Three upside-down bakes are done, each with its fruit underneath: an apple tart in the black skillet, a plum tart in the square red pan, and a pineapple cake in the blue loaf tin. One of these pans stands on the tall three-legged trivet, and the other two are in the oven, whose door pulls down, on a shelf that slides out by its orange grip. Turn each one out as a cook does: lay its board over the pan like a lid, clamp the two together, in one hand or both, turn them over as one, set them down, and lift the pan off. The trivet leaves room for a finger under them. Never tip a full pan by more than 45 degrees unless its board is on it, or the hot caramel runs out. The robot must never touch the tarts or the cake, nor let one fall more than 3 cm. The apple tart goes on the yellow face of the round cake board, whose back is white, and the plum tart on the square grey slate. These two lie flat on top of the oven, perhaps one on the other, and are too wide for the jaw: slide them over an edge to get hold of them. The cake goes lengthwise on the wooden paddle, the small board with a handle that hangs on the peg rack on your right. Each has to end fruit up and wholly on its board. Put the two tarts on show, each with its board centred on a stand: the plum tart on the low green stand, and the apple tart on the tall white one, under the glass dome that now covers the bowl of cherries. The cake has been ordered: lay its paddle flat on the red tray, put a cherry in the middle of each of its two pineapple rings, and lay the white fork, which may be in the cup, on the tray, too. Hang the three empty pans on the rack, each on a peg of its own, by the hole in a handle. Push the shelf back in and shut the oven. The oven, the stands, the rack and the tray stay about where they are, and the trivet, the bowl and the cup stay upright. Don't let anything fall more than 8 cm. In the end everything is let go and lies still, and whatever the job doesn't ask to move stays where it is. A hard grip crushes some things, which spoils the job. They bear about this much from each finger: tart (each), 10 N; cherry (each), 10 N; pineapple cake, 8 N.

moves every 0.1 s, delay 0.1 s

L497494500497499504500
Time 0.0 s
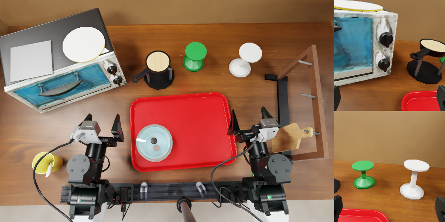C571 R562647302491504600600498509094 L447654299506512599599486496094

L494488500495498508500
L491471502490499518500
L489451505489500527500
L487444513487503534500
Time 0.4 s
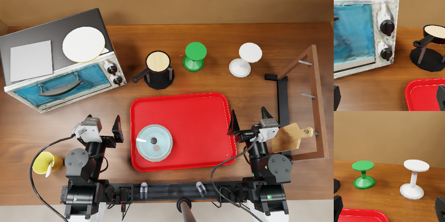C571 R562647302491504600600498509094 L447654299505527596600494496094

L485446520486505537500
L485452528484508538500
L485454532484511539500
L484460538483514538500
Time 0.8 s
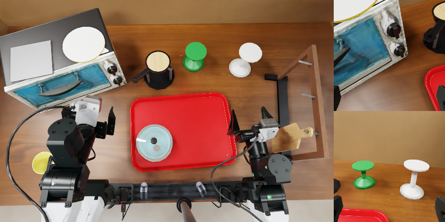C571 R562647302491504600600498509094 L443641306498554584594529484094

L484465543483516537500
L484474547482519535500
L483481549481520534500
L482487551481523532500
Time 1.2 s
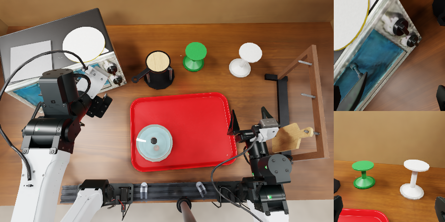C571 R562647302491504600600498509094 L440637318493572569578547459094

L481492553481524531500
L481503552479526528500
L481510552479527526500
L483518541486521518500
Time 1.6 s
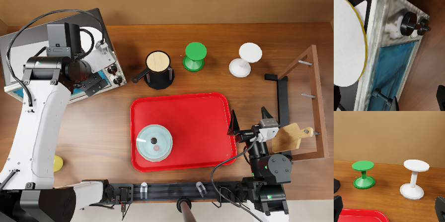C571 R562647302491504600600498509094 L436640334487587548551548428094

L485524530493514511500
L488517520499508507500
L490510520502504504500
L493509513502502503500
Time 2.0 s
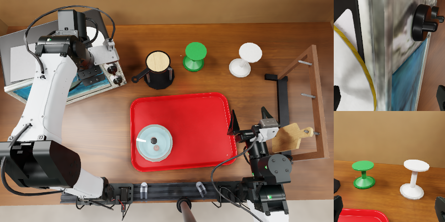C571 R562647302491504600600498509094 L433648343484590541534544417094

L493510510
L494507506
L494506504500500502500
L494506503
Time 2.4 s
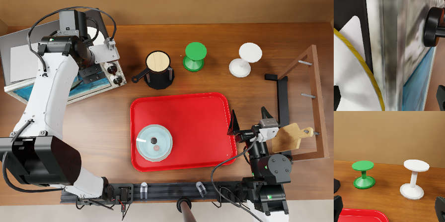C571 R562647302491504600600498509094 L432649346484589544532546417094

L494506503
L494506502
L494506502
L495506501
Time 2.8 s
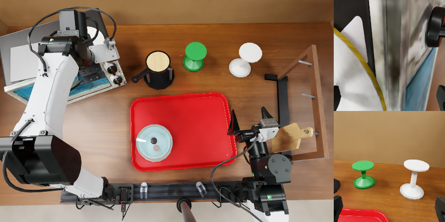C571 R562647302491504600600498509094 L432649346484588544532547418094

L497505500
L498505499
L498505499
L498505499
L502499495500500500500
L507494491502500501500
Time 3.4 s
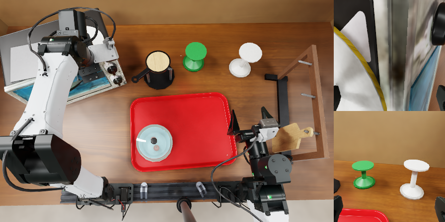C571 R562647302491504600600498509094 L431649347483588545531548418094

L510494483
L512495475
L515495470
L517495470
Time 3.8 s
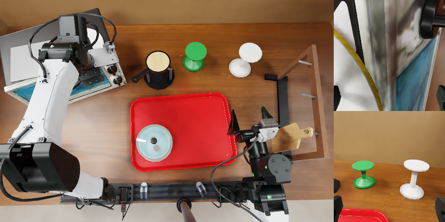C571 R562647302491504600600498509094 L431650343480587546531550419094

L517495475
L516495481
L512493490501501497500
L509492497501500497500
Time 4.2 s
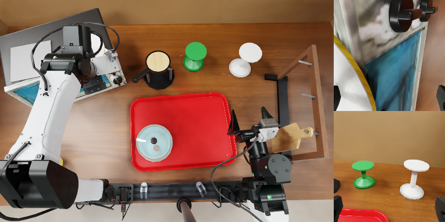C571 R562647302491504600600498509094 L433650337479587545530550419094

L509482498502501497500
L509472497503501497500
L510456498506501498500
L510442502510501499500
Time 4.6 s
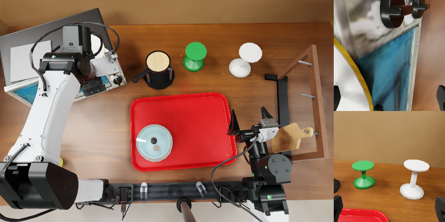C571 R562647302491504600600498509094 L433649334479588542530547417094

L511451504513501499500
L510467502513501500500
L508478499511501500500
L506482497508500500500
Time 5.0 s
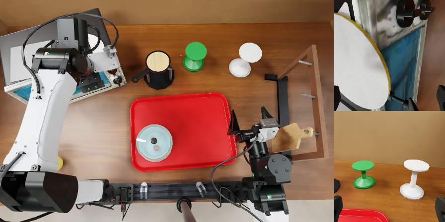C571 R562647302491504600600498509094 L434642335479586547529551419094

L506482498508501500500
L507480499509501500500
L508482496520501504490
L508484495530501508490
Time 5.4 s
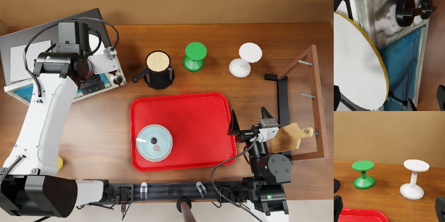C571 R562647302491504600600498509094 L434642335478583551529556422092

L504490488535500512488
L500498487536498515492
L498510486533498517489
L498519486530497519492
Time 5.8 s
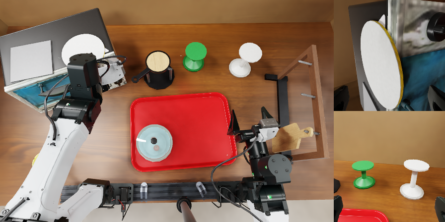C571 R562647302491504600600498509094 L437639336471548583521588457076

L495519487526497518490
L494517487522497518494
L495513491514497515495
L499514494506499512500
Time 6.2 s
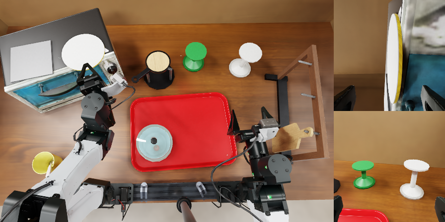C571 R562647302491504600600498509094 L435642333464507593508600496064

L502506498502500508500
L503501500501501504500
L503498501
L503496501
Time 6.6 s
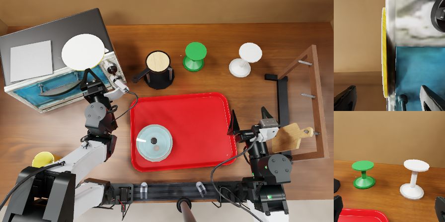C571 R562647302491504600600498509094 L434645332463501593500600499063

L503497501
L503496501
L503497501
L503497501
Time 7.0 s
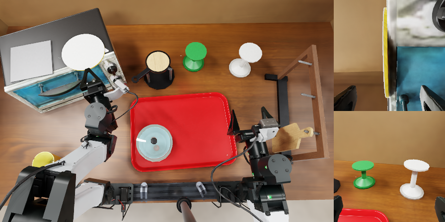C571 R562647302491504600600498509094 L434645332463500593499600499063

L503498501
L502498501
L501498500
hold
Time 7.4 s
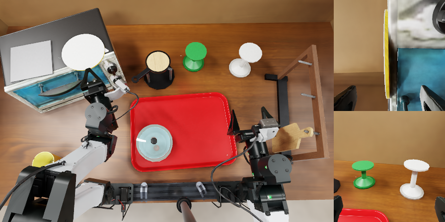C571 R562647302491504600600498509094 L435645332463500593499600500063

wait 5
L498496505
L495493510502499500500
L492492514
L490493518
L487494519
L487494520
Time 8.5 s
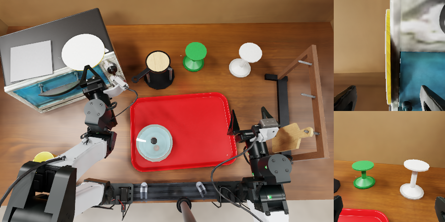C571 R562647302491504600600498509094 L433645335462500593499600500063

L489496518500501500500
L491498515
L494499511
L496501508
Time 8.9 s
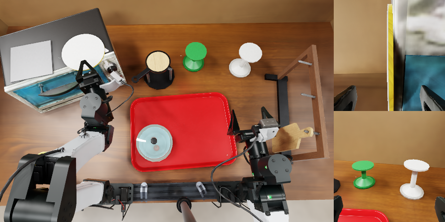C571 R562647302491504600600498509094 L431645339463500593499600499063

L496497507
L496496506
L496496506
L495497505
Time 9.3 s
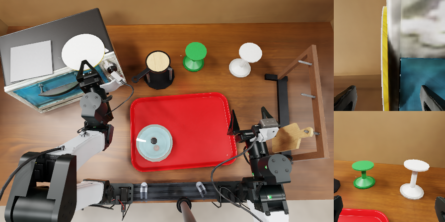C571 R562647302491504600600498509094 L431645340464500593499600499063

L496498504
L497498504
L497498504
L497498504
L497498502
L498498500
L498498500500500500460
L498498500500500500460
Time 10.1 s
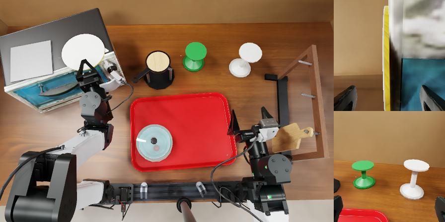C571 R562647302491504600600498509094 L431645340463500593499600499052

L498497500500500500460
L499497500500500500477
L499497500501499500494
L499498499
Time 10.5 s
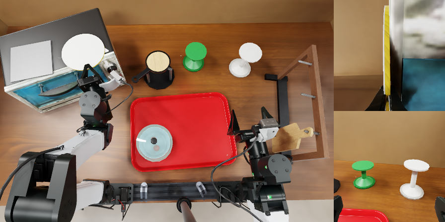C571 R562647302491504600600498509094 L430645340464500593499600499005

L499499499
L499498499
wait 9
L500489501502500500496
L501480502503500500496
L504468497503500500496
L506459492503500500496
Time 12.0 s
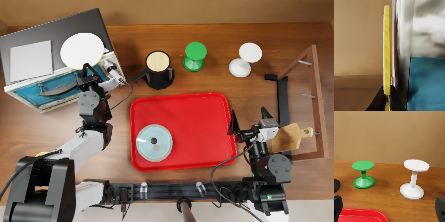C571 R562647302491504600600498509094 L430642340463500593499600499005

L506464492504500499496
L508474496504501499496
L522493502500502500496
L537504505498504500496
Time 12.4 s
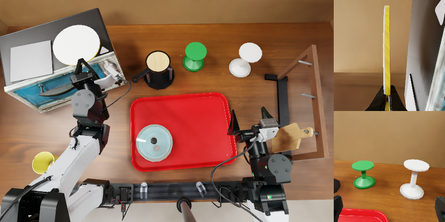C571 R562647302491504600600498509094 L432632337463497593499600503005

L560500505500505500496
L573499504500505500496
L580500502501503500496
L578503502501501500496
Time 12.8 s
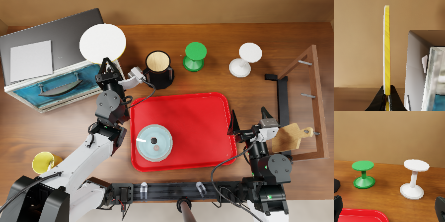C571 R562647302491504600600498509094 L454631338474496596500600504005

L575516503499496501496
L572528504498493501496
L562547507496486501496
L553562508495481501496
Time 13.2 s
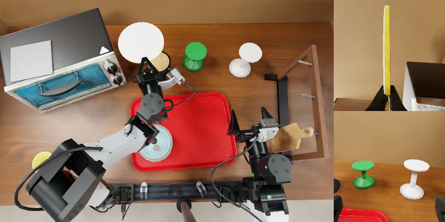C571 R562647302491504600600498509094 L483634339476493597502600507005

L535569512493476502496
L521569514492474502496
L505548509494478501496
L498532502496483501496
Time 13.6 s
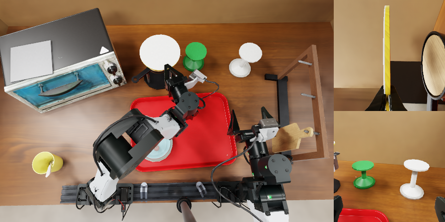C571 R562647302491504600600498509094 L497653345457498590499600502005

L497518497499490500496
L500514497499495500496
L502514498498498501496
L504513499
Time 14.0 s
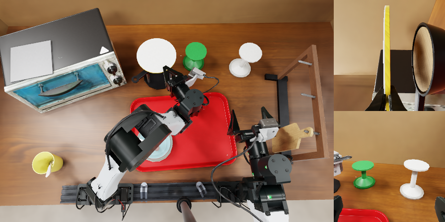C571 R562647302491504600600498509094 L495656345447499585500600501005

L505511499
L505511499
L505511499
L503508500
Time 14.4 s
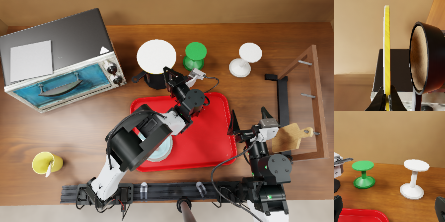C571 R562647302491504600600498509094 L496658345447499585499600500005

L502504500
hold
hold
hold
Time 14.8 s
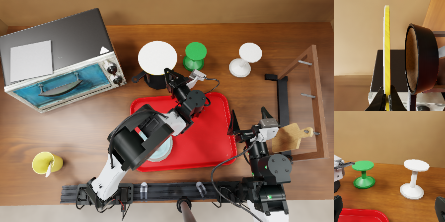C571 R562647302491504600600498509094 L496659345447500585499600500005

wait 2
L499504502
L499508503
L499514503
L499517503
L499515503
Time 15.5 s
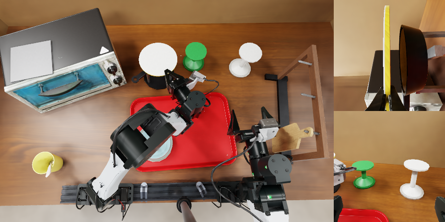C571 R562647302491504600600498509094 L497663345447500585498600499005

L498511502
L498504502
L498502502
L498501502
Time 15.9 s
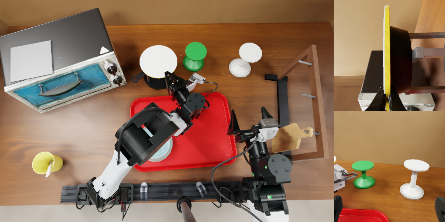C571 R562647302491504600600498509094 L497666345447500585498600499005

L498501502
L498501501
L498501501
L498501501
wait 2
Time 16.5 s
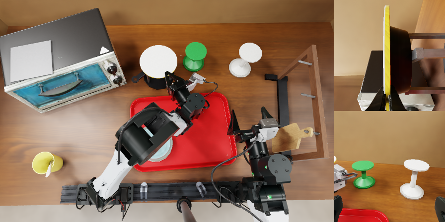C571 R562647302491504600600498509094 L497666345447500585499600500005

L499501500500500501520
L499501500500500501520
L499501500499500502514
hold
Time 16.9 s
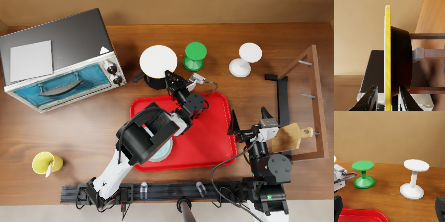C571 R562647302491504600600498509094 L497666345447499585500600501023

hold
hold
L499501500499500500521
L499500500500500500521
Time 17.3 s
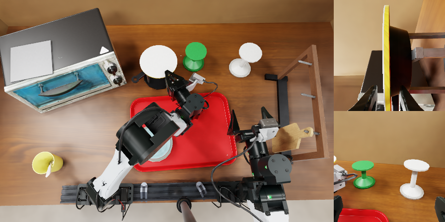C571 R562647302491504600600498509094 L497666345447499585498600500029

L499499500500500499509
hold
hold
L499498500
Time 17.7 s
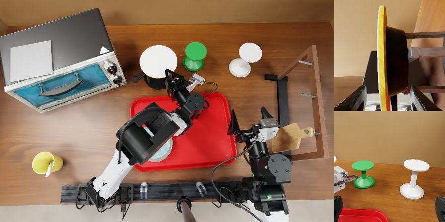C571 R562647302491504600600498509094 L497667345447500585498600499044

L499497500
L499497500
L502496492
L504495485
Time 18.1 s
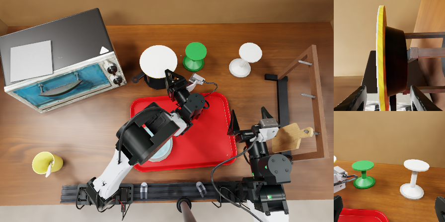C571 R562647302491504600600498509094 L497668345447500585498600499044

L510494477
L515491473
L517491472
L513493473500499501500
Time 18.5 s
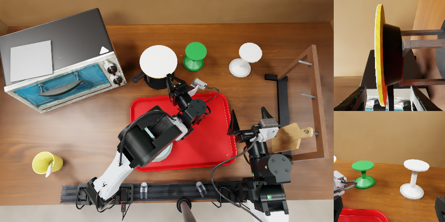C571 R562647302491504600600498509094 L500668339449500586499600500044

L504494484
L499497493497498503500
L492497495498498502500
L488492493502499496500
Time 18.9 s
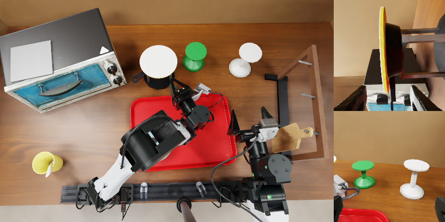C571 R562647302491504600600498509094 L502668336449500586496600498044

L465480484506500484494
L444472477509501475494
L430460479514500457491
L431459485515500448493
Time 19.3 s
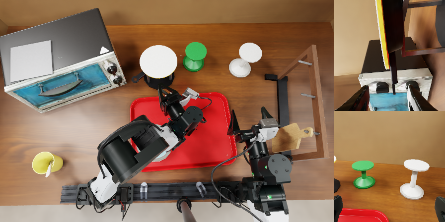C571 R562647302491504600600498509094 L484663329449507586501600493035

R497492503501499495500 L435458492514497441490
R493484506501498490500 L441457498512496438493
R485472518503497479500 L442463499507493440491
R477457527506496469500 L444469499503491442494
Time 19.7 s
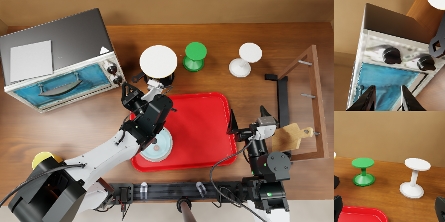C571 R561647304489506599599492511094 L459651324449526582543590498024

R468458539507496461495 L449477502498489447492
R463465546508497456495 L452481504494488450494
R454480551509497454494 L453483504492487453492
R448490553510498453500 L454482504493486455495
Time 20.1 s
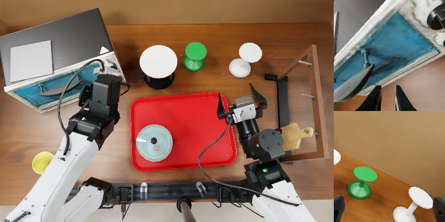C571 R546636319481504598586452519088 L431646319453563562583555506012

R441505548510498454500 L455483507494485458500
R439515544511498456500 L454488509493484460500
R438524535511498458495 L459491512494485465500
R438534529511499460495 L463490515497486470500
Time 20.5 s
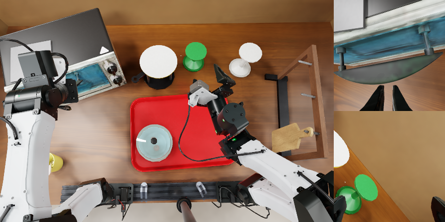C571 R524644334475506597555418519084 L411643316470586541594520526010

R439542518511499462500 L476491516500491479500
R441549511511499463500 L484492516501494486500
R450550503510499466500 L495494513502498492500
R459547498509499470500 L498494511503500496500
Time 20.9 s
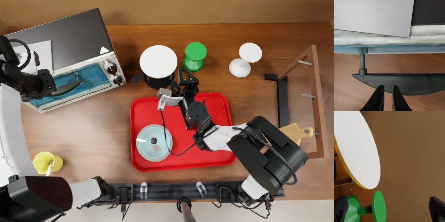C571 R503662338471506596520403512082 L403642318483592535593503537010

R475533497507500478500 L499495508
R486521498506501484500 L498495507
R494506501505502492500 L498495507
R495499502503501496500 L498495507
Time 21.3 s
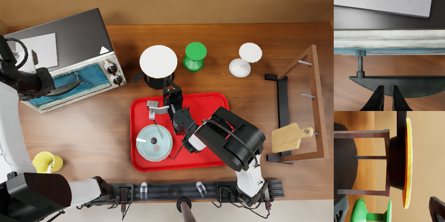C571 R498672336471507596501400507082 L404641319485592536593501537010

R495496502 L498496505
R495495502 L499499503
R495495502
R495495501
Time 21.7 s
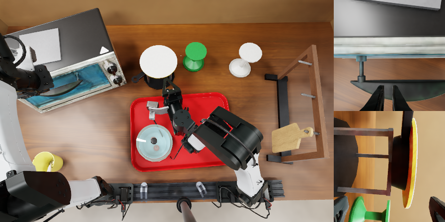C571 R498672337472507596498400506082 L403640320485592537593501537010

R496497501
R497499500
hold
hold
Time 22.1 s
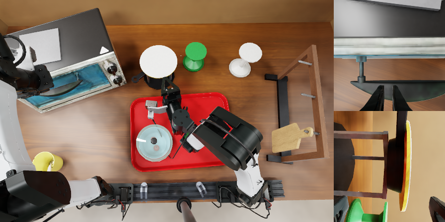C571 R497671337472505596499400505082 L403640320485592537593501537010

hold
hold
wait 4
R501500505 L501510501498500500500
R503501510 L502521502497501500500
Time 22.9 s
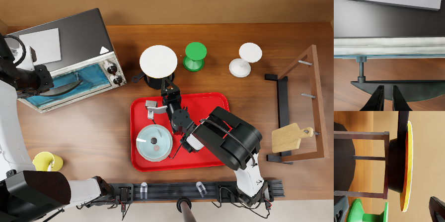C571 R497671337472505596499400505082 L403640320485592537593501536010

R501500517 L500531505497501500500
R499500521500500499500 L499540505496500499500
R498499525501500499500 L500533503497500499500
R497499526 L500523500499500500500
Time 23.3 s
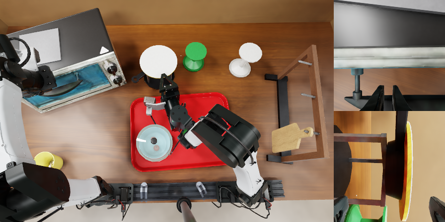C571 R495670342473504596500400504082 L402648324485592537593501536010

R497500527501499499500 L502513493501500501500
R497499527 L505511486502500501500
R496500523 L511509473506500503500
R494500518500498500500 L515507463511500504500
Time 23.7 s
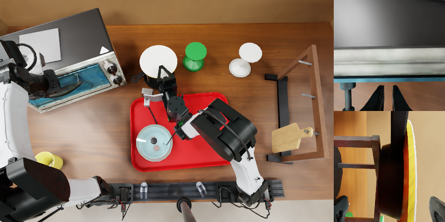C571 R493669350473503596499400503082 L403652322483590540593501536010

R495499513501498500500 L517512455512500505500
R498500510 L518518455512500505500
R501501507 L518527457512500504500
R503502505 L518533459512500504500
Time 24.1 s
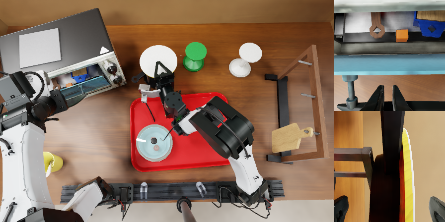C571 R490668353472501596500400501082 L407655309476580555593502537010

R504503505 L517538462510501503500
R504503505 L517541465508501502500
R504503505 L515542470505501501500
R503502503 L514541474
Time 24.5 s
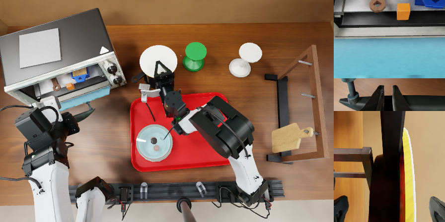C571 R491669354472502596500400502082 L412666298472571564593502538010

R501501501 L511539479501501500500
L509537482
L509539484499501498500
L509542485498501497500
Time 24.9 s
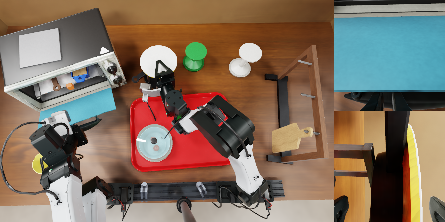C571 R491669354471502596500400502082 L414675293472570565593502537010

L507535489
L505527492500501499500
L504516496
L504511497501500500500
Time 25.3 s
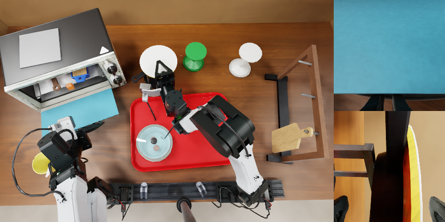C571 R491669354471502596500400502082 L414682291472570566593502537010

L503508497
L503508497
L504508497
L504508497
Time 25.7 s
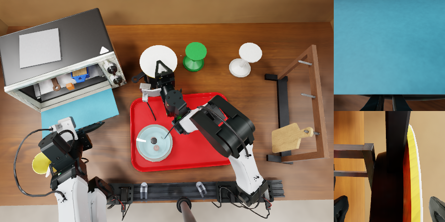C571 R491669354471502596500400502082 L414683291472569566593502537010

L503507497
L503507496
L502504498
L501503499
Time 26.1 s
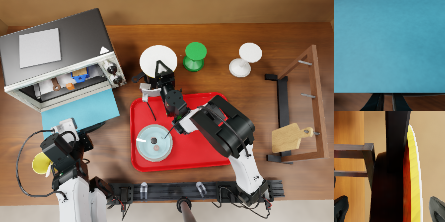C571 R491669354471502596500400502082 L415685290473570566593501537010

hold
hold
hold
R501500500500501500460 L501499497
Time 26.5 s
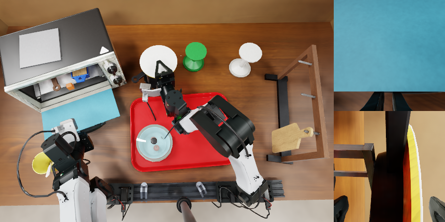C571 R491669354471502596500400502082 L415685290473570566593501537010

R501500500500501500460 L502498494
R501500500500500500460 L504492490501500500500
R500500500500500500460 L504487488502501501500
R500500500500500500468 L503484490502501501500
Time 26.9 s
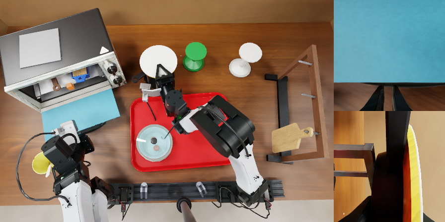C571 R491669354471502596500400502030 L416684288472570566592501538010

R500501500500500500473 L502483493502502502500
R500501500500500500473 L502474496502502502500
R500501500500500500473 L500461499503502503500
L499459502503502503500
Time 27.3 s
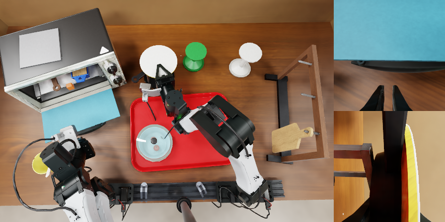C571 R491669354471501596500400501028 L418680284473571565592500539010

L498465503501502503500
R500481500501500502490 L497474508502502503500
R500461500503500503490 L496478514503502504500
R500460500502500502490 L491480535508500507500
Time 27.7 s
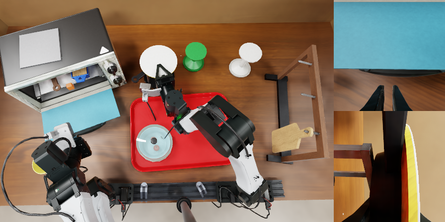C571 R491669354471502596499400502028 L418674285473569567593500538010

R501462500501500501490 L486478554514498509500
R501464499503500503490 L483490564520497508517
R501465499505500505490 L482507565523496507517
R501466500506500506490 L483525556517497503515
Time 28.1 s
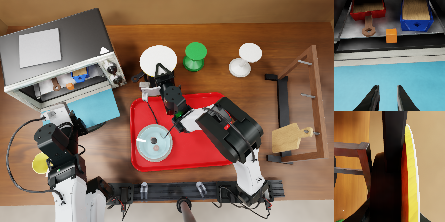C571 R491668354471509595495400507028 L413662308467542585594504535023

R501466500506500506490 L483537549510497500507
R501466500506500506490 L487533530504497499505
R501468500506500505490 L492527516
R500474499505500504490 L495509509
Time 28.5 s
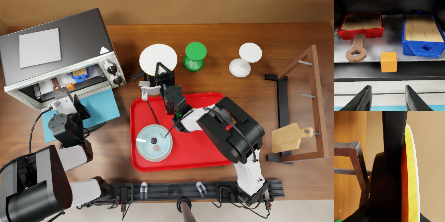C571 R491663354471506596497400505028 L408674323465529589593500536035

R500485499503500503490 L496500508
R500495500 L496495507
L496494507
L496495507
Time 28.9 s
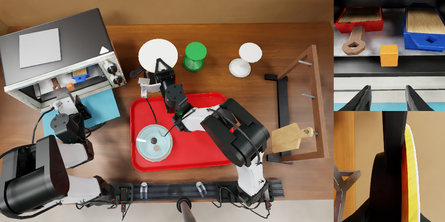C571 R491659354471502596499400502028 L408675323465530589593500537035

L496495507
L497497505
L498499502
L499500501
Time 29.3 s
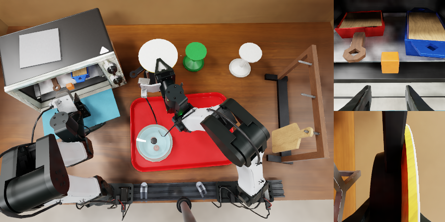C571 R491659354471502596499400502028 L407674324464528589593500537035

hold
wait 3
R497489501499500506490 L498501506
R494477501499500511490 L496503512
R495465501495500527490 L493506521
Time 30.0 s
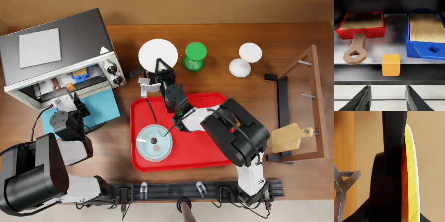C571 R491659354471503596501400503028 L406674326464528589593501538035

R496454502492500541490 L490508526
R497457502488500554490 L491506524
R497465501486499560490 L493503519
R498479500483499562490 L497500510
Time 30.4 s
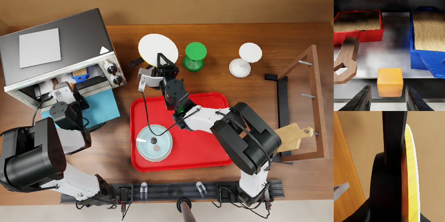C571 R491650354471502596536407513028 L403677334464530588593501538035

R498490500481499562490 L498499504
R498494500481499560490
R498495500482499559490
R498494500484499556490
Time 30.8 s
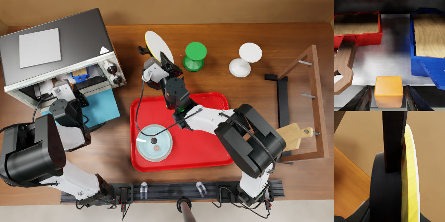C571 R491649354471503596580446526028 L403677336464529589593501537035

R497495499485499553490
R497496499487499545490
R498497499489499538490
R498498499489499537490
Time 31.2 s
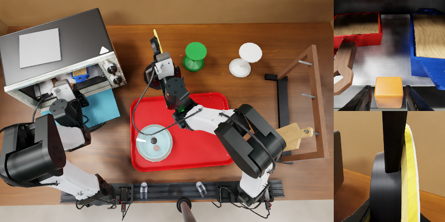C571 R490649354471504596595494530028 L403677336464529589593501538035

R498500499488499540490
R499504499486500543490
R500510498484500546490
R500512498482500551490
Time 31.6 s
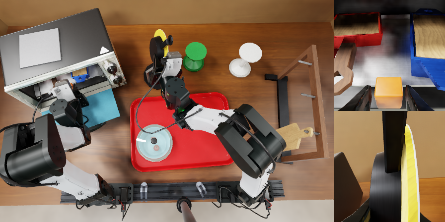C571 R490648354470503595590534527028 L403677336464529589593501538035

R500514498481500555490
R500519498480500558490
R500523498479500559490
R500538498479499557490
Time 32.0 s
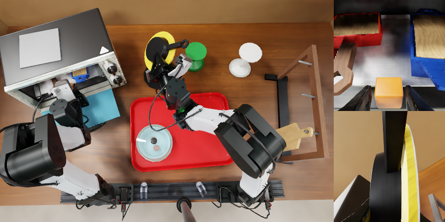C571 R490647353470501595557581517028 L403677336464529589593501538035

R500553499478499555490
R498561500482499538490
R498562500485499522490
R500544500491499510490
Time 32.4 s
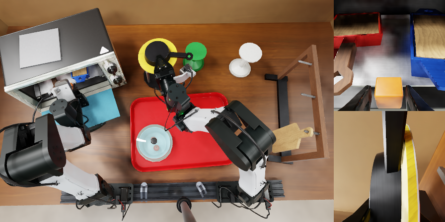C571 R491655353470498595504600503028 L403677336464529589593501538035

R502530500494499504490
R502524500496500500490
R502525500496500497490
R501526500496500496490
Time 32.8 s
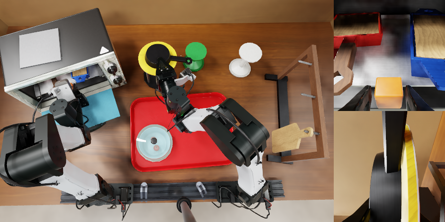C571 R491655353470496595496600503028 L403677336464529589593501538035

R501527500495500495490
R501528500495500495490
R501528500495500494490
R501525500496500495490
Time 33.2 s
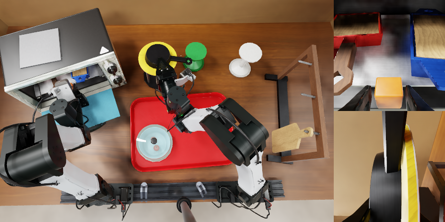C571 R491657353470497595496600502028 L403677336464529589593501538035

R500516500497500496490
R500506500
hold
hold
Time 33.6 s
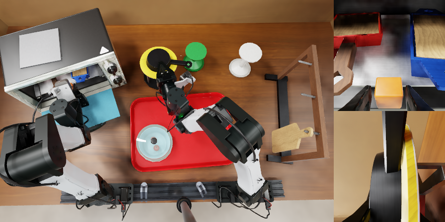C571 R492662353470502596499600498028 L403677336464529589593501538035

hold
R496500500501499500490 L500500500500500500484
R492502500 L500500500500500500484
R492509499 L500500500500500500492
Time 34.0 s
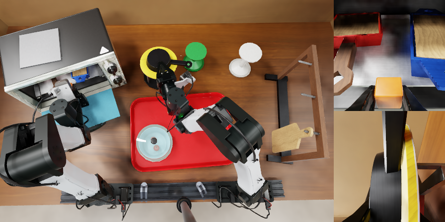C571 R492663353470502596501600498028 L403677336464529589593501537024

R493514500
R495510500
R495505501
R495503501 L500500500500500500507
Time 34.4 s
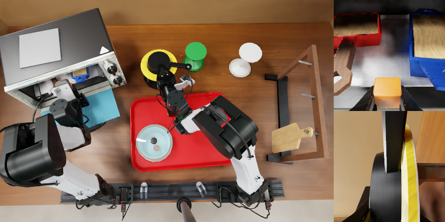C571 R492667353470502596501600498028 L403677336464529589593501537022

R495502501
R495502501 L502500492499500500500
R495502501 L504501484498500500500
R495502501 L509501474495500499500
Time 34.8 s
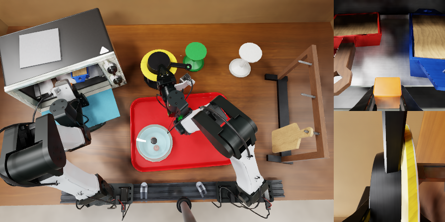C571 R492667353470501596500600499028 L403677336464529589593501537022

R495502501 L513502465493500498500
R496502501 L515502459492500497500
R497502500 L516502458493501497500
R497502499 L517503457493501497500
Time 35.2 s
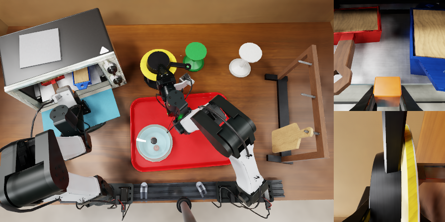C571 R491667354471501596500600499028 L407677326465536586593501537022

R498501499 L517503457493501497500
R498501499 L516503458493500497500
R498501499 L516503459493500498500
R498501499 L513499466495500499500
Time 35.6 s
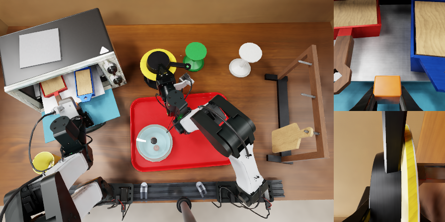C571 R491667354471501596500600499028 L412677313466545583593501538022

R498501499 L511495473
R499501499 L508497482499501499500
L505499488499501499500
L503500494
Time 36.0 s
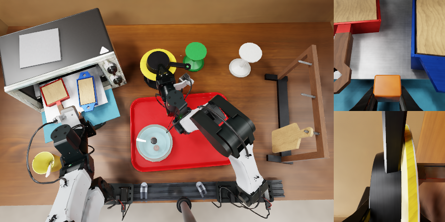C571 R491667354471500596500600499028 L415677305467551580593501538022

L501499497
L501499497
L501499497
L501499498
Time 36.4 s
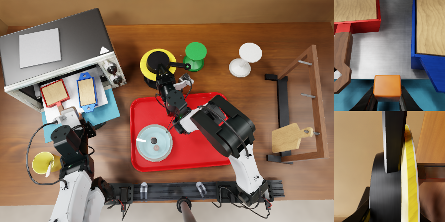C571 R491667354471500596500600499028 L416677304467551579593501538022

L501499498
L501499498
hold
hold
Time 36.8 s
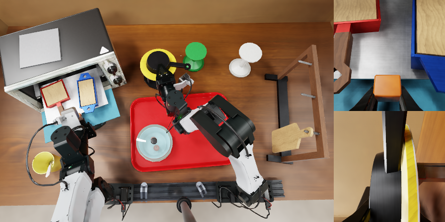C571 R491667354471500596500600499028 L416677304467551579593501538022

hold
hold
hold
R500502499499500499524 L500500500500500501514
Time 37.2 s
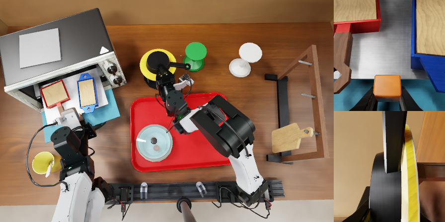C571 R491667354471500596500600499028 L416677303468551580593501537022

R500503499499500499524 L500500500500500501506
R500504499499500499540 L500502500499500500506
R503504500499501499525 L500505499
R505504501499501499513 L500505499
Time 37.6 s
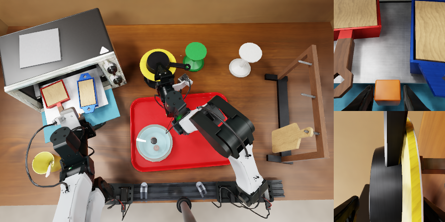C571 R490668353470501595500600499067 L416676304467549581593501537032

R505504501 L500504499
R507502495 L501499498
R510500490 L502494497500500500500
R512500480 L502485495502500501500
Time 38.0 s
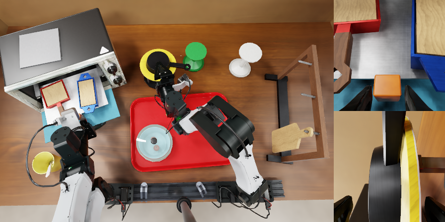C571 R490669352469502595501600498074 L416677303468552579593501537033

R513493475 L503478495504500502500
R512486477502503502500 L502470495504500502500
R512480482503504503500 L500462497504500502500
R512484492503505502495 L498460501505500502500
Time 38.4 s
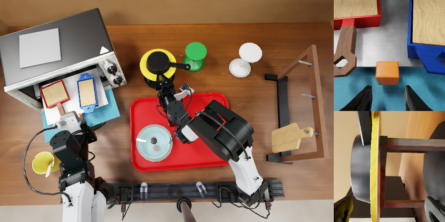C571 R491673343466506594504600495074 L418673298468553579593501537033

R512491500502505502495 L496463503504499502500
R511491504502505502484 L496480503501499500500
R510493505503504503486 L496490503499499500500
R508492505503504503483 L483490510492496497505
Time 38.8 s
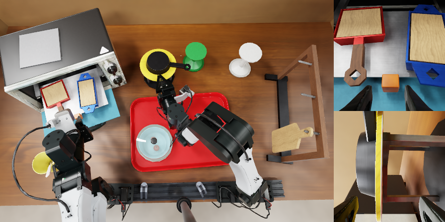C571 R491673342467505594503600496060 L417666299467551579592501538033

R506494505503504503489 L471485516486494495505
R506497505502504502495 L460486525483493493505
R506496505501504501500 L458491528483493492500
R507495505501504501500 L469498520487496493500
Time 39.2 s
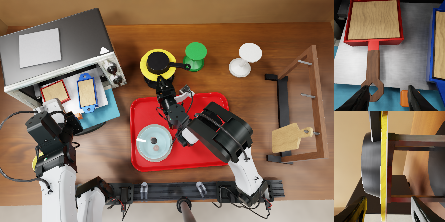C571 R491672342467503594501600498046 L408666303466569564589502545039

R506494505502504502500 L480499512492498495500
R506494505501504501500 L491496506498500498500
R506495505501504501500 L496494506
R506495504501504501500 L499493505
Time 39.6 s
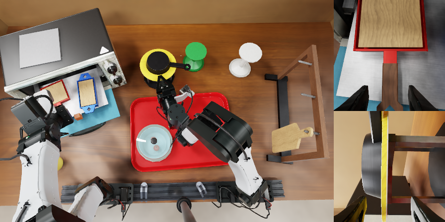C571 R491672342468502595501600498046 L402669306469578555588502548040

R505496503501503501500 L498493505
R504497502 L498493505
R502497502 L498493505
R501497501 L499494504
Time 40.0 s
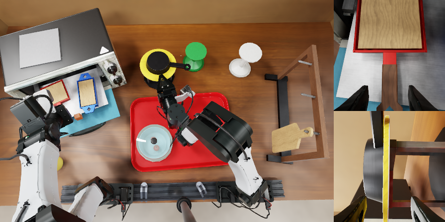C571 R492671343470502595501600498046 L401668306469577555588501547040

R501497501 L499496502
R501498501
hold
hold
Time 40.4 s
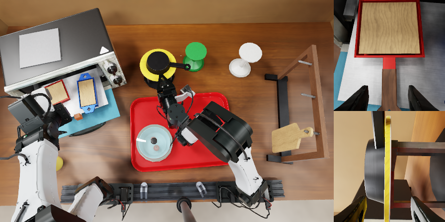C571 R492671343470502595501600498046 L401667307469577556588501547040

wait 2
R499499504 L502508499498500499500
R499498508 L503516498497500499500
R499499507 L502520500
R500503505 L500523502
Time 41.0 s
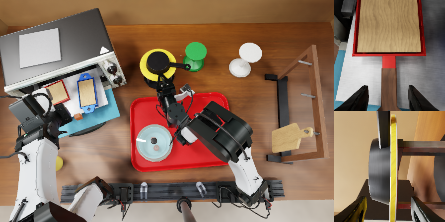C571 R491669344471500596499600500046 L401668308470577556588501547040

R501505502 L500524502499500499500
R500506502 L500523502499500499500
R500506501 L502518500
R500506501 L503516497
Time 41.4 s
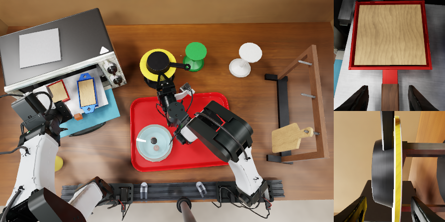C571 R492669345471500596499600500046 L398671311469576558588501547040

R500505501 L505515495
R500504501 L505514495
R500503501 L505513494
R500503500 L505513494
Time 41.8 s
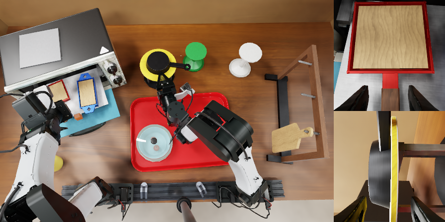C571 R492670345470501596500600499046 L398672312469576557588501547040

R500503500 L505513494
R500503500 L505512494
R500502500 L505510494
R501502500 L503506497
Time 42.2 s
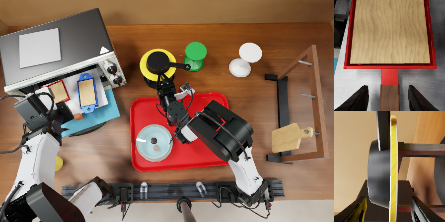C571 R492670345470501595500600499046 L399674311469577556588501547040

L502502499
hold
hold
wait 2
R500501500500500500460 L500500500500500500460
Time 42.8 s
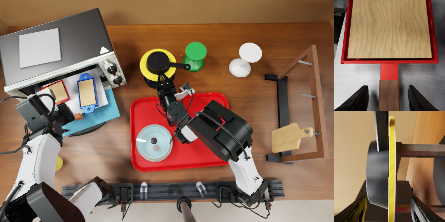C571 R492670345470501595500600499046 L399675310470577556588501547040

R500501500500500500460 L500500500500500500460
R500500500500500500476 L500500500500500500484
R500499500500500500495 L499500500500499501483
L499500500500499501483
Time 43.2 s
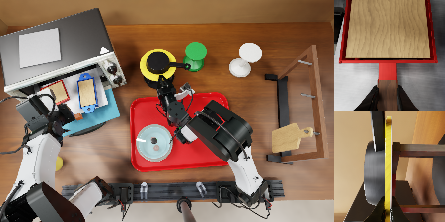C571 R492671345470501595500600499005 L400675310470577556588500547018

hold
hold
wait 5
L497478503502500502490
L495456507505500504490
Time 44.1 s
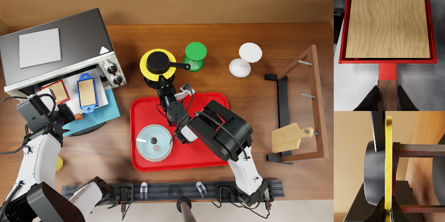C571 R492671345470501595500600499005 L400675310470577556588500547018

R500485499502500502496 L497457505503500502490
R500470499503500503496 L497461506503500502490
R500454499504500504496 L496469507504500502490
R501439499505500505496 L495475508505501502490
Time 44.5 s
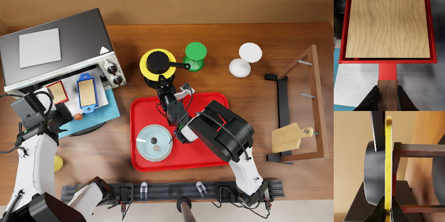C571 R491670345470503595502600497005 L401671308471580552588501547018

R501448499505500505496 L494475510506501503490
R502461498504500503496 L494475511506501503490
R502476498503500503496 L494475511506501503490
R501481498503500503496 L494475511506501503490
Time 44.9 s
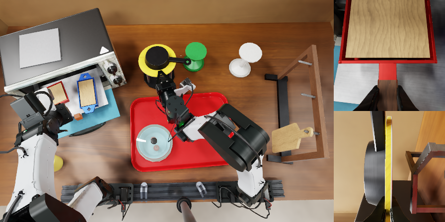C571 R491664345470506595504600495005 L401670308471581552588501548018

R501477499504500504496 L495479509506501503490
R502477499504500504496 L498487505504501502490
R501476499505500505496 L500495502
R502474499505500505496 L500498502
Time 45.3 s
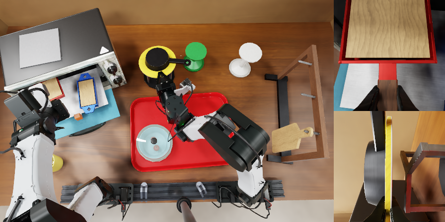C571 R491664345470507595505600494005 L400665310469577555588501548018

R501476499505500505496 L500498502
R501481499504500504496 L500499501
R501491499
hold
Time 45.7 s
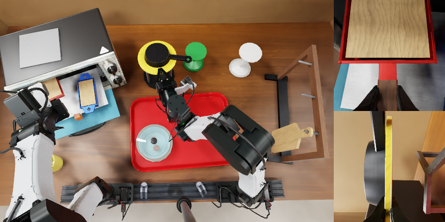C571 R491657345470501595500600499005 L399664310469577556588501547018

R501503499
R500501500
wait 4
R508497504500505500496 L503502490499501499490
R516493508500509500496 L506504481498502498490
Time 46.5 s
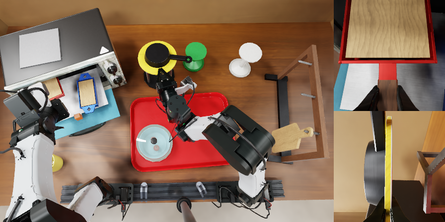C571 R492658345470501595500600499005 L400664310469577557589501546018

R533486515501518501496 L515497466498506498490
R549479521501526502496 L523495454498510498490
R562476522502533502496 L533487452500515500490
R569476521502536502496 L538478457502519502490
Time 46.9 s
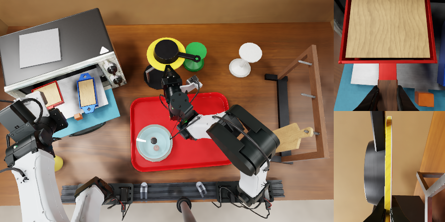C571 R501656349485502599501600498005 L404658299472576558591501543018

R570477518502537502496 L551483466500525501490
R570479515501537501496 L560488473498528499490
R569488512500537500496 L565488489499530499490
R568495510498537499496 L566484502502529501490
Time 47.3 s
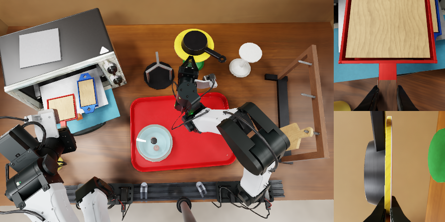C571 R525651356525501597500600499005 L423652285488577562599502517018

R568500508498537499496 L566490515501527499490
R567502507498537499496 L564501518497522497490
R566510507498537499496 L556508525495517497490
R564522508496536498496 L551510530495513499490
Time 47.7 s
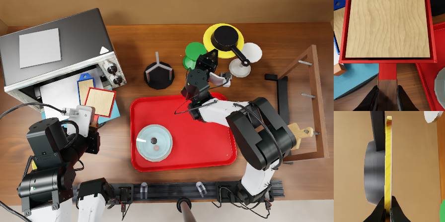C571 R544647359554499584498600502005 L445648290511574567598503481018

R557534508494533497496 L547512535495512499490
R551537508494530497496 L545514539496512500490
R535529505495521498496 L539514545497512500490
R522521502495513498496 L536517548497512501490
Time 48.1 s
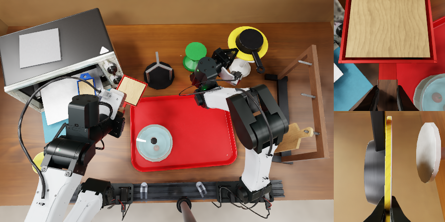C571 R564652362579499561499600503005 L463652304526575561592501460018

R509514501496507499496 L528516554497511501490
R502513503496504499496 L523516556498512501490
R499514504496502499496 L520516558498512500490
R499514504496501498496 L519516559499513500490
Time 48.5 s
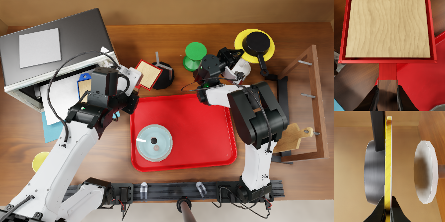C571 R568653361584499555499600503005 L472657323531576557587501450018

R499514504496501498496 L516515554499512500490
R498515504495501498496 L515515547498511500490
R499515503495501498496 L511510530498508500490
R499509502497501499496 L506507518498505500490
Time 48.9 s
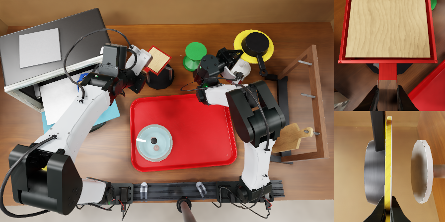C571 R568655362584500554500600500005 L478661342538576552580502440018

R499503501 L502506507498503500490
L500507503497502500490
L499509500496501500490
L499510500496500499490
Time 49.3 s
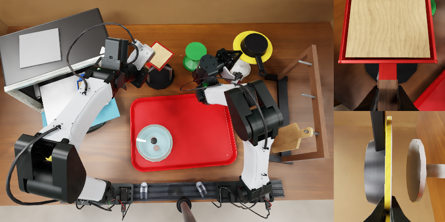C571 R568656362584500554500600500005 L479660344538576553579503438018

L499510500496500499490
L499510500496500499490
L499508500497500500490
L499504500
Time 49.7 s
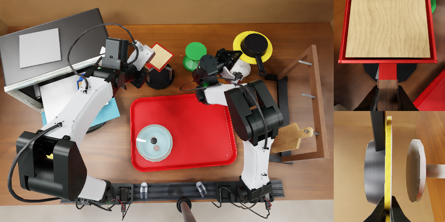C571 R568656362584500554500600499005 L479662344539577550579501438018

hold
hold
hold
hold
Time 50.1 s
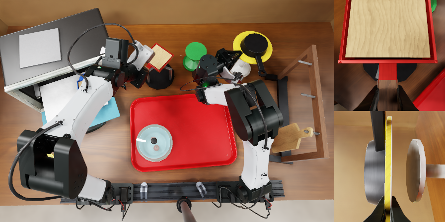C571 R568656362584500554500600499005 L479662344539577550579501438018

hold
R502506499 L500507497499500500490
R504512498 L499513495498500500490
R503517498 L500518496
R503519497501499500496 L500522497
R504516497 L499525496
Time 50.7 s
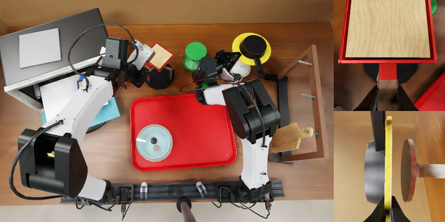C571 R568660362584500554500600501005 L479663345539576551578501438018

R505514497498500499496 L499524495497500501490
R505509497 L499521494
R505506497 L499519493
R505504497 L499518492497500501490
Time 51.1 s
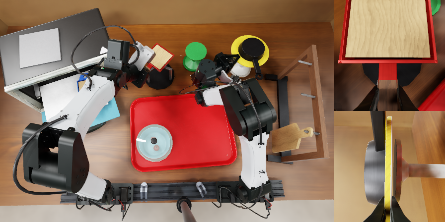C571 R568662362584500554500600500005 L479665346539576551579501438018

R505504497 L499516492497500501490
R505504497 L499515492497500501490
R505504497 L499514492497500501490
R504504497 L499514492497500501490
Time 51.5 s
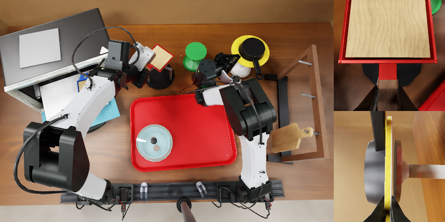C571 R568662362585500553500600500005 L479667346539576551578501438018

R502503498 L499511493
L499506496
L500502498
hold
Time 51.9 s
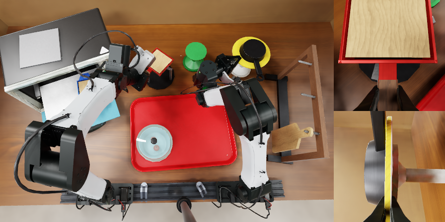C571 R569663362585500553500600499005 L479670344539578549578500438018

hold
R497501501500499500529 L500501499500499500514
R495502501500499500529 L500501499500499500513
R494504499499500500540 L500500499500499500523
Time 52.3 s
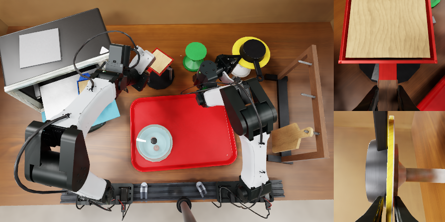C571 R569663362584500554500600500023 L479670345539578550578500438024

R493507496499500500530 L499501498499500500513
R492503494500500500518 L499501498499500500506
R491499492500501501505
R484501489 L499490501500500500500
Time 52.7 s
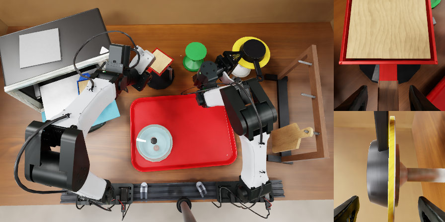C571 R569663361584500554500600500061 L479670345539577550578500438042

R477500485 L497479503502500499500
R474498482501501501500 L495463503503499500500
R474498480 L494445505506498499500
R484500485498502499500 L489433505509496500500
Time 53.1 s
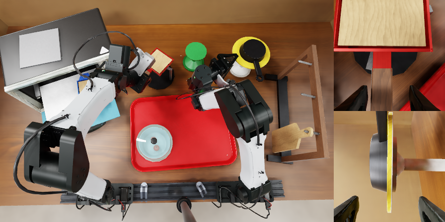C571 R563663359583499556499600502061 L478669341538581545578497438042

R493502492495502498500 L484432504510493500500
R502504495493501497500 L466431500511486502500
R505503495494501497500 L451429498511479504500
R505492491489492492500 L435436507511473506500
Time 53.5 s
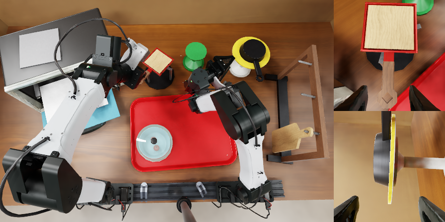C571 R560663356583500555502600498062 L473652338535579551582500443042

R504483489482484486500 L427445517511471506500
R504475490478478482500 L420458526510471505500
R503470494478475481500 L417466529510471504500
R501474496476473480500 L419471534510474502500
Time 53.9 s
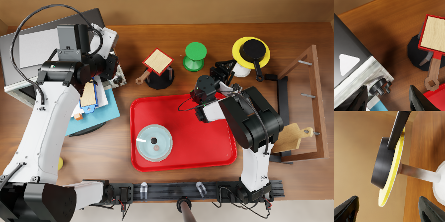C571 R563662351574502567519596477062 L451637343515574565594509469042

R500479497474472480500 L422480538509477500500
R499480498475471481496 L422488540507479498500
R498480498476471482500 L422491540506481498500
R497476502477470482500 L423492541506482497500
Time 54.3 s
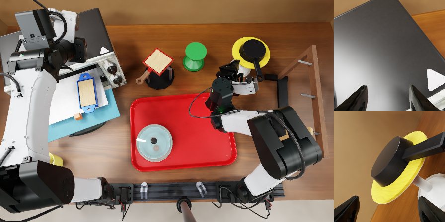C571 R566658348553516584550574455058 L421633355495569572599510497042

R495472505479469483500 L425494541505483496500
R496473503479469484500 L427499542505485495500
R496475501479468483500 L428503543505486494500
R497471502480468484495 L438508539503488493500
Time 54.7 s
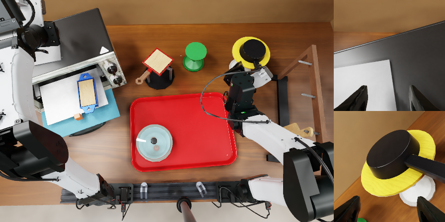C571 R569658346534536587571550451058 L399634367485566573599507513042

R498468503481467484495 L446511537503490494500
R500474503480466485500 L468515527502494495500
R502480502479465485500 L485521518500497496500
R508483500480464486500 L494522512
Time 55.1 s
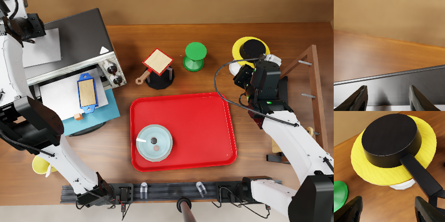C571 R573657342516561577590523463054 L384641378481567572597502523042

R513483500482463486500 L495519512
R519491500485464487494 L496508509504500500500
R522498500487465489494 L498503503504500500500
R517501501492472491500 L499505499
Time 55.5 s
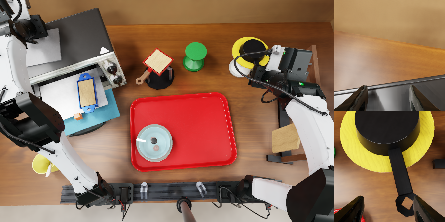C571 R581657339501580561599507490050 L383644381481565573597502524042

R512502502496478494500 L498505495
R503498503500486496500 L498505495
R501494504502492498500 L498505496
R499491505502496499500 L498505496
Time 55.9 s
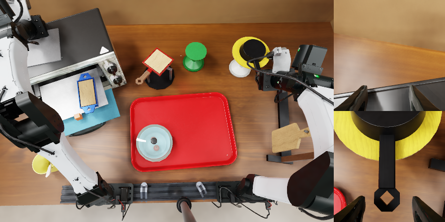C571 R585660337493584554599502510049 L383644381481564575597501523042

R500492505 L498505496
R501492505 L498505496
R502492505 L498505496
R502493504 L498505496
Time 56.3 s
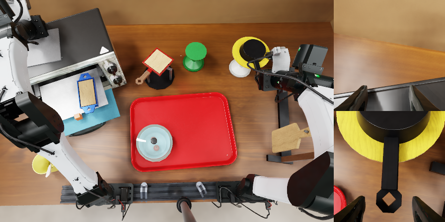C571 R585659338492583554599501513049 L383644381482564575597501523042

R501497502 L498505496
L498505497
L498505498
L498504499
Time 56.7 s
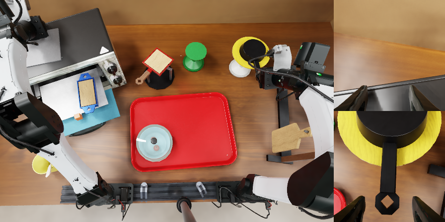C571 R585658338492583555599501513049 L383644381482564575597500523042

L498504499
L498504499
L498504499
L499504499
L499504499
L499504499
L499504499
L499503499
L499503499
L499503500
L499503500
L499503500
L499503500
R498508498499501500500 L502506501497499501500
R496517496497501499500 L505509503495500501500
R496523496497502500495 L508501498493499501500
R498529495497502500495 L510494493491499501500
R498525496498502500495 L512502488490499500500
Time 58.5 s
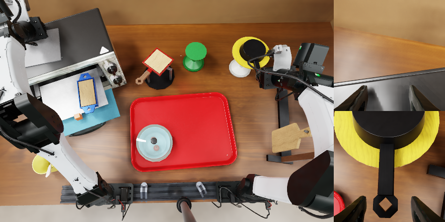C571 R585659339493583556599501511046 L383644377482569570597500525042

R498518498 L513510486489499499500
R498512498 L515511482489499499500
R497512497 L517512476488499499500
R497510497 L516512475490498499500
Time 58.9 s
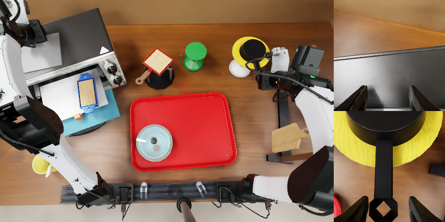C571 R586662339493583556600502510042 L385644370482576562596501528042

R497509496 L515512473490498499500
R497509496 L516513473492499499500
R497509497 L517514472494500499500
R497509496 L517515474494501499500
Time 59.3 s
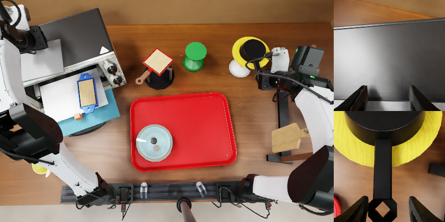C571 R586663339494583556600501509042 L388644361481579559595501530042

R497507497 L517515478495502498500
R498504498 L516516485495502498500
R499502499 L514516489495502499500
L511517496495502499500
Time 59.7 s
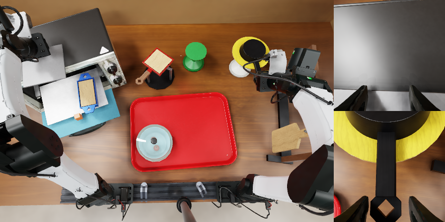C571 R585664339494584555600501510042 L390643356481579558595501530042

L508518501495503499500
L507513502494503499500
L508509503494503499500
L507494504495503498500
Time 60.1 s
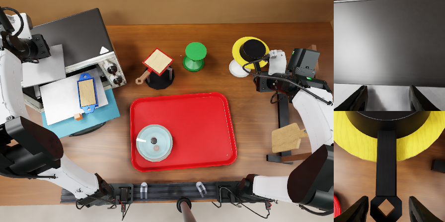C571 R585665338494584554600501510042 L391643355481580557595501530042

L506479506497502499500
L505468505501502500500
L502458506506501501500
L502455501513500500500
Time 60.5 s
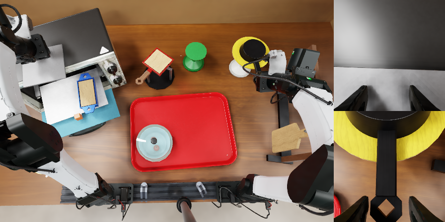C571 R585665338494584554600501510042 L393642350486587546595499530042

L502456495518498499500
L506452473527494491500
L512442457535490484500
L516440452540489478500
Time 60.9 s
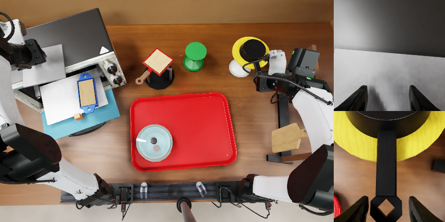C571 R585665338494584554600501510042 L390639341486581557592488538042

L520446456541490475500
L525464464539493471507
L526476469537494468507
L526482474536495467507
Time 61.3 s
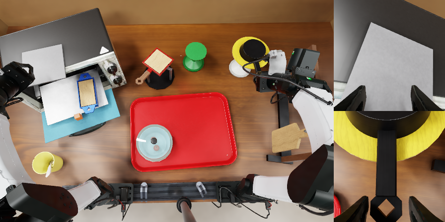C571 R585665338494584554600501510042 L391633327488559580579457544047

L526483476536496466500
L526487479534496465505
L526491480532497463500
L525502487527496460505
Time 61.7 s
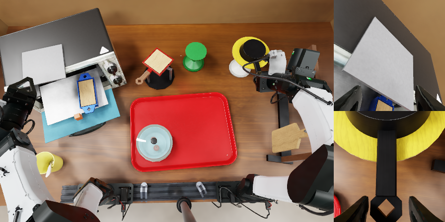C571 R585665338494584554600501510042 L393635317489530595556423531054

L523513492524496457500
L518517499520495459505
L513520504517495460500
L507508506513496470500
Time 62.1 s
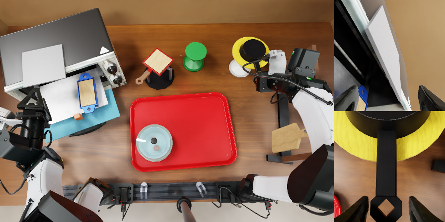C571 R585665338494584554600501510042 L399645314487508599518402510060

L503497505511496479500
L500484504509498491500
L501481505507500497500
L503481506506501501500
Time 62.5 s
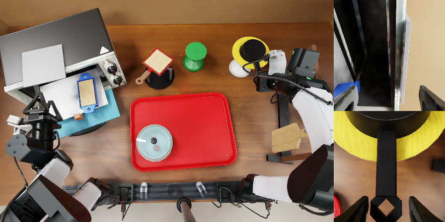C571 R585665338494584554600501510042 L399649313483507598498400506060

L503480506506502503500
L504480506506502504500
L503484505504502504500
L502487504503502504500
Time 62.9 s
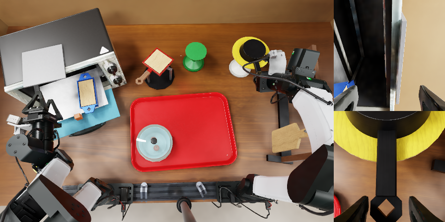C571 R585665338494584554600501510042 L399647314483504599497400504060

L500487503503501504500
L499488503503501504500
L499489502502501503500
L500494501
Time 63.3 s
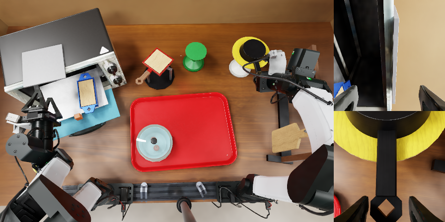C571 R585665338494584554600501510042 L399645315484502599499400502060

L501497500
hold
hold
hold
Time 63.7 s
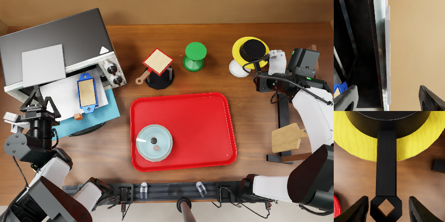C571 R585665338494584554600501510042 L399644315484501599500400501060

hold
hold
R500499500501500500460 L497497505501500501500
R500500500501500500460 L494494509
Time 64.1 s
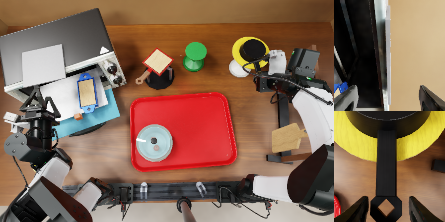C571 R585665338494584555600501510035 L399644315484501599500400501060

R500499500500500500473 L494496514
R500499499500500500473 L494501517500499500500
R500499500500500500473 L494505519
L492505520499497499500
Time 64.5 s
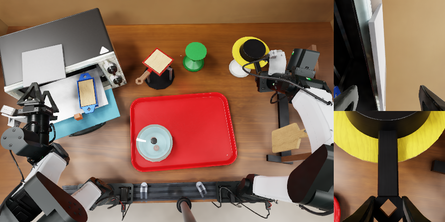C571 R585665339494583555600501510028 L398641319487500599501400500060

L492507518499496499500
L492510516499496499500
L493510510498496498500
L495508505499496498500
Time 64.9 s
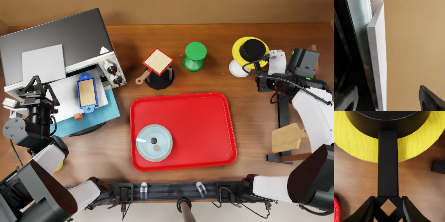C571 R585665339494583555600501510028 L398642325486500599501400500060

L496505502499497499500
L496506501499497499500
L496505501
L497506501
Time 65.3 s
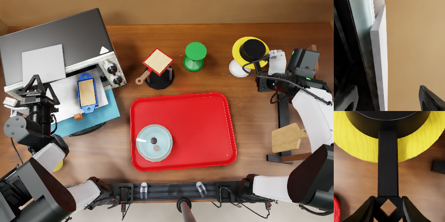C571 R585665339494583555600501510028 L397643326485501599501400501060

L497505501
L498503501
hold
hold
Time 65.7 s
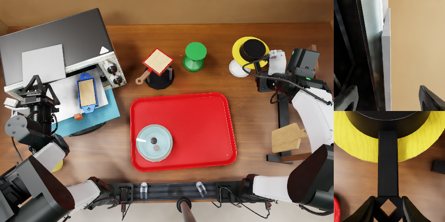C571 R585665339494583555600501510028 L396644326483502598500400502060

hold
R502488503503500499490 L501500500500500500460
R504476507506500499490 L501500500500500500460
R504470508507500499490 L501500500500500500461
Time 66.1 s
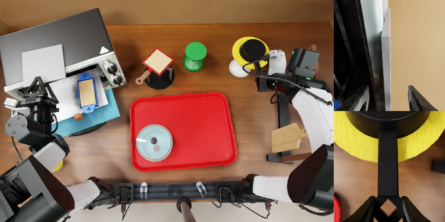C571 R585665338494584555600501510028 L396644326483502598500400502030

R504465510509500498490 L500500499500500500479
R503462511509500498490
R503461510509499498490
R503460509508500499490
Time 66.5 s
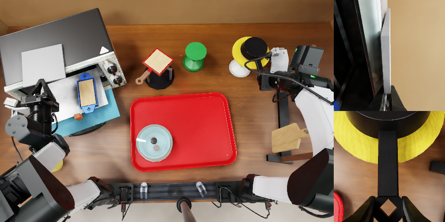C571 R585661338494583555600501510028 L396644326483501598500400501005

R503459508508500499490
R503451508508500499490
R504444507508499499490
R504444506507498499490 L499491496501500501496
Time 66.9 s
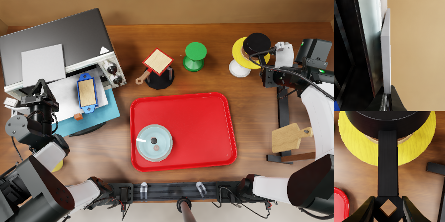C571 R585652338493584553600502510028 L396644326483501598500400501005

R504448506506496498490 L498481492502500502496
R504461502505493497490 L501467489503501503496
R505474500504491497490 L502456486504501504496
R507482489499481492490 L508462489505502504496
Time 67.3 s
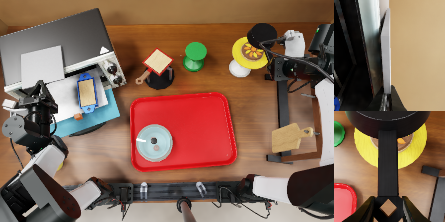C571 R585641337492585553599501515028 L396641323482505598498400504005

R509481480495471488490 L513474493504502503496
R508480482495463482490 L523488496502503500496
R505484487496458479490 L532493497502503499496
R506486487497458475490 L554492497504504498496
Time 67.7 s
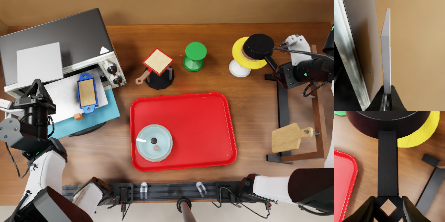C571 R585637327488591540592495539028 L401634322484501599500400501005

R511485485497460471490 L567495496504503495496
R515492484494463468490 L573486499506501494496
R515500483490465466490 L568477502509498494496
R517505487486469464490 L563485506506494494496
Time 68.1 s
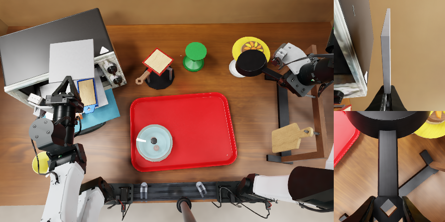C571 R587635319497596528567481572028 L429630323497496600499400496005

R520507489484473462490 L559499510501491493496
R523505490482477460490 L556504512500488493496
R526505489480481459490 L554501514500485493496
R529506489477486459490 L554497515502483494496
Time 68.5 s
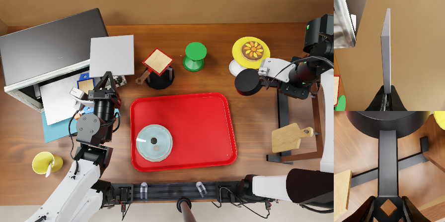C571 R590636316525596516535476591028 L458631327503496600495400496005

R531507490475490458490 L555496516502481494496
R531508492475494461490 L554511516499478496496
R530506493476497463490 L553522515498476498496
R526503497483498471490 L544540516496471501496
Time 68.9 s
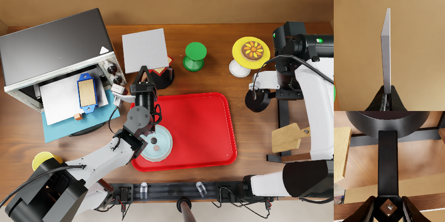C571 R595638312556583499516491598028 L484633333493494600492401494005

R521502501489499477490 L535553517494467503496
R514500502494500485490 L516557522492465505496
R510500502496500489490 L501552525493466505496
R507501503497500492490 L494534519495473503496
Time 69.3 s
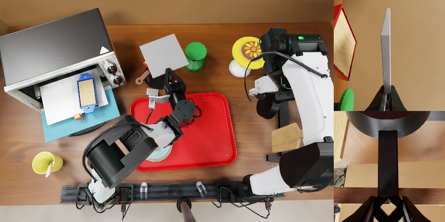C571 R599638311569572491514499599028 L500651341467499594497400498005

R506502503497500494490 L494524512496481503496
R505502503497500495490 L492511506498488501496
R505502503498499495490 L493505503500492500496
R504501502499499496490 L493503502500495500496
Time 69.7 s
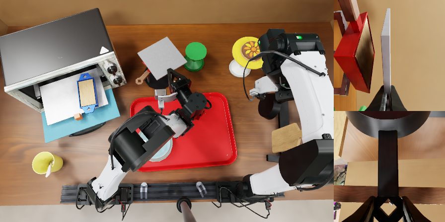C571 R600638311572569490514500599028 L500658345450501587501400501005

R503500501499500497490 L495503502500496500496
L495502503
R500501502 L496502503
L496502503
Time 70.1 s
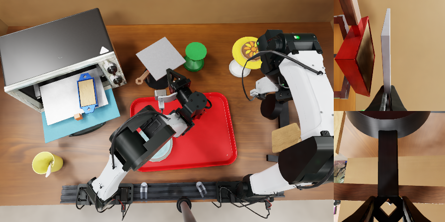C571 R601638311573567489514501599028 L499659345448501586500400501005

L498502502
hold
hold
hold
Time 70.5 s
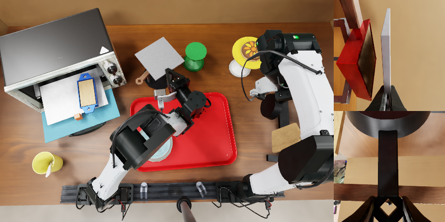C571 R601639312574567489514501599028 L498659345447501585501400501005

hold
R506500498502501500490 L498507502499501501496
R512500496503502500490 L496515504
R511501497503501499490 L495520505
R509500497502500499490 L495521504
R506497497 L498513502
R506495495 L501506501501502499496
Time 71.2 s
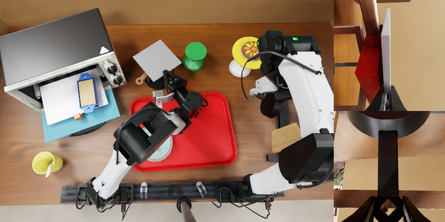C571 R602641313574567491514498599028 L496665347445501584502400502005

R506494494 L502503500
R505495494 L502503500
R505494494 L502502500
R505494494 L502502500
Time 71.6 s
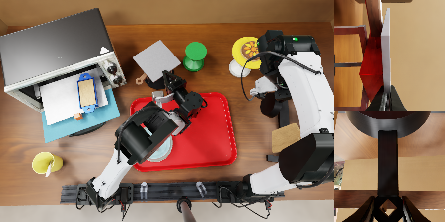C571 R602641313574567491514499599028 L496665346445501584501400501005

R505494495 L502502500
R503495496 L502502500
R501497498 L501502500
L500502499
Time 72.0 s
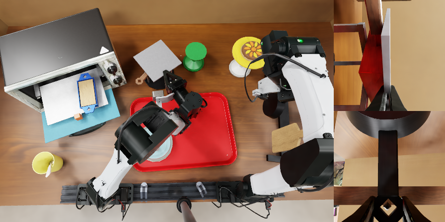C571 R603639312574566491514497599028 L496665347447501585501400501005

L500502499
L500502499
L499502498
R501501500 L499501499
R502502499
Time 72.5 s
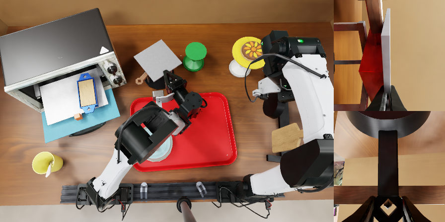C571 R603639312574566491514497599028 L496665347447501585500400501005

R505502499
R507501498
R507500498
R507500498
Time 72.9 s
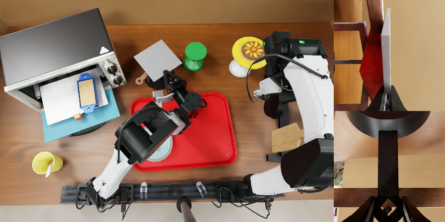C571 R605640311574567491515497599028 L496665347447501585500400501005

R507500499
R507500499
R507500498
R508500498
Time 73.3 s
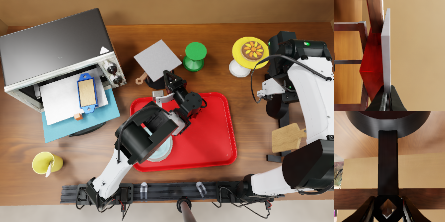C571 R607641311574567491515497599028 L496665347447501585500400501005

R507500498
R507500498
R507500498
R507499499
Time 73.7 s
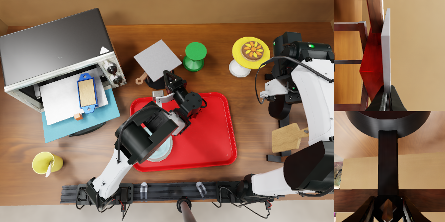C571 R610641311574567491515497599028 L496665347447501585500400501005

R505498499
R503499500
hold
hold
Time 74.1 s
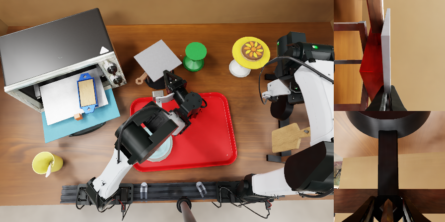C571 R612641310574567491514498599028 L496665347447501585500400501005

hold
hold
R500500500499499498490 L500501499499500500520
R500501500499500496490 L500502499499500501520
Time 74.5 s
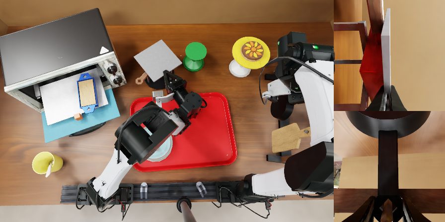C571 R612641310574567491514498599028 L496666347447501585501400502007

R500502500498500492490 L500500500501500499534
R499503501498500488490 L502496501503500497521
R499503501498500488490 L502497502502500497509
R498503502499500490490 L502497502502500497500
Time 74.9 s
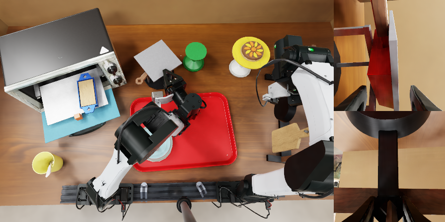C571 R613641309579560490514499599028 L496667346447502585504400504043

R496505504499500494505 L507491496504500496500
R494506506499499497500 L511485490505500494500
R495506507499499498517 L514487483504500495500
R495507506498499499516 L518488477503500496500
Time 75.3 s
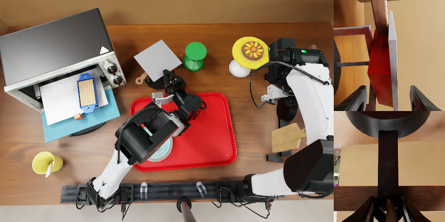C571 R612641310582556490514497599031 L497667345448501585504400504043

R494508507498499499510 L516486478504499496500
R492509510 L512485480503498496500
R488509510498499501500 L505489488
R486509510498499502500 L500490495501499498500
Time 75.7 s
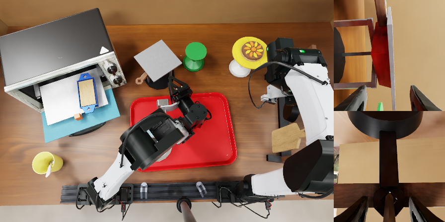C571 R612640310584554491513497599043 L502668338449501586506400505043

R476500509500499502500 L491482496500501500500
R468491509504499502500 L484478493497504504500
R458491512509495503500 L472469486492510511500
R452496512512493505500 L463464482487515517500
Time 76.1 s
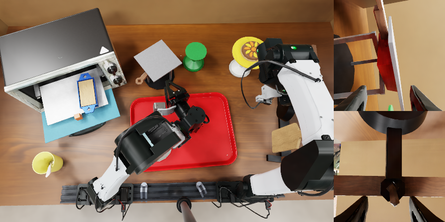C571 R605637310584554493509498600043 L497667334450503587515402512043

R442509514516488510505 L457462480484519520500
R435518515521485516505 L460462480483521521500
R428527514523482521507 L462464479482522522500
R423532513521479523505 L464466479482523523500
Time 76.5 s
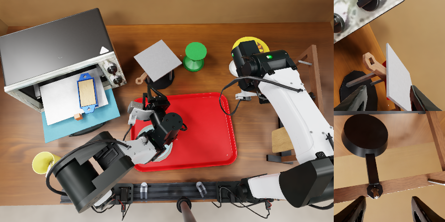C571 R588638316579559519494476597049 L479659324463513592545416530043

R420534512520477523507 L466459481484524522500
R419535511519476523505 L469453483485525522500
R419537510518476522507 L469454481485525523500
R419538509517475520505 L469456479484526525500
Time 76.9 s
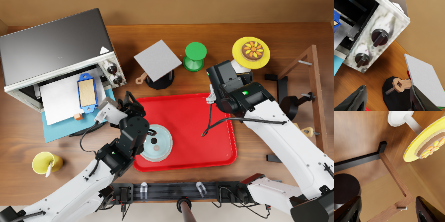C571 R563646323554561557481443580057 L460651314475530592573444539043

R420542508515474518507 L470453480484527526500
R420544507514473516505 L471449481485529526500
R421543506515473515507 L476454484486529524500
R420546506515472513505 L482459487487529523500
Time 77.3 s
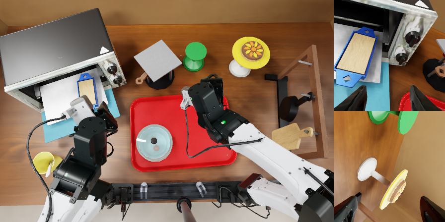C571 R537654329522547586483415550066 L442644303479550584591479535043

R417547507515471511507 L493469493492526517500
R413544509516470510505 L499475499497521512500
R422544509514473507506 L505480503501515506500
R433547506512475504500 L506479505503510503500
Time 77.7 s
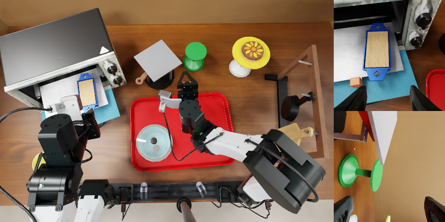C571 R513660336492517598496402517074 L436642298485561578598500519043

R452536503508481501500 L505476506506506501500
R463520501506486501500 L502475506507503500500
R473509499503489501500 L501475505507501499500
R477507498501491500500 L500475505507500499500
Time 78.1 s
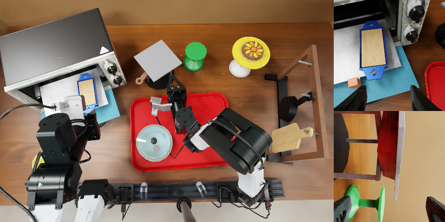C571 R503668338480505598499400505076 L437642298489562578599503512043

R480510497499492499500 L500480504506500499500
R481510497499493500500 L500488503503499499500
R481510498499493500500 L500494502
R481511498499493500500 L500496501
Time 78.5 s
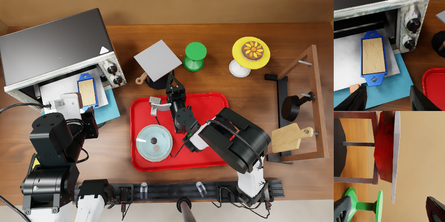C571 R501667338478504597499400504076 L437637299490558581599502512043

R485509497499494500500
R491505498499496500500
R495501499
hold
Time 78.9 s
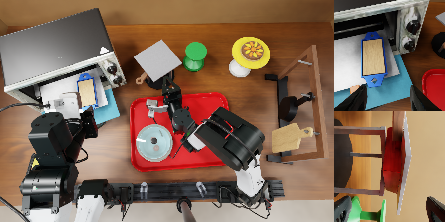C571 R498669338473505596498400504076 L437637299490558581599501512043

hold
hold
R501502500
R501502500
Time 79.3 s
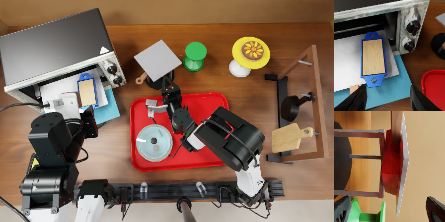C571 R497669337472505596498400504076 L437636299490558581599501512043

hold
hold
hold
hold
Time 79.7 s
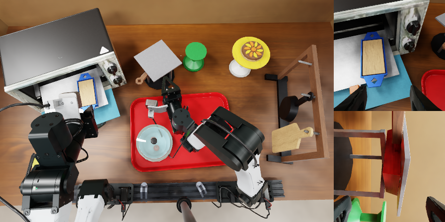C571 R497670337472505596499400505076 L437636299490558581599501512043

hold
hold
hold
hold
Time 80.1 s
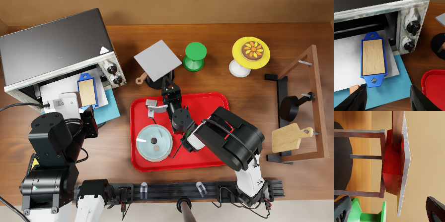C571 R497670337472505596499400505076 L437636299490558581599501512043

hold
hold
hold
hold
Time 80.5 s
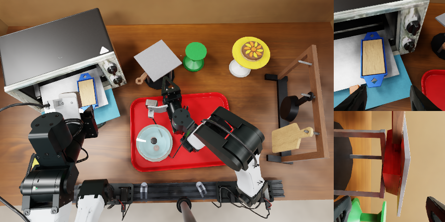C571 R497670337472505596499400505076 L437636299490558581599501512043

hold
hold
hold
hold
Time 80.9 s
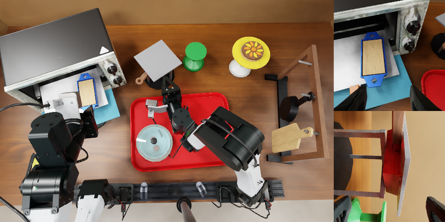C571 R497670337472505596499400505076 L437636299490558581599501512043

hold
hold
hold
hold
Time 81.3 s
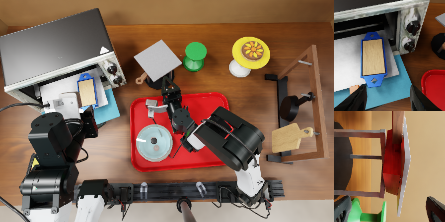C571 R497670337472505596499400505076 L437636299489558581599501512043

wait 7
R503501505500501500500
R506502511500502500500
R503501517
R500498522
R499496526502501501500
R498495528
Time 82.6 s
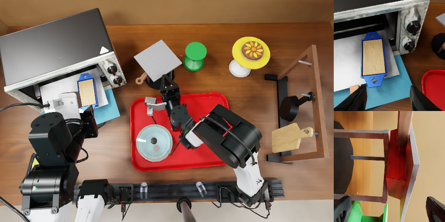C571 R496670342473505596499400505076 L437636299489558581599501512043

R496497528
R496497527502500500500
R493496523503499500500
R492497519502498500500
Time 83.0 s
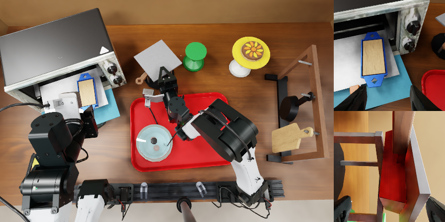C571 R494670349474504596500400504076 L437636299489558581599501512043

R493497514
R497495511
R500495509
R503497507
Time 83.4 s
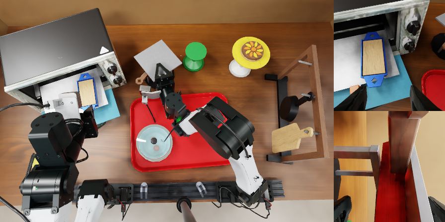C571 R491670352472503596500400503076 L437636299489558581599501512043

R504498506
R504498506
R504498506
R503498505
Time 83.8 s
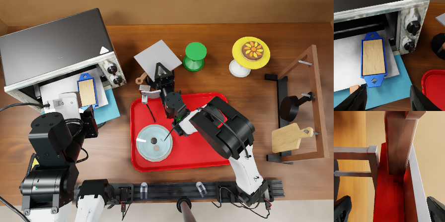C571 R491670352472503596500400503076 L437636299489558581599501512043

R502499503
hold
hold
hold
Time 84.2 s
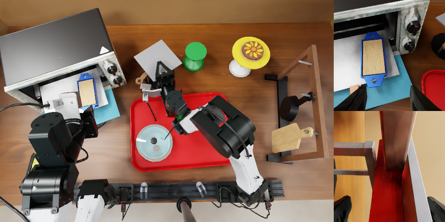C571 R492669353472502596500400502076 L437636299489558581599501512043

R500500500501500500460
R500500500501500500460
R500500500501500500460
R500498500501500501462
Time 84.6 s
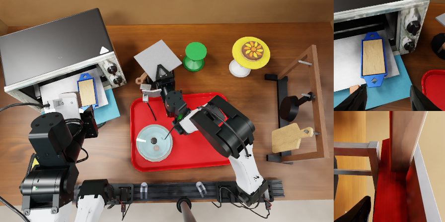C571 R491669353472502596499400502033 L437636299489558581599501512043

R501502500499500500473
R501502500499500500473
R501502500500500500473
R501481499501500502490
R501461499503500503490
R501461499502500502490
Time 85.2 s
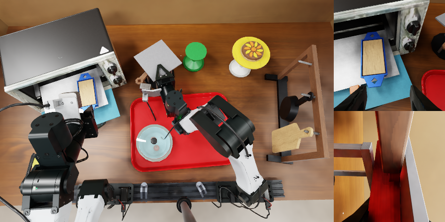C571 R491669354472502596499400502028 L437636299489558581599501512043

R501463499501500501490
R502465499503500503490
R502466499504500504490
R501467499505500505490
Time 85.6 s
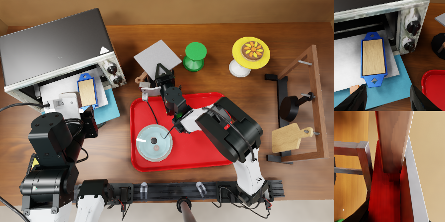C571 R491668354472508596495400507028 L437636299489558581599501512043

R501467499505501505490
R501467499506501505490
R501467499506501505490
R501468499506500505490
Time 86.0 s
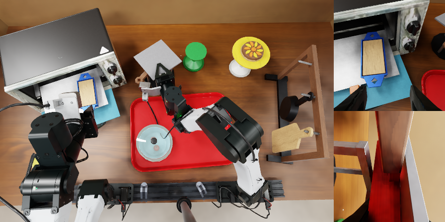C571 R491667354471508596495400507028 L437636299489558581599501512043

R501472499505500505490
R501482499503500503490
R501494499
hold
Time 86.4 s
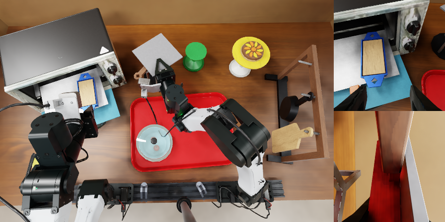C571 R491659354471502596499400502028 L437636299489558581599501512043

R500503499
R500502499
R500502500
R497490501500500504490
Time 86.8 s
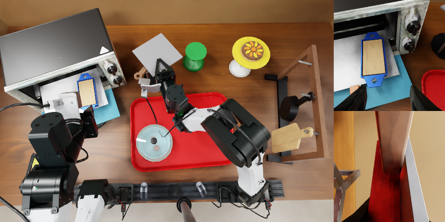C571 R492659354471502596499400502028 L437636299489558581599501512043

R494476502500500509490
R494460501495500524490
R496443502492500539490
R497441503490500554490
R497447504488500563490
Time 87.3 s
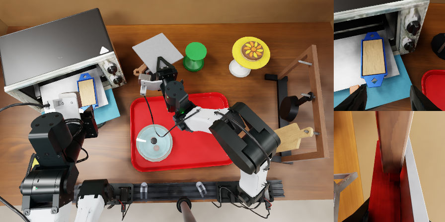C571 R492650353472504596525404512028 L437636299489558581599501512043

R497469503484500566490
R497485501481499566490
R497492501481499564490
R499492501481499563490
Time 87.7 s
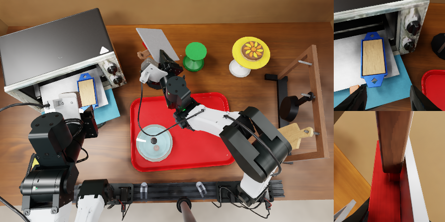C571 R491646353471503596575439525028 L437636299489558581599501512043

R499493501483500558490
R498494501484500554490
R497495500487500545490
R498496501489500537490
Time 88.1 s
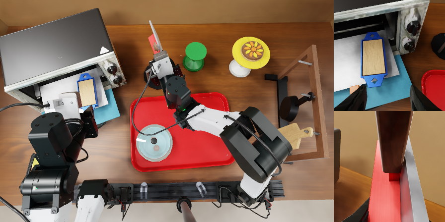C571 R491646353471504596594484530028 L437636299489558581599501512043

R499498501489500537490
R499500501488500539490
R499504500485500544490
R499509500483500548490
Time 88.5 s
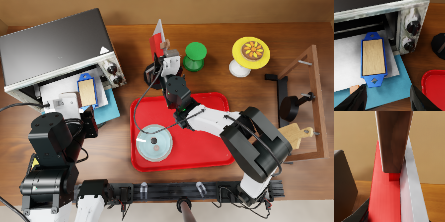C571 R491645353470504595592528528028 L437636299489558581599501512043

R499511499482500554490
R499514499480500559490
R498519499479500562490
R498525500478500564490
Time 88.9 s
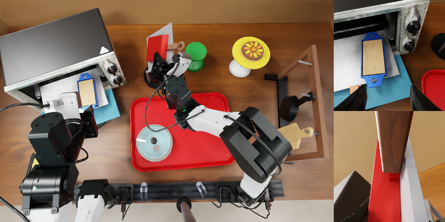C571 R491645352470502595562577518028 L437636299489558581599501512043

R498543500479500558490
R498563500479499552490
R497571501482499534490
R497566501486499519490
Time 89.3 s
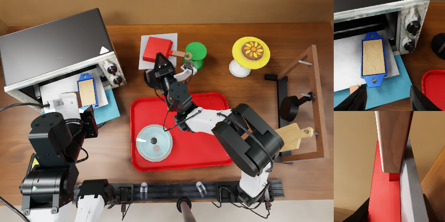C571 R491650352470498595514599507028 L437636299489558581599501512043

R499542501493499510490
R501524502497500505490
R501519502497500501490
R500521502496500498490
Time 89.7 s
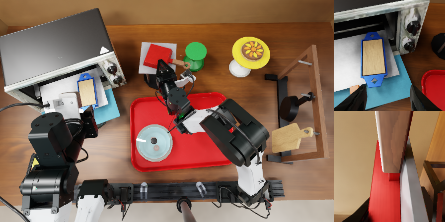C571 R491657352470498595498600502028 L437636299489558581599501512043

R500522502496500497490
R500522502496500497490
R500522502496500496490
R500522502496500496490
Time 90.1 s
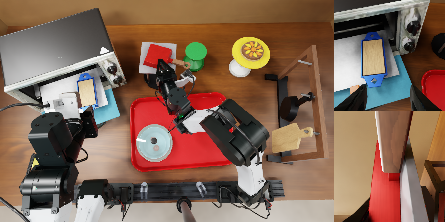C571 R491657352470498595497600502028 L437636299489558581599501512043

R500520502497500497490
R500514501498500498490
R500507501
hold
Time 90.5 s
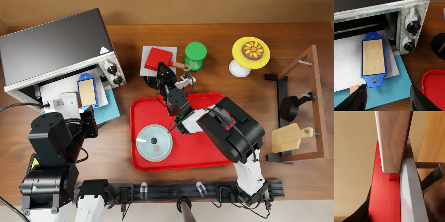C571 R492663353470502595500600498028 L437636299489558581599501512043

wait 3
R495500500
R491502500
R492508500
R493510500
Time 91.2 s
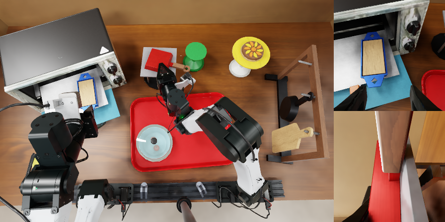C571 R492665353470503595501600497028 L437636299489558581599501512043

R495507501
R495503501
R495502500
R496502500
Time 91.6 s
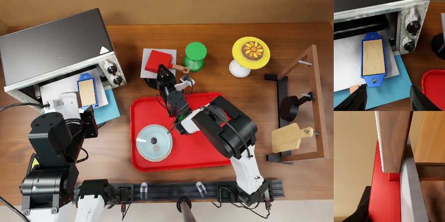C571 R492667353470501595500600499028 L437636299489558581599501512043

R496502500
R496502500
R496502500
R496502500
R496501499
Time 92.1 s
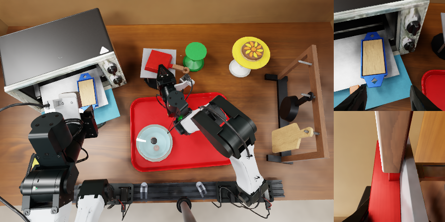C571 R491667353470501596500600499028 L437636299489558581599501512043

R496501498
R497501498
R497501498
R498501499
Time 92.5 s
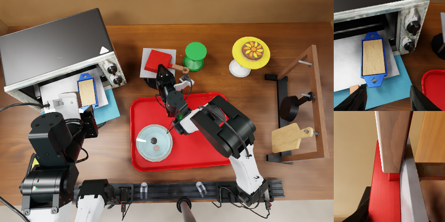C571 R491667353471501596499600499028 L437636299489558581599501512043

R498501499
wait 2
R502506499498499498526 L496513506498499500509
R504512499497499497526 L492527512495498499509
R504513499497499496540 L484548525490496498522
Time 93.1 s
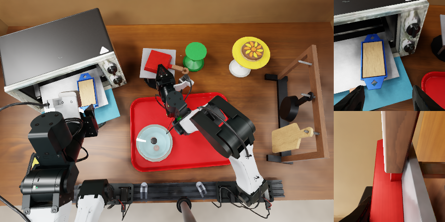C571 R491668353471501596500600499042 L437636301489557582599501513050

R505514498497500496528 L477566533485494497518
R505511496497500497518 L473567541485494497525
R505508494497500497505 L472560544487494497518
R506508490497500498500 L479550531489496498515
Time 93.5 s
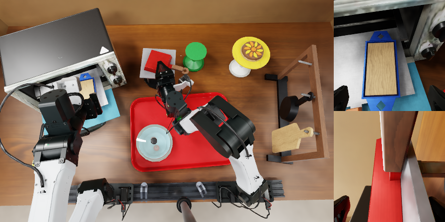C571 R491668353471501596500600499080 L427654318483567573597501523086

R508508486497500498500 L487538519491498498508
R512506476497500498500 L492516509496499499500
R516500469497501499500 L495504505
R518494464 L496496503
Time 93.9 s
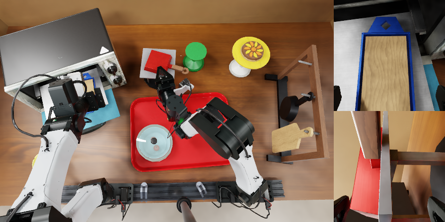C571 R491673348469506595504600495080 L425665322483573566597502524093

R519486463500502502500 L497496503
R519488474499502502500 L497497502
R519492485 L497498502
R518492495499502501500 L498498501
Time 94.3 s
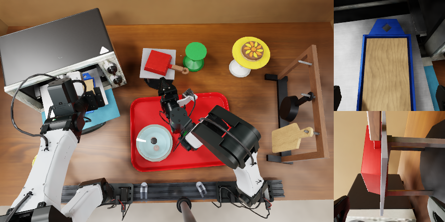C571 R494672337467508594506600493080 L425664322482573566597501525093

R517494498499501500500
R523495500497489499490
R529497500494476498490
R531499508495468500487
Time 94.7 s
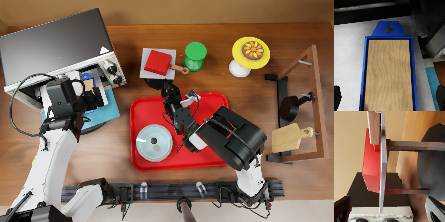C571 R500673338462513592508599489071 L424664322482573566597501525093

R520499510498462504492
R503497501501464504493
R492493494504470505500
R489496490503479503500
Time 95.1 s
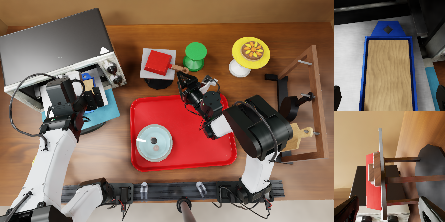C571 R508671344441511580506599491061 L424664322482573566597501524093

R492501490501487501500
R500503494499494500500
R504503498
R506503500
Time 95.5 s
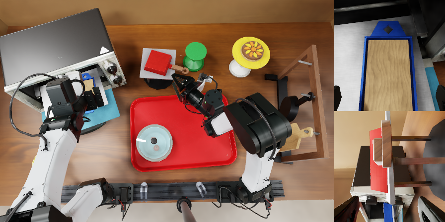C571 R504670341429508570504600493060 L424664322482573566597501524093

R507503501
R506503501
R504503500
R502503499
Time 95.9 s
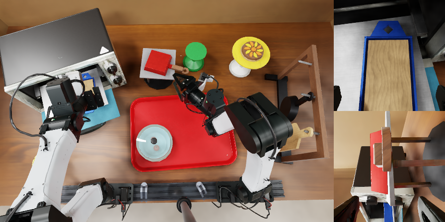C571 R505670341429508570504600493060 L424664322482573566597501524093

R502502499
R502502499
R501502499
R501502498
R501502498
R501502499
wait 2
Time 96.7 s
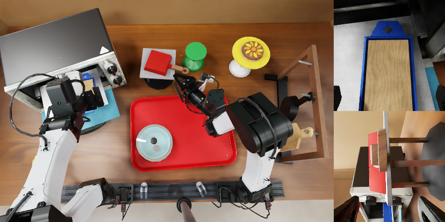C571 R505670341429508570505600493060 L424664322482573566597501524093

hold
R494495503502500501500 L501508498499501500500
R488491507504499502500 L502517496497501499500
R484491512504500503500 L501524498497501499500
R482491516505500504500 L501532498495501499500
R482493516504500504500 L502533498495501499500
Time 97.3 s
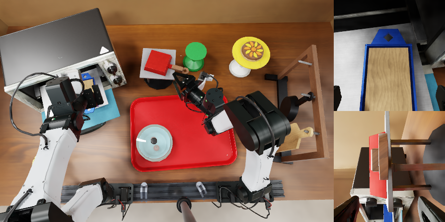C571 R504670343429506570504600495060 L423664325482570569597501524093

R485497516503500503500 L502530500495501499500
R489499512501501502500 L501524498496500499500
R492500507 L500522496496500499500
R493498504 L501519494496500499500
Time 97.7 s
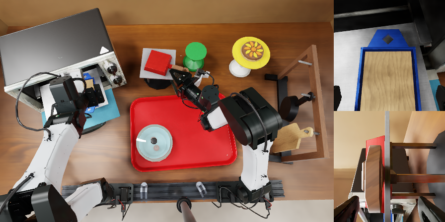C571 R501671347429504570503600497060 L423668328482570569597501524093

R492497504 L501519491495500499500
R492494504 L502519490495500499500
R492493504 L503518491495500499500
R492492503 L503518490495500499500
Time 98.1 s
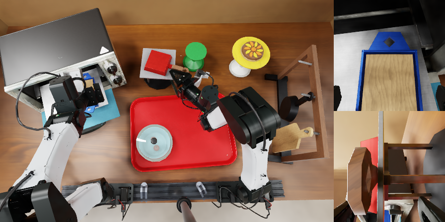C571 R502673347429505570503600496060 L422668328482569570597501525093

R492493503 L503518490495501499500
R494494502 L503516492496501499500
R498497502 L502510495
L501504498
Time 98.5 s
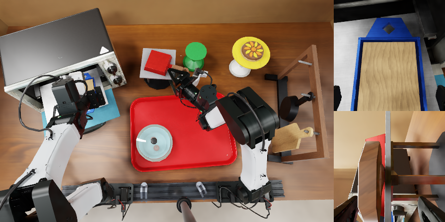C571 R500671348429503570502600498060 L423672326482572567597501524093

hold
hold
hold
R500500500499499500460 L500500500500500500460
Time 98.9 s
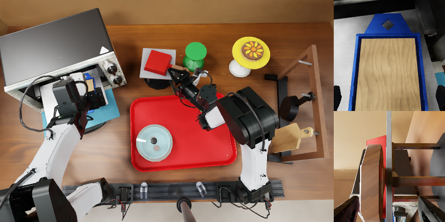C571 R500671348429503571501600497060 L423672326483572567597501524093

R500500500499499500460 L500500500500500500460
R500500500499499500460 L500500500500500500460
R500500500500500500478 L499500500500499500460
R500500500500500500495 L500500500500499500460
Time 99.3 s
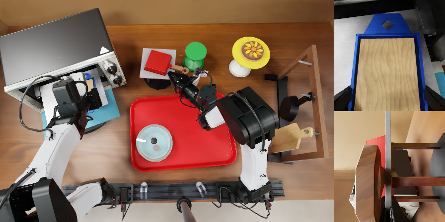C571 R500671348429503571501600497005 L423672326483572567597501524065

R500500500500500500495 L500500500500499500460
R500500500500500500495
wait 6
L499477504503500500490
L498455508507500501490
R500486499501500500496 L499457505504500501490
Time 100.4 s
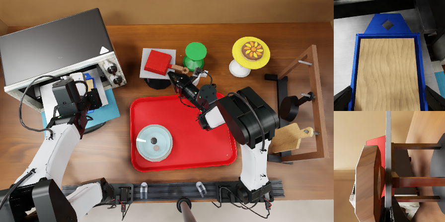C571 R500671348429503571501600497005 L423672324483575564597501524066

R500471499503500501496 L499461505503500501490
R500454499505500502496 L498466508505500501490
R500440499507500503496 L497468511507500502490
R501449498505500502496 L497468513509500502490
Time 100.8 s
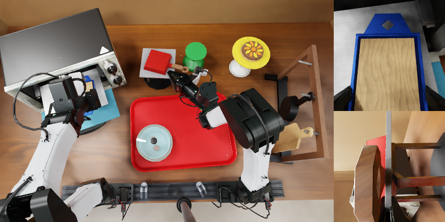C571 R499668348429508570503600492005 L424670323484578561597501524066

R501460498505500502496 L497468513509500502490
R500470498505500502496 L497469512508500502490
R500475498505500502496 L497469512508500502490
R500472498507500503496 L497473510508500502490
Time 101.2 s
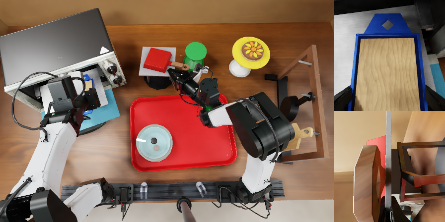C571 R500665348429510570504599490005 L424667324484576563597501524066

R500470499507500503496 L498485506505500501490
R500470499507500503496 L499495502
R500470499507500503496
R500472499507500503496
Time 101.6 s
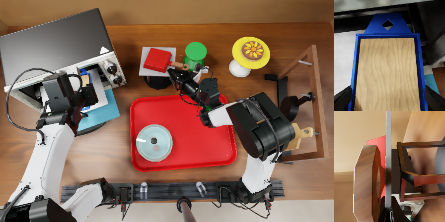C571 R500663348429508570504600492005 L423662325483573566597501524066

R500480499505500502496
R500491499503500501496
R500498499
hold
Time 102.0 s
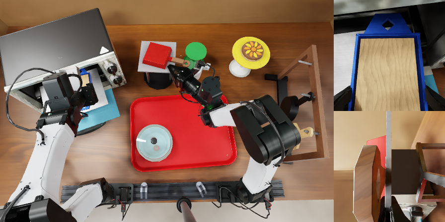C571 R500658348429504570502600496005 L423662326483573567597501524066

hold
hold
R504507501499503499496
R508513502498506499496
R516516507498515499496
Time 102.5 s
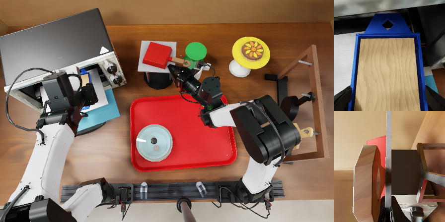C571 R500658348430503572501600497005 L423662326483572567597501524066

R522518511497523499496
R525514517498529499496
R527510522499534500496
R531510522500536501496
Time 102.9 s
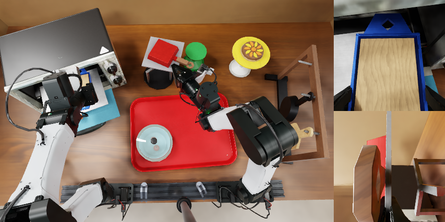C571 R504658350445502583501600498005 L423662326483572567597501524066

R534516521499538500496
R538523522497538499496
R540526523497539499496
R544525523498536499496
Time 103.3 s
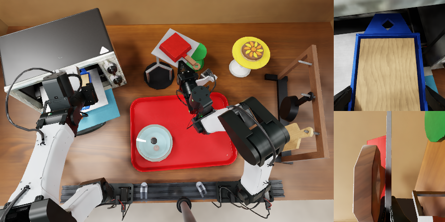C571 R513660355480501598500600499005 L423662326483572567597501524066

R546525521498534499496
R537522515498526499496
R528517509498519499496
R518514506498511499496
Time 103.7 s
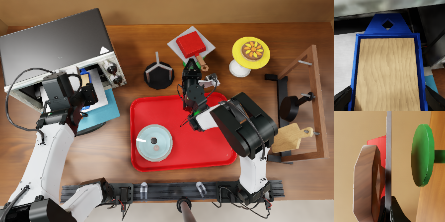C571 R523662359507500600499600500005 L423662326483572567597501524066

R511513506498507498496
R506513507498504498496
R504513507498503498496
R503513507498502498496
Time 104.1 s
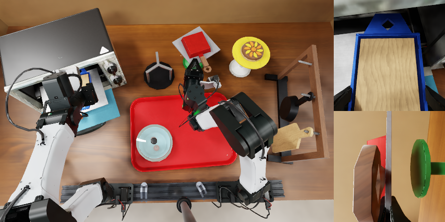C571 R525662359511499599498600501005 L423662326483572567597501524066

R502514507497501498496
R502513505497501498496
R502509503
R502505503
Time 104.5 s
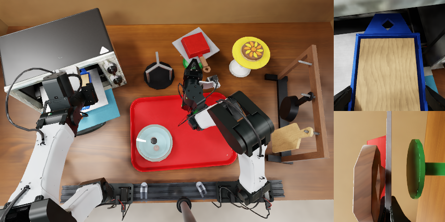C571 R525664360512500599499600500005 L423662326483572567597501524066

R502503502
R502502501
hold
hold
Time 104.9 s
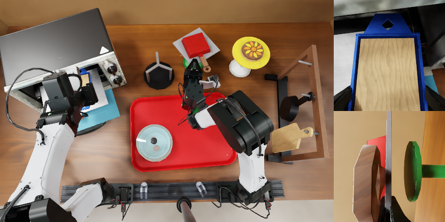C571 R525665360513501599500600499005 L423662326483573567597501524066

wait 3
R502506499
R503512499499499499496
R504515499500499500496
R504515500
R502512499
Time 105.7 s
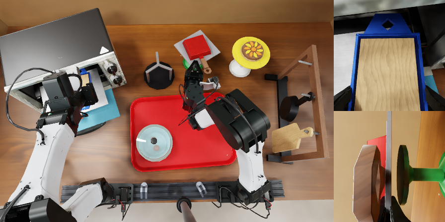C571 R527669360514502599500600498005 L423662326483573567597501524066

R499509499
R497502499
R497501499
R497501499
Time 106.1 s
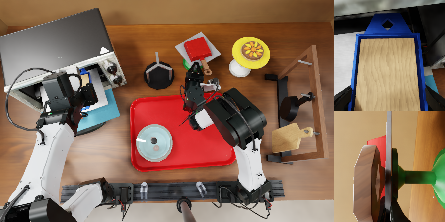C571 R527671360514502599500600498005 L423662326483573567597501524066

R497501499
R497501499
R497501499
R498501499
hold
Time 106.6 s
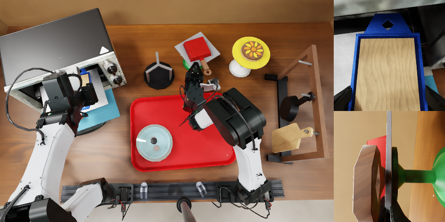C571 R527672360513501599500600499005 L423662326483573567597501524066

hold
hold
hold
hold
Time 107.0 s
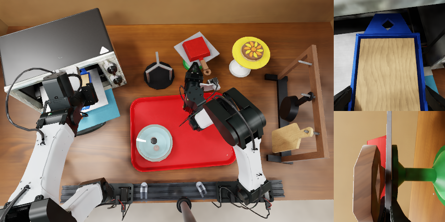C571 R527672361512501599500600499005 L423662326483573567597501524066

hold
R500507497498501499529
R500513495497501498529
R500515492496501497540
R501518489494501496530
R501518487493501496518
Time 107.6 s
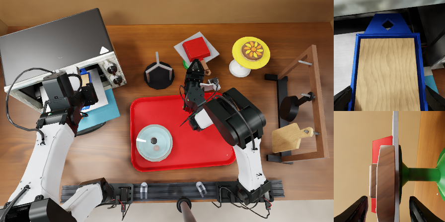C571 R527671360512500599499600500050 L423662326483573567597501524066

R500516486493501496500
R498512480493501497500
R497509474493501498500
R497503470494501499500
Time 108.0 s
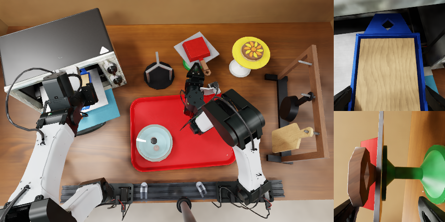C571 R527677355512507599504600493061 L423662326483573567597501524066

R497494469496502501500
R500493476496502501500
R502496482497502500500
R506493487496498494500
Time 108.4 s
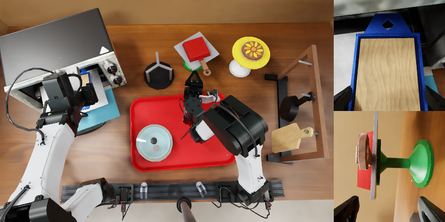C571 R526676348511510599504599489061 L423662326483573567597501524066

R507490487494494488500
R505484485491487479500
R502481484489480473500
R502478488489477469500
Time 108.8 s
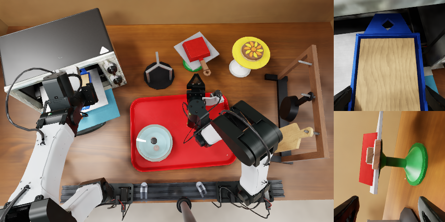C571 R528674343504519598522595480061 L423662326483572567597501524066

R498476492490474468500
R495478494490472467500
R495482493490471467500
R495483495490470467495
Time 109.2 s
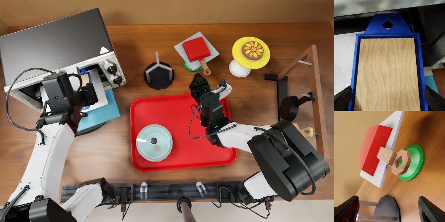C571 R530670340491535593553581475061 L423662326483572567597501524066

R495479499491470469495
R495477502492469470495
R496477502493469470500
R498484503491468470500
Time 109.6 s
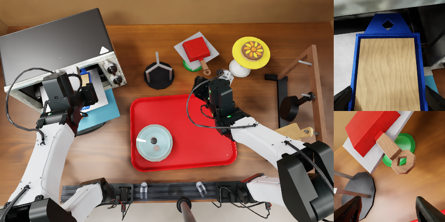C571 R532669339481557580582554481056 L423662326483572567597501524066

R500490504490468469500
R503489509491467470500
R505493512491467471500
R509501515491468474494
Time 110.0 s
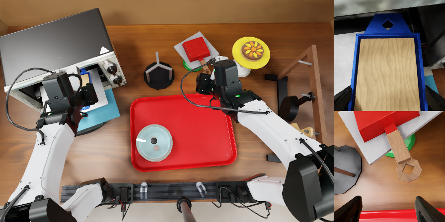C571 R534667340480577561598521506055 L423662326483572567597501524066

R511504518493470477494
R509500520498476483500
R506495521502482488500
R503494513502489493500
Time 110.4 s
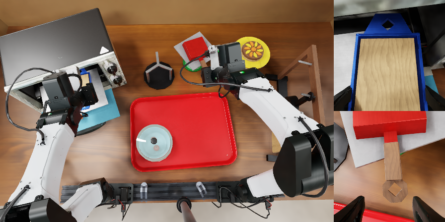C571 R537667347481583553596503529050 L423662326483572567597501524066

R501497505500493496500
R501501499498496498500
R501502499498498499500
R501502499
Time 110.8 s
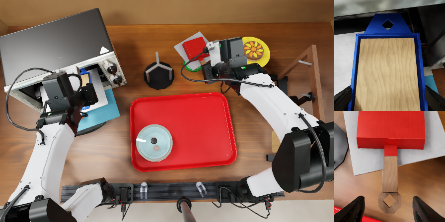C571 R537665348480582554594500535050 L423662326483572567597501524066

R501503499
R501502499
hold
hold
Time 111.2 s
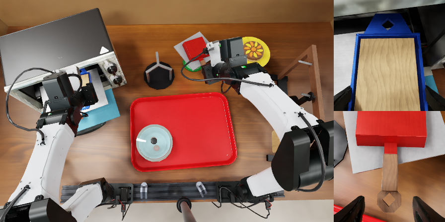C571 R538666348480583552594500535050 L423662326483572567597501524066

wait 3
R499504501
R498508502
R498515503500501500494
R498519503500501500494
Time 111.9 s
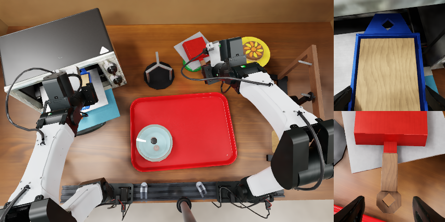C571 R538667349480583552594500535048 L423662326483572567597501524066

R499520499499501500495
R500522495
R501519492497501499500
R501515492
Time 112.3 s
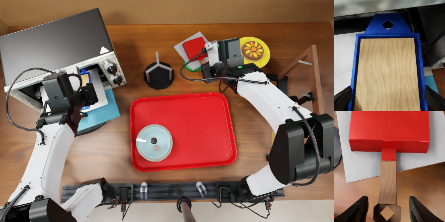C571 R537670351480582554594500535043 L423662326483572567597501524066

R501512493
R501511493
R501511493
R501511493
R500509494
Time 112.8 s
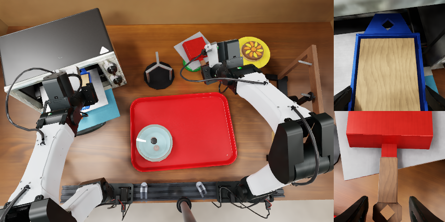C571 R537671350480583553594500535043 L423662326483572567597501524066

R500505497
R501502499
hold
hold
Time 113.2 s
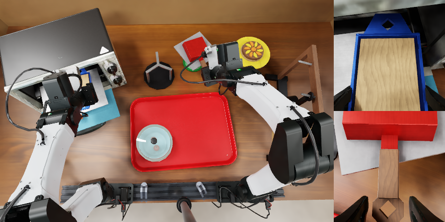C571 R538673349481583552594501534043 L423662326483572567597501524066

hold
hold
R500500500500500500460
R500500500500500500460
R500500500500500500473
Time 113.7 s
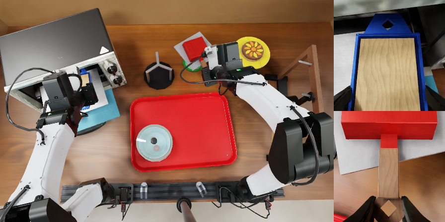C571 R538673349481583552594500534028 L423662326483572567597501524066

R499500500500500500473
R499500500500500500473
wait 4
R499486505503500501490
R498473509506499503490
R498468510507499503490
R497464511507499503490
R496459510508499502490
R496455511508499502490
R497450510508499503490
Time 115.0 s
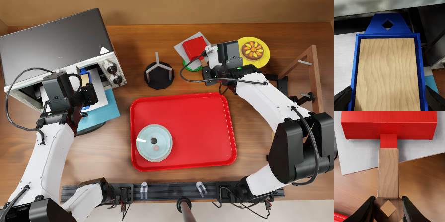C571 R538672349481584551594501534028 L423662326483572567597501524066

R497444510509499503490
R496434509510499503490
R495424507510498503490
R494421504511498503490 L508502491499501500490
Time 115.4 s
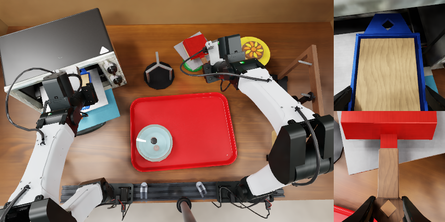C571 R538666349482586548594501534028 L423662326483572567597501524066

R493423502512497503490 L515505483497502500490
R496444497509497502490 L528498467498503501490
R497464494507497500490 L536493454499504501490
R491472474502492497490 L546491453501505501490
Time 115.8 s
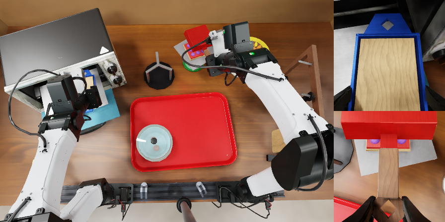C571 R538655348481585550594501534028 L430660321486573567598501519066

R486473454498487493490 L550491459502505501490
R485471433494480489490 L557501478500506500490
R489471425494475486490 L559510494498506501490
R502476423493471482490 L557516512496507501490
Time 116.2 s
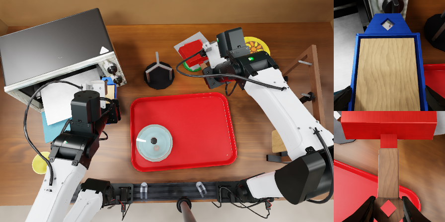C571 R535653331484592535589498545028 L451654311497571571600500504066

R513482423492469480490 L555512526498508501490
R527487429492468477490 L551500539501508501490
R537490433492468475490 L549493544502510501490
R550490442492470472490 L540493551502510501490
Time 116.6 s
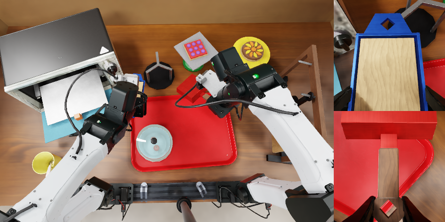C571 R541651304499599514570491570028 L472659320507573568600500490066

R559491448492472470490 L533494555502510501490
R565490466492474469490 L530498559501512501490
R569490478491475468490 L528501561500513501490
R570484507493478468490 L520505558500512502490
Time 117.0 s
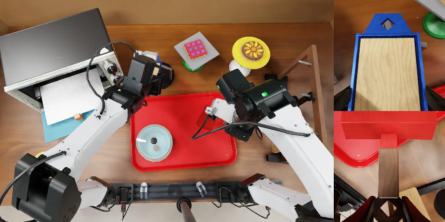C571 R558650287527596502546485588028 L485658340514572567598500480066

R573477527494481468490 L514507552500510502490
R569473548494485470490 L508504535500508501490
R563471562493487471490 L504501522500506501490
R556471571495489475490 L500499510500504501490
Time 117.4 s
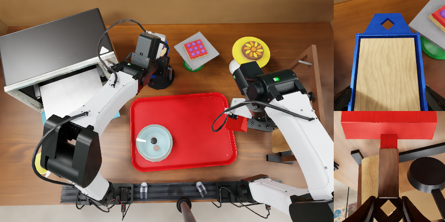C571 R579647295554584499529483594028 L490660356519573566596500472066

R552471570494491477490 L499499504500503501490
R548471571495493480490 L498501501
R545472572495494482490 L497502500
R538474567496495484490 L496502501
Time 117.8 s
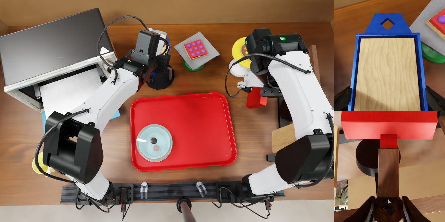C571 R594643320569572497521483596028 L491659358521572566595501469066

R533475560496496486490 L496503501
R522483540495496489490 L497502501
R515490526496497492490 L498501500
R509490511497497494490
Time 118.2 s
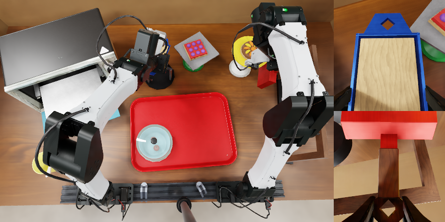C571 R602642340577564496516486598028 L490660358520573566595501469066

R507488505499498496490
R506486501500498496490
R506486501500499497490
R506487500500499497490
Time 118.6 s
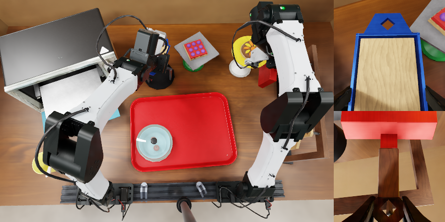C571 R602642342577563496515487598028 L490659358521573566595501469066

R506487500500499497490
R505490499
R504492499
R503495499
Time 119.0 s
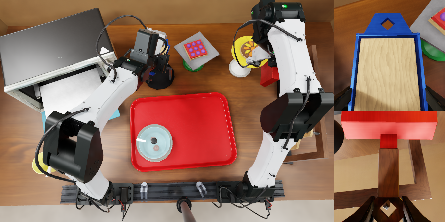C571 R603640342579562497514487598028 L490659358521573565595501469066

R501497499
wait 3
R503501497 L499507498
R506503495500500499490 L498514496498500501490
R509503494500500498490 L498519496499500501490
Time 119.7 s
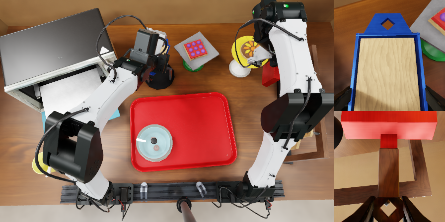C571 R605640342579561496514488598028 L490659358521572566595501469066

R509497495502500498490 L498525496
R506490495504500498490 L499528496498500501490
R502487494504500498490 L498528496
R500488494503500499490 L498526495497500501490
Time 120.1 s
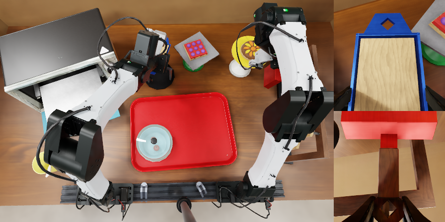C571 R607642342580560496514488598028 L490661359521571568595501469066

R500490495 L498524494497500501490
R499491495 L498521493496500502490
R499491496 L498520492496500502490
R499492496 L498518492496500501490
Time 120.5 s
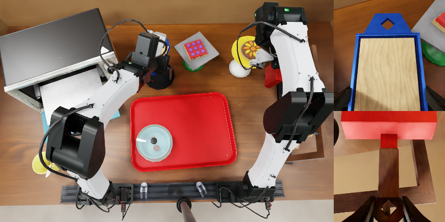C571 R607641341580559496514487598028 L490663360521570568595501469066

R499495498 L498516492497500501490
L497516492497500501490
L497516492497500501490
L498513493497500501490
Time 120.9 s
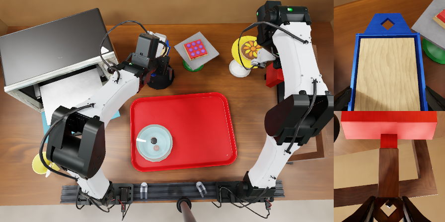C571 R607639341581559497514486598028 L490665359521571567595501469066

L499506497
L500502499
L500502499
L500502499
hold
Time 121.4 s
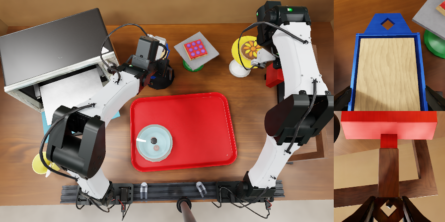C571 R607639340581559497514486598028 L489667358521573566595501469066

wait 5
R502501500
R504502499
R506502499
R509501498
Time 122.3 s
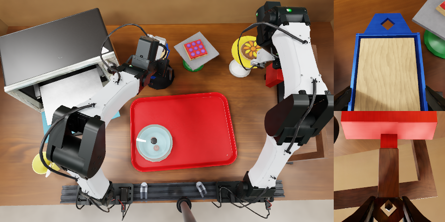C571 R607641341581559497514486598028 L490667358521572566595501469066

R511498497
R511497496
R514497496
R517498496
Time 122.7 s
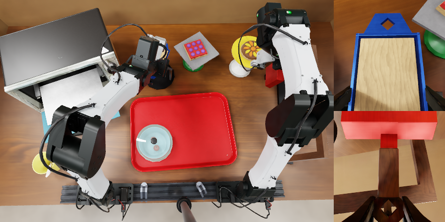C571 R608641341580560499513485598028 L490667358521572566595501469066

R516498496
R517499495
R517500494
R518500494
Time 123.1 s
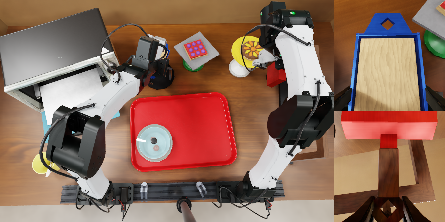C571 R610641342580560499512484598028 L490667358521572566595501469066

R517501494
R500500500500500500490
R500500500
hold
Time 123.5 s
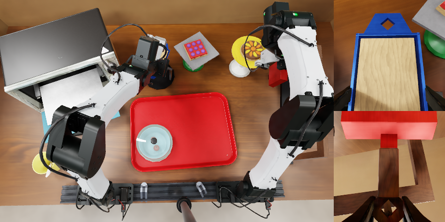C571 R611641341580560500512484598028 L490667358521572566595501469066

hold
R501496500
R502493500
R501493500
R502493500
R502493501
R501493501
R501493501
R502493501
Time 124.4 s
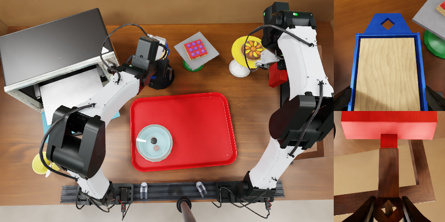C571 R611641341580560499512485598028 L490667358521572566595501469066

R502494501
R501496501
R501497500
hold
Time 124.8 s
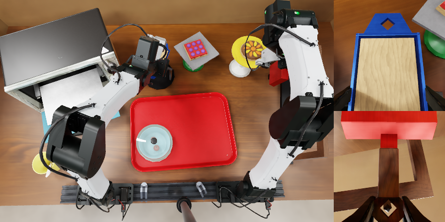C571 R611640342580560500512483598028 L490667358521572566595501469066

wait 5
R501501498
R503502495
R504502494
R505503493
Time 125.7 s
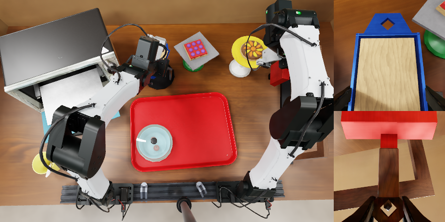C571 R612639341580560500513483598028 L490667358521572566595501469066

R506504494
R507505494
R507505495
R507505495
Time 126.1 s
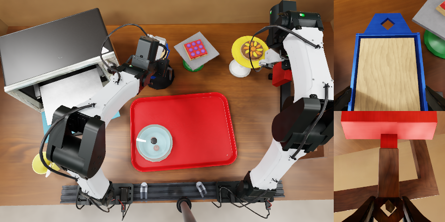C571 R614639340580559500513483598028 L490667358521572566595501469066

R507505495
R506505495
R506504497
R507504498
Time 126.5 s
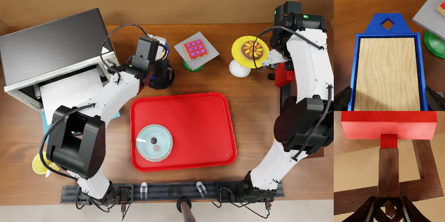C571 R617640340581559500513483598028 L490667358521572566595501469066

R505503499
R503503498
R501503499
R501503499
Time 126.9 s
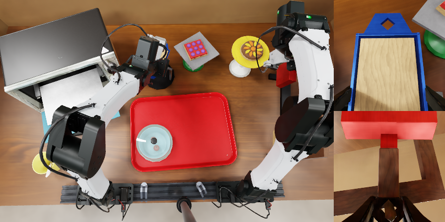C571 R618640340580560500512484598028 L490667358521572566595501469066

R501503499
R501503499
R501503499
R500502498
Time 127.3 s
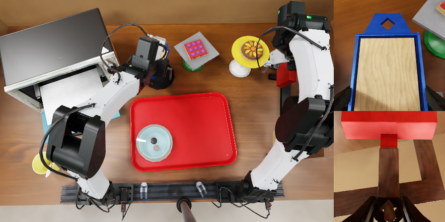C571 R618640340580560500513484598028 L490667358521572566595501469066

R499501498
hold
hold
hold
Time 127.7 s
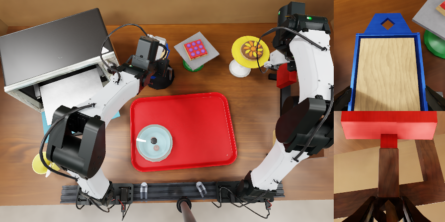C571 R619641340580560499513484598028 L489667358521572566595501469066

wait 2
R499502500498501499490 L500500500500500500515
R499504501496501498490 L500500500500500500515
R500506502493503496490 L500500500500500500527
R500508502490504493490 L501494504502500500515
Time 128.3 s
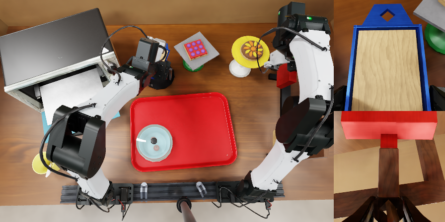C571 R618641339580560498513486598028 L489669357520574564595501469087

R502508502490505492490 L502493505502500499507
R503507504492505491490 L502493505
R502507506495503493505 L504481505503500499500
R500508508497502494500 L507470506505500499500
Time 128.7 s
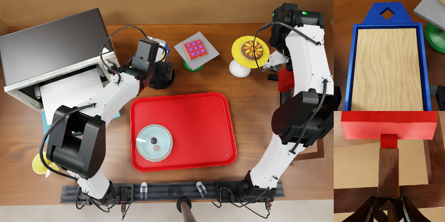C571 R618641339583555490516493598028 L489669357520574564595501469093

R500508508498501496517 L504453502505500499500
R500508508498500496517 L501440498506499498500
R497507509498500497510 L495446495506498498500
R494508511499499499500 L492454496507497498500
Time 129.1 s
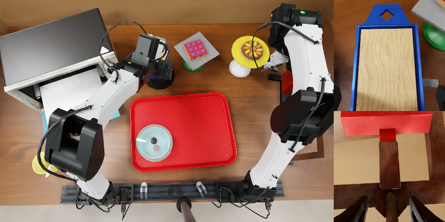C571 R619640339585552490517493598044 L489664355519576562595501469093

R490506511 L485470489506495499496
R486506511500498501500 L480481483505494499500
R477509511501497501500 L463489462506489500486
R469512511500496501500 L448493449507485500487
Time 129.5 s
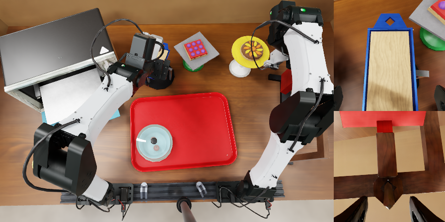C571 R617637339585552492515490598044 L486658350519574565595501470087

R461507510503493502500 L435497442508481500481
R458501510506490502500 L431499444509479500487
R468499504506493502500 L431506445509478501480
R478497499504496503500 L431512445508477501486
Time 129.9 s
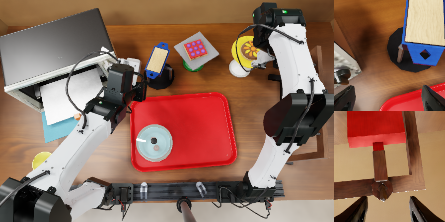C571 R605637342585552503506486599044 L465660327507569572599503488058

R485502488501498505500 L433514444508478501479
R485509478498499506500 L434516444509479501485
R479511458496498510500 L434516446510479502477
R475510442496498513500 L433517448511478502483
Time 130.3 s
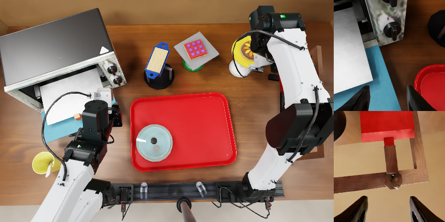C571 R603636336584554503505487599044 L446665310492563577600503509033

R476510431496498516500 L437518459510480502480
R478512428496499517500 L443521469509484502487
R481516425494500517505 L462518484505492502493
R482519425492501517505 L479513494504498501500
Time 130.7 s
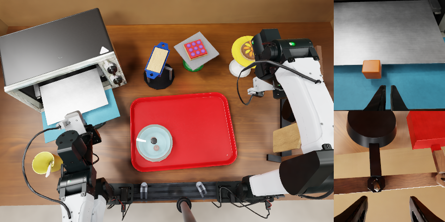C571 R598635308576565503505490599046 L420671296465552578592501540005

R483519434492501517500 L495506500502503501500
R483518443493501516500 L501507500500503500500
R485516462495501513500 L503505500
R487513476497501510500 L501504500
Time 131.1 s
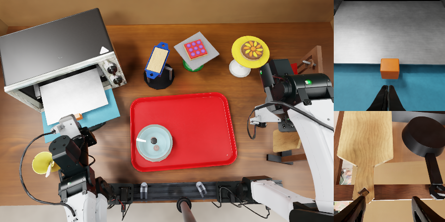C571 R596637289568573500506495600048 L419671296466550579592500539003

R490511490497501507500 L501503499
R492510495496501505500 L500503499
R493509498495500504500 L500502499
R494509499495500503500
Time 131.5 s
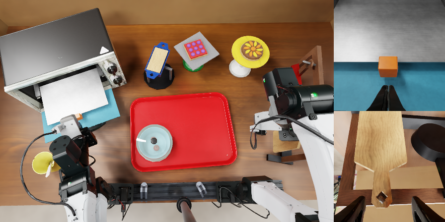C571 R594637285565576500507494600048 L419672296467551579592500538003

R494509499495500503500
R494508499495500503500
R494507500496500503500
R496506501497500502500
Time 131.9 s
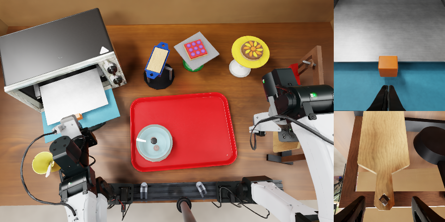C571 R594638284563577499507495600048 L419672296467551580593501538003

R498504502
R499502501
hold
hold
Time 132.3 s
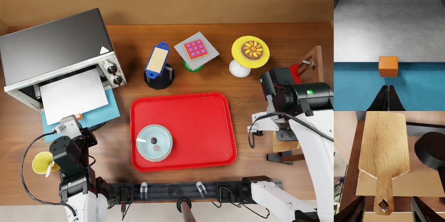C571 R593639284562578497507498600048 L419672296467551580593501538003

hold
hold
hold
hold
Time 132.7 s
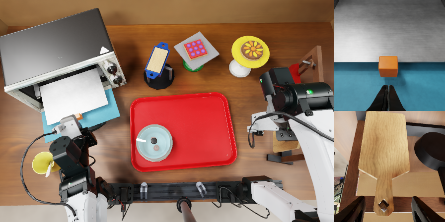C571 R593640284562578497507498600048 L419672296467551580593501538003

hold
hold
hold
hold
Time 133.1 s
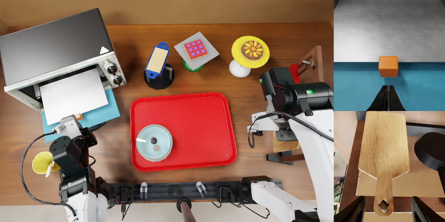C571 R593640284562578497507498600048 L419672296467551580593501538003

hold
hold
hold
hold
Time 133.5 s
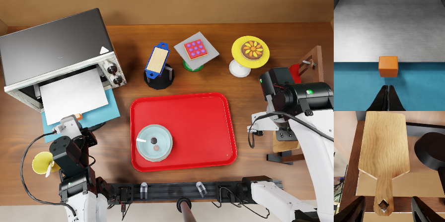C571 R593640284562578497507498600048 L419672296467551580593501538003

hold
hold
hold
hold
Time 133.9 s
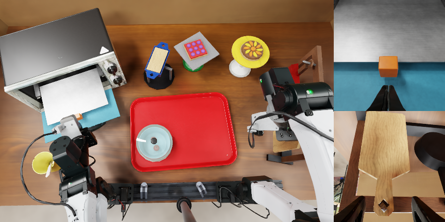C571 R593640284562578497507498600048 L419672296467551580593501538003

hold
hold
hold
hold
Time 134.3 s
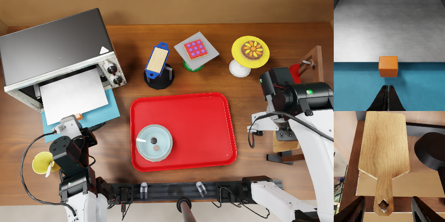C571 R593640284562578497507498600048 L419672296467551580593501538003

hold
hold
hold
hold
hold
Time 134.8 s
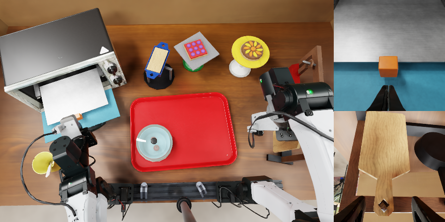C571 R593640284562578497507498600048 L419672296467551580593501538003

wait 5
R505499498501501499500 L500504503
R510498497502502498500 L499507505
R516502495 L498514508
R520505494501502499500 L498518511
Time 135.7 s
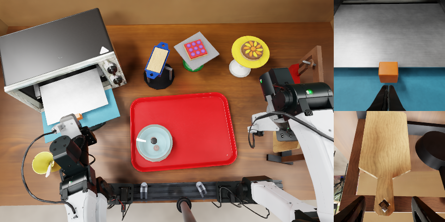C571 R594640284563577496508498600048 L418672298467548581593501538003

R522507493 L493508522501501501500
R522508493 L489498530505500502500
R522508493498499500500 L486499538507500503500
R521508493497498500500 L484501544508500503500
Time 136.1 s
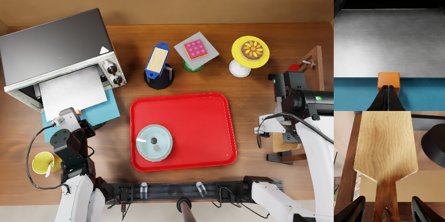C571 R600643283563577495511497599048 L415673306465542584593500538003

R514506496497497500500 L482504548507500503500
R508504497498497500500 L482503550508500504500
R504500499 L483501549508500504500
R503499499 L483499548507500504500
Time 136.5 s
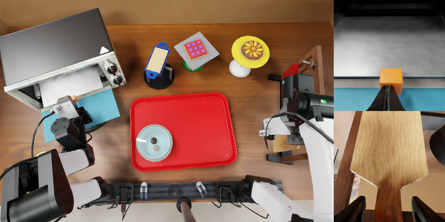C571 R604646282563577493509502600048 L408675322464530588592500538003

R503498499 L488500537504500502500
R503498499 L492502527501500501500
R503498499 L497501516
R503498499 L499500512
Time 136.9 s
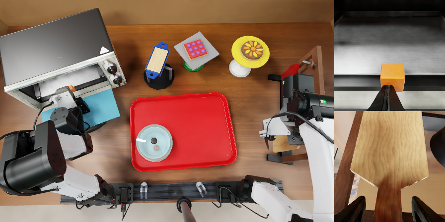C571 R605646282563577493508502600048 L404677329463529589592500538003

R502498498 L500499510
R501498499 L500498509
L500497509
L500497509
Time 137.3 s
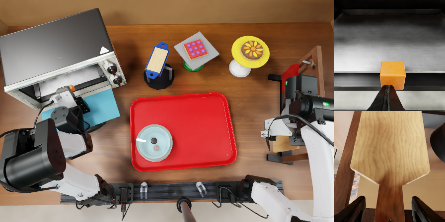C571 R605646281563577494509501600048 L405678329463529588592500538003

L500497509
L500496508
L500496506
L500497504
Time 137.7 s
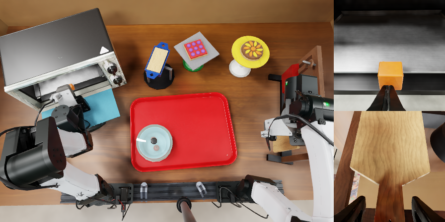C571 R605646281563577494509501600048 L404677331463528588592501538003

L500499502
hold
hold
hold
R500500500500500500460 L503497487
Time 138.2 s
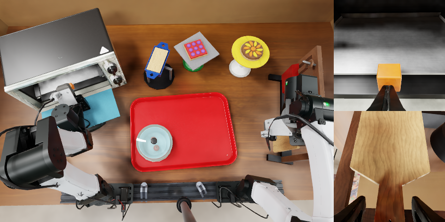C571 R605646281563577494509501600048 L404677332463528589592501538003

R500500500500500500460 L507495473499500499500
R499500500500500500473 L516489450496501498500
R499500499499500500474 L524485433494502497500
R499500499500500500474 L521475427492503495500
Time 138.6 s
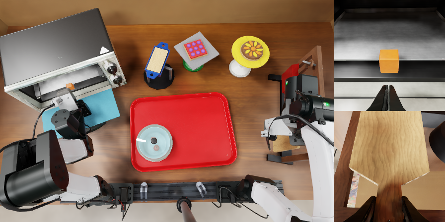C571 R605646282564577495509500600027 L408675323464533587592501538003

R499500500500500500474 L518468430490505494500
L520490430487505493500
L524516432483506492500
R497498505500499501490 L521531451484506495500
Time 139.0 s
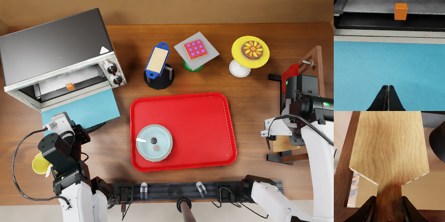C571 R605646282564577495509500600027 L414673294468556577592497540003

R494496509 L515533471488506499500
R491494509 L509527488492504501500
R487493510 L505529490491501498500
R476491511503499501490 L503522492494500498500
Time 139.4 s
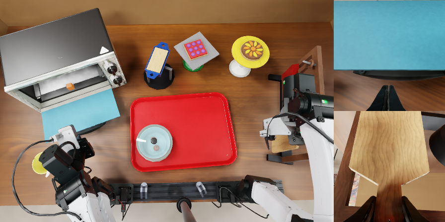C571 R603645282563577493508502600027 L418679285472565571593500537003

R465490511504499501490 L502518493495500498500
R457490514508501502490 L502515494497500499500
R453490517513504503490 L503515495497500499500
R448491527525510509490 L503515495497500499500
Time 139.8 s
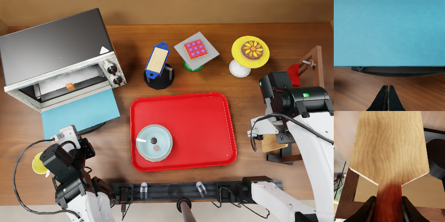C571 R592643284562578497502503600027 L418681285472566569593500537003

R443493536535515514490 L503516494496500499500
R438491538538521520490 L503512495497500499500
R434490537537524523490 L502506497
R431490536535527525490 L501503498
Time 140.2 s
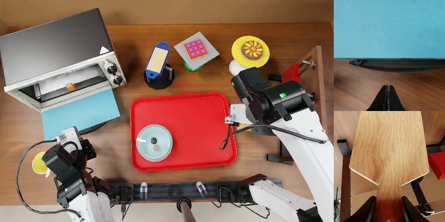C571 R573640293552583518512472595027 L418684284472568568593500538003

R429490536534529526490 L501502499
R427491536533531527490
R426492536532532528490
R424496535530533530490
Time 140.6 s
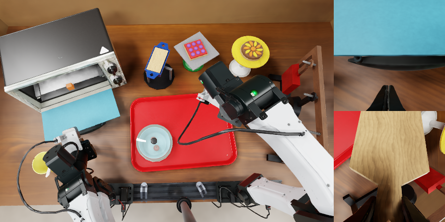C571 R550639305537585537542449575027 L418684283472569567593501538003

R423498535528534530490
R423502534527535530490
R422505535527536530490
R424510534526536530490
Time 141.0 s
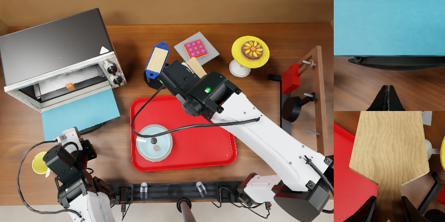C571 R523641315525583551574450545027 L418684283472568567593501538003

R425514534526536530490
R428520533525536530490
R430524532525536530490
R442526530524535528490
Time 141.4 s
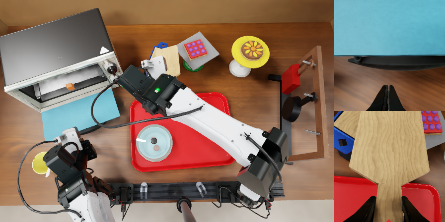C571 R494651326520576563596472503027 L418684283472569567593501537003

R453527529523533526490
R473518522519527519490
R487509516515520514490
R494498511512513509490
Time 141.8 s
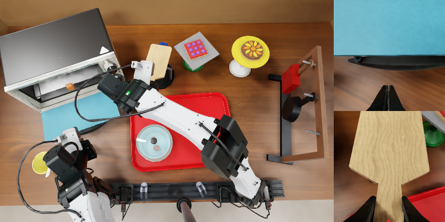C571 R483661332523571567597491477027 L418684283472569567593501537003

R495492508509508505490
R495494507507505502490
R495496505506503501490
R497499504505502499490
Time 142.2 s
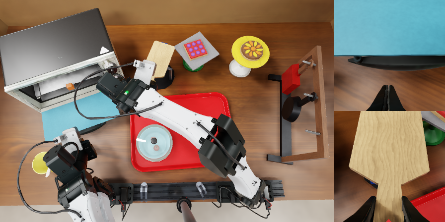C571 R483660333523568569595499469027 L418684283472569567593501537003

R497500504504501499490
R496500503504501499490
R496499502
R497497501
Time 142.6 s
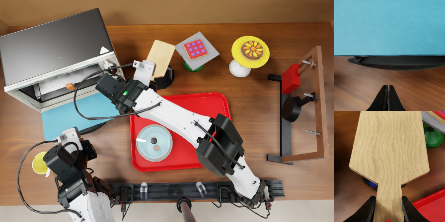C571 R482661334525566571595498468027 L418684283472569567593501537003

R499497501
R500498501
hold
hold
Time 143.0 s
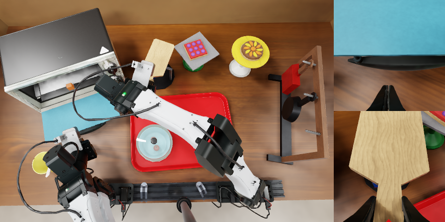C571 R482660334525565572595499468027 L418684283472569567593501537003

hold
R501508500498500499490 L498500503
R502517500496499497490 L496499505
R500519501497499498490 L490498513501500501500
R499521502497499499490 L486495520502500502500
R500517502498499499490 L488497520
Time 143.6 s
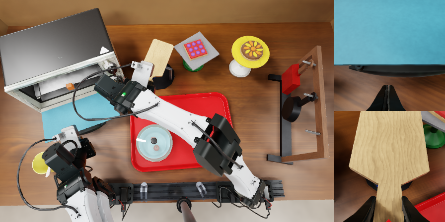C571 R480661335524565572595501468027 L417684286472568568593501537003

R502516500497499498490 L490498519
R504516499496499497490 L491493515
R505516498496499496490 L492490511502498500500
R505515498496499497490 L491481511505498502500
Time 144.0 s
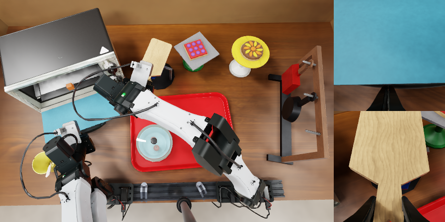C571 R479662336523564573595503468027 L416688289474571566593501536003

R505515498496499497490 L490474513507498504500
R506515498496499496490 L490465514506499503500
R505512498496499497490 L491458513504499502500
R503507499497499498490 L490455515503499501500
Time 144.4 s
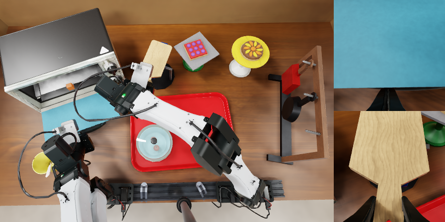C571 R480664335523565572595501469027 L415684290474571565593501536003

R501505499 L490455518502499501500
R501505498 L487449525503499501500
R501505499 L484442531505498502500
R501504499 L482440535504498502500
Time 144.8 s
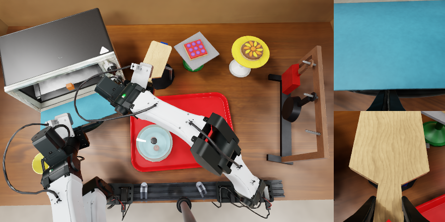C571 R480664335524565572595500469027 L414674294476575562594501535003

R500504499 L482443537502498501500
R500504499 L481447539498498499500
R500504499 L480451541495498498500
R500503499 L479456544493497497500
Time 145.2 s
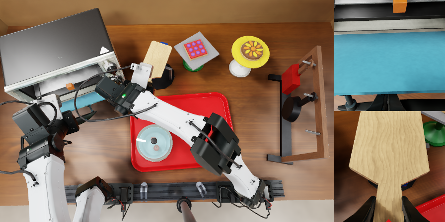C571 R480664335524565572595500469027 L411663302478579557594500535003

R500503499 L477461547493497498500
R500503499 L478467546493497498500
R500503499 L478473543494497498500
R500502500 L481478537496497499500
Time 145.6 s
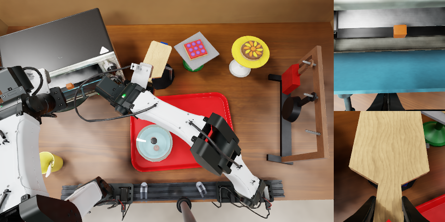C571 R480664335524565572595500469027 L406654314483588545594500535003

R500503499 L483481533498498500500
R500502500 L486484526499498500500
R500502500 L487485523500498500500
L491492517500498500500
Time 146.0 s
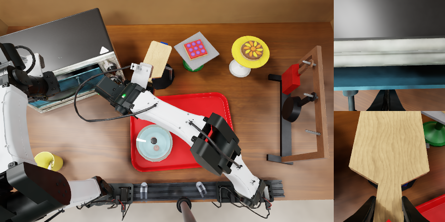C571 R480664335524565572595500469027 L402651322485591538594500535003

R500502500 L494498512500498500500
R500502500 L496499508
R500502500 L495496507
L495494507
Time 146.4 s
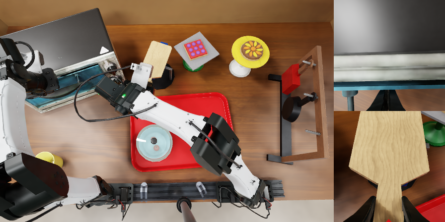C571 R480664335524565572595500469027 L401652324486592536594501535003

L495494507
L495494508
L495494508
L496495506
L498496504
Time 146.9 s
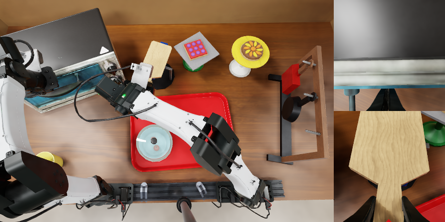C571 R480664335524565572595500469027 L400651325485592537593500536003

L498498502
hold
hold
hold
R500502499500500500514 L500494500
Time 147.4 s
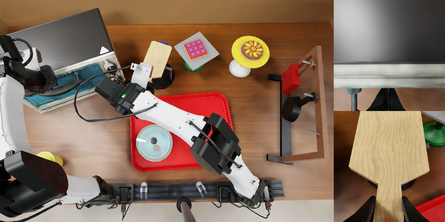C571 R480664335524565572595500469027 L400650326485592537593500537003

R500501500500500500511 L500488499501500501500
R500500500500501500520 L501477496
R500486503505501499511 L502470493500500500500
R499477504508501501506 L503468493
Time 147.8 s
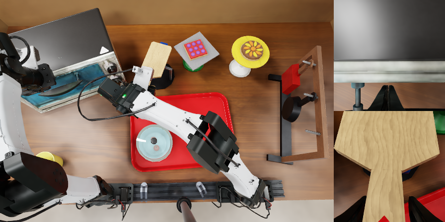C571 R480671333524571567595497470044 L400646325485592536593501537003

R499476505508501501500 L503470494
R495463501510501503500 L502483495
R490449498511500505500 L502491497
R488439490509500507500 L502496497
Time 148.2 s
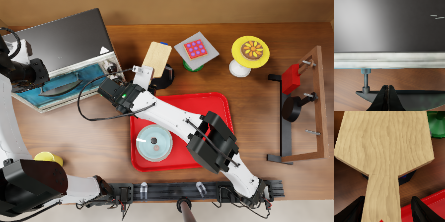C571 R481669334525568569595496469047 L401639324485592537593501537003

R486434482506499508500 L502497497
R493448485505500510500 L502497497
R500464491506501512500 L502497497
R506478496505502510500 L501497498
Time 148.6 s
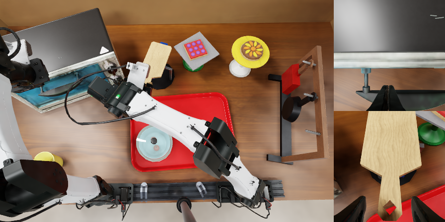C571 R478655331521566572595504469047 L401639324485592537593501537003

R508488498503501507500 L501497498
R507492499502501506500 L501497498
R507492498502501507500 L501496498
R510494500506501517509 L501497498
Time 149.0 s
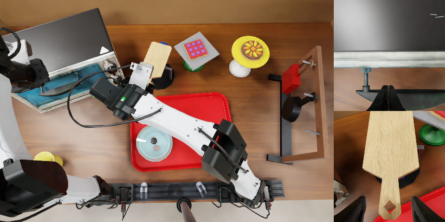C571 R479655330518565574594510468047 L401638324485592536593501537003

R513496502509502526509 L501497499
R520500501510502532512
R522504501511501535508
R522510498510500535511
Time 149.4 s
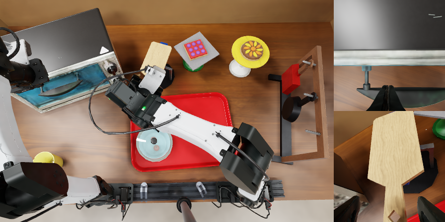C571 R482655333498554584581550470063 L401638323485592537593501537003

R521515497509499534507
R519523497508499534510
R518530498507498533507
R517529498508498533511
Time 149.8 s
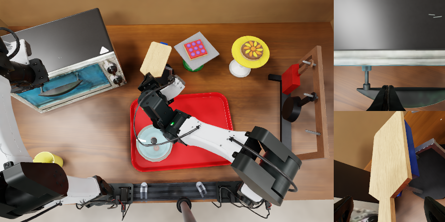C571 R488659335482536592555581479074 L401638323485592537593501537003

R515528498508498534508
R512535497505497529509
R511537497503496525505
R506527497502496518500
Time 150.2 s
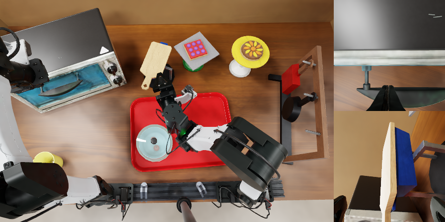C571 R494662336474508596511599495087 L401638323485592537593501537003

R501519497501496512500
R498512497499496505500
R498510497499496501500
R498509497499496499500
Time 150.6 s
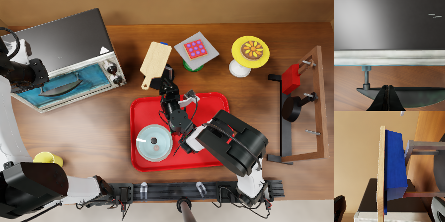C571 R495665336473503596500600497087 L401638323485592537593501537003

R499509497499497498500
R499510497498497498500
R499509497498497498500
R499508498499497498500
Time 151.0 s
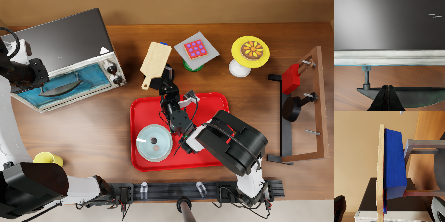C571 R495666335472503596500600497087 L401638323485592537593501537003

R499505499
R499503499
hold
hold
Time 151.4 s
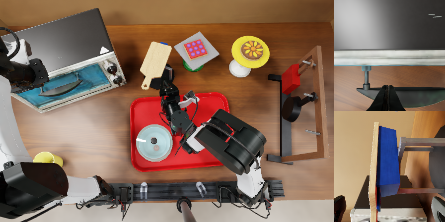C571 R495667335470504595501600496087 L401638323485592537593501537003

hold
R497496505
R494493511502500500500
R492492519
R490491525503500501500
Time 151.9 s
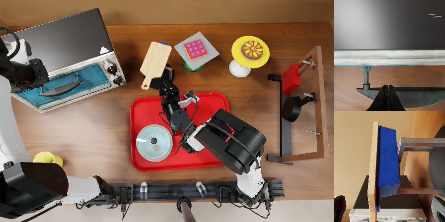C571 R494667336470504595501600496087 L401638323485592537593501537003

R490492527
R489493528503500501500
R488492528503500501500
R488493528
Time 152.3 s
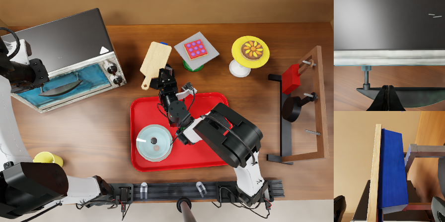C571 R492666345471502596500600498087 L401638323485592537593501537003

R490494525
R491495523
R494498515
R496500509
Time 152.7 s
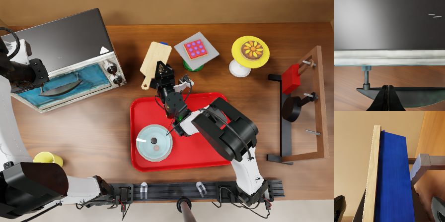C571 R490666352471501596500600498087 L401638323485592537593501537003

R496498506
R496495505
R496493505
R497493505
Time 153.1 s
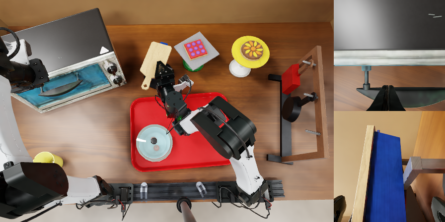C571 R490668352470502595501600498087 L401638323485592537593501537003

R497493505
R498495504
R498498502
hold
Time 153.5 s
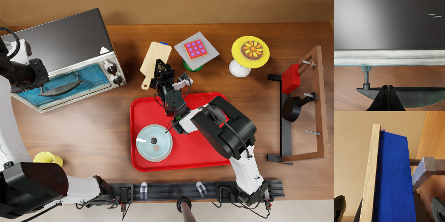C571 R490666353470500595500600499087 L401638323485592537593501537003

hold
hold
hold
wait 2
R500501500500500500460
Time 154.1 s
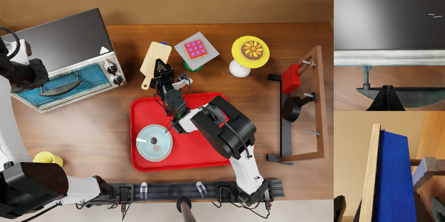C571 R489666354470501595500600499087 L401638323485592537593501537003

R500501500499500500460
R500479500501500502460
R500456500504500504460
R501458499502500502461
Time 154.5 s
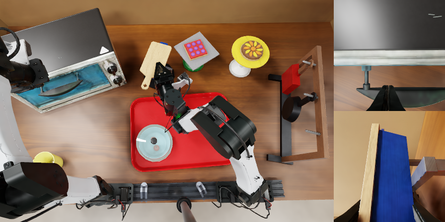C571 R489666354470502595501600498040 L401638323485592537593501537003

R501460499502500502461
R501462498504500503461
R501463499505500505490
R501464499506500505490
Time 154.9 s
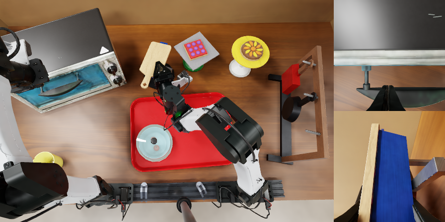C571 R489665354470508595505600493040 L401638323485592537593501537003

R501464499506500506490
R501464499506500506490
R501466499506500506490
R501471499505500505490
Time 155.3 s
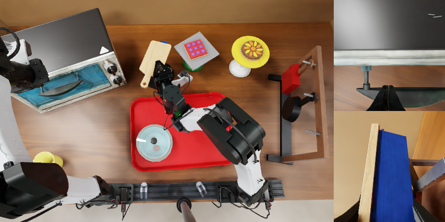C571 R489662354470506595504600495040 L401638323485592537593501537003

R501483499503500503490
R501494499
hold
hold
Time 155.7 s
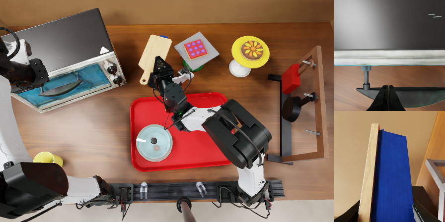C571 R489656354470502595501600498040 L401638323485592537593501537003

hold
R500502500
R500502500
R499492501501500496490
R497481502503500493490
R498470502509500477490
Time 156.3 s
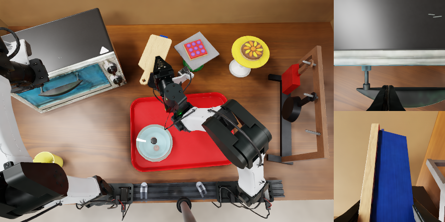C571 R489656354470503595504600498040 L401638323485592537593501537003

R498459502514500464490
R498461502518500452490
R497466502520500445490
R497478502521500440490
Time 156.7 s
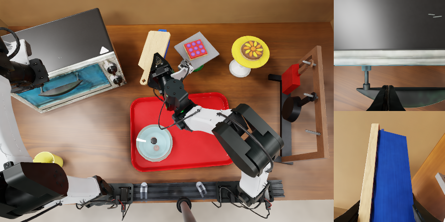C571 R490649353470503595536593508040 L401638323485592537593501537003

R498487501520500438490
R498492501519500440490
R498494501517500444490
R498495501517500446490
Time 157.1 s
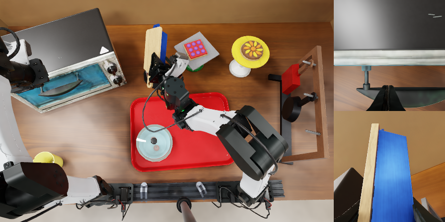C571 R490647353470504595580556523040 L401638323485592537593501537003

R498495501516500448490
R498497501514500454490
R498497501512500460490
R498499501512500459490
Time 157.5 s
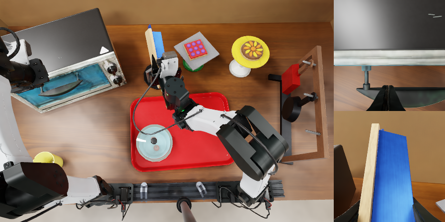C571 R490648353471504596595508529040 L401638323485592537593501537003

R499500501513500456490
R499504500513499452490
R499509500513499450490
R499511500514499445490
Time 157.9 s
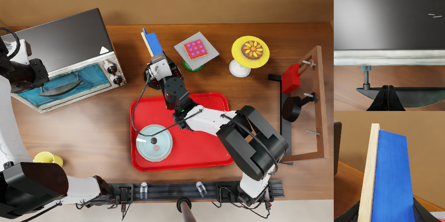C571 R490648353471504596589465529040 L401638323485592537593501537003

R499513499516499441490
R500517499517499438490
R500522499517499436490
R499535500516500437490
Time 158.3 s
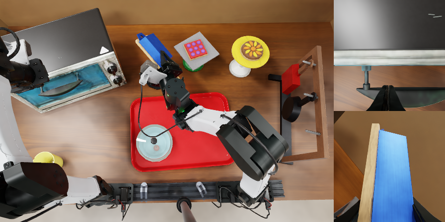C571 R491648353471503596557420519040 L401638323485592537593501537003

R498549500515500438490
R497557501509501452490
R498560501503501466490
R498542501500500480490
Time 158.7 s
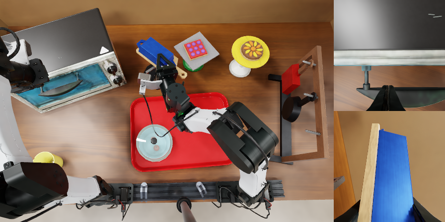C571 R492653353472499596512401503040 L401638323485592537593501537003

R499526500500500490490
R498519500499500494490
R498521500498500495490
R498524500496500495490
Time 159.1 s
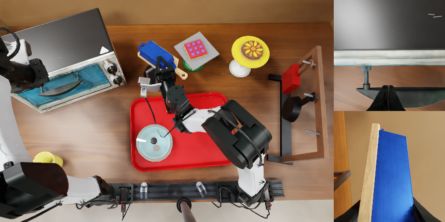C571 R492655353472498596503400499040 L401638323485592537593501537003

R498524500496500496490
R498524500496500496490
R498524500496500496490
R499521501496500497490
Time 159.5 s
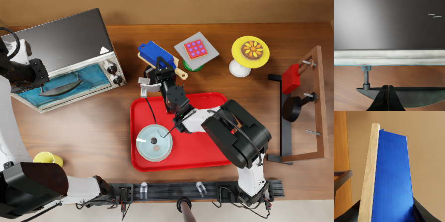C571 R492658353472500596502400500040 L401638323485592537593501537003

R500514501498500498490
R500506500
R500502500
hold
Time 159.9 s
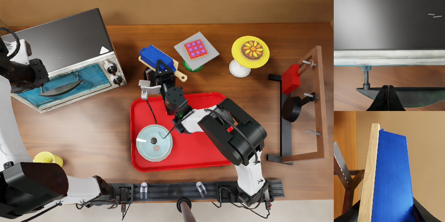C571 R492661353472502596500400502040 L401638323485592537593501537003

hold
R502504502
R503507504
R503514503
R503517503
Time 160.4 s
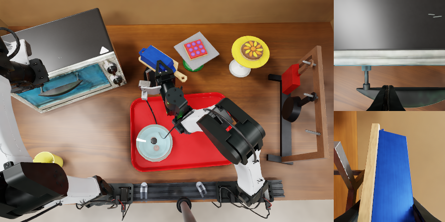C571 R492664353472502596500400502040 L401638323485592537593501537003

R502514502
R502510501
R501504501
R501504501
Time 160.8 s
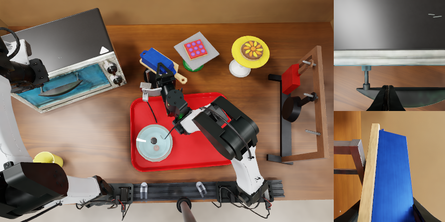C571 R492667353472501596500400501040 L401638323485592537593501537003

R501503501
R501503501
R501504501
R501503501
R501503501
R501503501
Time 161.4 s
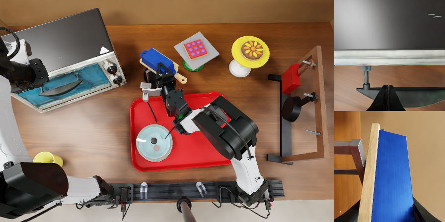C571 R492667353472501596500400501040 L401638323485592537593501537003

R501503501
R501503501
R501503500
R500507499498500499526
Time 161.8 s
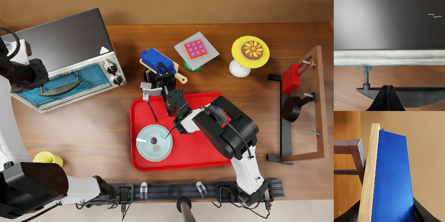C571 R492667354471501596500400501040 L401638323485592537593501537003

R499512497497500498526
R499512494497500498540
R499512491496500497528
R501512488496501497518
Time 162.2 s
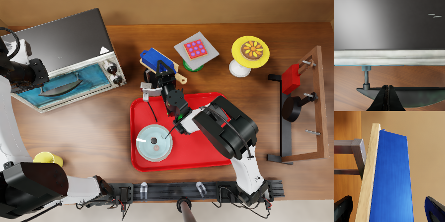C571 R492667353471502596500400502080 L401638323485592537593501537003

R503510486496501498505
R506506477497501499500
R507501469497501499500
R507494463
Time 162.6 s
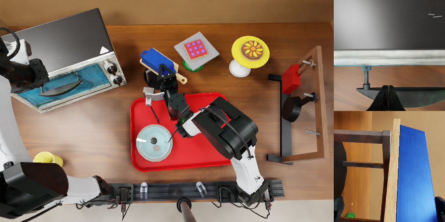C571 R495673349472507596496400506091 L401638323485592537593501537003

R508486462499501502500
R508488468
R506487477499502503500
R501482490501502505500
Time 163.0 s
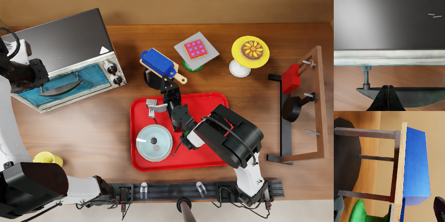C571 R497674339471510595494401509091 L401638323485592537593501537003

R497478498502502506500
R498478501495503509500
R499477502488504513500
R499466503482506522500
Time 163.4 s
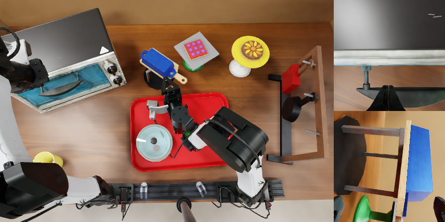C571 R498675337473517595493401516091 L401638323485592537593501537003

R498458504477509530500
R496456505474511534500
R495455507473513537500
R493464510470513536500
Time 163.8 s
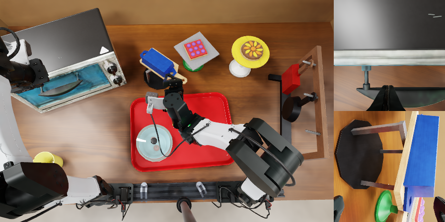C571 R499671337478543587508412546091 L401638323485592537593501537003

R492473510468513534500
R489472512467512534500
R486467513467512534500
R484468517467512532500
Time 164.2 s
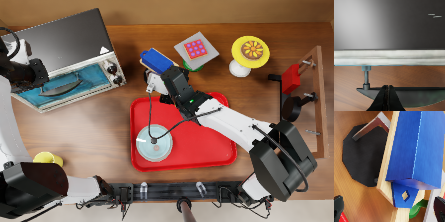C571 R501667340477569569536440571091 L401638323485592537593501537003

R483478519465511529500
R485490521466510525500
R485494524468509523500
R485490521479506519500
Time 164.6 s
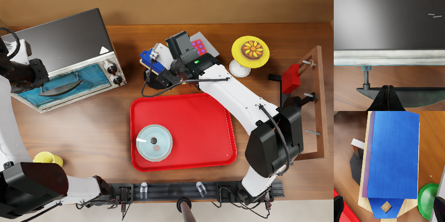C571 R499661349467585541559484579091 L401638323485592537593501537003

R485484517488503516500
R487485506494501511500
R489488500497500507500
R494495497497500503500
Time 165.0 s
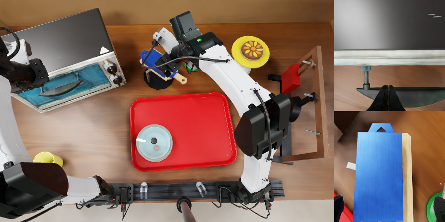C571 R496657354458583536563498578091 L401638323485592537593501537003

R496498497497500502500
R496498498
R497499498
R498499498
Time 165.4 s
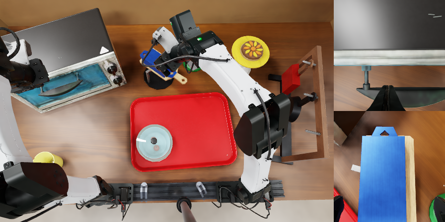C571 R496657354456583534563500578091 L401638323485592537593501537003

R498499499
hold
hold
hold
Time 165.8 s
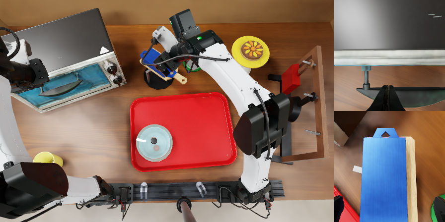C571 R495657354456583534563501578091 L401638323485592537593501537003

hold
R496508495499499499500
R493516491499498498500
R494523493498498498500
R495529493498498498500
R495528497
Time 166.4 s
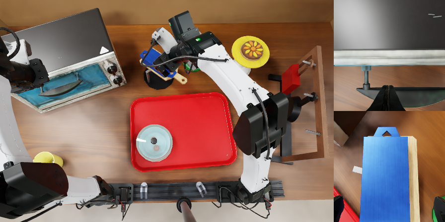C571 R495659354456583534562501578091 L401638323485592537593501537003

R496527498499499498500
R496522500
R496520499500500499500
R496516498
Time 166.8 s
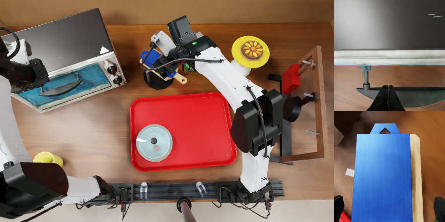C571 R493664356455582535562501578091 L401638323485592537593501537003

R498514496
R499513494
R499513494
R499513494
R499513494
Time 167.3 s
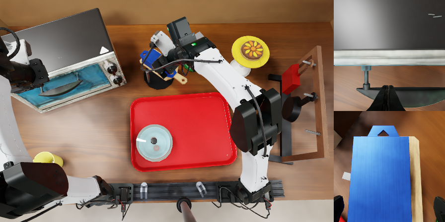C571 R493665356455582535563501578091 L401638323485592537593501537003

R499509495
R500505498
R501502500
hold
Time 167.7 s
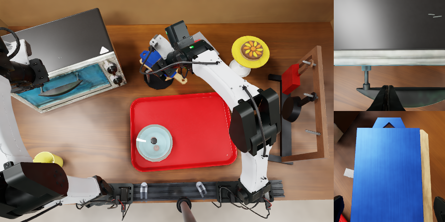C571 R493667355456583534562501578091 L401638323485592537593501537003

hold
hold
hold
R500500500499500500460
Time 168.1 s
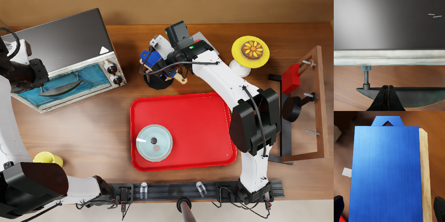C571 R493668355456583534562501578091 L401638323485592537593501537003

R500500500499500500460
R500500500500500500460
R500499501500500500460
R500500500500500500460
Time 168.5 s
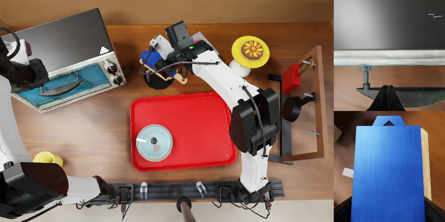C571 R493668355456583534562501578064 L401638323485592537593501537003

R500499500500500500460
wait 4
R500488504502500501490
R500477508504500503490
R499472509505500503490
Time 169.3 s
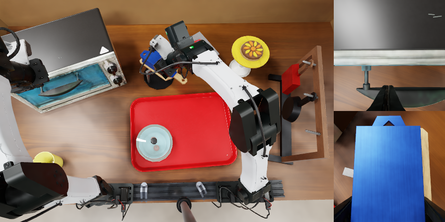C571 R493668354457584533562501578064 L401638323485592537593501537003

R498467510506500504490
R498465509506500504490
R499466508505500503490
R499467507504500503490
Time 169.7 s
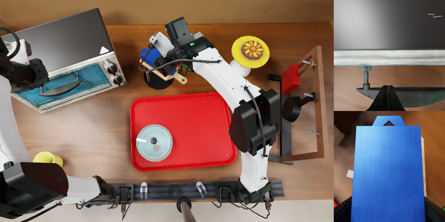C571 R493663355456584534562501578064 L401638323485592537593501537003

R498468508504500503490
R498465507504500503490
R499462506504500502490
R500451506505500502490
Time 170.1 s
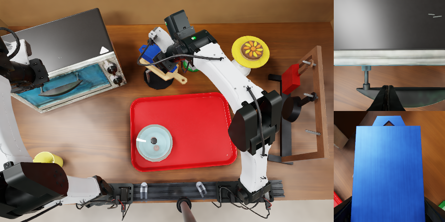C571 R493658355457584533562502578064 L401638323485592537593501537003

R502441507506500503490
R505438506508500503490
R509440505509500503490
R516463498506499499490
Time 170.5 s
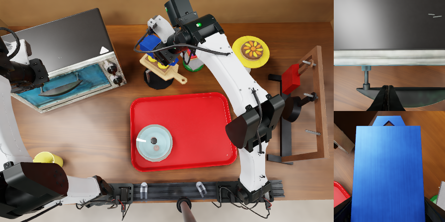C571 R493645354457584533563501578064 L401638323485592537593501537003

R520484492502498495490
R543492477499495485490
R562486465499492478490
R575479458501490475490
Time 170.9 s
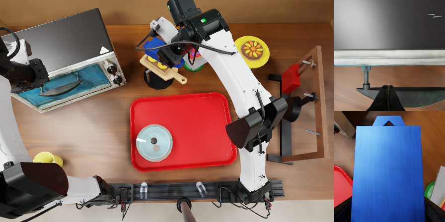C571 R501646348467591525560500580064 L401638323485592537593501537003

R578469458505488475490
R579471455505488475490
R579481454503488474490
R580491453500490472490
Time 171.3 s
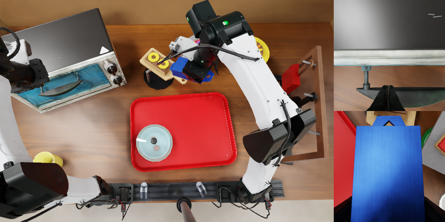C571 R524645332492598516550491586064 L401638323485592537593501537003

R580496452498491471490
R580497451497491470490
R581496450496491470490
R581495449494492469490
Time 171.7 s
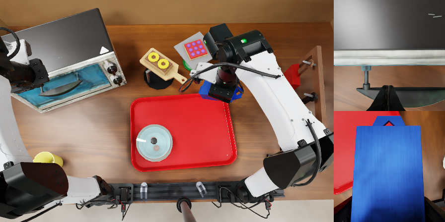C571 R550648313524597505537486592064 L401638323485592537593501537003

R582495449493493468490
R581495450490493467490
R581494450488493465490
R576494455486492466490
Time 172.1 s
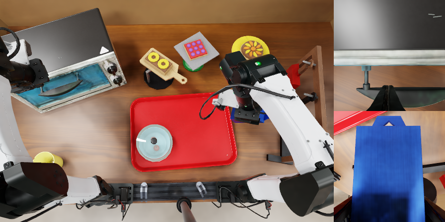C571 R571651298549587494529490595064 L401638323485592537593501537003

R570494461485492468490
R552492474489492475490
R536491484492493481490
R521490494498494488490
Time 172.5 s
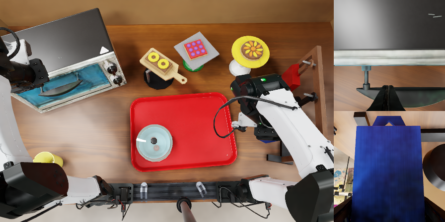C571 R590652285573566483521502598064 L401638323485592537593501537003

R514490497500496493490
R510491498502497495490
R508492497502498497490
R508492497502498497490
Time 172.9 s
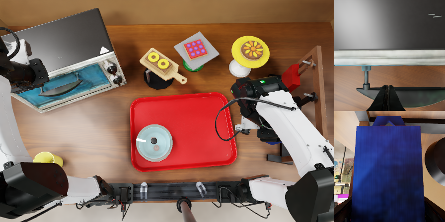C571 R592652285576563483519503598064 L401638323485592537593501537003

R507492497502498497490
R506493498502498498490
R504496499
R502499499
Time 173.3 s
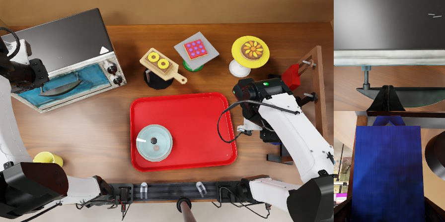C571 R593650285577562486518501598064 L401638323485592537593501537003

hold
hold
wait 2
R503501498501501500490
R506502495502501500490
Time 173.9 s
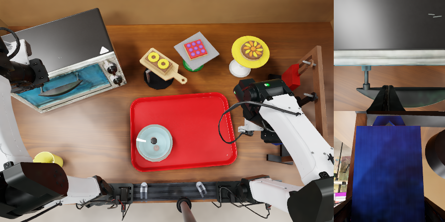C571 R594650285577562486517500598064 L401638323485592537593501537003

R507502495
R507502497
R504501500
R502501500
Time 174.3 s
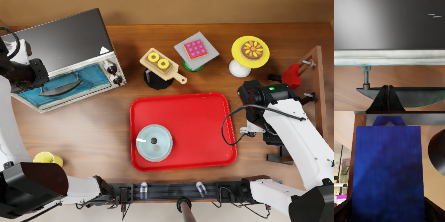C571 R596651283577562487519498598064 L401638323485592537593501537003

hold
hold
R502500499500501499490
R503500499
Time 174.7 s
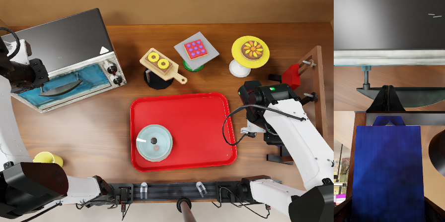C571 R596651283577562486518499598064 L401638323485592537593501537003

R504501499
R505502499
R507502498
R507501497
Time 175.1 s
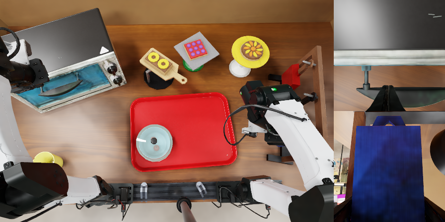C571 R597652283577562486519498598064 L401638323485592537593501537003

R508501497
R508501498
R507501499
R507501499
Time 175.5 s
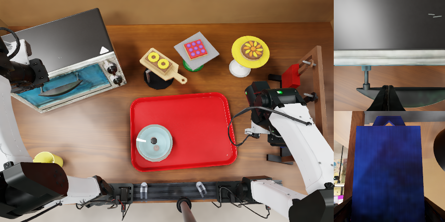C571 R600652282577562486520498598064 L401638323485592537593501537003

R508501499
R508501498
R508501498
R508501498
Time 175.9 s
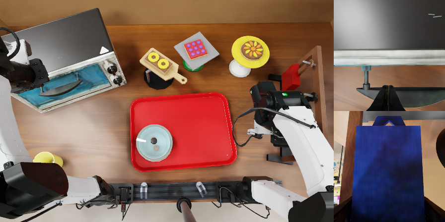C571 R602653282577562486520497598064 L401638323485592537593501537003

R506500498
R504500499
R503500500
hold
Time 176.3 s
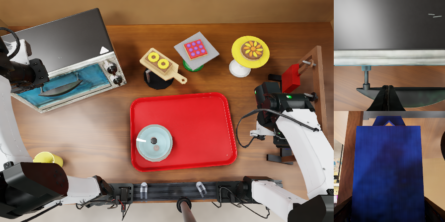C571 R604653281577562486519499598064 L401638323485592537593501537003

hold
hold
hold
R501501500499500497490
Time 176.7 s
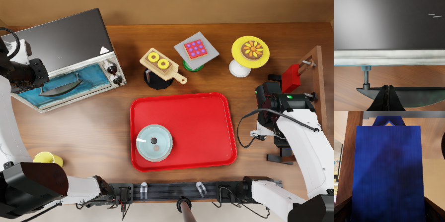C571 R605653281577562486519499598064 L401638323485592537593501537003

R502502500499500495490
R505504500498500490490
R506505500498500486490
R506505500497500486490
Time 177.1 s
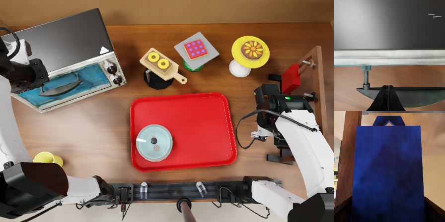C571 R606654280581557485519499598064 L401638323485592537593501537003

R504505501498500488490
R500505503499501493490
R497505505500500497490
R495505507500500500524
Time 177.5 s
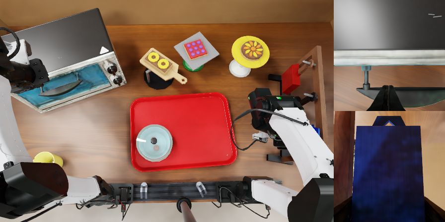C571 R608654280587546484519499598064 L401638323485592537593501537003

R493505508499499501524
R489503508499499501520
R486501507
R476494509502498504500
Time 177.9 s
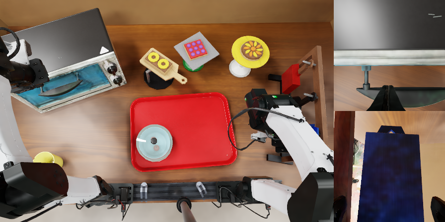C571 R607654281588545484517501599086 L401638323485592537593501537003

R466489510505497507500
R457487512506493515500
R452488511506490522500
R446498519508497529495
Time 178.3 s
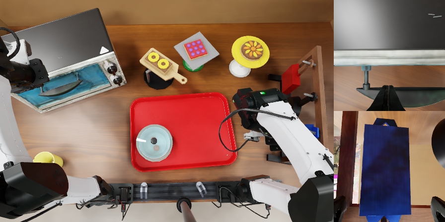C571 R596649284586551495506500600086 L401638323485592537593501537003

R440508528508504533495
R429516538508509539491
R420520542508512544493
R413520545510514547491
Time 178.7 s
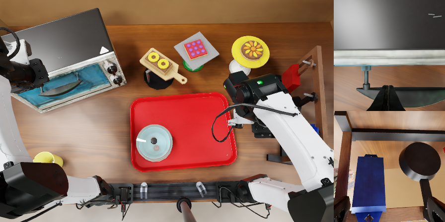C571 R579649296565576501511489599076 L401638323485592537593501537003

R410520545510514549494
R410523541508514549492
R411524536506514550494
R410524533505513550491
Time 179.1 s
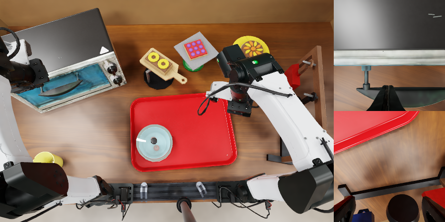C571 R560654311532594510528481594067 L401638323485592537593501537003

R409522532504512550494
R411523530504511550492
R413527526502510549495
R423531521498509545494
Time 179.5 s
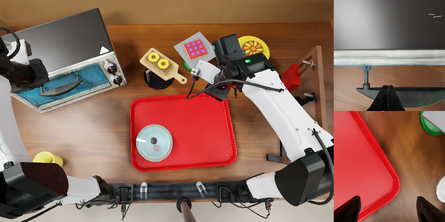C571 R537659329488595530548479585057 L401638323485592537593501537003

R431530518496508542500
R449521511495505533500
R462512504495503524500
R473507497494501516500
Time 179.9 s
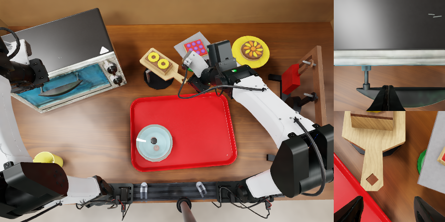C571 R520664340458580543562491578052 L401638323485592537593501537003

R479507493493499511500
R482510490492497507500
R483510490493496506500
R484510491493496506500
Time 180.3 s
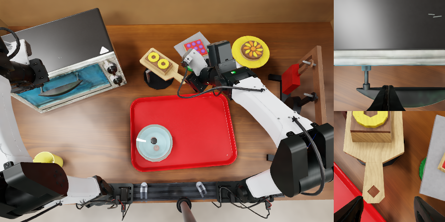C571 R519664341456578544564494576052 L401638323485592537593501537003

R484510491493496506500
R486508492494496505500
R490505495497497503500
R495501497
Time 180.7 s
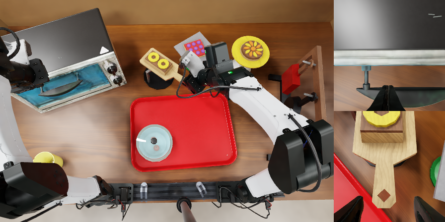C571 R516666339452578539563500578052 L401638323485592537593501537003

R498500499
hold
hold
hold
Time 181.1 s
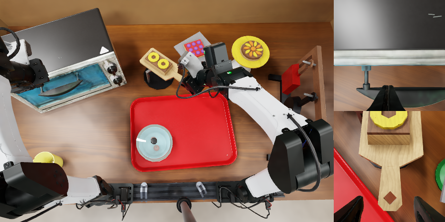C571 R515666338450578538561501579052 L401638323485592537593501537003

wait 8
R498500506
R495499512502501499500
R489501515
R484497518503500501500
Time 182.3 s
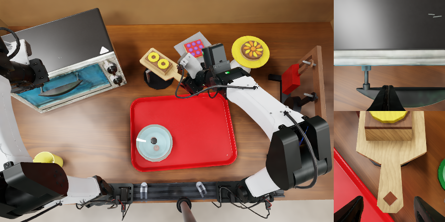C571 R514669339451579536561502579052 L401638323485592537593501537003

R487501512502500501493
R492508506500501501493
R496504505501501501495
R498500504
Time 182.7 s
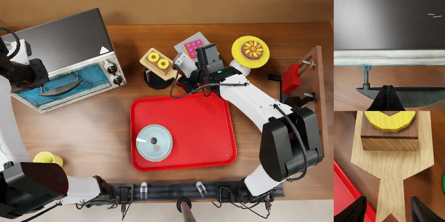C571 R510672341450579537561501580046 L401638323485592537593501537003

R499499502
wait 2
R500498501
R500498501
R500498501
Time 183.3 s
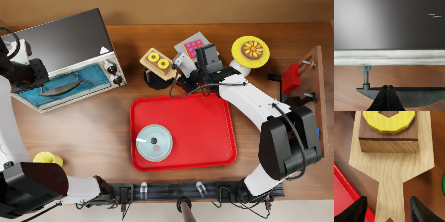C571 R510672342450579537561501579045 L401638323485592537593501537003

R499498501
R499498501
R500498501
R500498501
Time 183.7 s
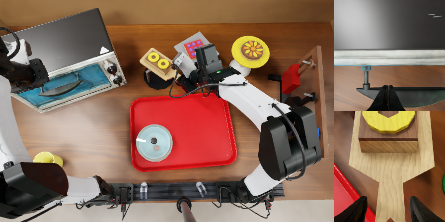C571 R510672342450579537561501579045 L401638323485592537593501537003

R500498501
R500498501
R500498501
R500498501
R500498501
R500498501
R500498501
R500498501
R500498501
R500498501
R500498501
R500498501
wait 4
R500500500500500501460
R500500500500500501460
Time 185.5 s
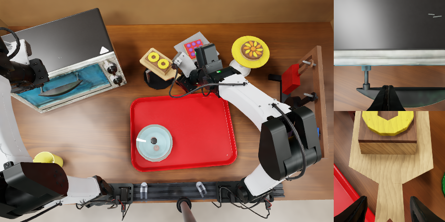C571 R510672342450578537561501579035 L401638323485592537593501537003

R500500500500500501474
R500500500500500500474
R500500500500500500474
R499482504503500502490
R497464508507500503490
R497461507505500503490
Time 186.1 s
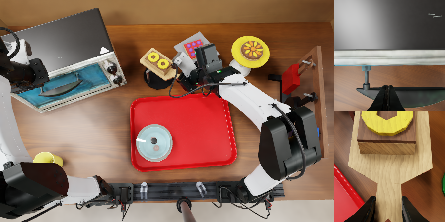C571 R510672342451579537561502579026 L401638323485592537593501537003

R497460506505500502490
R499469501503500502490
R500477497502500501490
R501479498
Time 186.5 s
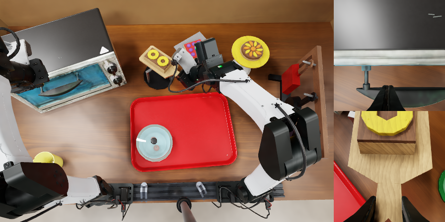C571 R510668342451580535561503579026 L401638323485592537593501537003

R499477501504500502490
R498475503505500503490
R498475504506500503490
R498475504506500503490
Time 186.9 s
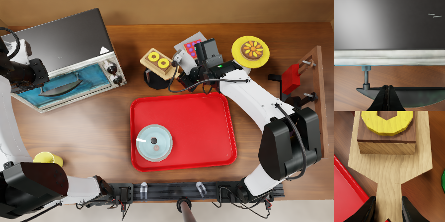C571 R511669341452581533561504579026 L401638323485592537593501537003

R498476503506500503490
R498478503505500503490
R499484503504500502490
R499492502
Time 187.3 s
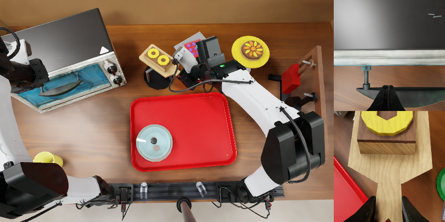C571 R510664342451579537562502579026 L401638323485592537593501537003

hold
R499502500
R499502500
R500502500
R500502500
R499502499
R499502499
R500502500
hold
R500502500
R500502499
R500502499
R500502499
R500502499
R500502499
R500502499
R504503491499502499490
R509504482499504498490
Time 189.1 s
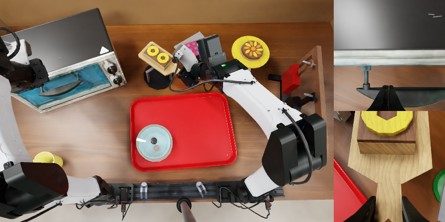C571 R510662342450578538562501579026 L401638323485592537593501537003

R516503465498510498490
R521498454499514498490
R523495447500519499490
R524498447500523499490
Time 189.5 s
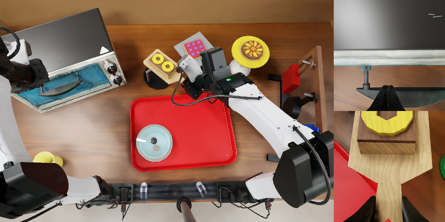C571 R515662328454578542569502573026 L401638323485592537593501537003

R527507446499528498490
R529515447498531497490
R531521450498534496490
R533524453499537496490
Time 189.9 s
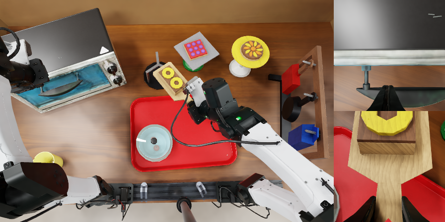C571 R519662311462578550581502558026 L401638323485592537593501537003

R535531455499539495490
R537535458500540495490
R539540463502539494490
R541544467504539493490
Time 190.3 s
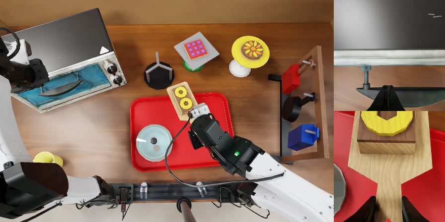C571 R525673290481582554595501531026 L401638323485592537593501537003

R538539474505535494490
R533534481507532496490
R524521491508526499490
R517511497508520501490
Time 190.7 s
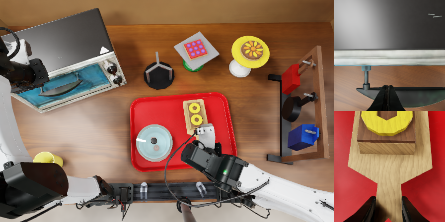C571 R529684281495583555600500509026 L401638323485592537593501537003

R515503503508514499490
R515502505507509496490
R516503505507506493490
R516503505506504492490
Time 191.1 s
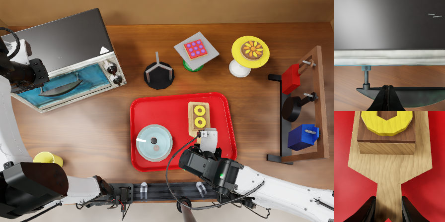C571 R529684280496582557600507497026 L401638323485592537593501537003

R516503505506503491490
R517503506506503491490
R515502505506502492490
R512500505505502494490
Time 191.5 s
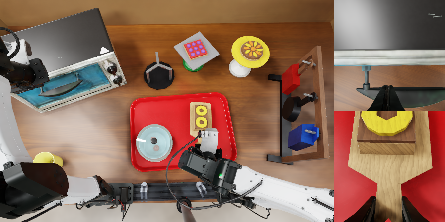C571 R531685280499582558600504495026 L401638323485592537593501537003

R508498504504501496490
R504498503503501498490
R502499501
hold
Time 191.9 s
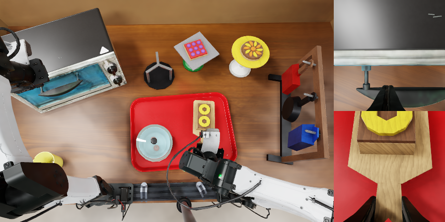C571 R533685281503579561600501494026 L401638323485592537593501537003

hold
hold
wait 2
R500504499
R500508499499499499490
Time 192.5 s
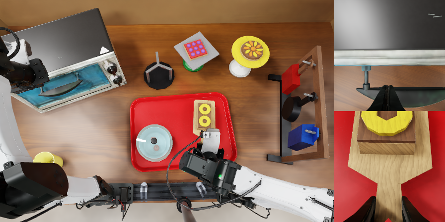C571 R533685281504579562600500494026 L401638323485592537593501537003

R499513499
R498516500
R498515500
R499514499
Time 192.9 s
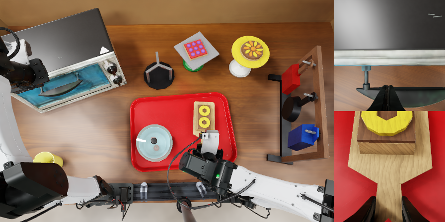C571 R534690281505579561600499494026 L401638323485592537593501537003

R498509500
R497505500
R496502501
R496501501
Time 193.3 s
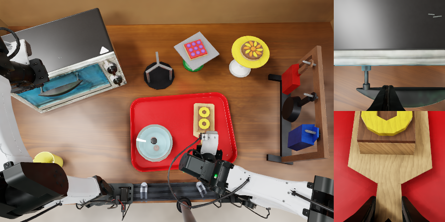C571 R534693280505579561600498494026 L401638323485592537593501537003

R497500501
R497500501
R497500501
R498500500
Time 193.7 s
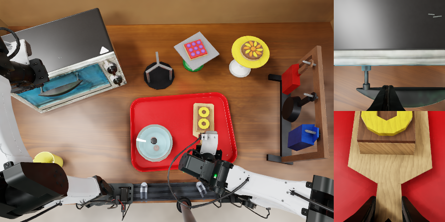C571 R534693281505579561600499494026 L401638323485592537593501537003

hold
hold
R500504499 L494508489497498499505
R500507498499500501490 L488515477493496498505
R500504500499500501507 L480523456489492496508
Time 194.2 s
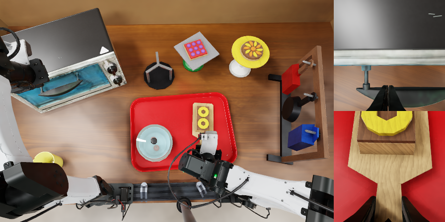C571 R533693281504579561600500494026 L401638322485592536593500538004

R499500501 L473525439486488496507
R499499501499501501520 L475523426486486495511
R498499501499501501520 L479520421486486495508
R494495501500500503511 L487519417486486494512
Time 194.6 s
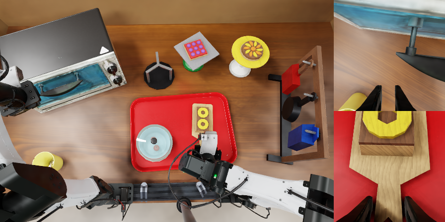C571 R533694281503579561600500495040 L393648303489598519586500551016

R490492502501500504500 L493520416485486492508
R491486501501500504500 L504520416485486490512
R492481500501501504500 L512520417486486489509
R492467496501500505500 L520517426488488488511
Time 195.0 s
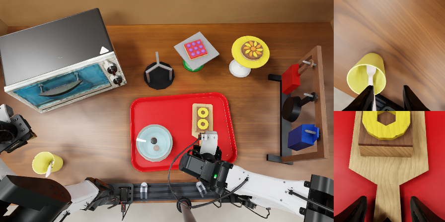C571 R534693281504579562600499495045 L392654276499600502574500567032

R492457492501501506500 L525514434489489488508
R489454492501502506500 L518507456493493493506
R487458493501503506500 L511501473496496497500
R474466495504504506500 L505498486
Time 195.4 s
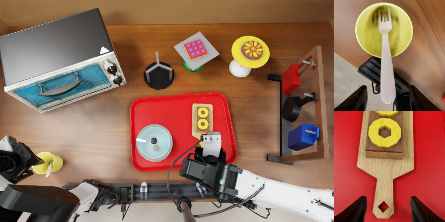C571 R534682278505579562600496496045 L398658257511599493565498576043

R463470497506505507500 L504499490
R445468498509507507505 L504501492
R435463498512508506505 L504501493
R424465498512509506505 L504501493
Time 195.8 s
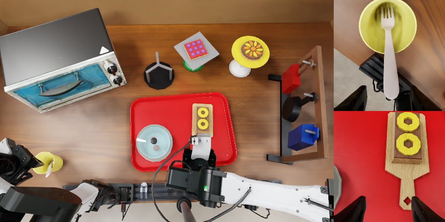C571 R518671276506573568600496495050 L398658256511599493564498577043

R420469498512510506500 L503501493
R425484499509509506500 L502500495
R432497500507508506500 L501500497
R455505501504506504500
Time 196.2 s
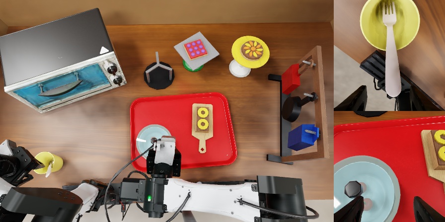C571 R495666275509567574599497490052 L399658255512599492564499577043

R472508500502504502500
R487503499
R492499498
R495498498
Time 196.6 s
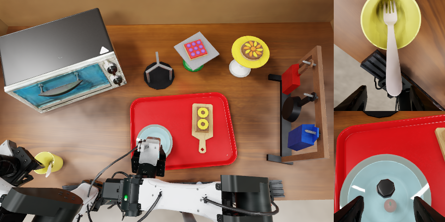C571 R486668276511564576599499486052 L399658254512599491564499577043

R496498498
R497499498
R497499498
R497500498
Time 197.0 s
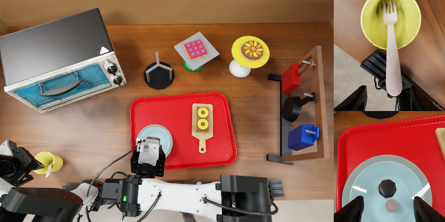C571 R486668276511564576599499486052 L399658254512599491564499577043

R498501498
hold
hold
hold
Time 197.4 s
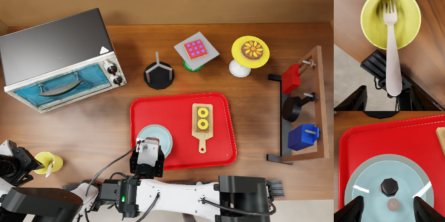C571 R485668276511564576599500485052 L399658254512599491564499577043

hold
R505506507499501499500
R510512514499501498500
R510518518499501497500
R512522521499500495500
R507516516499499496496
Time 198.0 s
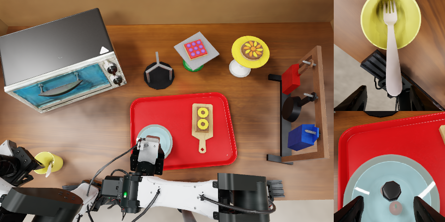C571 R485671278510565576599502485052 L399658254512599491564499577043

R505512510499498496500
R505509505500498496500
R507508504500499496500
R508508504500500496500
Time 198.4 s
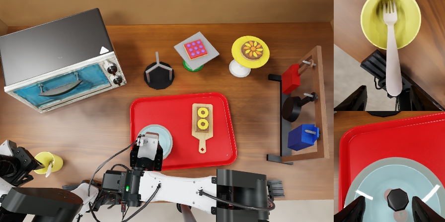C571 R484672280509565576599503486049 L399658254512599491564499577043

R508507504500500496500
R508507504500500497500
R508506504500500497500
R507504504
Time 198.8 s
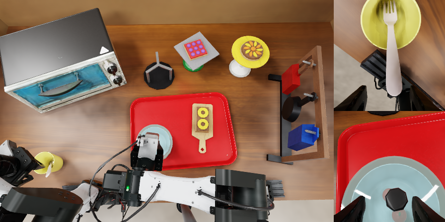C571 R485674280510565576599501486049 L399658254512599491564499577043

R504502504
R502501502
hold
hold
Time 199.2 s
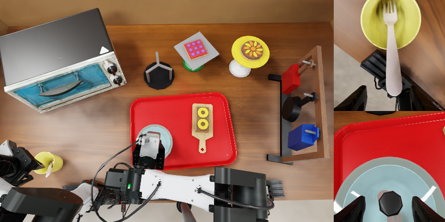C571 R486675281511565575599499486049 L399658254512599491564499577043

hold
hold
R500499501500500500460
R500499501500500500460
R496490502500500503473
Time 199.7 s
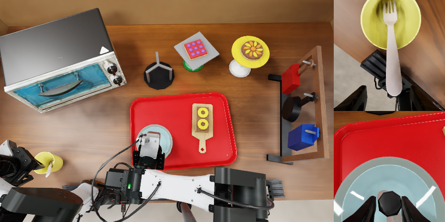C571 R486675281511565575599499486023 L399658254512599491564499577043

R491482502500500506478
R490475502501500506477
R489469502501500507477
R488460502501500507490
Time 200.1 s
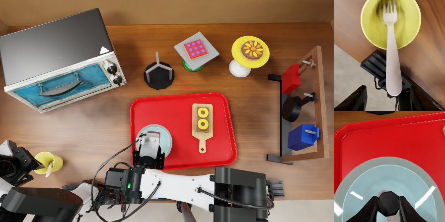C571 R486675281511566575599499486023 L399658254512599491564499577043

R489453503502500507490
R490445504503500508490
R492440504504500509490
R494442504504500508490
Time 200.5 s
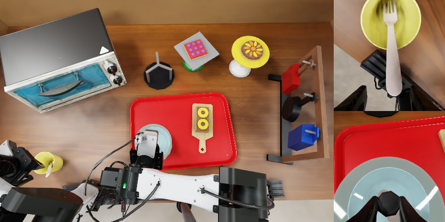C571 R485669281513567573599496486023 L399658254512599491564499577043

R496445504504500507490
R498457503504500506490
R499465503504500505490
R498469503504500506490
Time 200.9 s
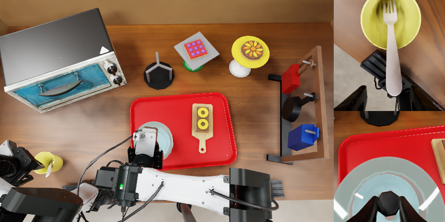C571 R486661281515567573599493486023 L399658254512599491564499577043

R495470503504500508490
R494471504504500508490
R494471503504500508490
R494471503504500508490
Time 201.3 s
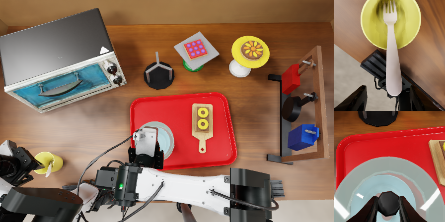C571 R486660281515567573599492486023 L399658254512599491564499577043

R496476503504500507490
R498482503504500505490
R500491502503500502490
R500498501
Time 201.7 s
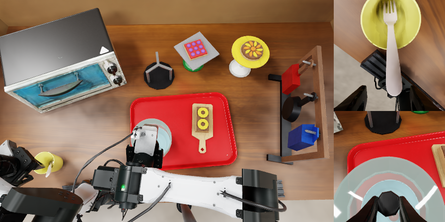C571 R485654281511566574599499486023 L399658254512599491564499577043

hold
hold
hold
L502504502
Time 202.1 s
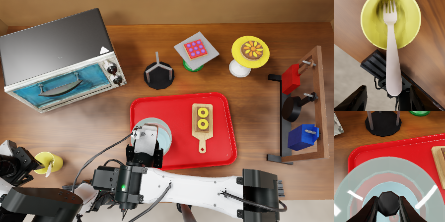C571 R485653282511565575599500486023 L399658254512599491564499577043

L503508504499501501500
L505515502497499501500
L505520500496496502500
L504522498496496502500
L503521498497498501500
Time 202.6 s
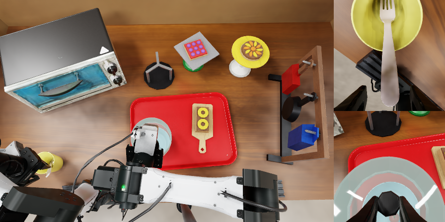C571 R485653282511565575599500486023 L402664254513598489562500578043

L501514499
L501509499
L499505499
L498503500
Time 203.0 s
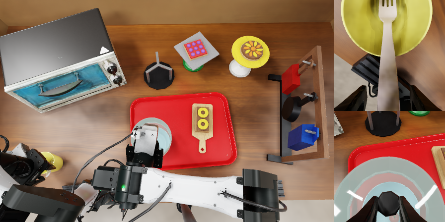C571 R485653282511565575599500486023 L403668253515598488562500579043

L497501500499500503500
L497501500499500503500
L498501500
L498501500
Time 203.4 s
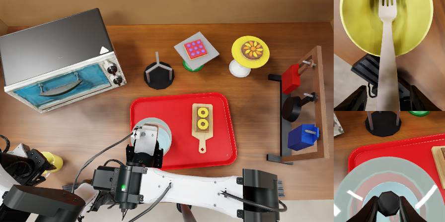C571 R485653282511565575599500486023 L403668253514598489561501579043

hold
hold
hold
hold
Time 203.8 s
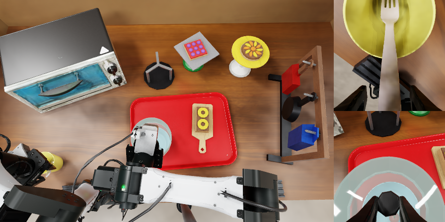C571 R485653282511565575599500486023 L402668253512598488561502579043

hold
L500500500500501500460
L500500500500501500460
L500500500500500500481
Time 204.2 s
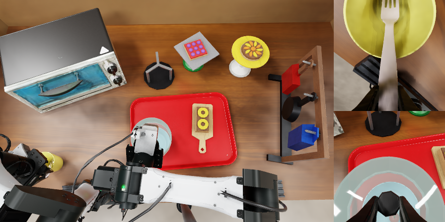C571 R485653282511565575599500486023 L402668253512598487562503579019

L500500501500500500482
L500500501500500500482
L499500500500500500482
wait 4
R509499505
R517498509
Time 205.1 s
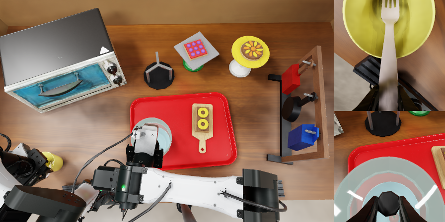C571 R486654282511565575599499486023 L402668253512598487562503579019

R531489522
R541478535
R549472543
R553471545500497498490
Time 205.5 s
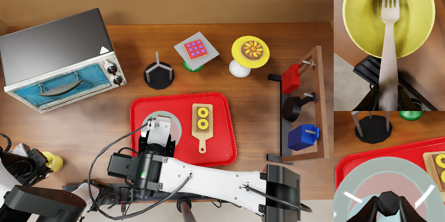C571 R498650292512565575598504482023 L402668253512598487562503579019

R552475544499495496490 L497494501501500501490
R551478543497493494490 L495488501502499501490
R550480543497492494490 L497480501503499502490
R547480543497491494490 L498473500504499503490
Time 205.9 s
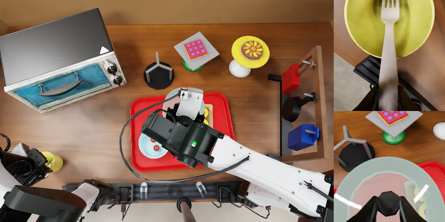C571 R515642307513563576597506479023 L402667253511599487562503579019

R544479545497490495490 L507467495507499508490
R539478548497489496490 L513461492511500513490
R538480549497488496490 L517453489516501520490
R537478550498487498490 L519450489518502523490
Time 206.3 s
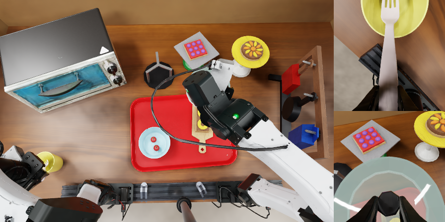C571 R535637323517564575597502476023 L405657250502600493560505580019

R535473553500487501490 L516465496515505516490
R533473556501487501490 L513482503510507507490
R532479558500486501490 L510496508506510499490
R532482559501486502490 L511501510505511497490
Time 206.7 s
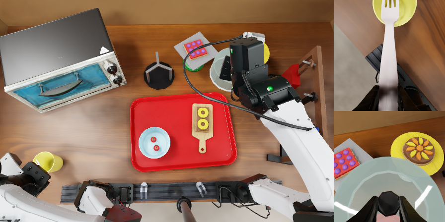C571 R555632339519565573597499475023 L410648247484599505561506579019

R533484560502486503490 L520502518508521495490
R532483561503486503490 L530503525511532493490
R527485557503487503490 L538506534514540493490
R523486553504487503490 L540508540516544494490
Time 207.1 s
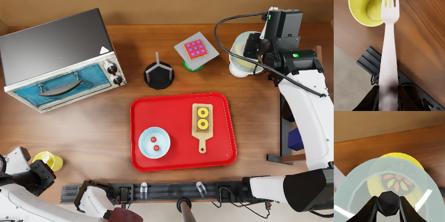C571 R573631355519568571597498476023 L415648251490599513576500565019

R512489539504488503490 L543512543516545492490
R505491527503490503490 L543515544515544491490
R495489517503490503490 L544517545515543490490
R490486515504491503490 L546517544514542490490
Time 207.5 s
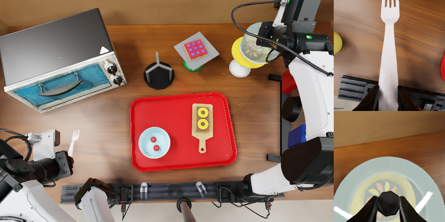C571 R582632364518569570598496478023 L426653264504596528597490521019

R489485513505491504490 L548518542514542489490
R489486513505492504490 L549519539513541489490
R489488513505492504490 L550521537512541489490
R490487512505493504490 L551521536512542489490
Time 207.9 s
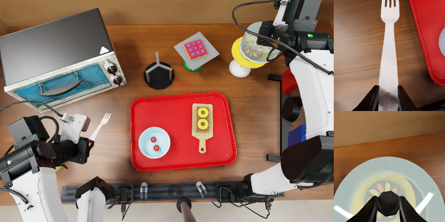C571 R582632365517569571598496480023 L438659278523591534595486474019

R491490510504494504490 L551519538513543490490
R493492508503495503490 L551516539514543491490
R495496505502497502490 L553519537513544490490
R497499503 L555524533512544490490
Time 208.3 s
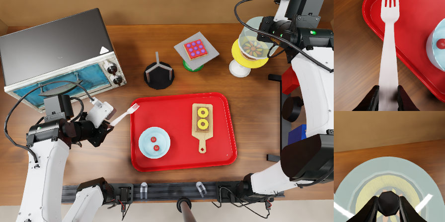C571 R580629367512567573599500485023 L451668294542585531573488433019

L558527532512545490490
L559525534514545490490
L556521534514541490490
L552518533514537491490
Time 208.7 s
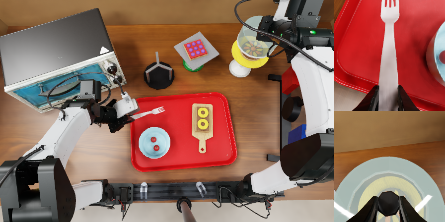C571 R579629368510567574599501486023 L468681305558580514535490407019

L540511520511528492490
L529504511509520493490
L518497505506512494490
L512493506505507494490
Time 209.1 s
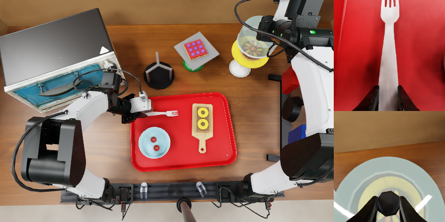C571 R579629368510567574599501486023 L478688310563578503509497400019

L510492506503504494490
L509493505502503494490
L509493505502503494490
L508493505502503495490
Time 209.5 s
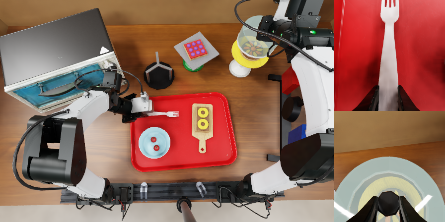C571 R579629368510567574599501486023 L479688310564577503506499400019

L507494503501502496490
L505496501501501497490
L503499500
hold
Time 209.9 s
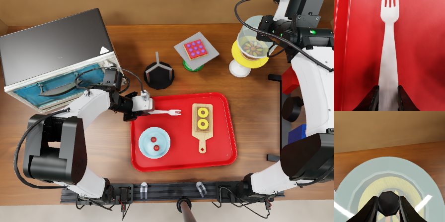C571 R579629368510567574599501486023 L480686311566575503504500400019

hold
hold
hold
R499504497 L498508497498500501490
R498508494499500499490 L496515494497500501490
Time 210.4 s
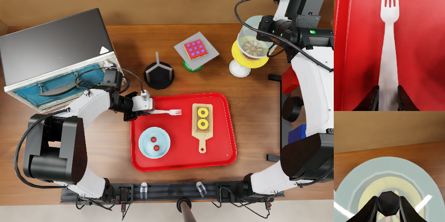C571 R579629368510566574599501486023 L480686311567574503504500400019

R499518493 L496519497
R500530492495500499490 L496520499499500500490
R501537491494500499490 L497517499
R500538492495499499490 L497512497499500500490
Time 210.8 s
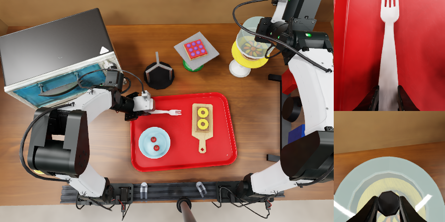C571 R579632369510566575599501486023 L481691313567574503503501400019

R500537492495499499490 L497508495
R500536490495499499490 L497505494
R499523493497500499490 L497505493
R499513494499500499490 L497505493
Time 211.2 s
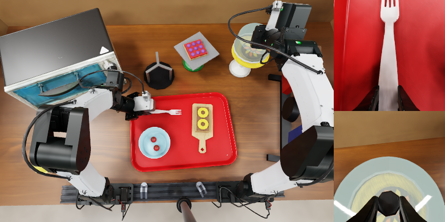C571 R579641369510566574599500486023 L481692314567574503502502400019

R502510495 L497505493
R504513494 L497505494
R503516492495501499490 L497503496
R503516492495501500490 L497502498
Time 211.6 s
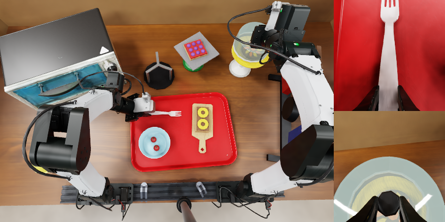C571 R579640370510564576599500486023 L481693312567574502502500400019

R503514492496501500490 L498502499
R503515492496501500490 L498502499
R503515492496500500490 L499501499
R503515492495500500490 L499501500
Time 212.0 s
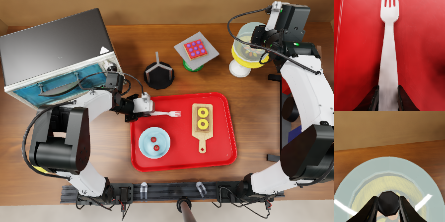C571 R579640370511564576599500486023 L480693312568574502503500400019

R502512493496500500490
R500507495
R499505496
R499503497
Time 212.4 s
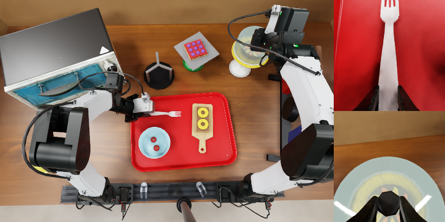C571 R580643369511566574599500486023 L480693312568574502503500400019

R499503497
R499502497
R499502497
R499502498
R499502498
R500502498
R500502498
R500502499
R500502499
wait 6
R500502499500500500514 L501496503502500501514
R500501500500500500514 L502492505503500501509
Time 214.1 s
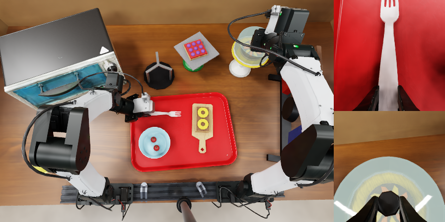C571 R580643368511566574599499486024 L480693312567574502503500400020

R500501500500500500526 L503492505503500501516
R500496503502501500514 L505490504502501498507
R500495504502501500507 L506485507504501496500
R500496504 L507482511505501496500
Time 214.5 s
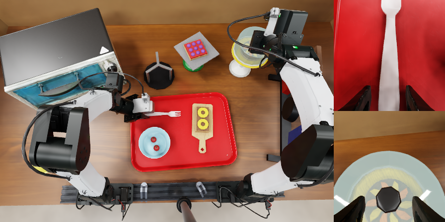C571 R580645367511568573599499486049 L479694312564577503503500400035

R496479501505500500500 L509476510505501496500
R493463499507499500500 L510471509505501496500
R491452490507499500500 L507460504504500496500
R492444483507499500500 L504449502503498497500
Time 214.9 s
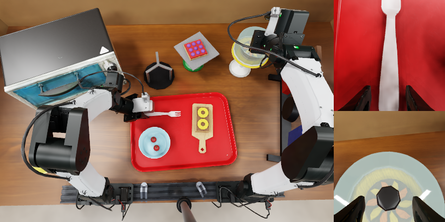C571 R580641365511568573599499486049 L478692311563577501504498400035

R490454479504499500500 L495440503507488495500
R488470479501499500500 L487437506511479494500
R484485481498498500500 L476441497509468492500
R481493483497498500500 L470450491506461491500
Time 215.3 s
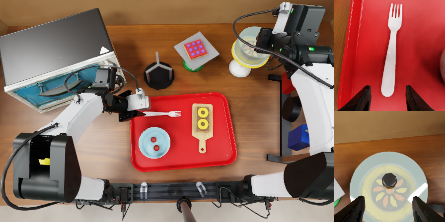C571 R578632358510568573599499488049 L474675311562576519521507402035

R466505472493496499500 L467456486503457489505
R453517461488494499500 L467457486503455489505
R444526452484493498500 L467458486503455488500
R444529451483494498500 L466458487503454488500
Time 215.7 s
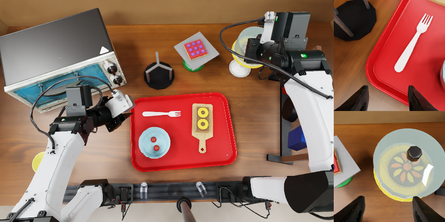C571 R564636346505577564600496497049 L462662306550569552562512423039

R445535451481495497496 L467453489505455488500
R447539452480496497500 L468449489506456488500
R445534454481496498500 L465453488506455487505
R442528455483496500500 L460454489506453488505
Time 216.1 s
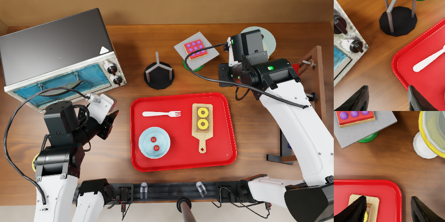C571 R547645330502588547599493508046 L453650303530563572588511454041

R440529455483496500500 L461457492506456489500
R441533454481496499500 L462461493506458491500
R442535452480496498500 L471474495504468493500
R440534452480496499500 L478481496504476494500
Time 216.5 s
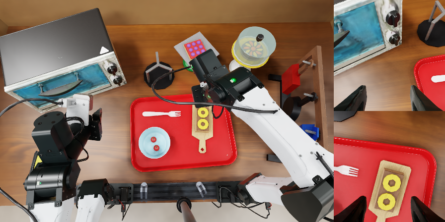C571 R528654313501596529598493520046 L441641299500561580600505496044

R438531451480496500494 L488483498505486496500
R436530450479496500494 L496483499505493497500
R436531447479496499500 L501483500505498498500
R437532445478496499500 L503483500506500498500
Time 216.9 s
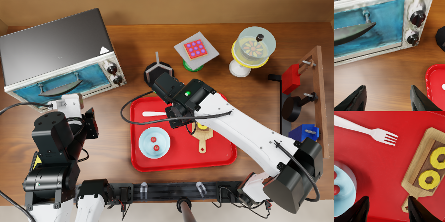C571 R509664296503600509595495530041 L436641298488561578599503513044

R443529449480497499500 L504483500506501498500
R449525454481498499500 L505484500505502499500
R467521468486500498500 L504486501505502499500
R481519479489501497500 L504492500503502499500
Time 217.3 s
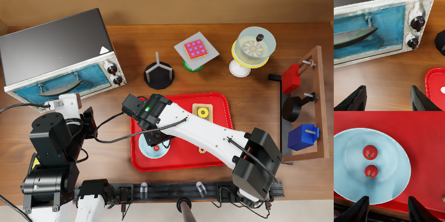C571 R492672281505599490593499538041 L436638298488559580599502514044

R492513489493502497500 L503497500
R494508494496501498500 L503498501
R494505495497501498500 L502498501
R495505496 L502499501
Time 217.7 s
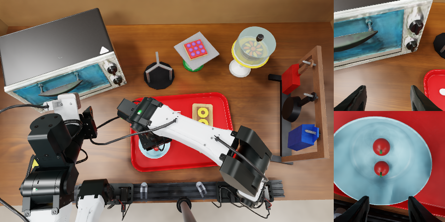C571 R490675279507599485593500537041 L437637298488558581599502513044

R495505496
R495506496
R496505496
R497503497
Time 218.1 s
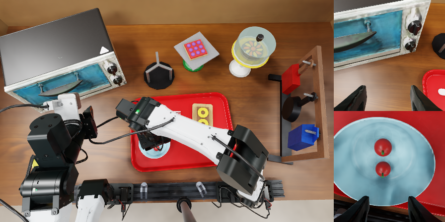C571 R489676278508598483593499536041 L437636298489558581599501513044

R499500498
hold
hold
hold
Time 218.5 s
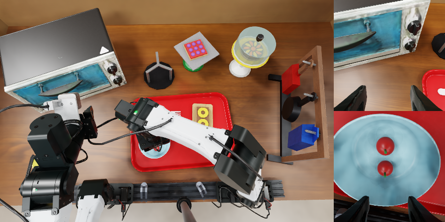C571 R489676278508598482593499536041 L437636298489558581599501512044

hold
R502507498
R504513495499499498500
R505522492498499497500
R505529491499500497500
R506532493499500497500
R507531495498501497500
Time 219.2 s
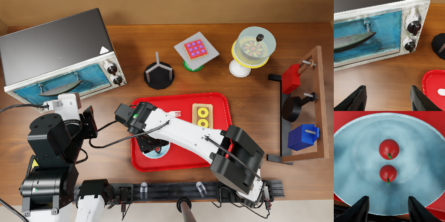C571 R488681276508598483593499537041 L437636299489558581599501512044

R507527498
R506524500499501498500
R504519501500501499500
R503515502500501500500
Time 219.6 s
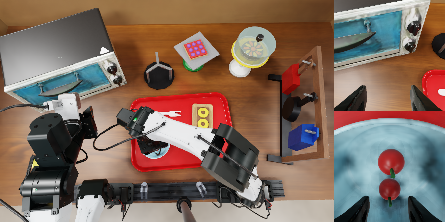C571 R488688276508598483593499537041 L437636299489558581599501512044

R504512500
R506510497
R507509496
R507509497
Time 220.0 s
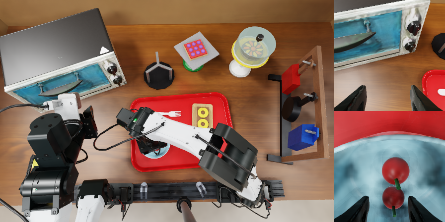C571 R487689277507598483593500536041 L437636299489558581599501512044

R507508497
R507508497
R507508497
R506508497
R505505498
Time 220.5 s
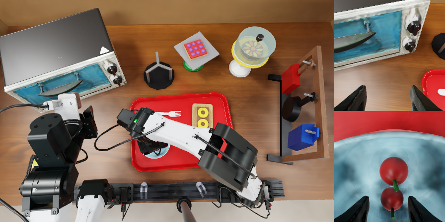C571 R488691276508598483593499536041 L437636299489558581599501512044

R503503499
R502502500
hold
hold
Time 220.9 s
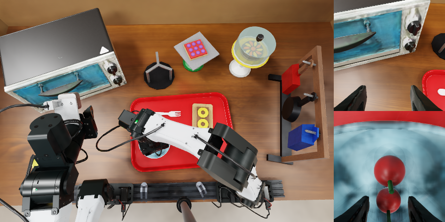C571 R488691276508598482593499536041 L437636299489558581599501512044

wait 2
R500500501500499500495
R500500501500499500495
R500500500500499500495
R500500501500499500495
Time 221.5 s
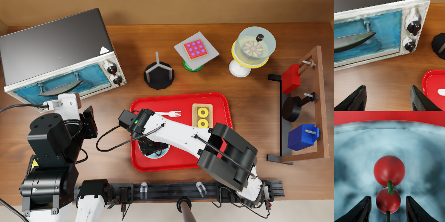C571 R488691276508598482593499536036 L437636299489558581599501512044

R500500501500500500495
R500500500500500500495
R500499500500499500495
R500499500500500500495
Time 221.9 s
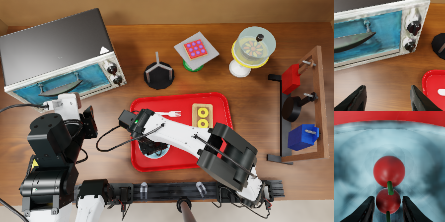C571 R489692275508598482593499536028 L437636299489558581599501512044

R500499501500500500495
R499499500500500500495
hold
hold
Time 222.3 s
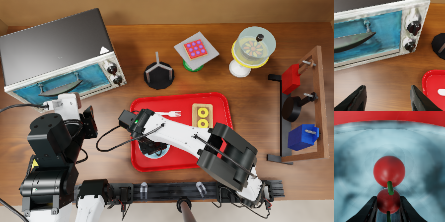C571 R489692275508598482593499536023 L437636299489558581599501512044

hold
hold
hold
hold
R499499501
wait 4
R495485504502500503500
R492471508504500505500
R495455509504501504500
R499442508504502504500
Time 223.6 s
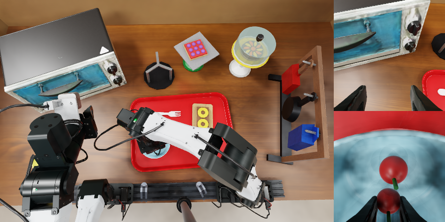C571 R487687276509598482593498536023 L437636299489558581599501512044

R501439509505502505500
R502440511506503506500
R509459510505504504500
R514478508504505502500
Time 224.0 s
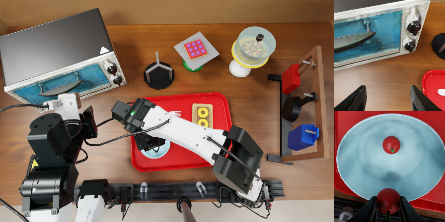C571 R487674277507598483594499535023 L437636299489558581599501512044

R533486520507513502500
R551487532509521502500
R566488546512526502500
R572491551513527502500
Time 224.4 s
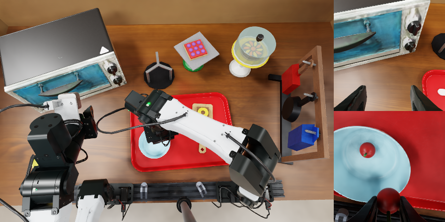C571 R497672284503599486598500522023 L437636299489558581599501512044

R575498549511525499500
R577503547509523498500
R570508541506518497500
R564511535504513497500
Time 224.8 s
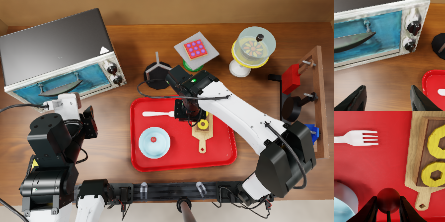C571 R522673305499600495599501488023 L437636299489558581599501512044

R543507521503507498500
R527504511502502498500
R514503501
R508503498
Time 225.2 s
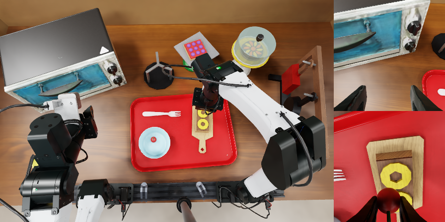C571 R532675312498600497598501481023 L437636299489558581599501512044

R507503497
R507502497
R507502497
R507503497
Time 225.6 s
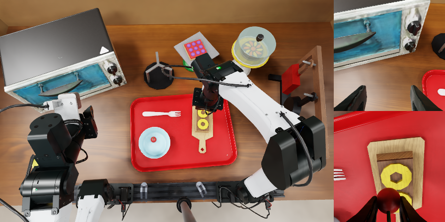C571 R532675312499600497598501482023 L437636299489558581599501512044

R506502497
R504500498
R502498500
R501497501
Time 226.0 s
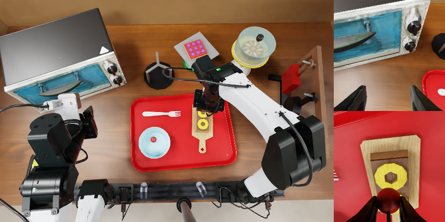C571 R533676311500600496598499482023 L437636299489558581599501512044

R500496500
R500496500
R500497500
R500497500
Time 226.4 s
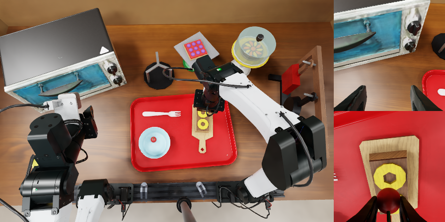C571 R534676311500600497598499482023 L437636299489558581599501512044

hold
hold
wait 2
R500505499
R500511498498500499500
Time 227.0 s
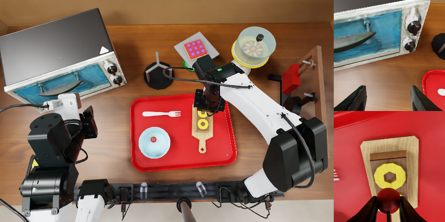C571 R534676311500600498598499482023 L437636299489558581599501512044

R500516497
R500521497
R500521496498500499500
R500518496498500499500
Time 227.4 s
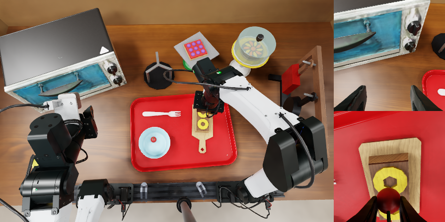C571 R534680311500600499598500482023 L437636299489558581599501512044

R500513498
R499510499
R499508499
R499508499
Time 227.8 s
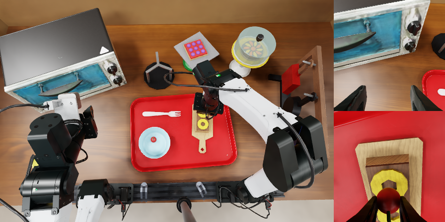C571 R534681310500600499598500482023 L437636299489558581599501512044

R499508499
R499508499
R499508499
R499507499
R499503500
hold
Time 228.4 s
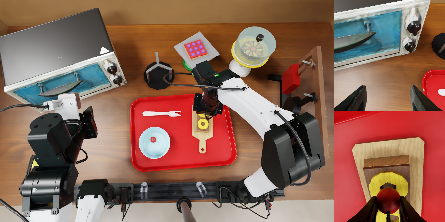C571 R534683310500600497598499482023 L437636299489558581599501512044

hold
hold
R498496503502500501505
R497492505503500502505
R496488506504500503508
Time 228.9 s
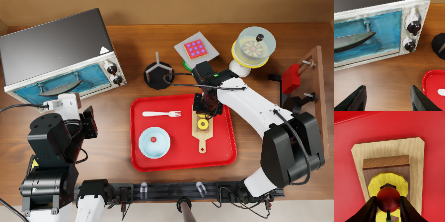C571 R534683310501600497598499482027 L437636299489558581599501512044

R495485508505500503506
R496480508505500503500
R497475508505500503500
R495462506505500503500
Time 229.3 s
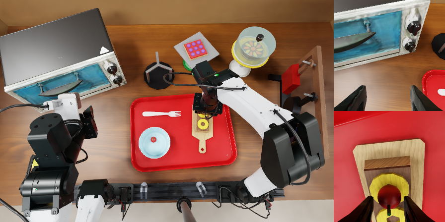C571 R534682311500600498598499482033 L437636299489558581599501512044

R494451503505499503500
R491451504507498504500
R489456504508498504500
R487472496506497502500
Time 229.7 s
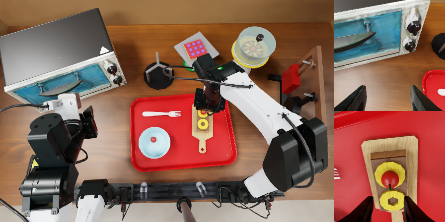C571 R533672311500600498598500482033 L437636299489558581599501512044

R486484490504496501500
R469494480505490501500
R454500471505486501500
R437501465508481502500
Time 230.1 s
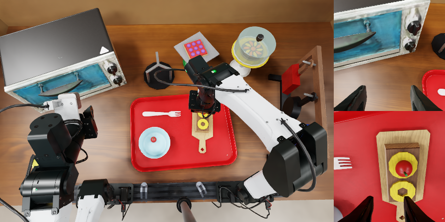C571 R524672306501600501600499494033 L437636299489558581599501512044

R429498466510480504500
R429499464510480503505
R432503461508480502505
R440507465507483500500
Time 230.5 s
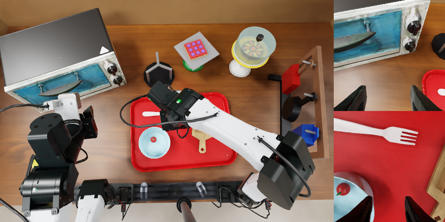C571 R499674293496599510598502521037 L437636299489558581599501512044

R445506471506485500500
R463503482505490500500
R478502490504494501500
R490499498503498501500
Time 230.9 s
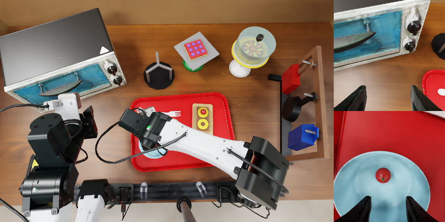C571 R487678284496599512593499536037 L437636299489558581599501512044

R493497501
R495497500
R495496500
R494496500
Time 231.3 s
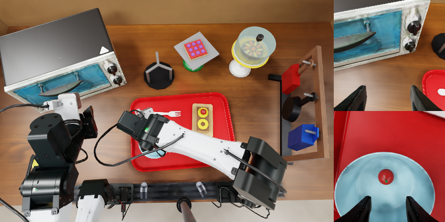C571 R486678284496599514593499537037 L437636299489558581599501512044

R494496500
R495496500
R496496500
R497497501
R498498501
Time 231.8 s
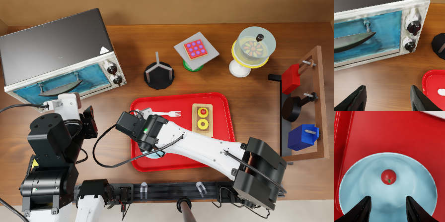C571 R485677284495599514593499537037 L437636299489558581599501512044

hold
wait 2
R505508499499500498500
R509515498499500497500
R509523498499500497500
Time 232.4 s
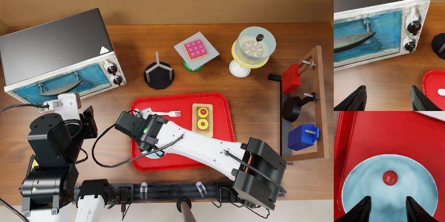C571 R485677284494599515593500537037 L437636299489558581599501512044

R511531496498500496500
R511533496498500495500
R511532496498500495500
R510527497498500496500
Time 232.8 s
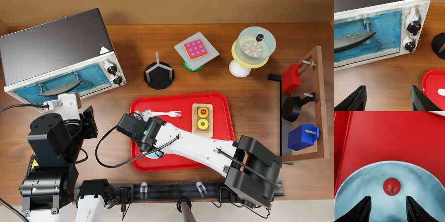C571 R484685284494599515593500537037 L437636299489558581599501512044

R509524497498500497500
R507519498499500498500
R506516499
R506512498499500498500
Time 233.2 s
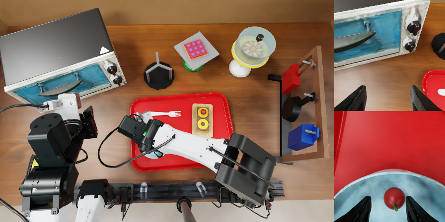C571 R483689285493599516593501537037 L437636299489558581599501512044

R507511498
R508508498
R509509497
R509509497
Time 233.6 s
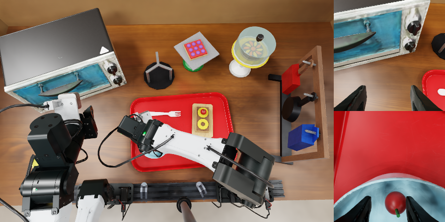C571 R482690285493598516593501537037 L437636299489558581599501512044

R509509497
R509508497
R508507497
R506504499
R504502500
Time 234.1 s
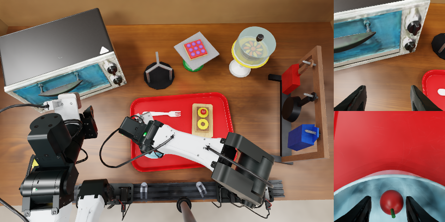C571 R484691284495599515593499537037 L437636299489558581599501512044

R502501500
hold
hold
hold
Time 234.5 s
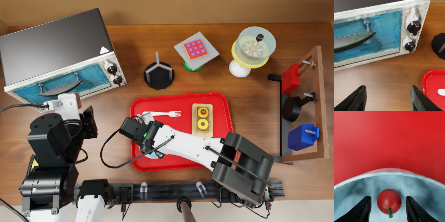C571 R485692284495599515593499537037 L437636299489558581599501512044

R500499501500500501495
R500499500500500501495
R500499500500500500495
R499498500500500501495
R499498500500500501495
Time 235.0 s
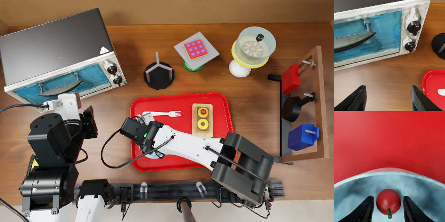C571 R485692284495599515593499537031 L437636299489558581599501512044

R499498500500500501495
R499498500500500501495
R499498500500500501495
R499498500
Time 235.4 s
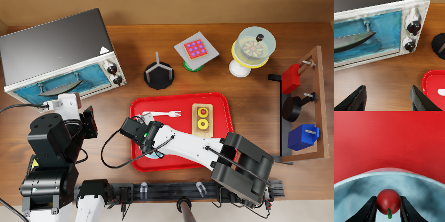C571 R485692284495599515593499537024 L437636299489558581599501512044

R499498500
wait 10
R494484500501499503500
R488470500502499505500
R489453502502500505500
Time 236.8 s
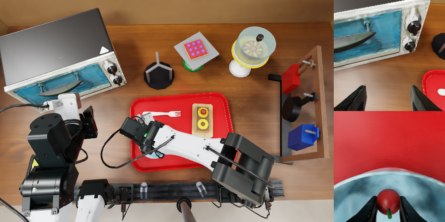C571 R485691284495599514593500537023 L437636299489558581599501512044

R490442506502501505500
R492440506501502506500
R495444505501503505500
R501466502500503503500
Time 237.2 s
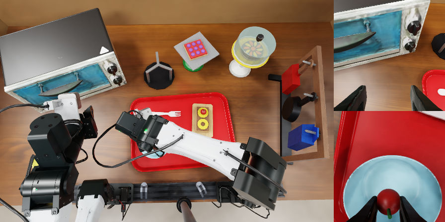C571 R484674284493599514593502537023 L437636299489558581599501512044

R506485502499503501500
R523494507496509499500
R538495512493515499500
R558497519491520499500
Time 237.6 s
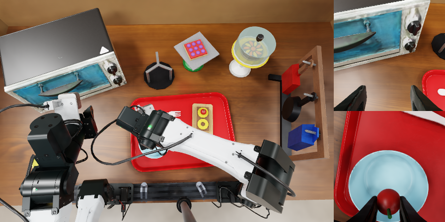C571 R488670285493599512594503533023 L437636299489558581599501512044

R568500521491523499500
R574506522492522499500
R575509522493520498500
R569513519493515497500
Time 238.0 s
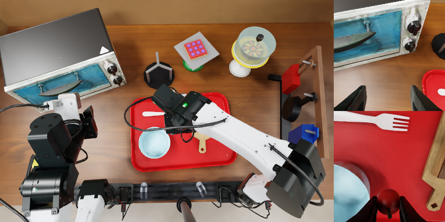C571 R511671294496600506600503507023 L437636299489558581599501512044

R562515516493510496500
R544513509494505497500
R529509504496501498500
R513504500
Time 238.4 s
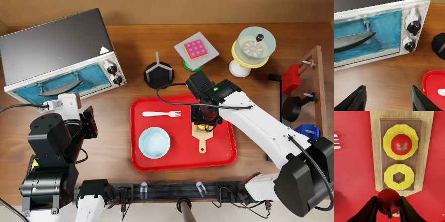C571 R532675300500600500600499492023 L437636299489558581599501512044

R506501499
R502500499
hold
R502500499
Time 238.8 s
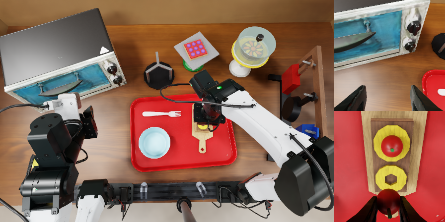C571 R533675300501600499600499493023 L437636299489558581599501512044

R502500499
hold
hold
hold
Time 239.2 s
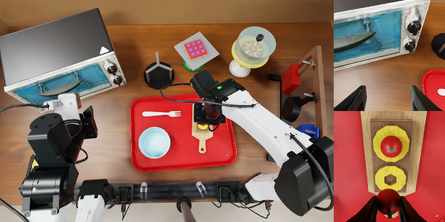C571 R533675300500600499600499493023 L437636299489558581599501512044

hold
R499504498
R499508496
R500515494498500499500
R500520495
R499518497
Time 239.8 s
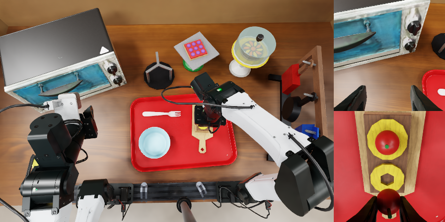C571 R534679298501600498600499493023 L437636299489558581599501512044

R499515498500500500500
R497510500
R497508500
R497505501
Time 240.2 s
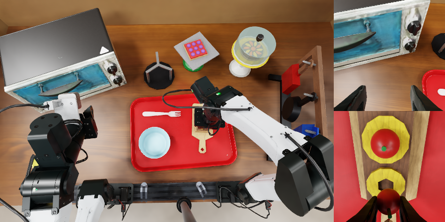C571 R534682297501600498600499493023 L437636299489558581599501512044

R497505501
R497505500
R497505500
R498505500
R499505500
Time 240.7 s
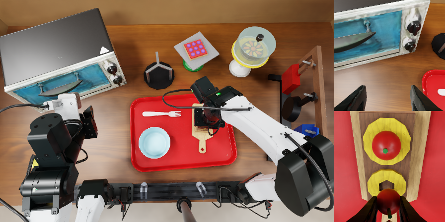C571 R534682298500600499600500493023 L437636299489558581599501512044

R499504499
R500504499
R500502499
hold
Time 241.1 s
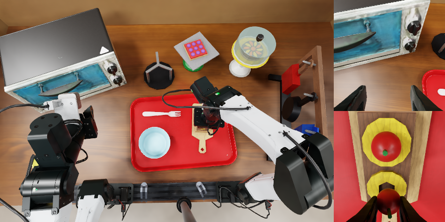C571 R534683298501600498600499493023 L437636299489558581599501512044

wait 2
R500497503502500500505
R500493506503501500505
R499490508504501501508
R498487509505500502506
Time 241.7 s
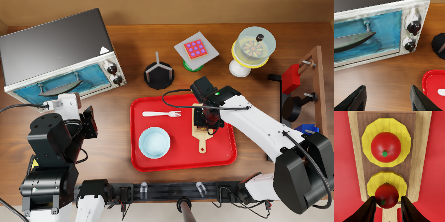C571 R534683298501600498600499492030 L437636299489558581599501512044

R497481508505500502500
R496475508505499501500
R498457509506500502500
R499443511508501502500
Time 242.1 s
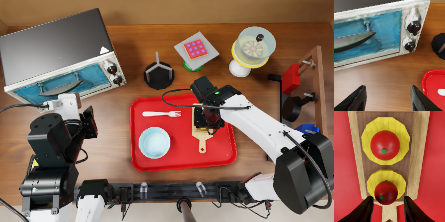C571 R534681298501600497600498492033 L437636299489558581599501512044

R512438513519499502505
R526440514529497502505
R541440513538494499506
R552444513542493497500
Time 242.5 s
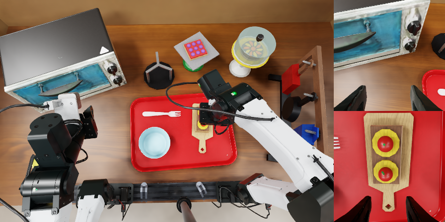C571 R538662300496598520600505494039 L437636299489558581599501512044

R554445512544492495505
R552446510543491494500
R547451507539490492500
R541457504535490491500
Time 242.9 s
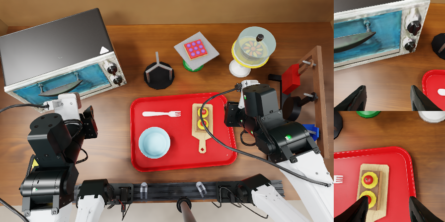C571 R553647305494579561600509499043 L437636299489558581599501512044

R524473502523489492500
R509486501514488494500
R499495500506489495500
R498498498503492497500
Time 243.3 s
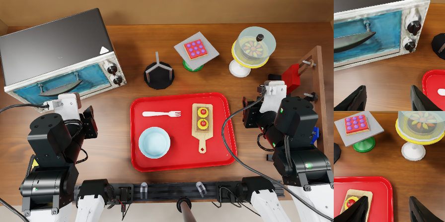C571 R562639308493561579600503506043 L437636299489558581599501512044

R498494498503495498500
R500494498503498498500
R501493498503499499500
R501493499503499499500
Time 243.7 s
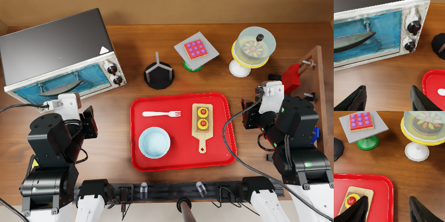C571 R561639307490561579599502511043 L437636299489558581599501512044

R501495499
R501496500
R501498500
hold
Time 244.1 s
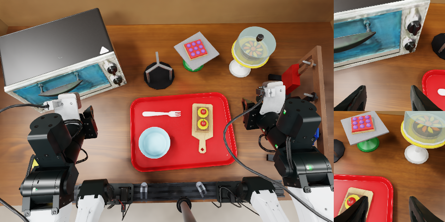C571 R561638307490560580599501512043 L437636299489558581599501512044

hold
hold
hold
hold
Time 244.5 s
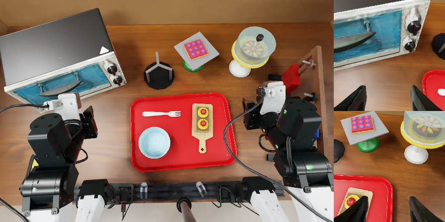C571 R561638307490560580599501512043 L437636299489558581599501512044

hold
hold
hold
hold
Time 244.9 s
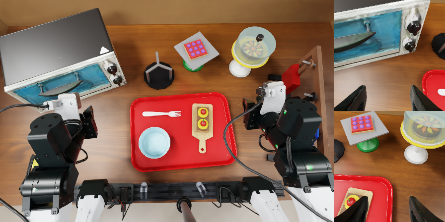C571 R561638307490559580599501512043 L437636299489558581599501512044

hold
hold
hold
hold
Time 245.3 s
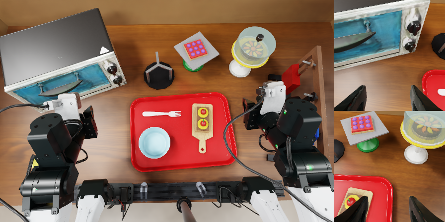C571 R561638307490559580599501512043 L437636299489558581599501512044

done
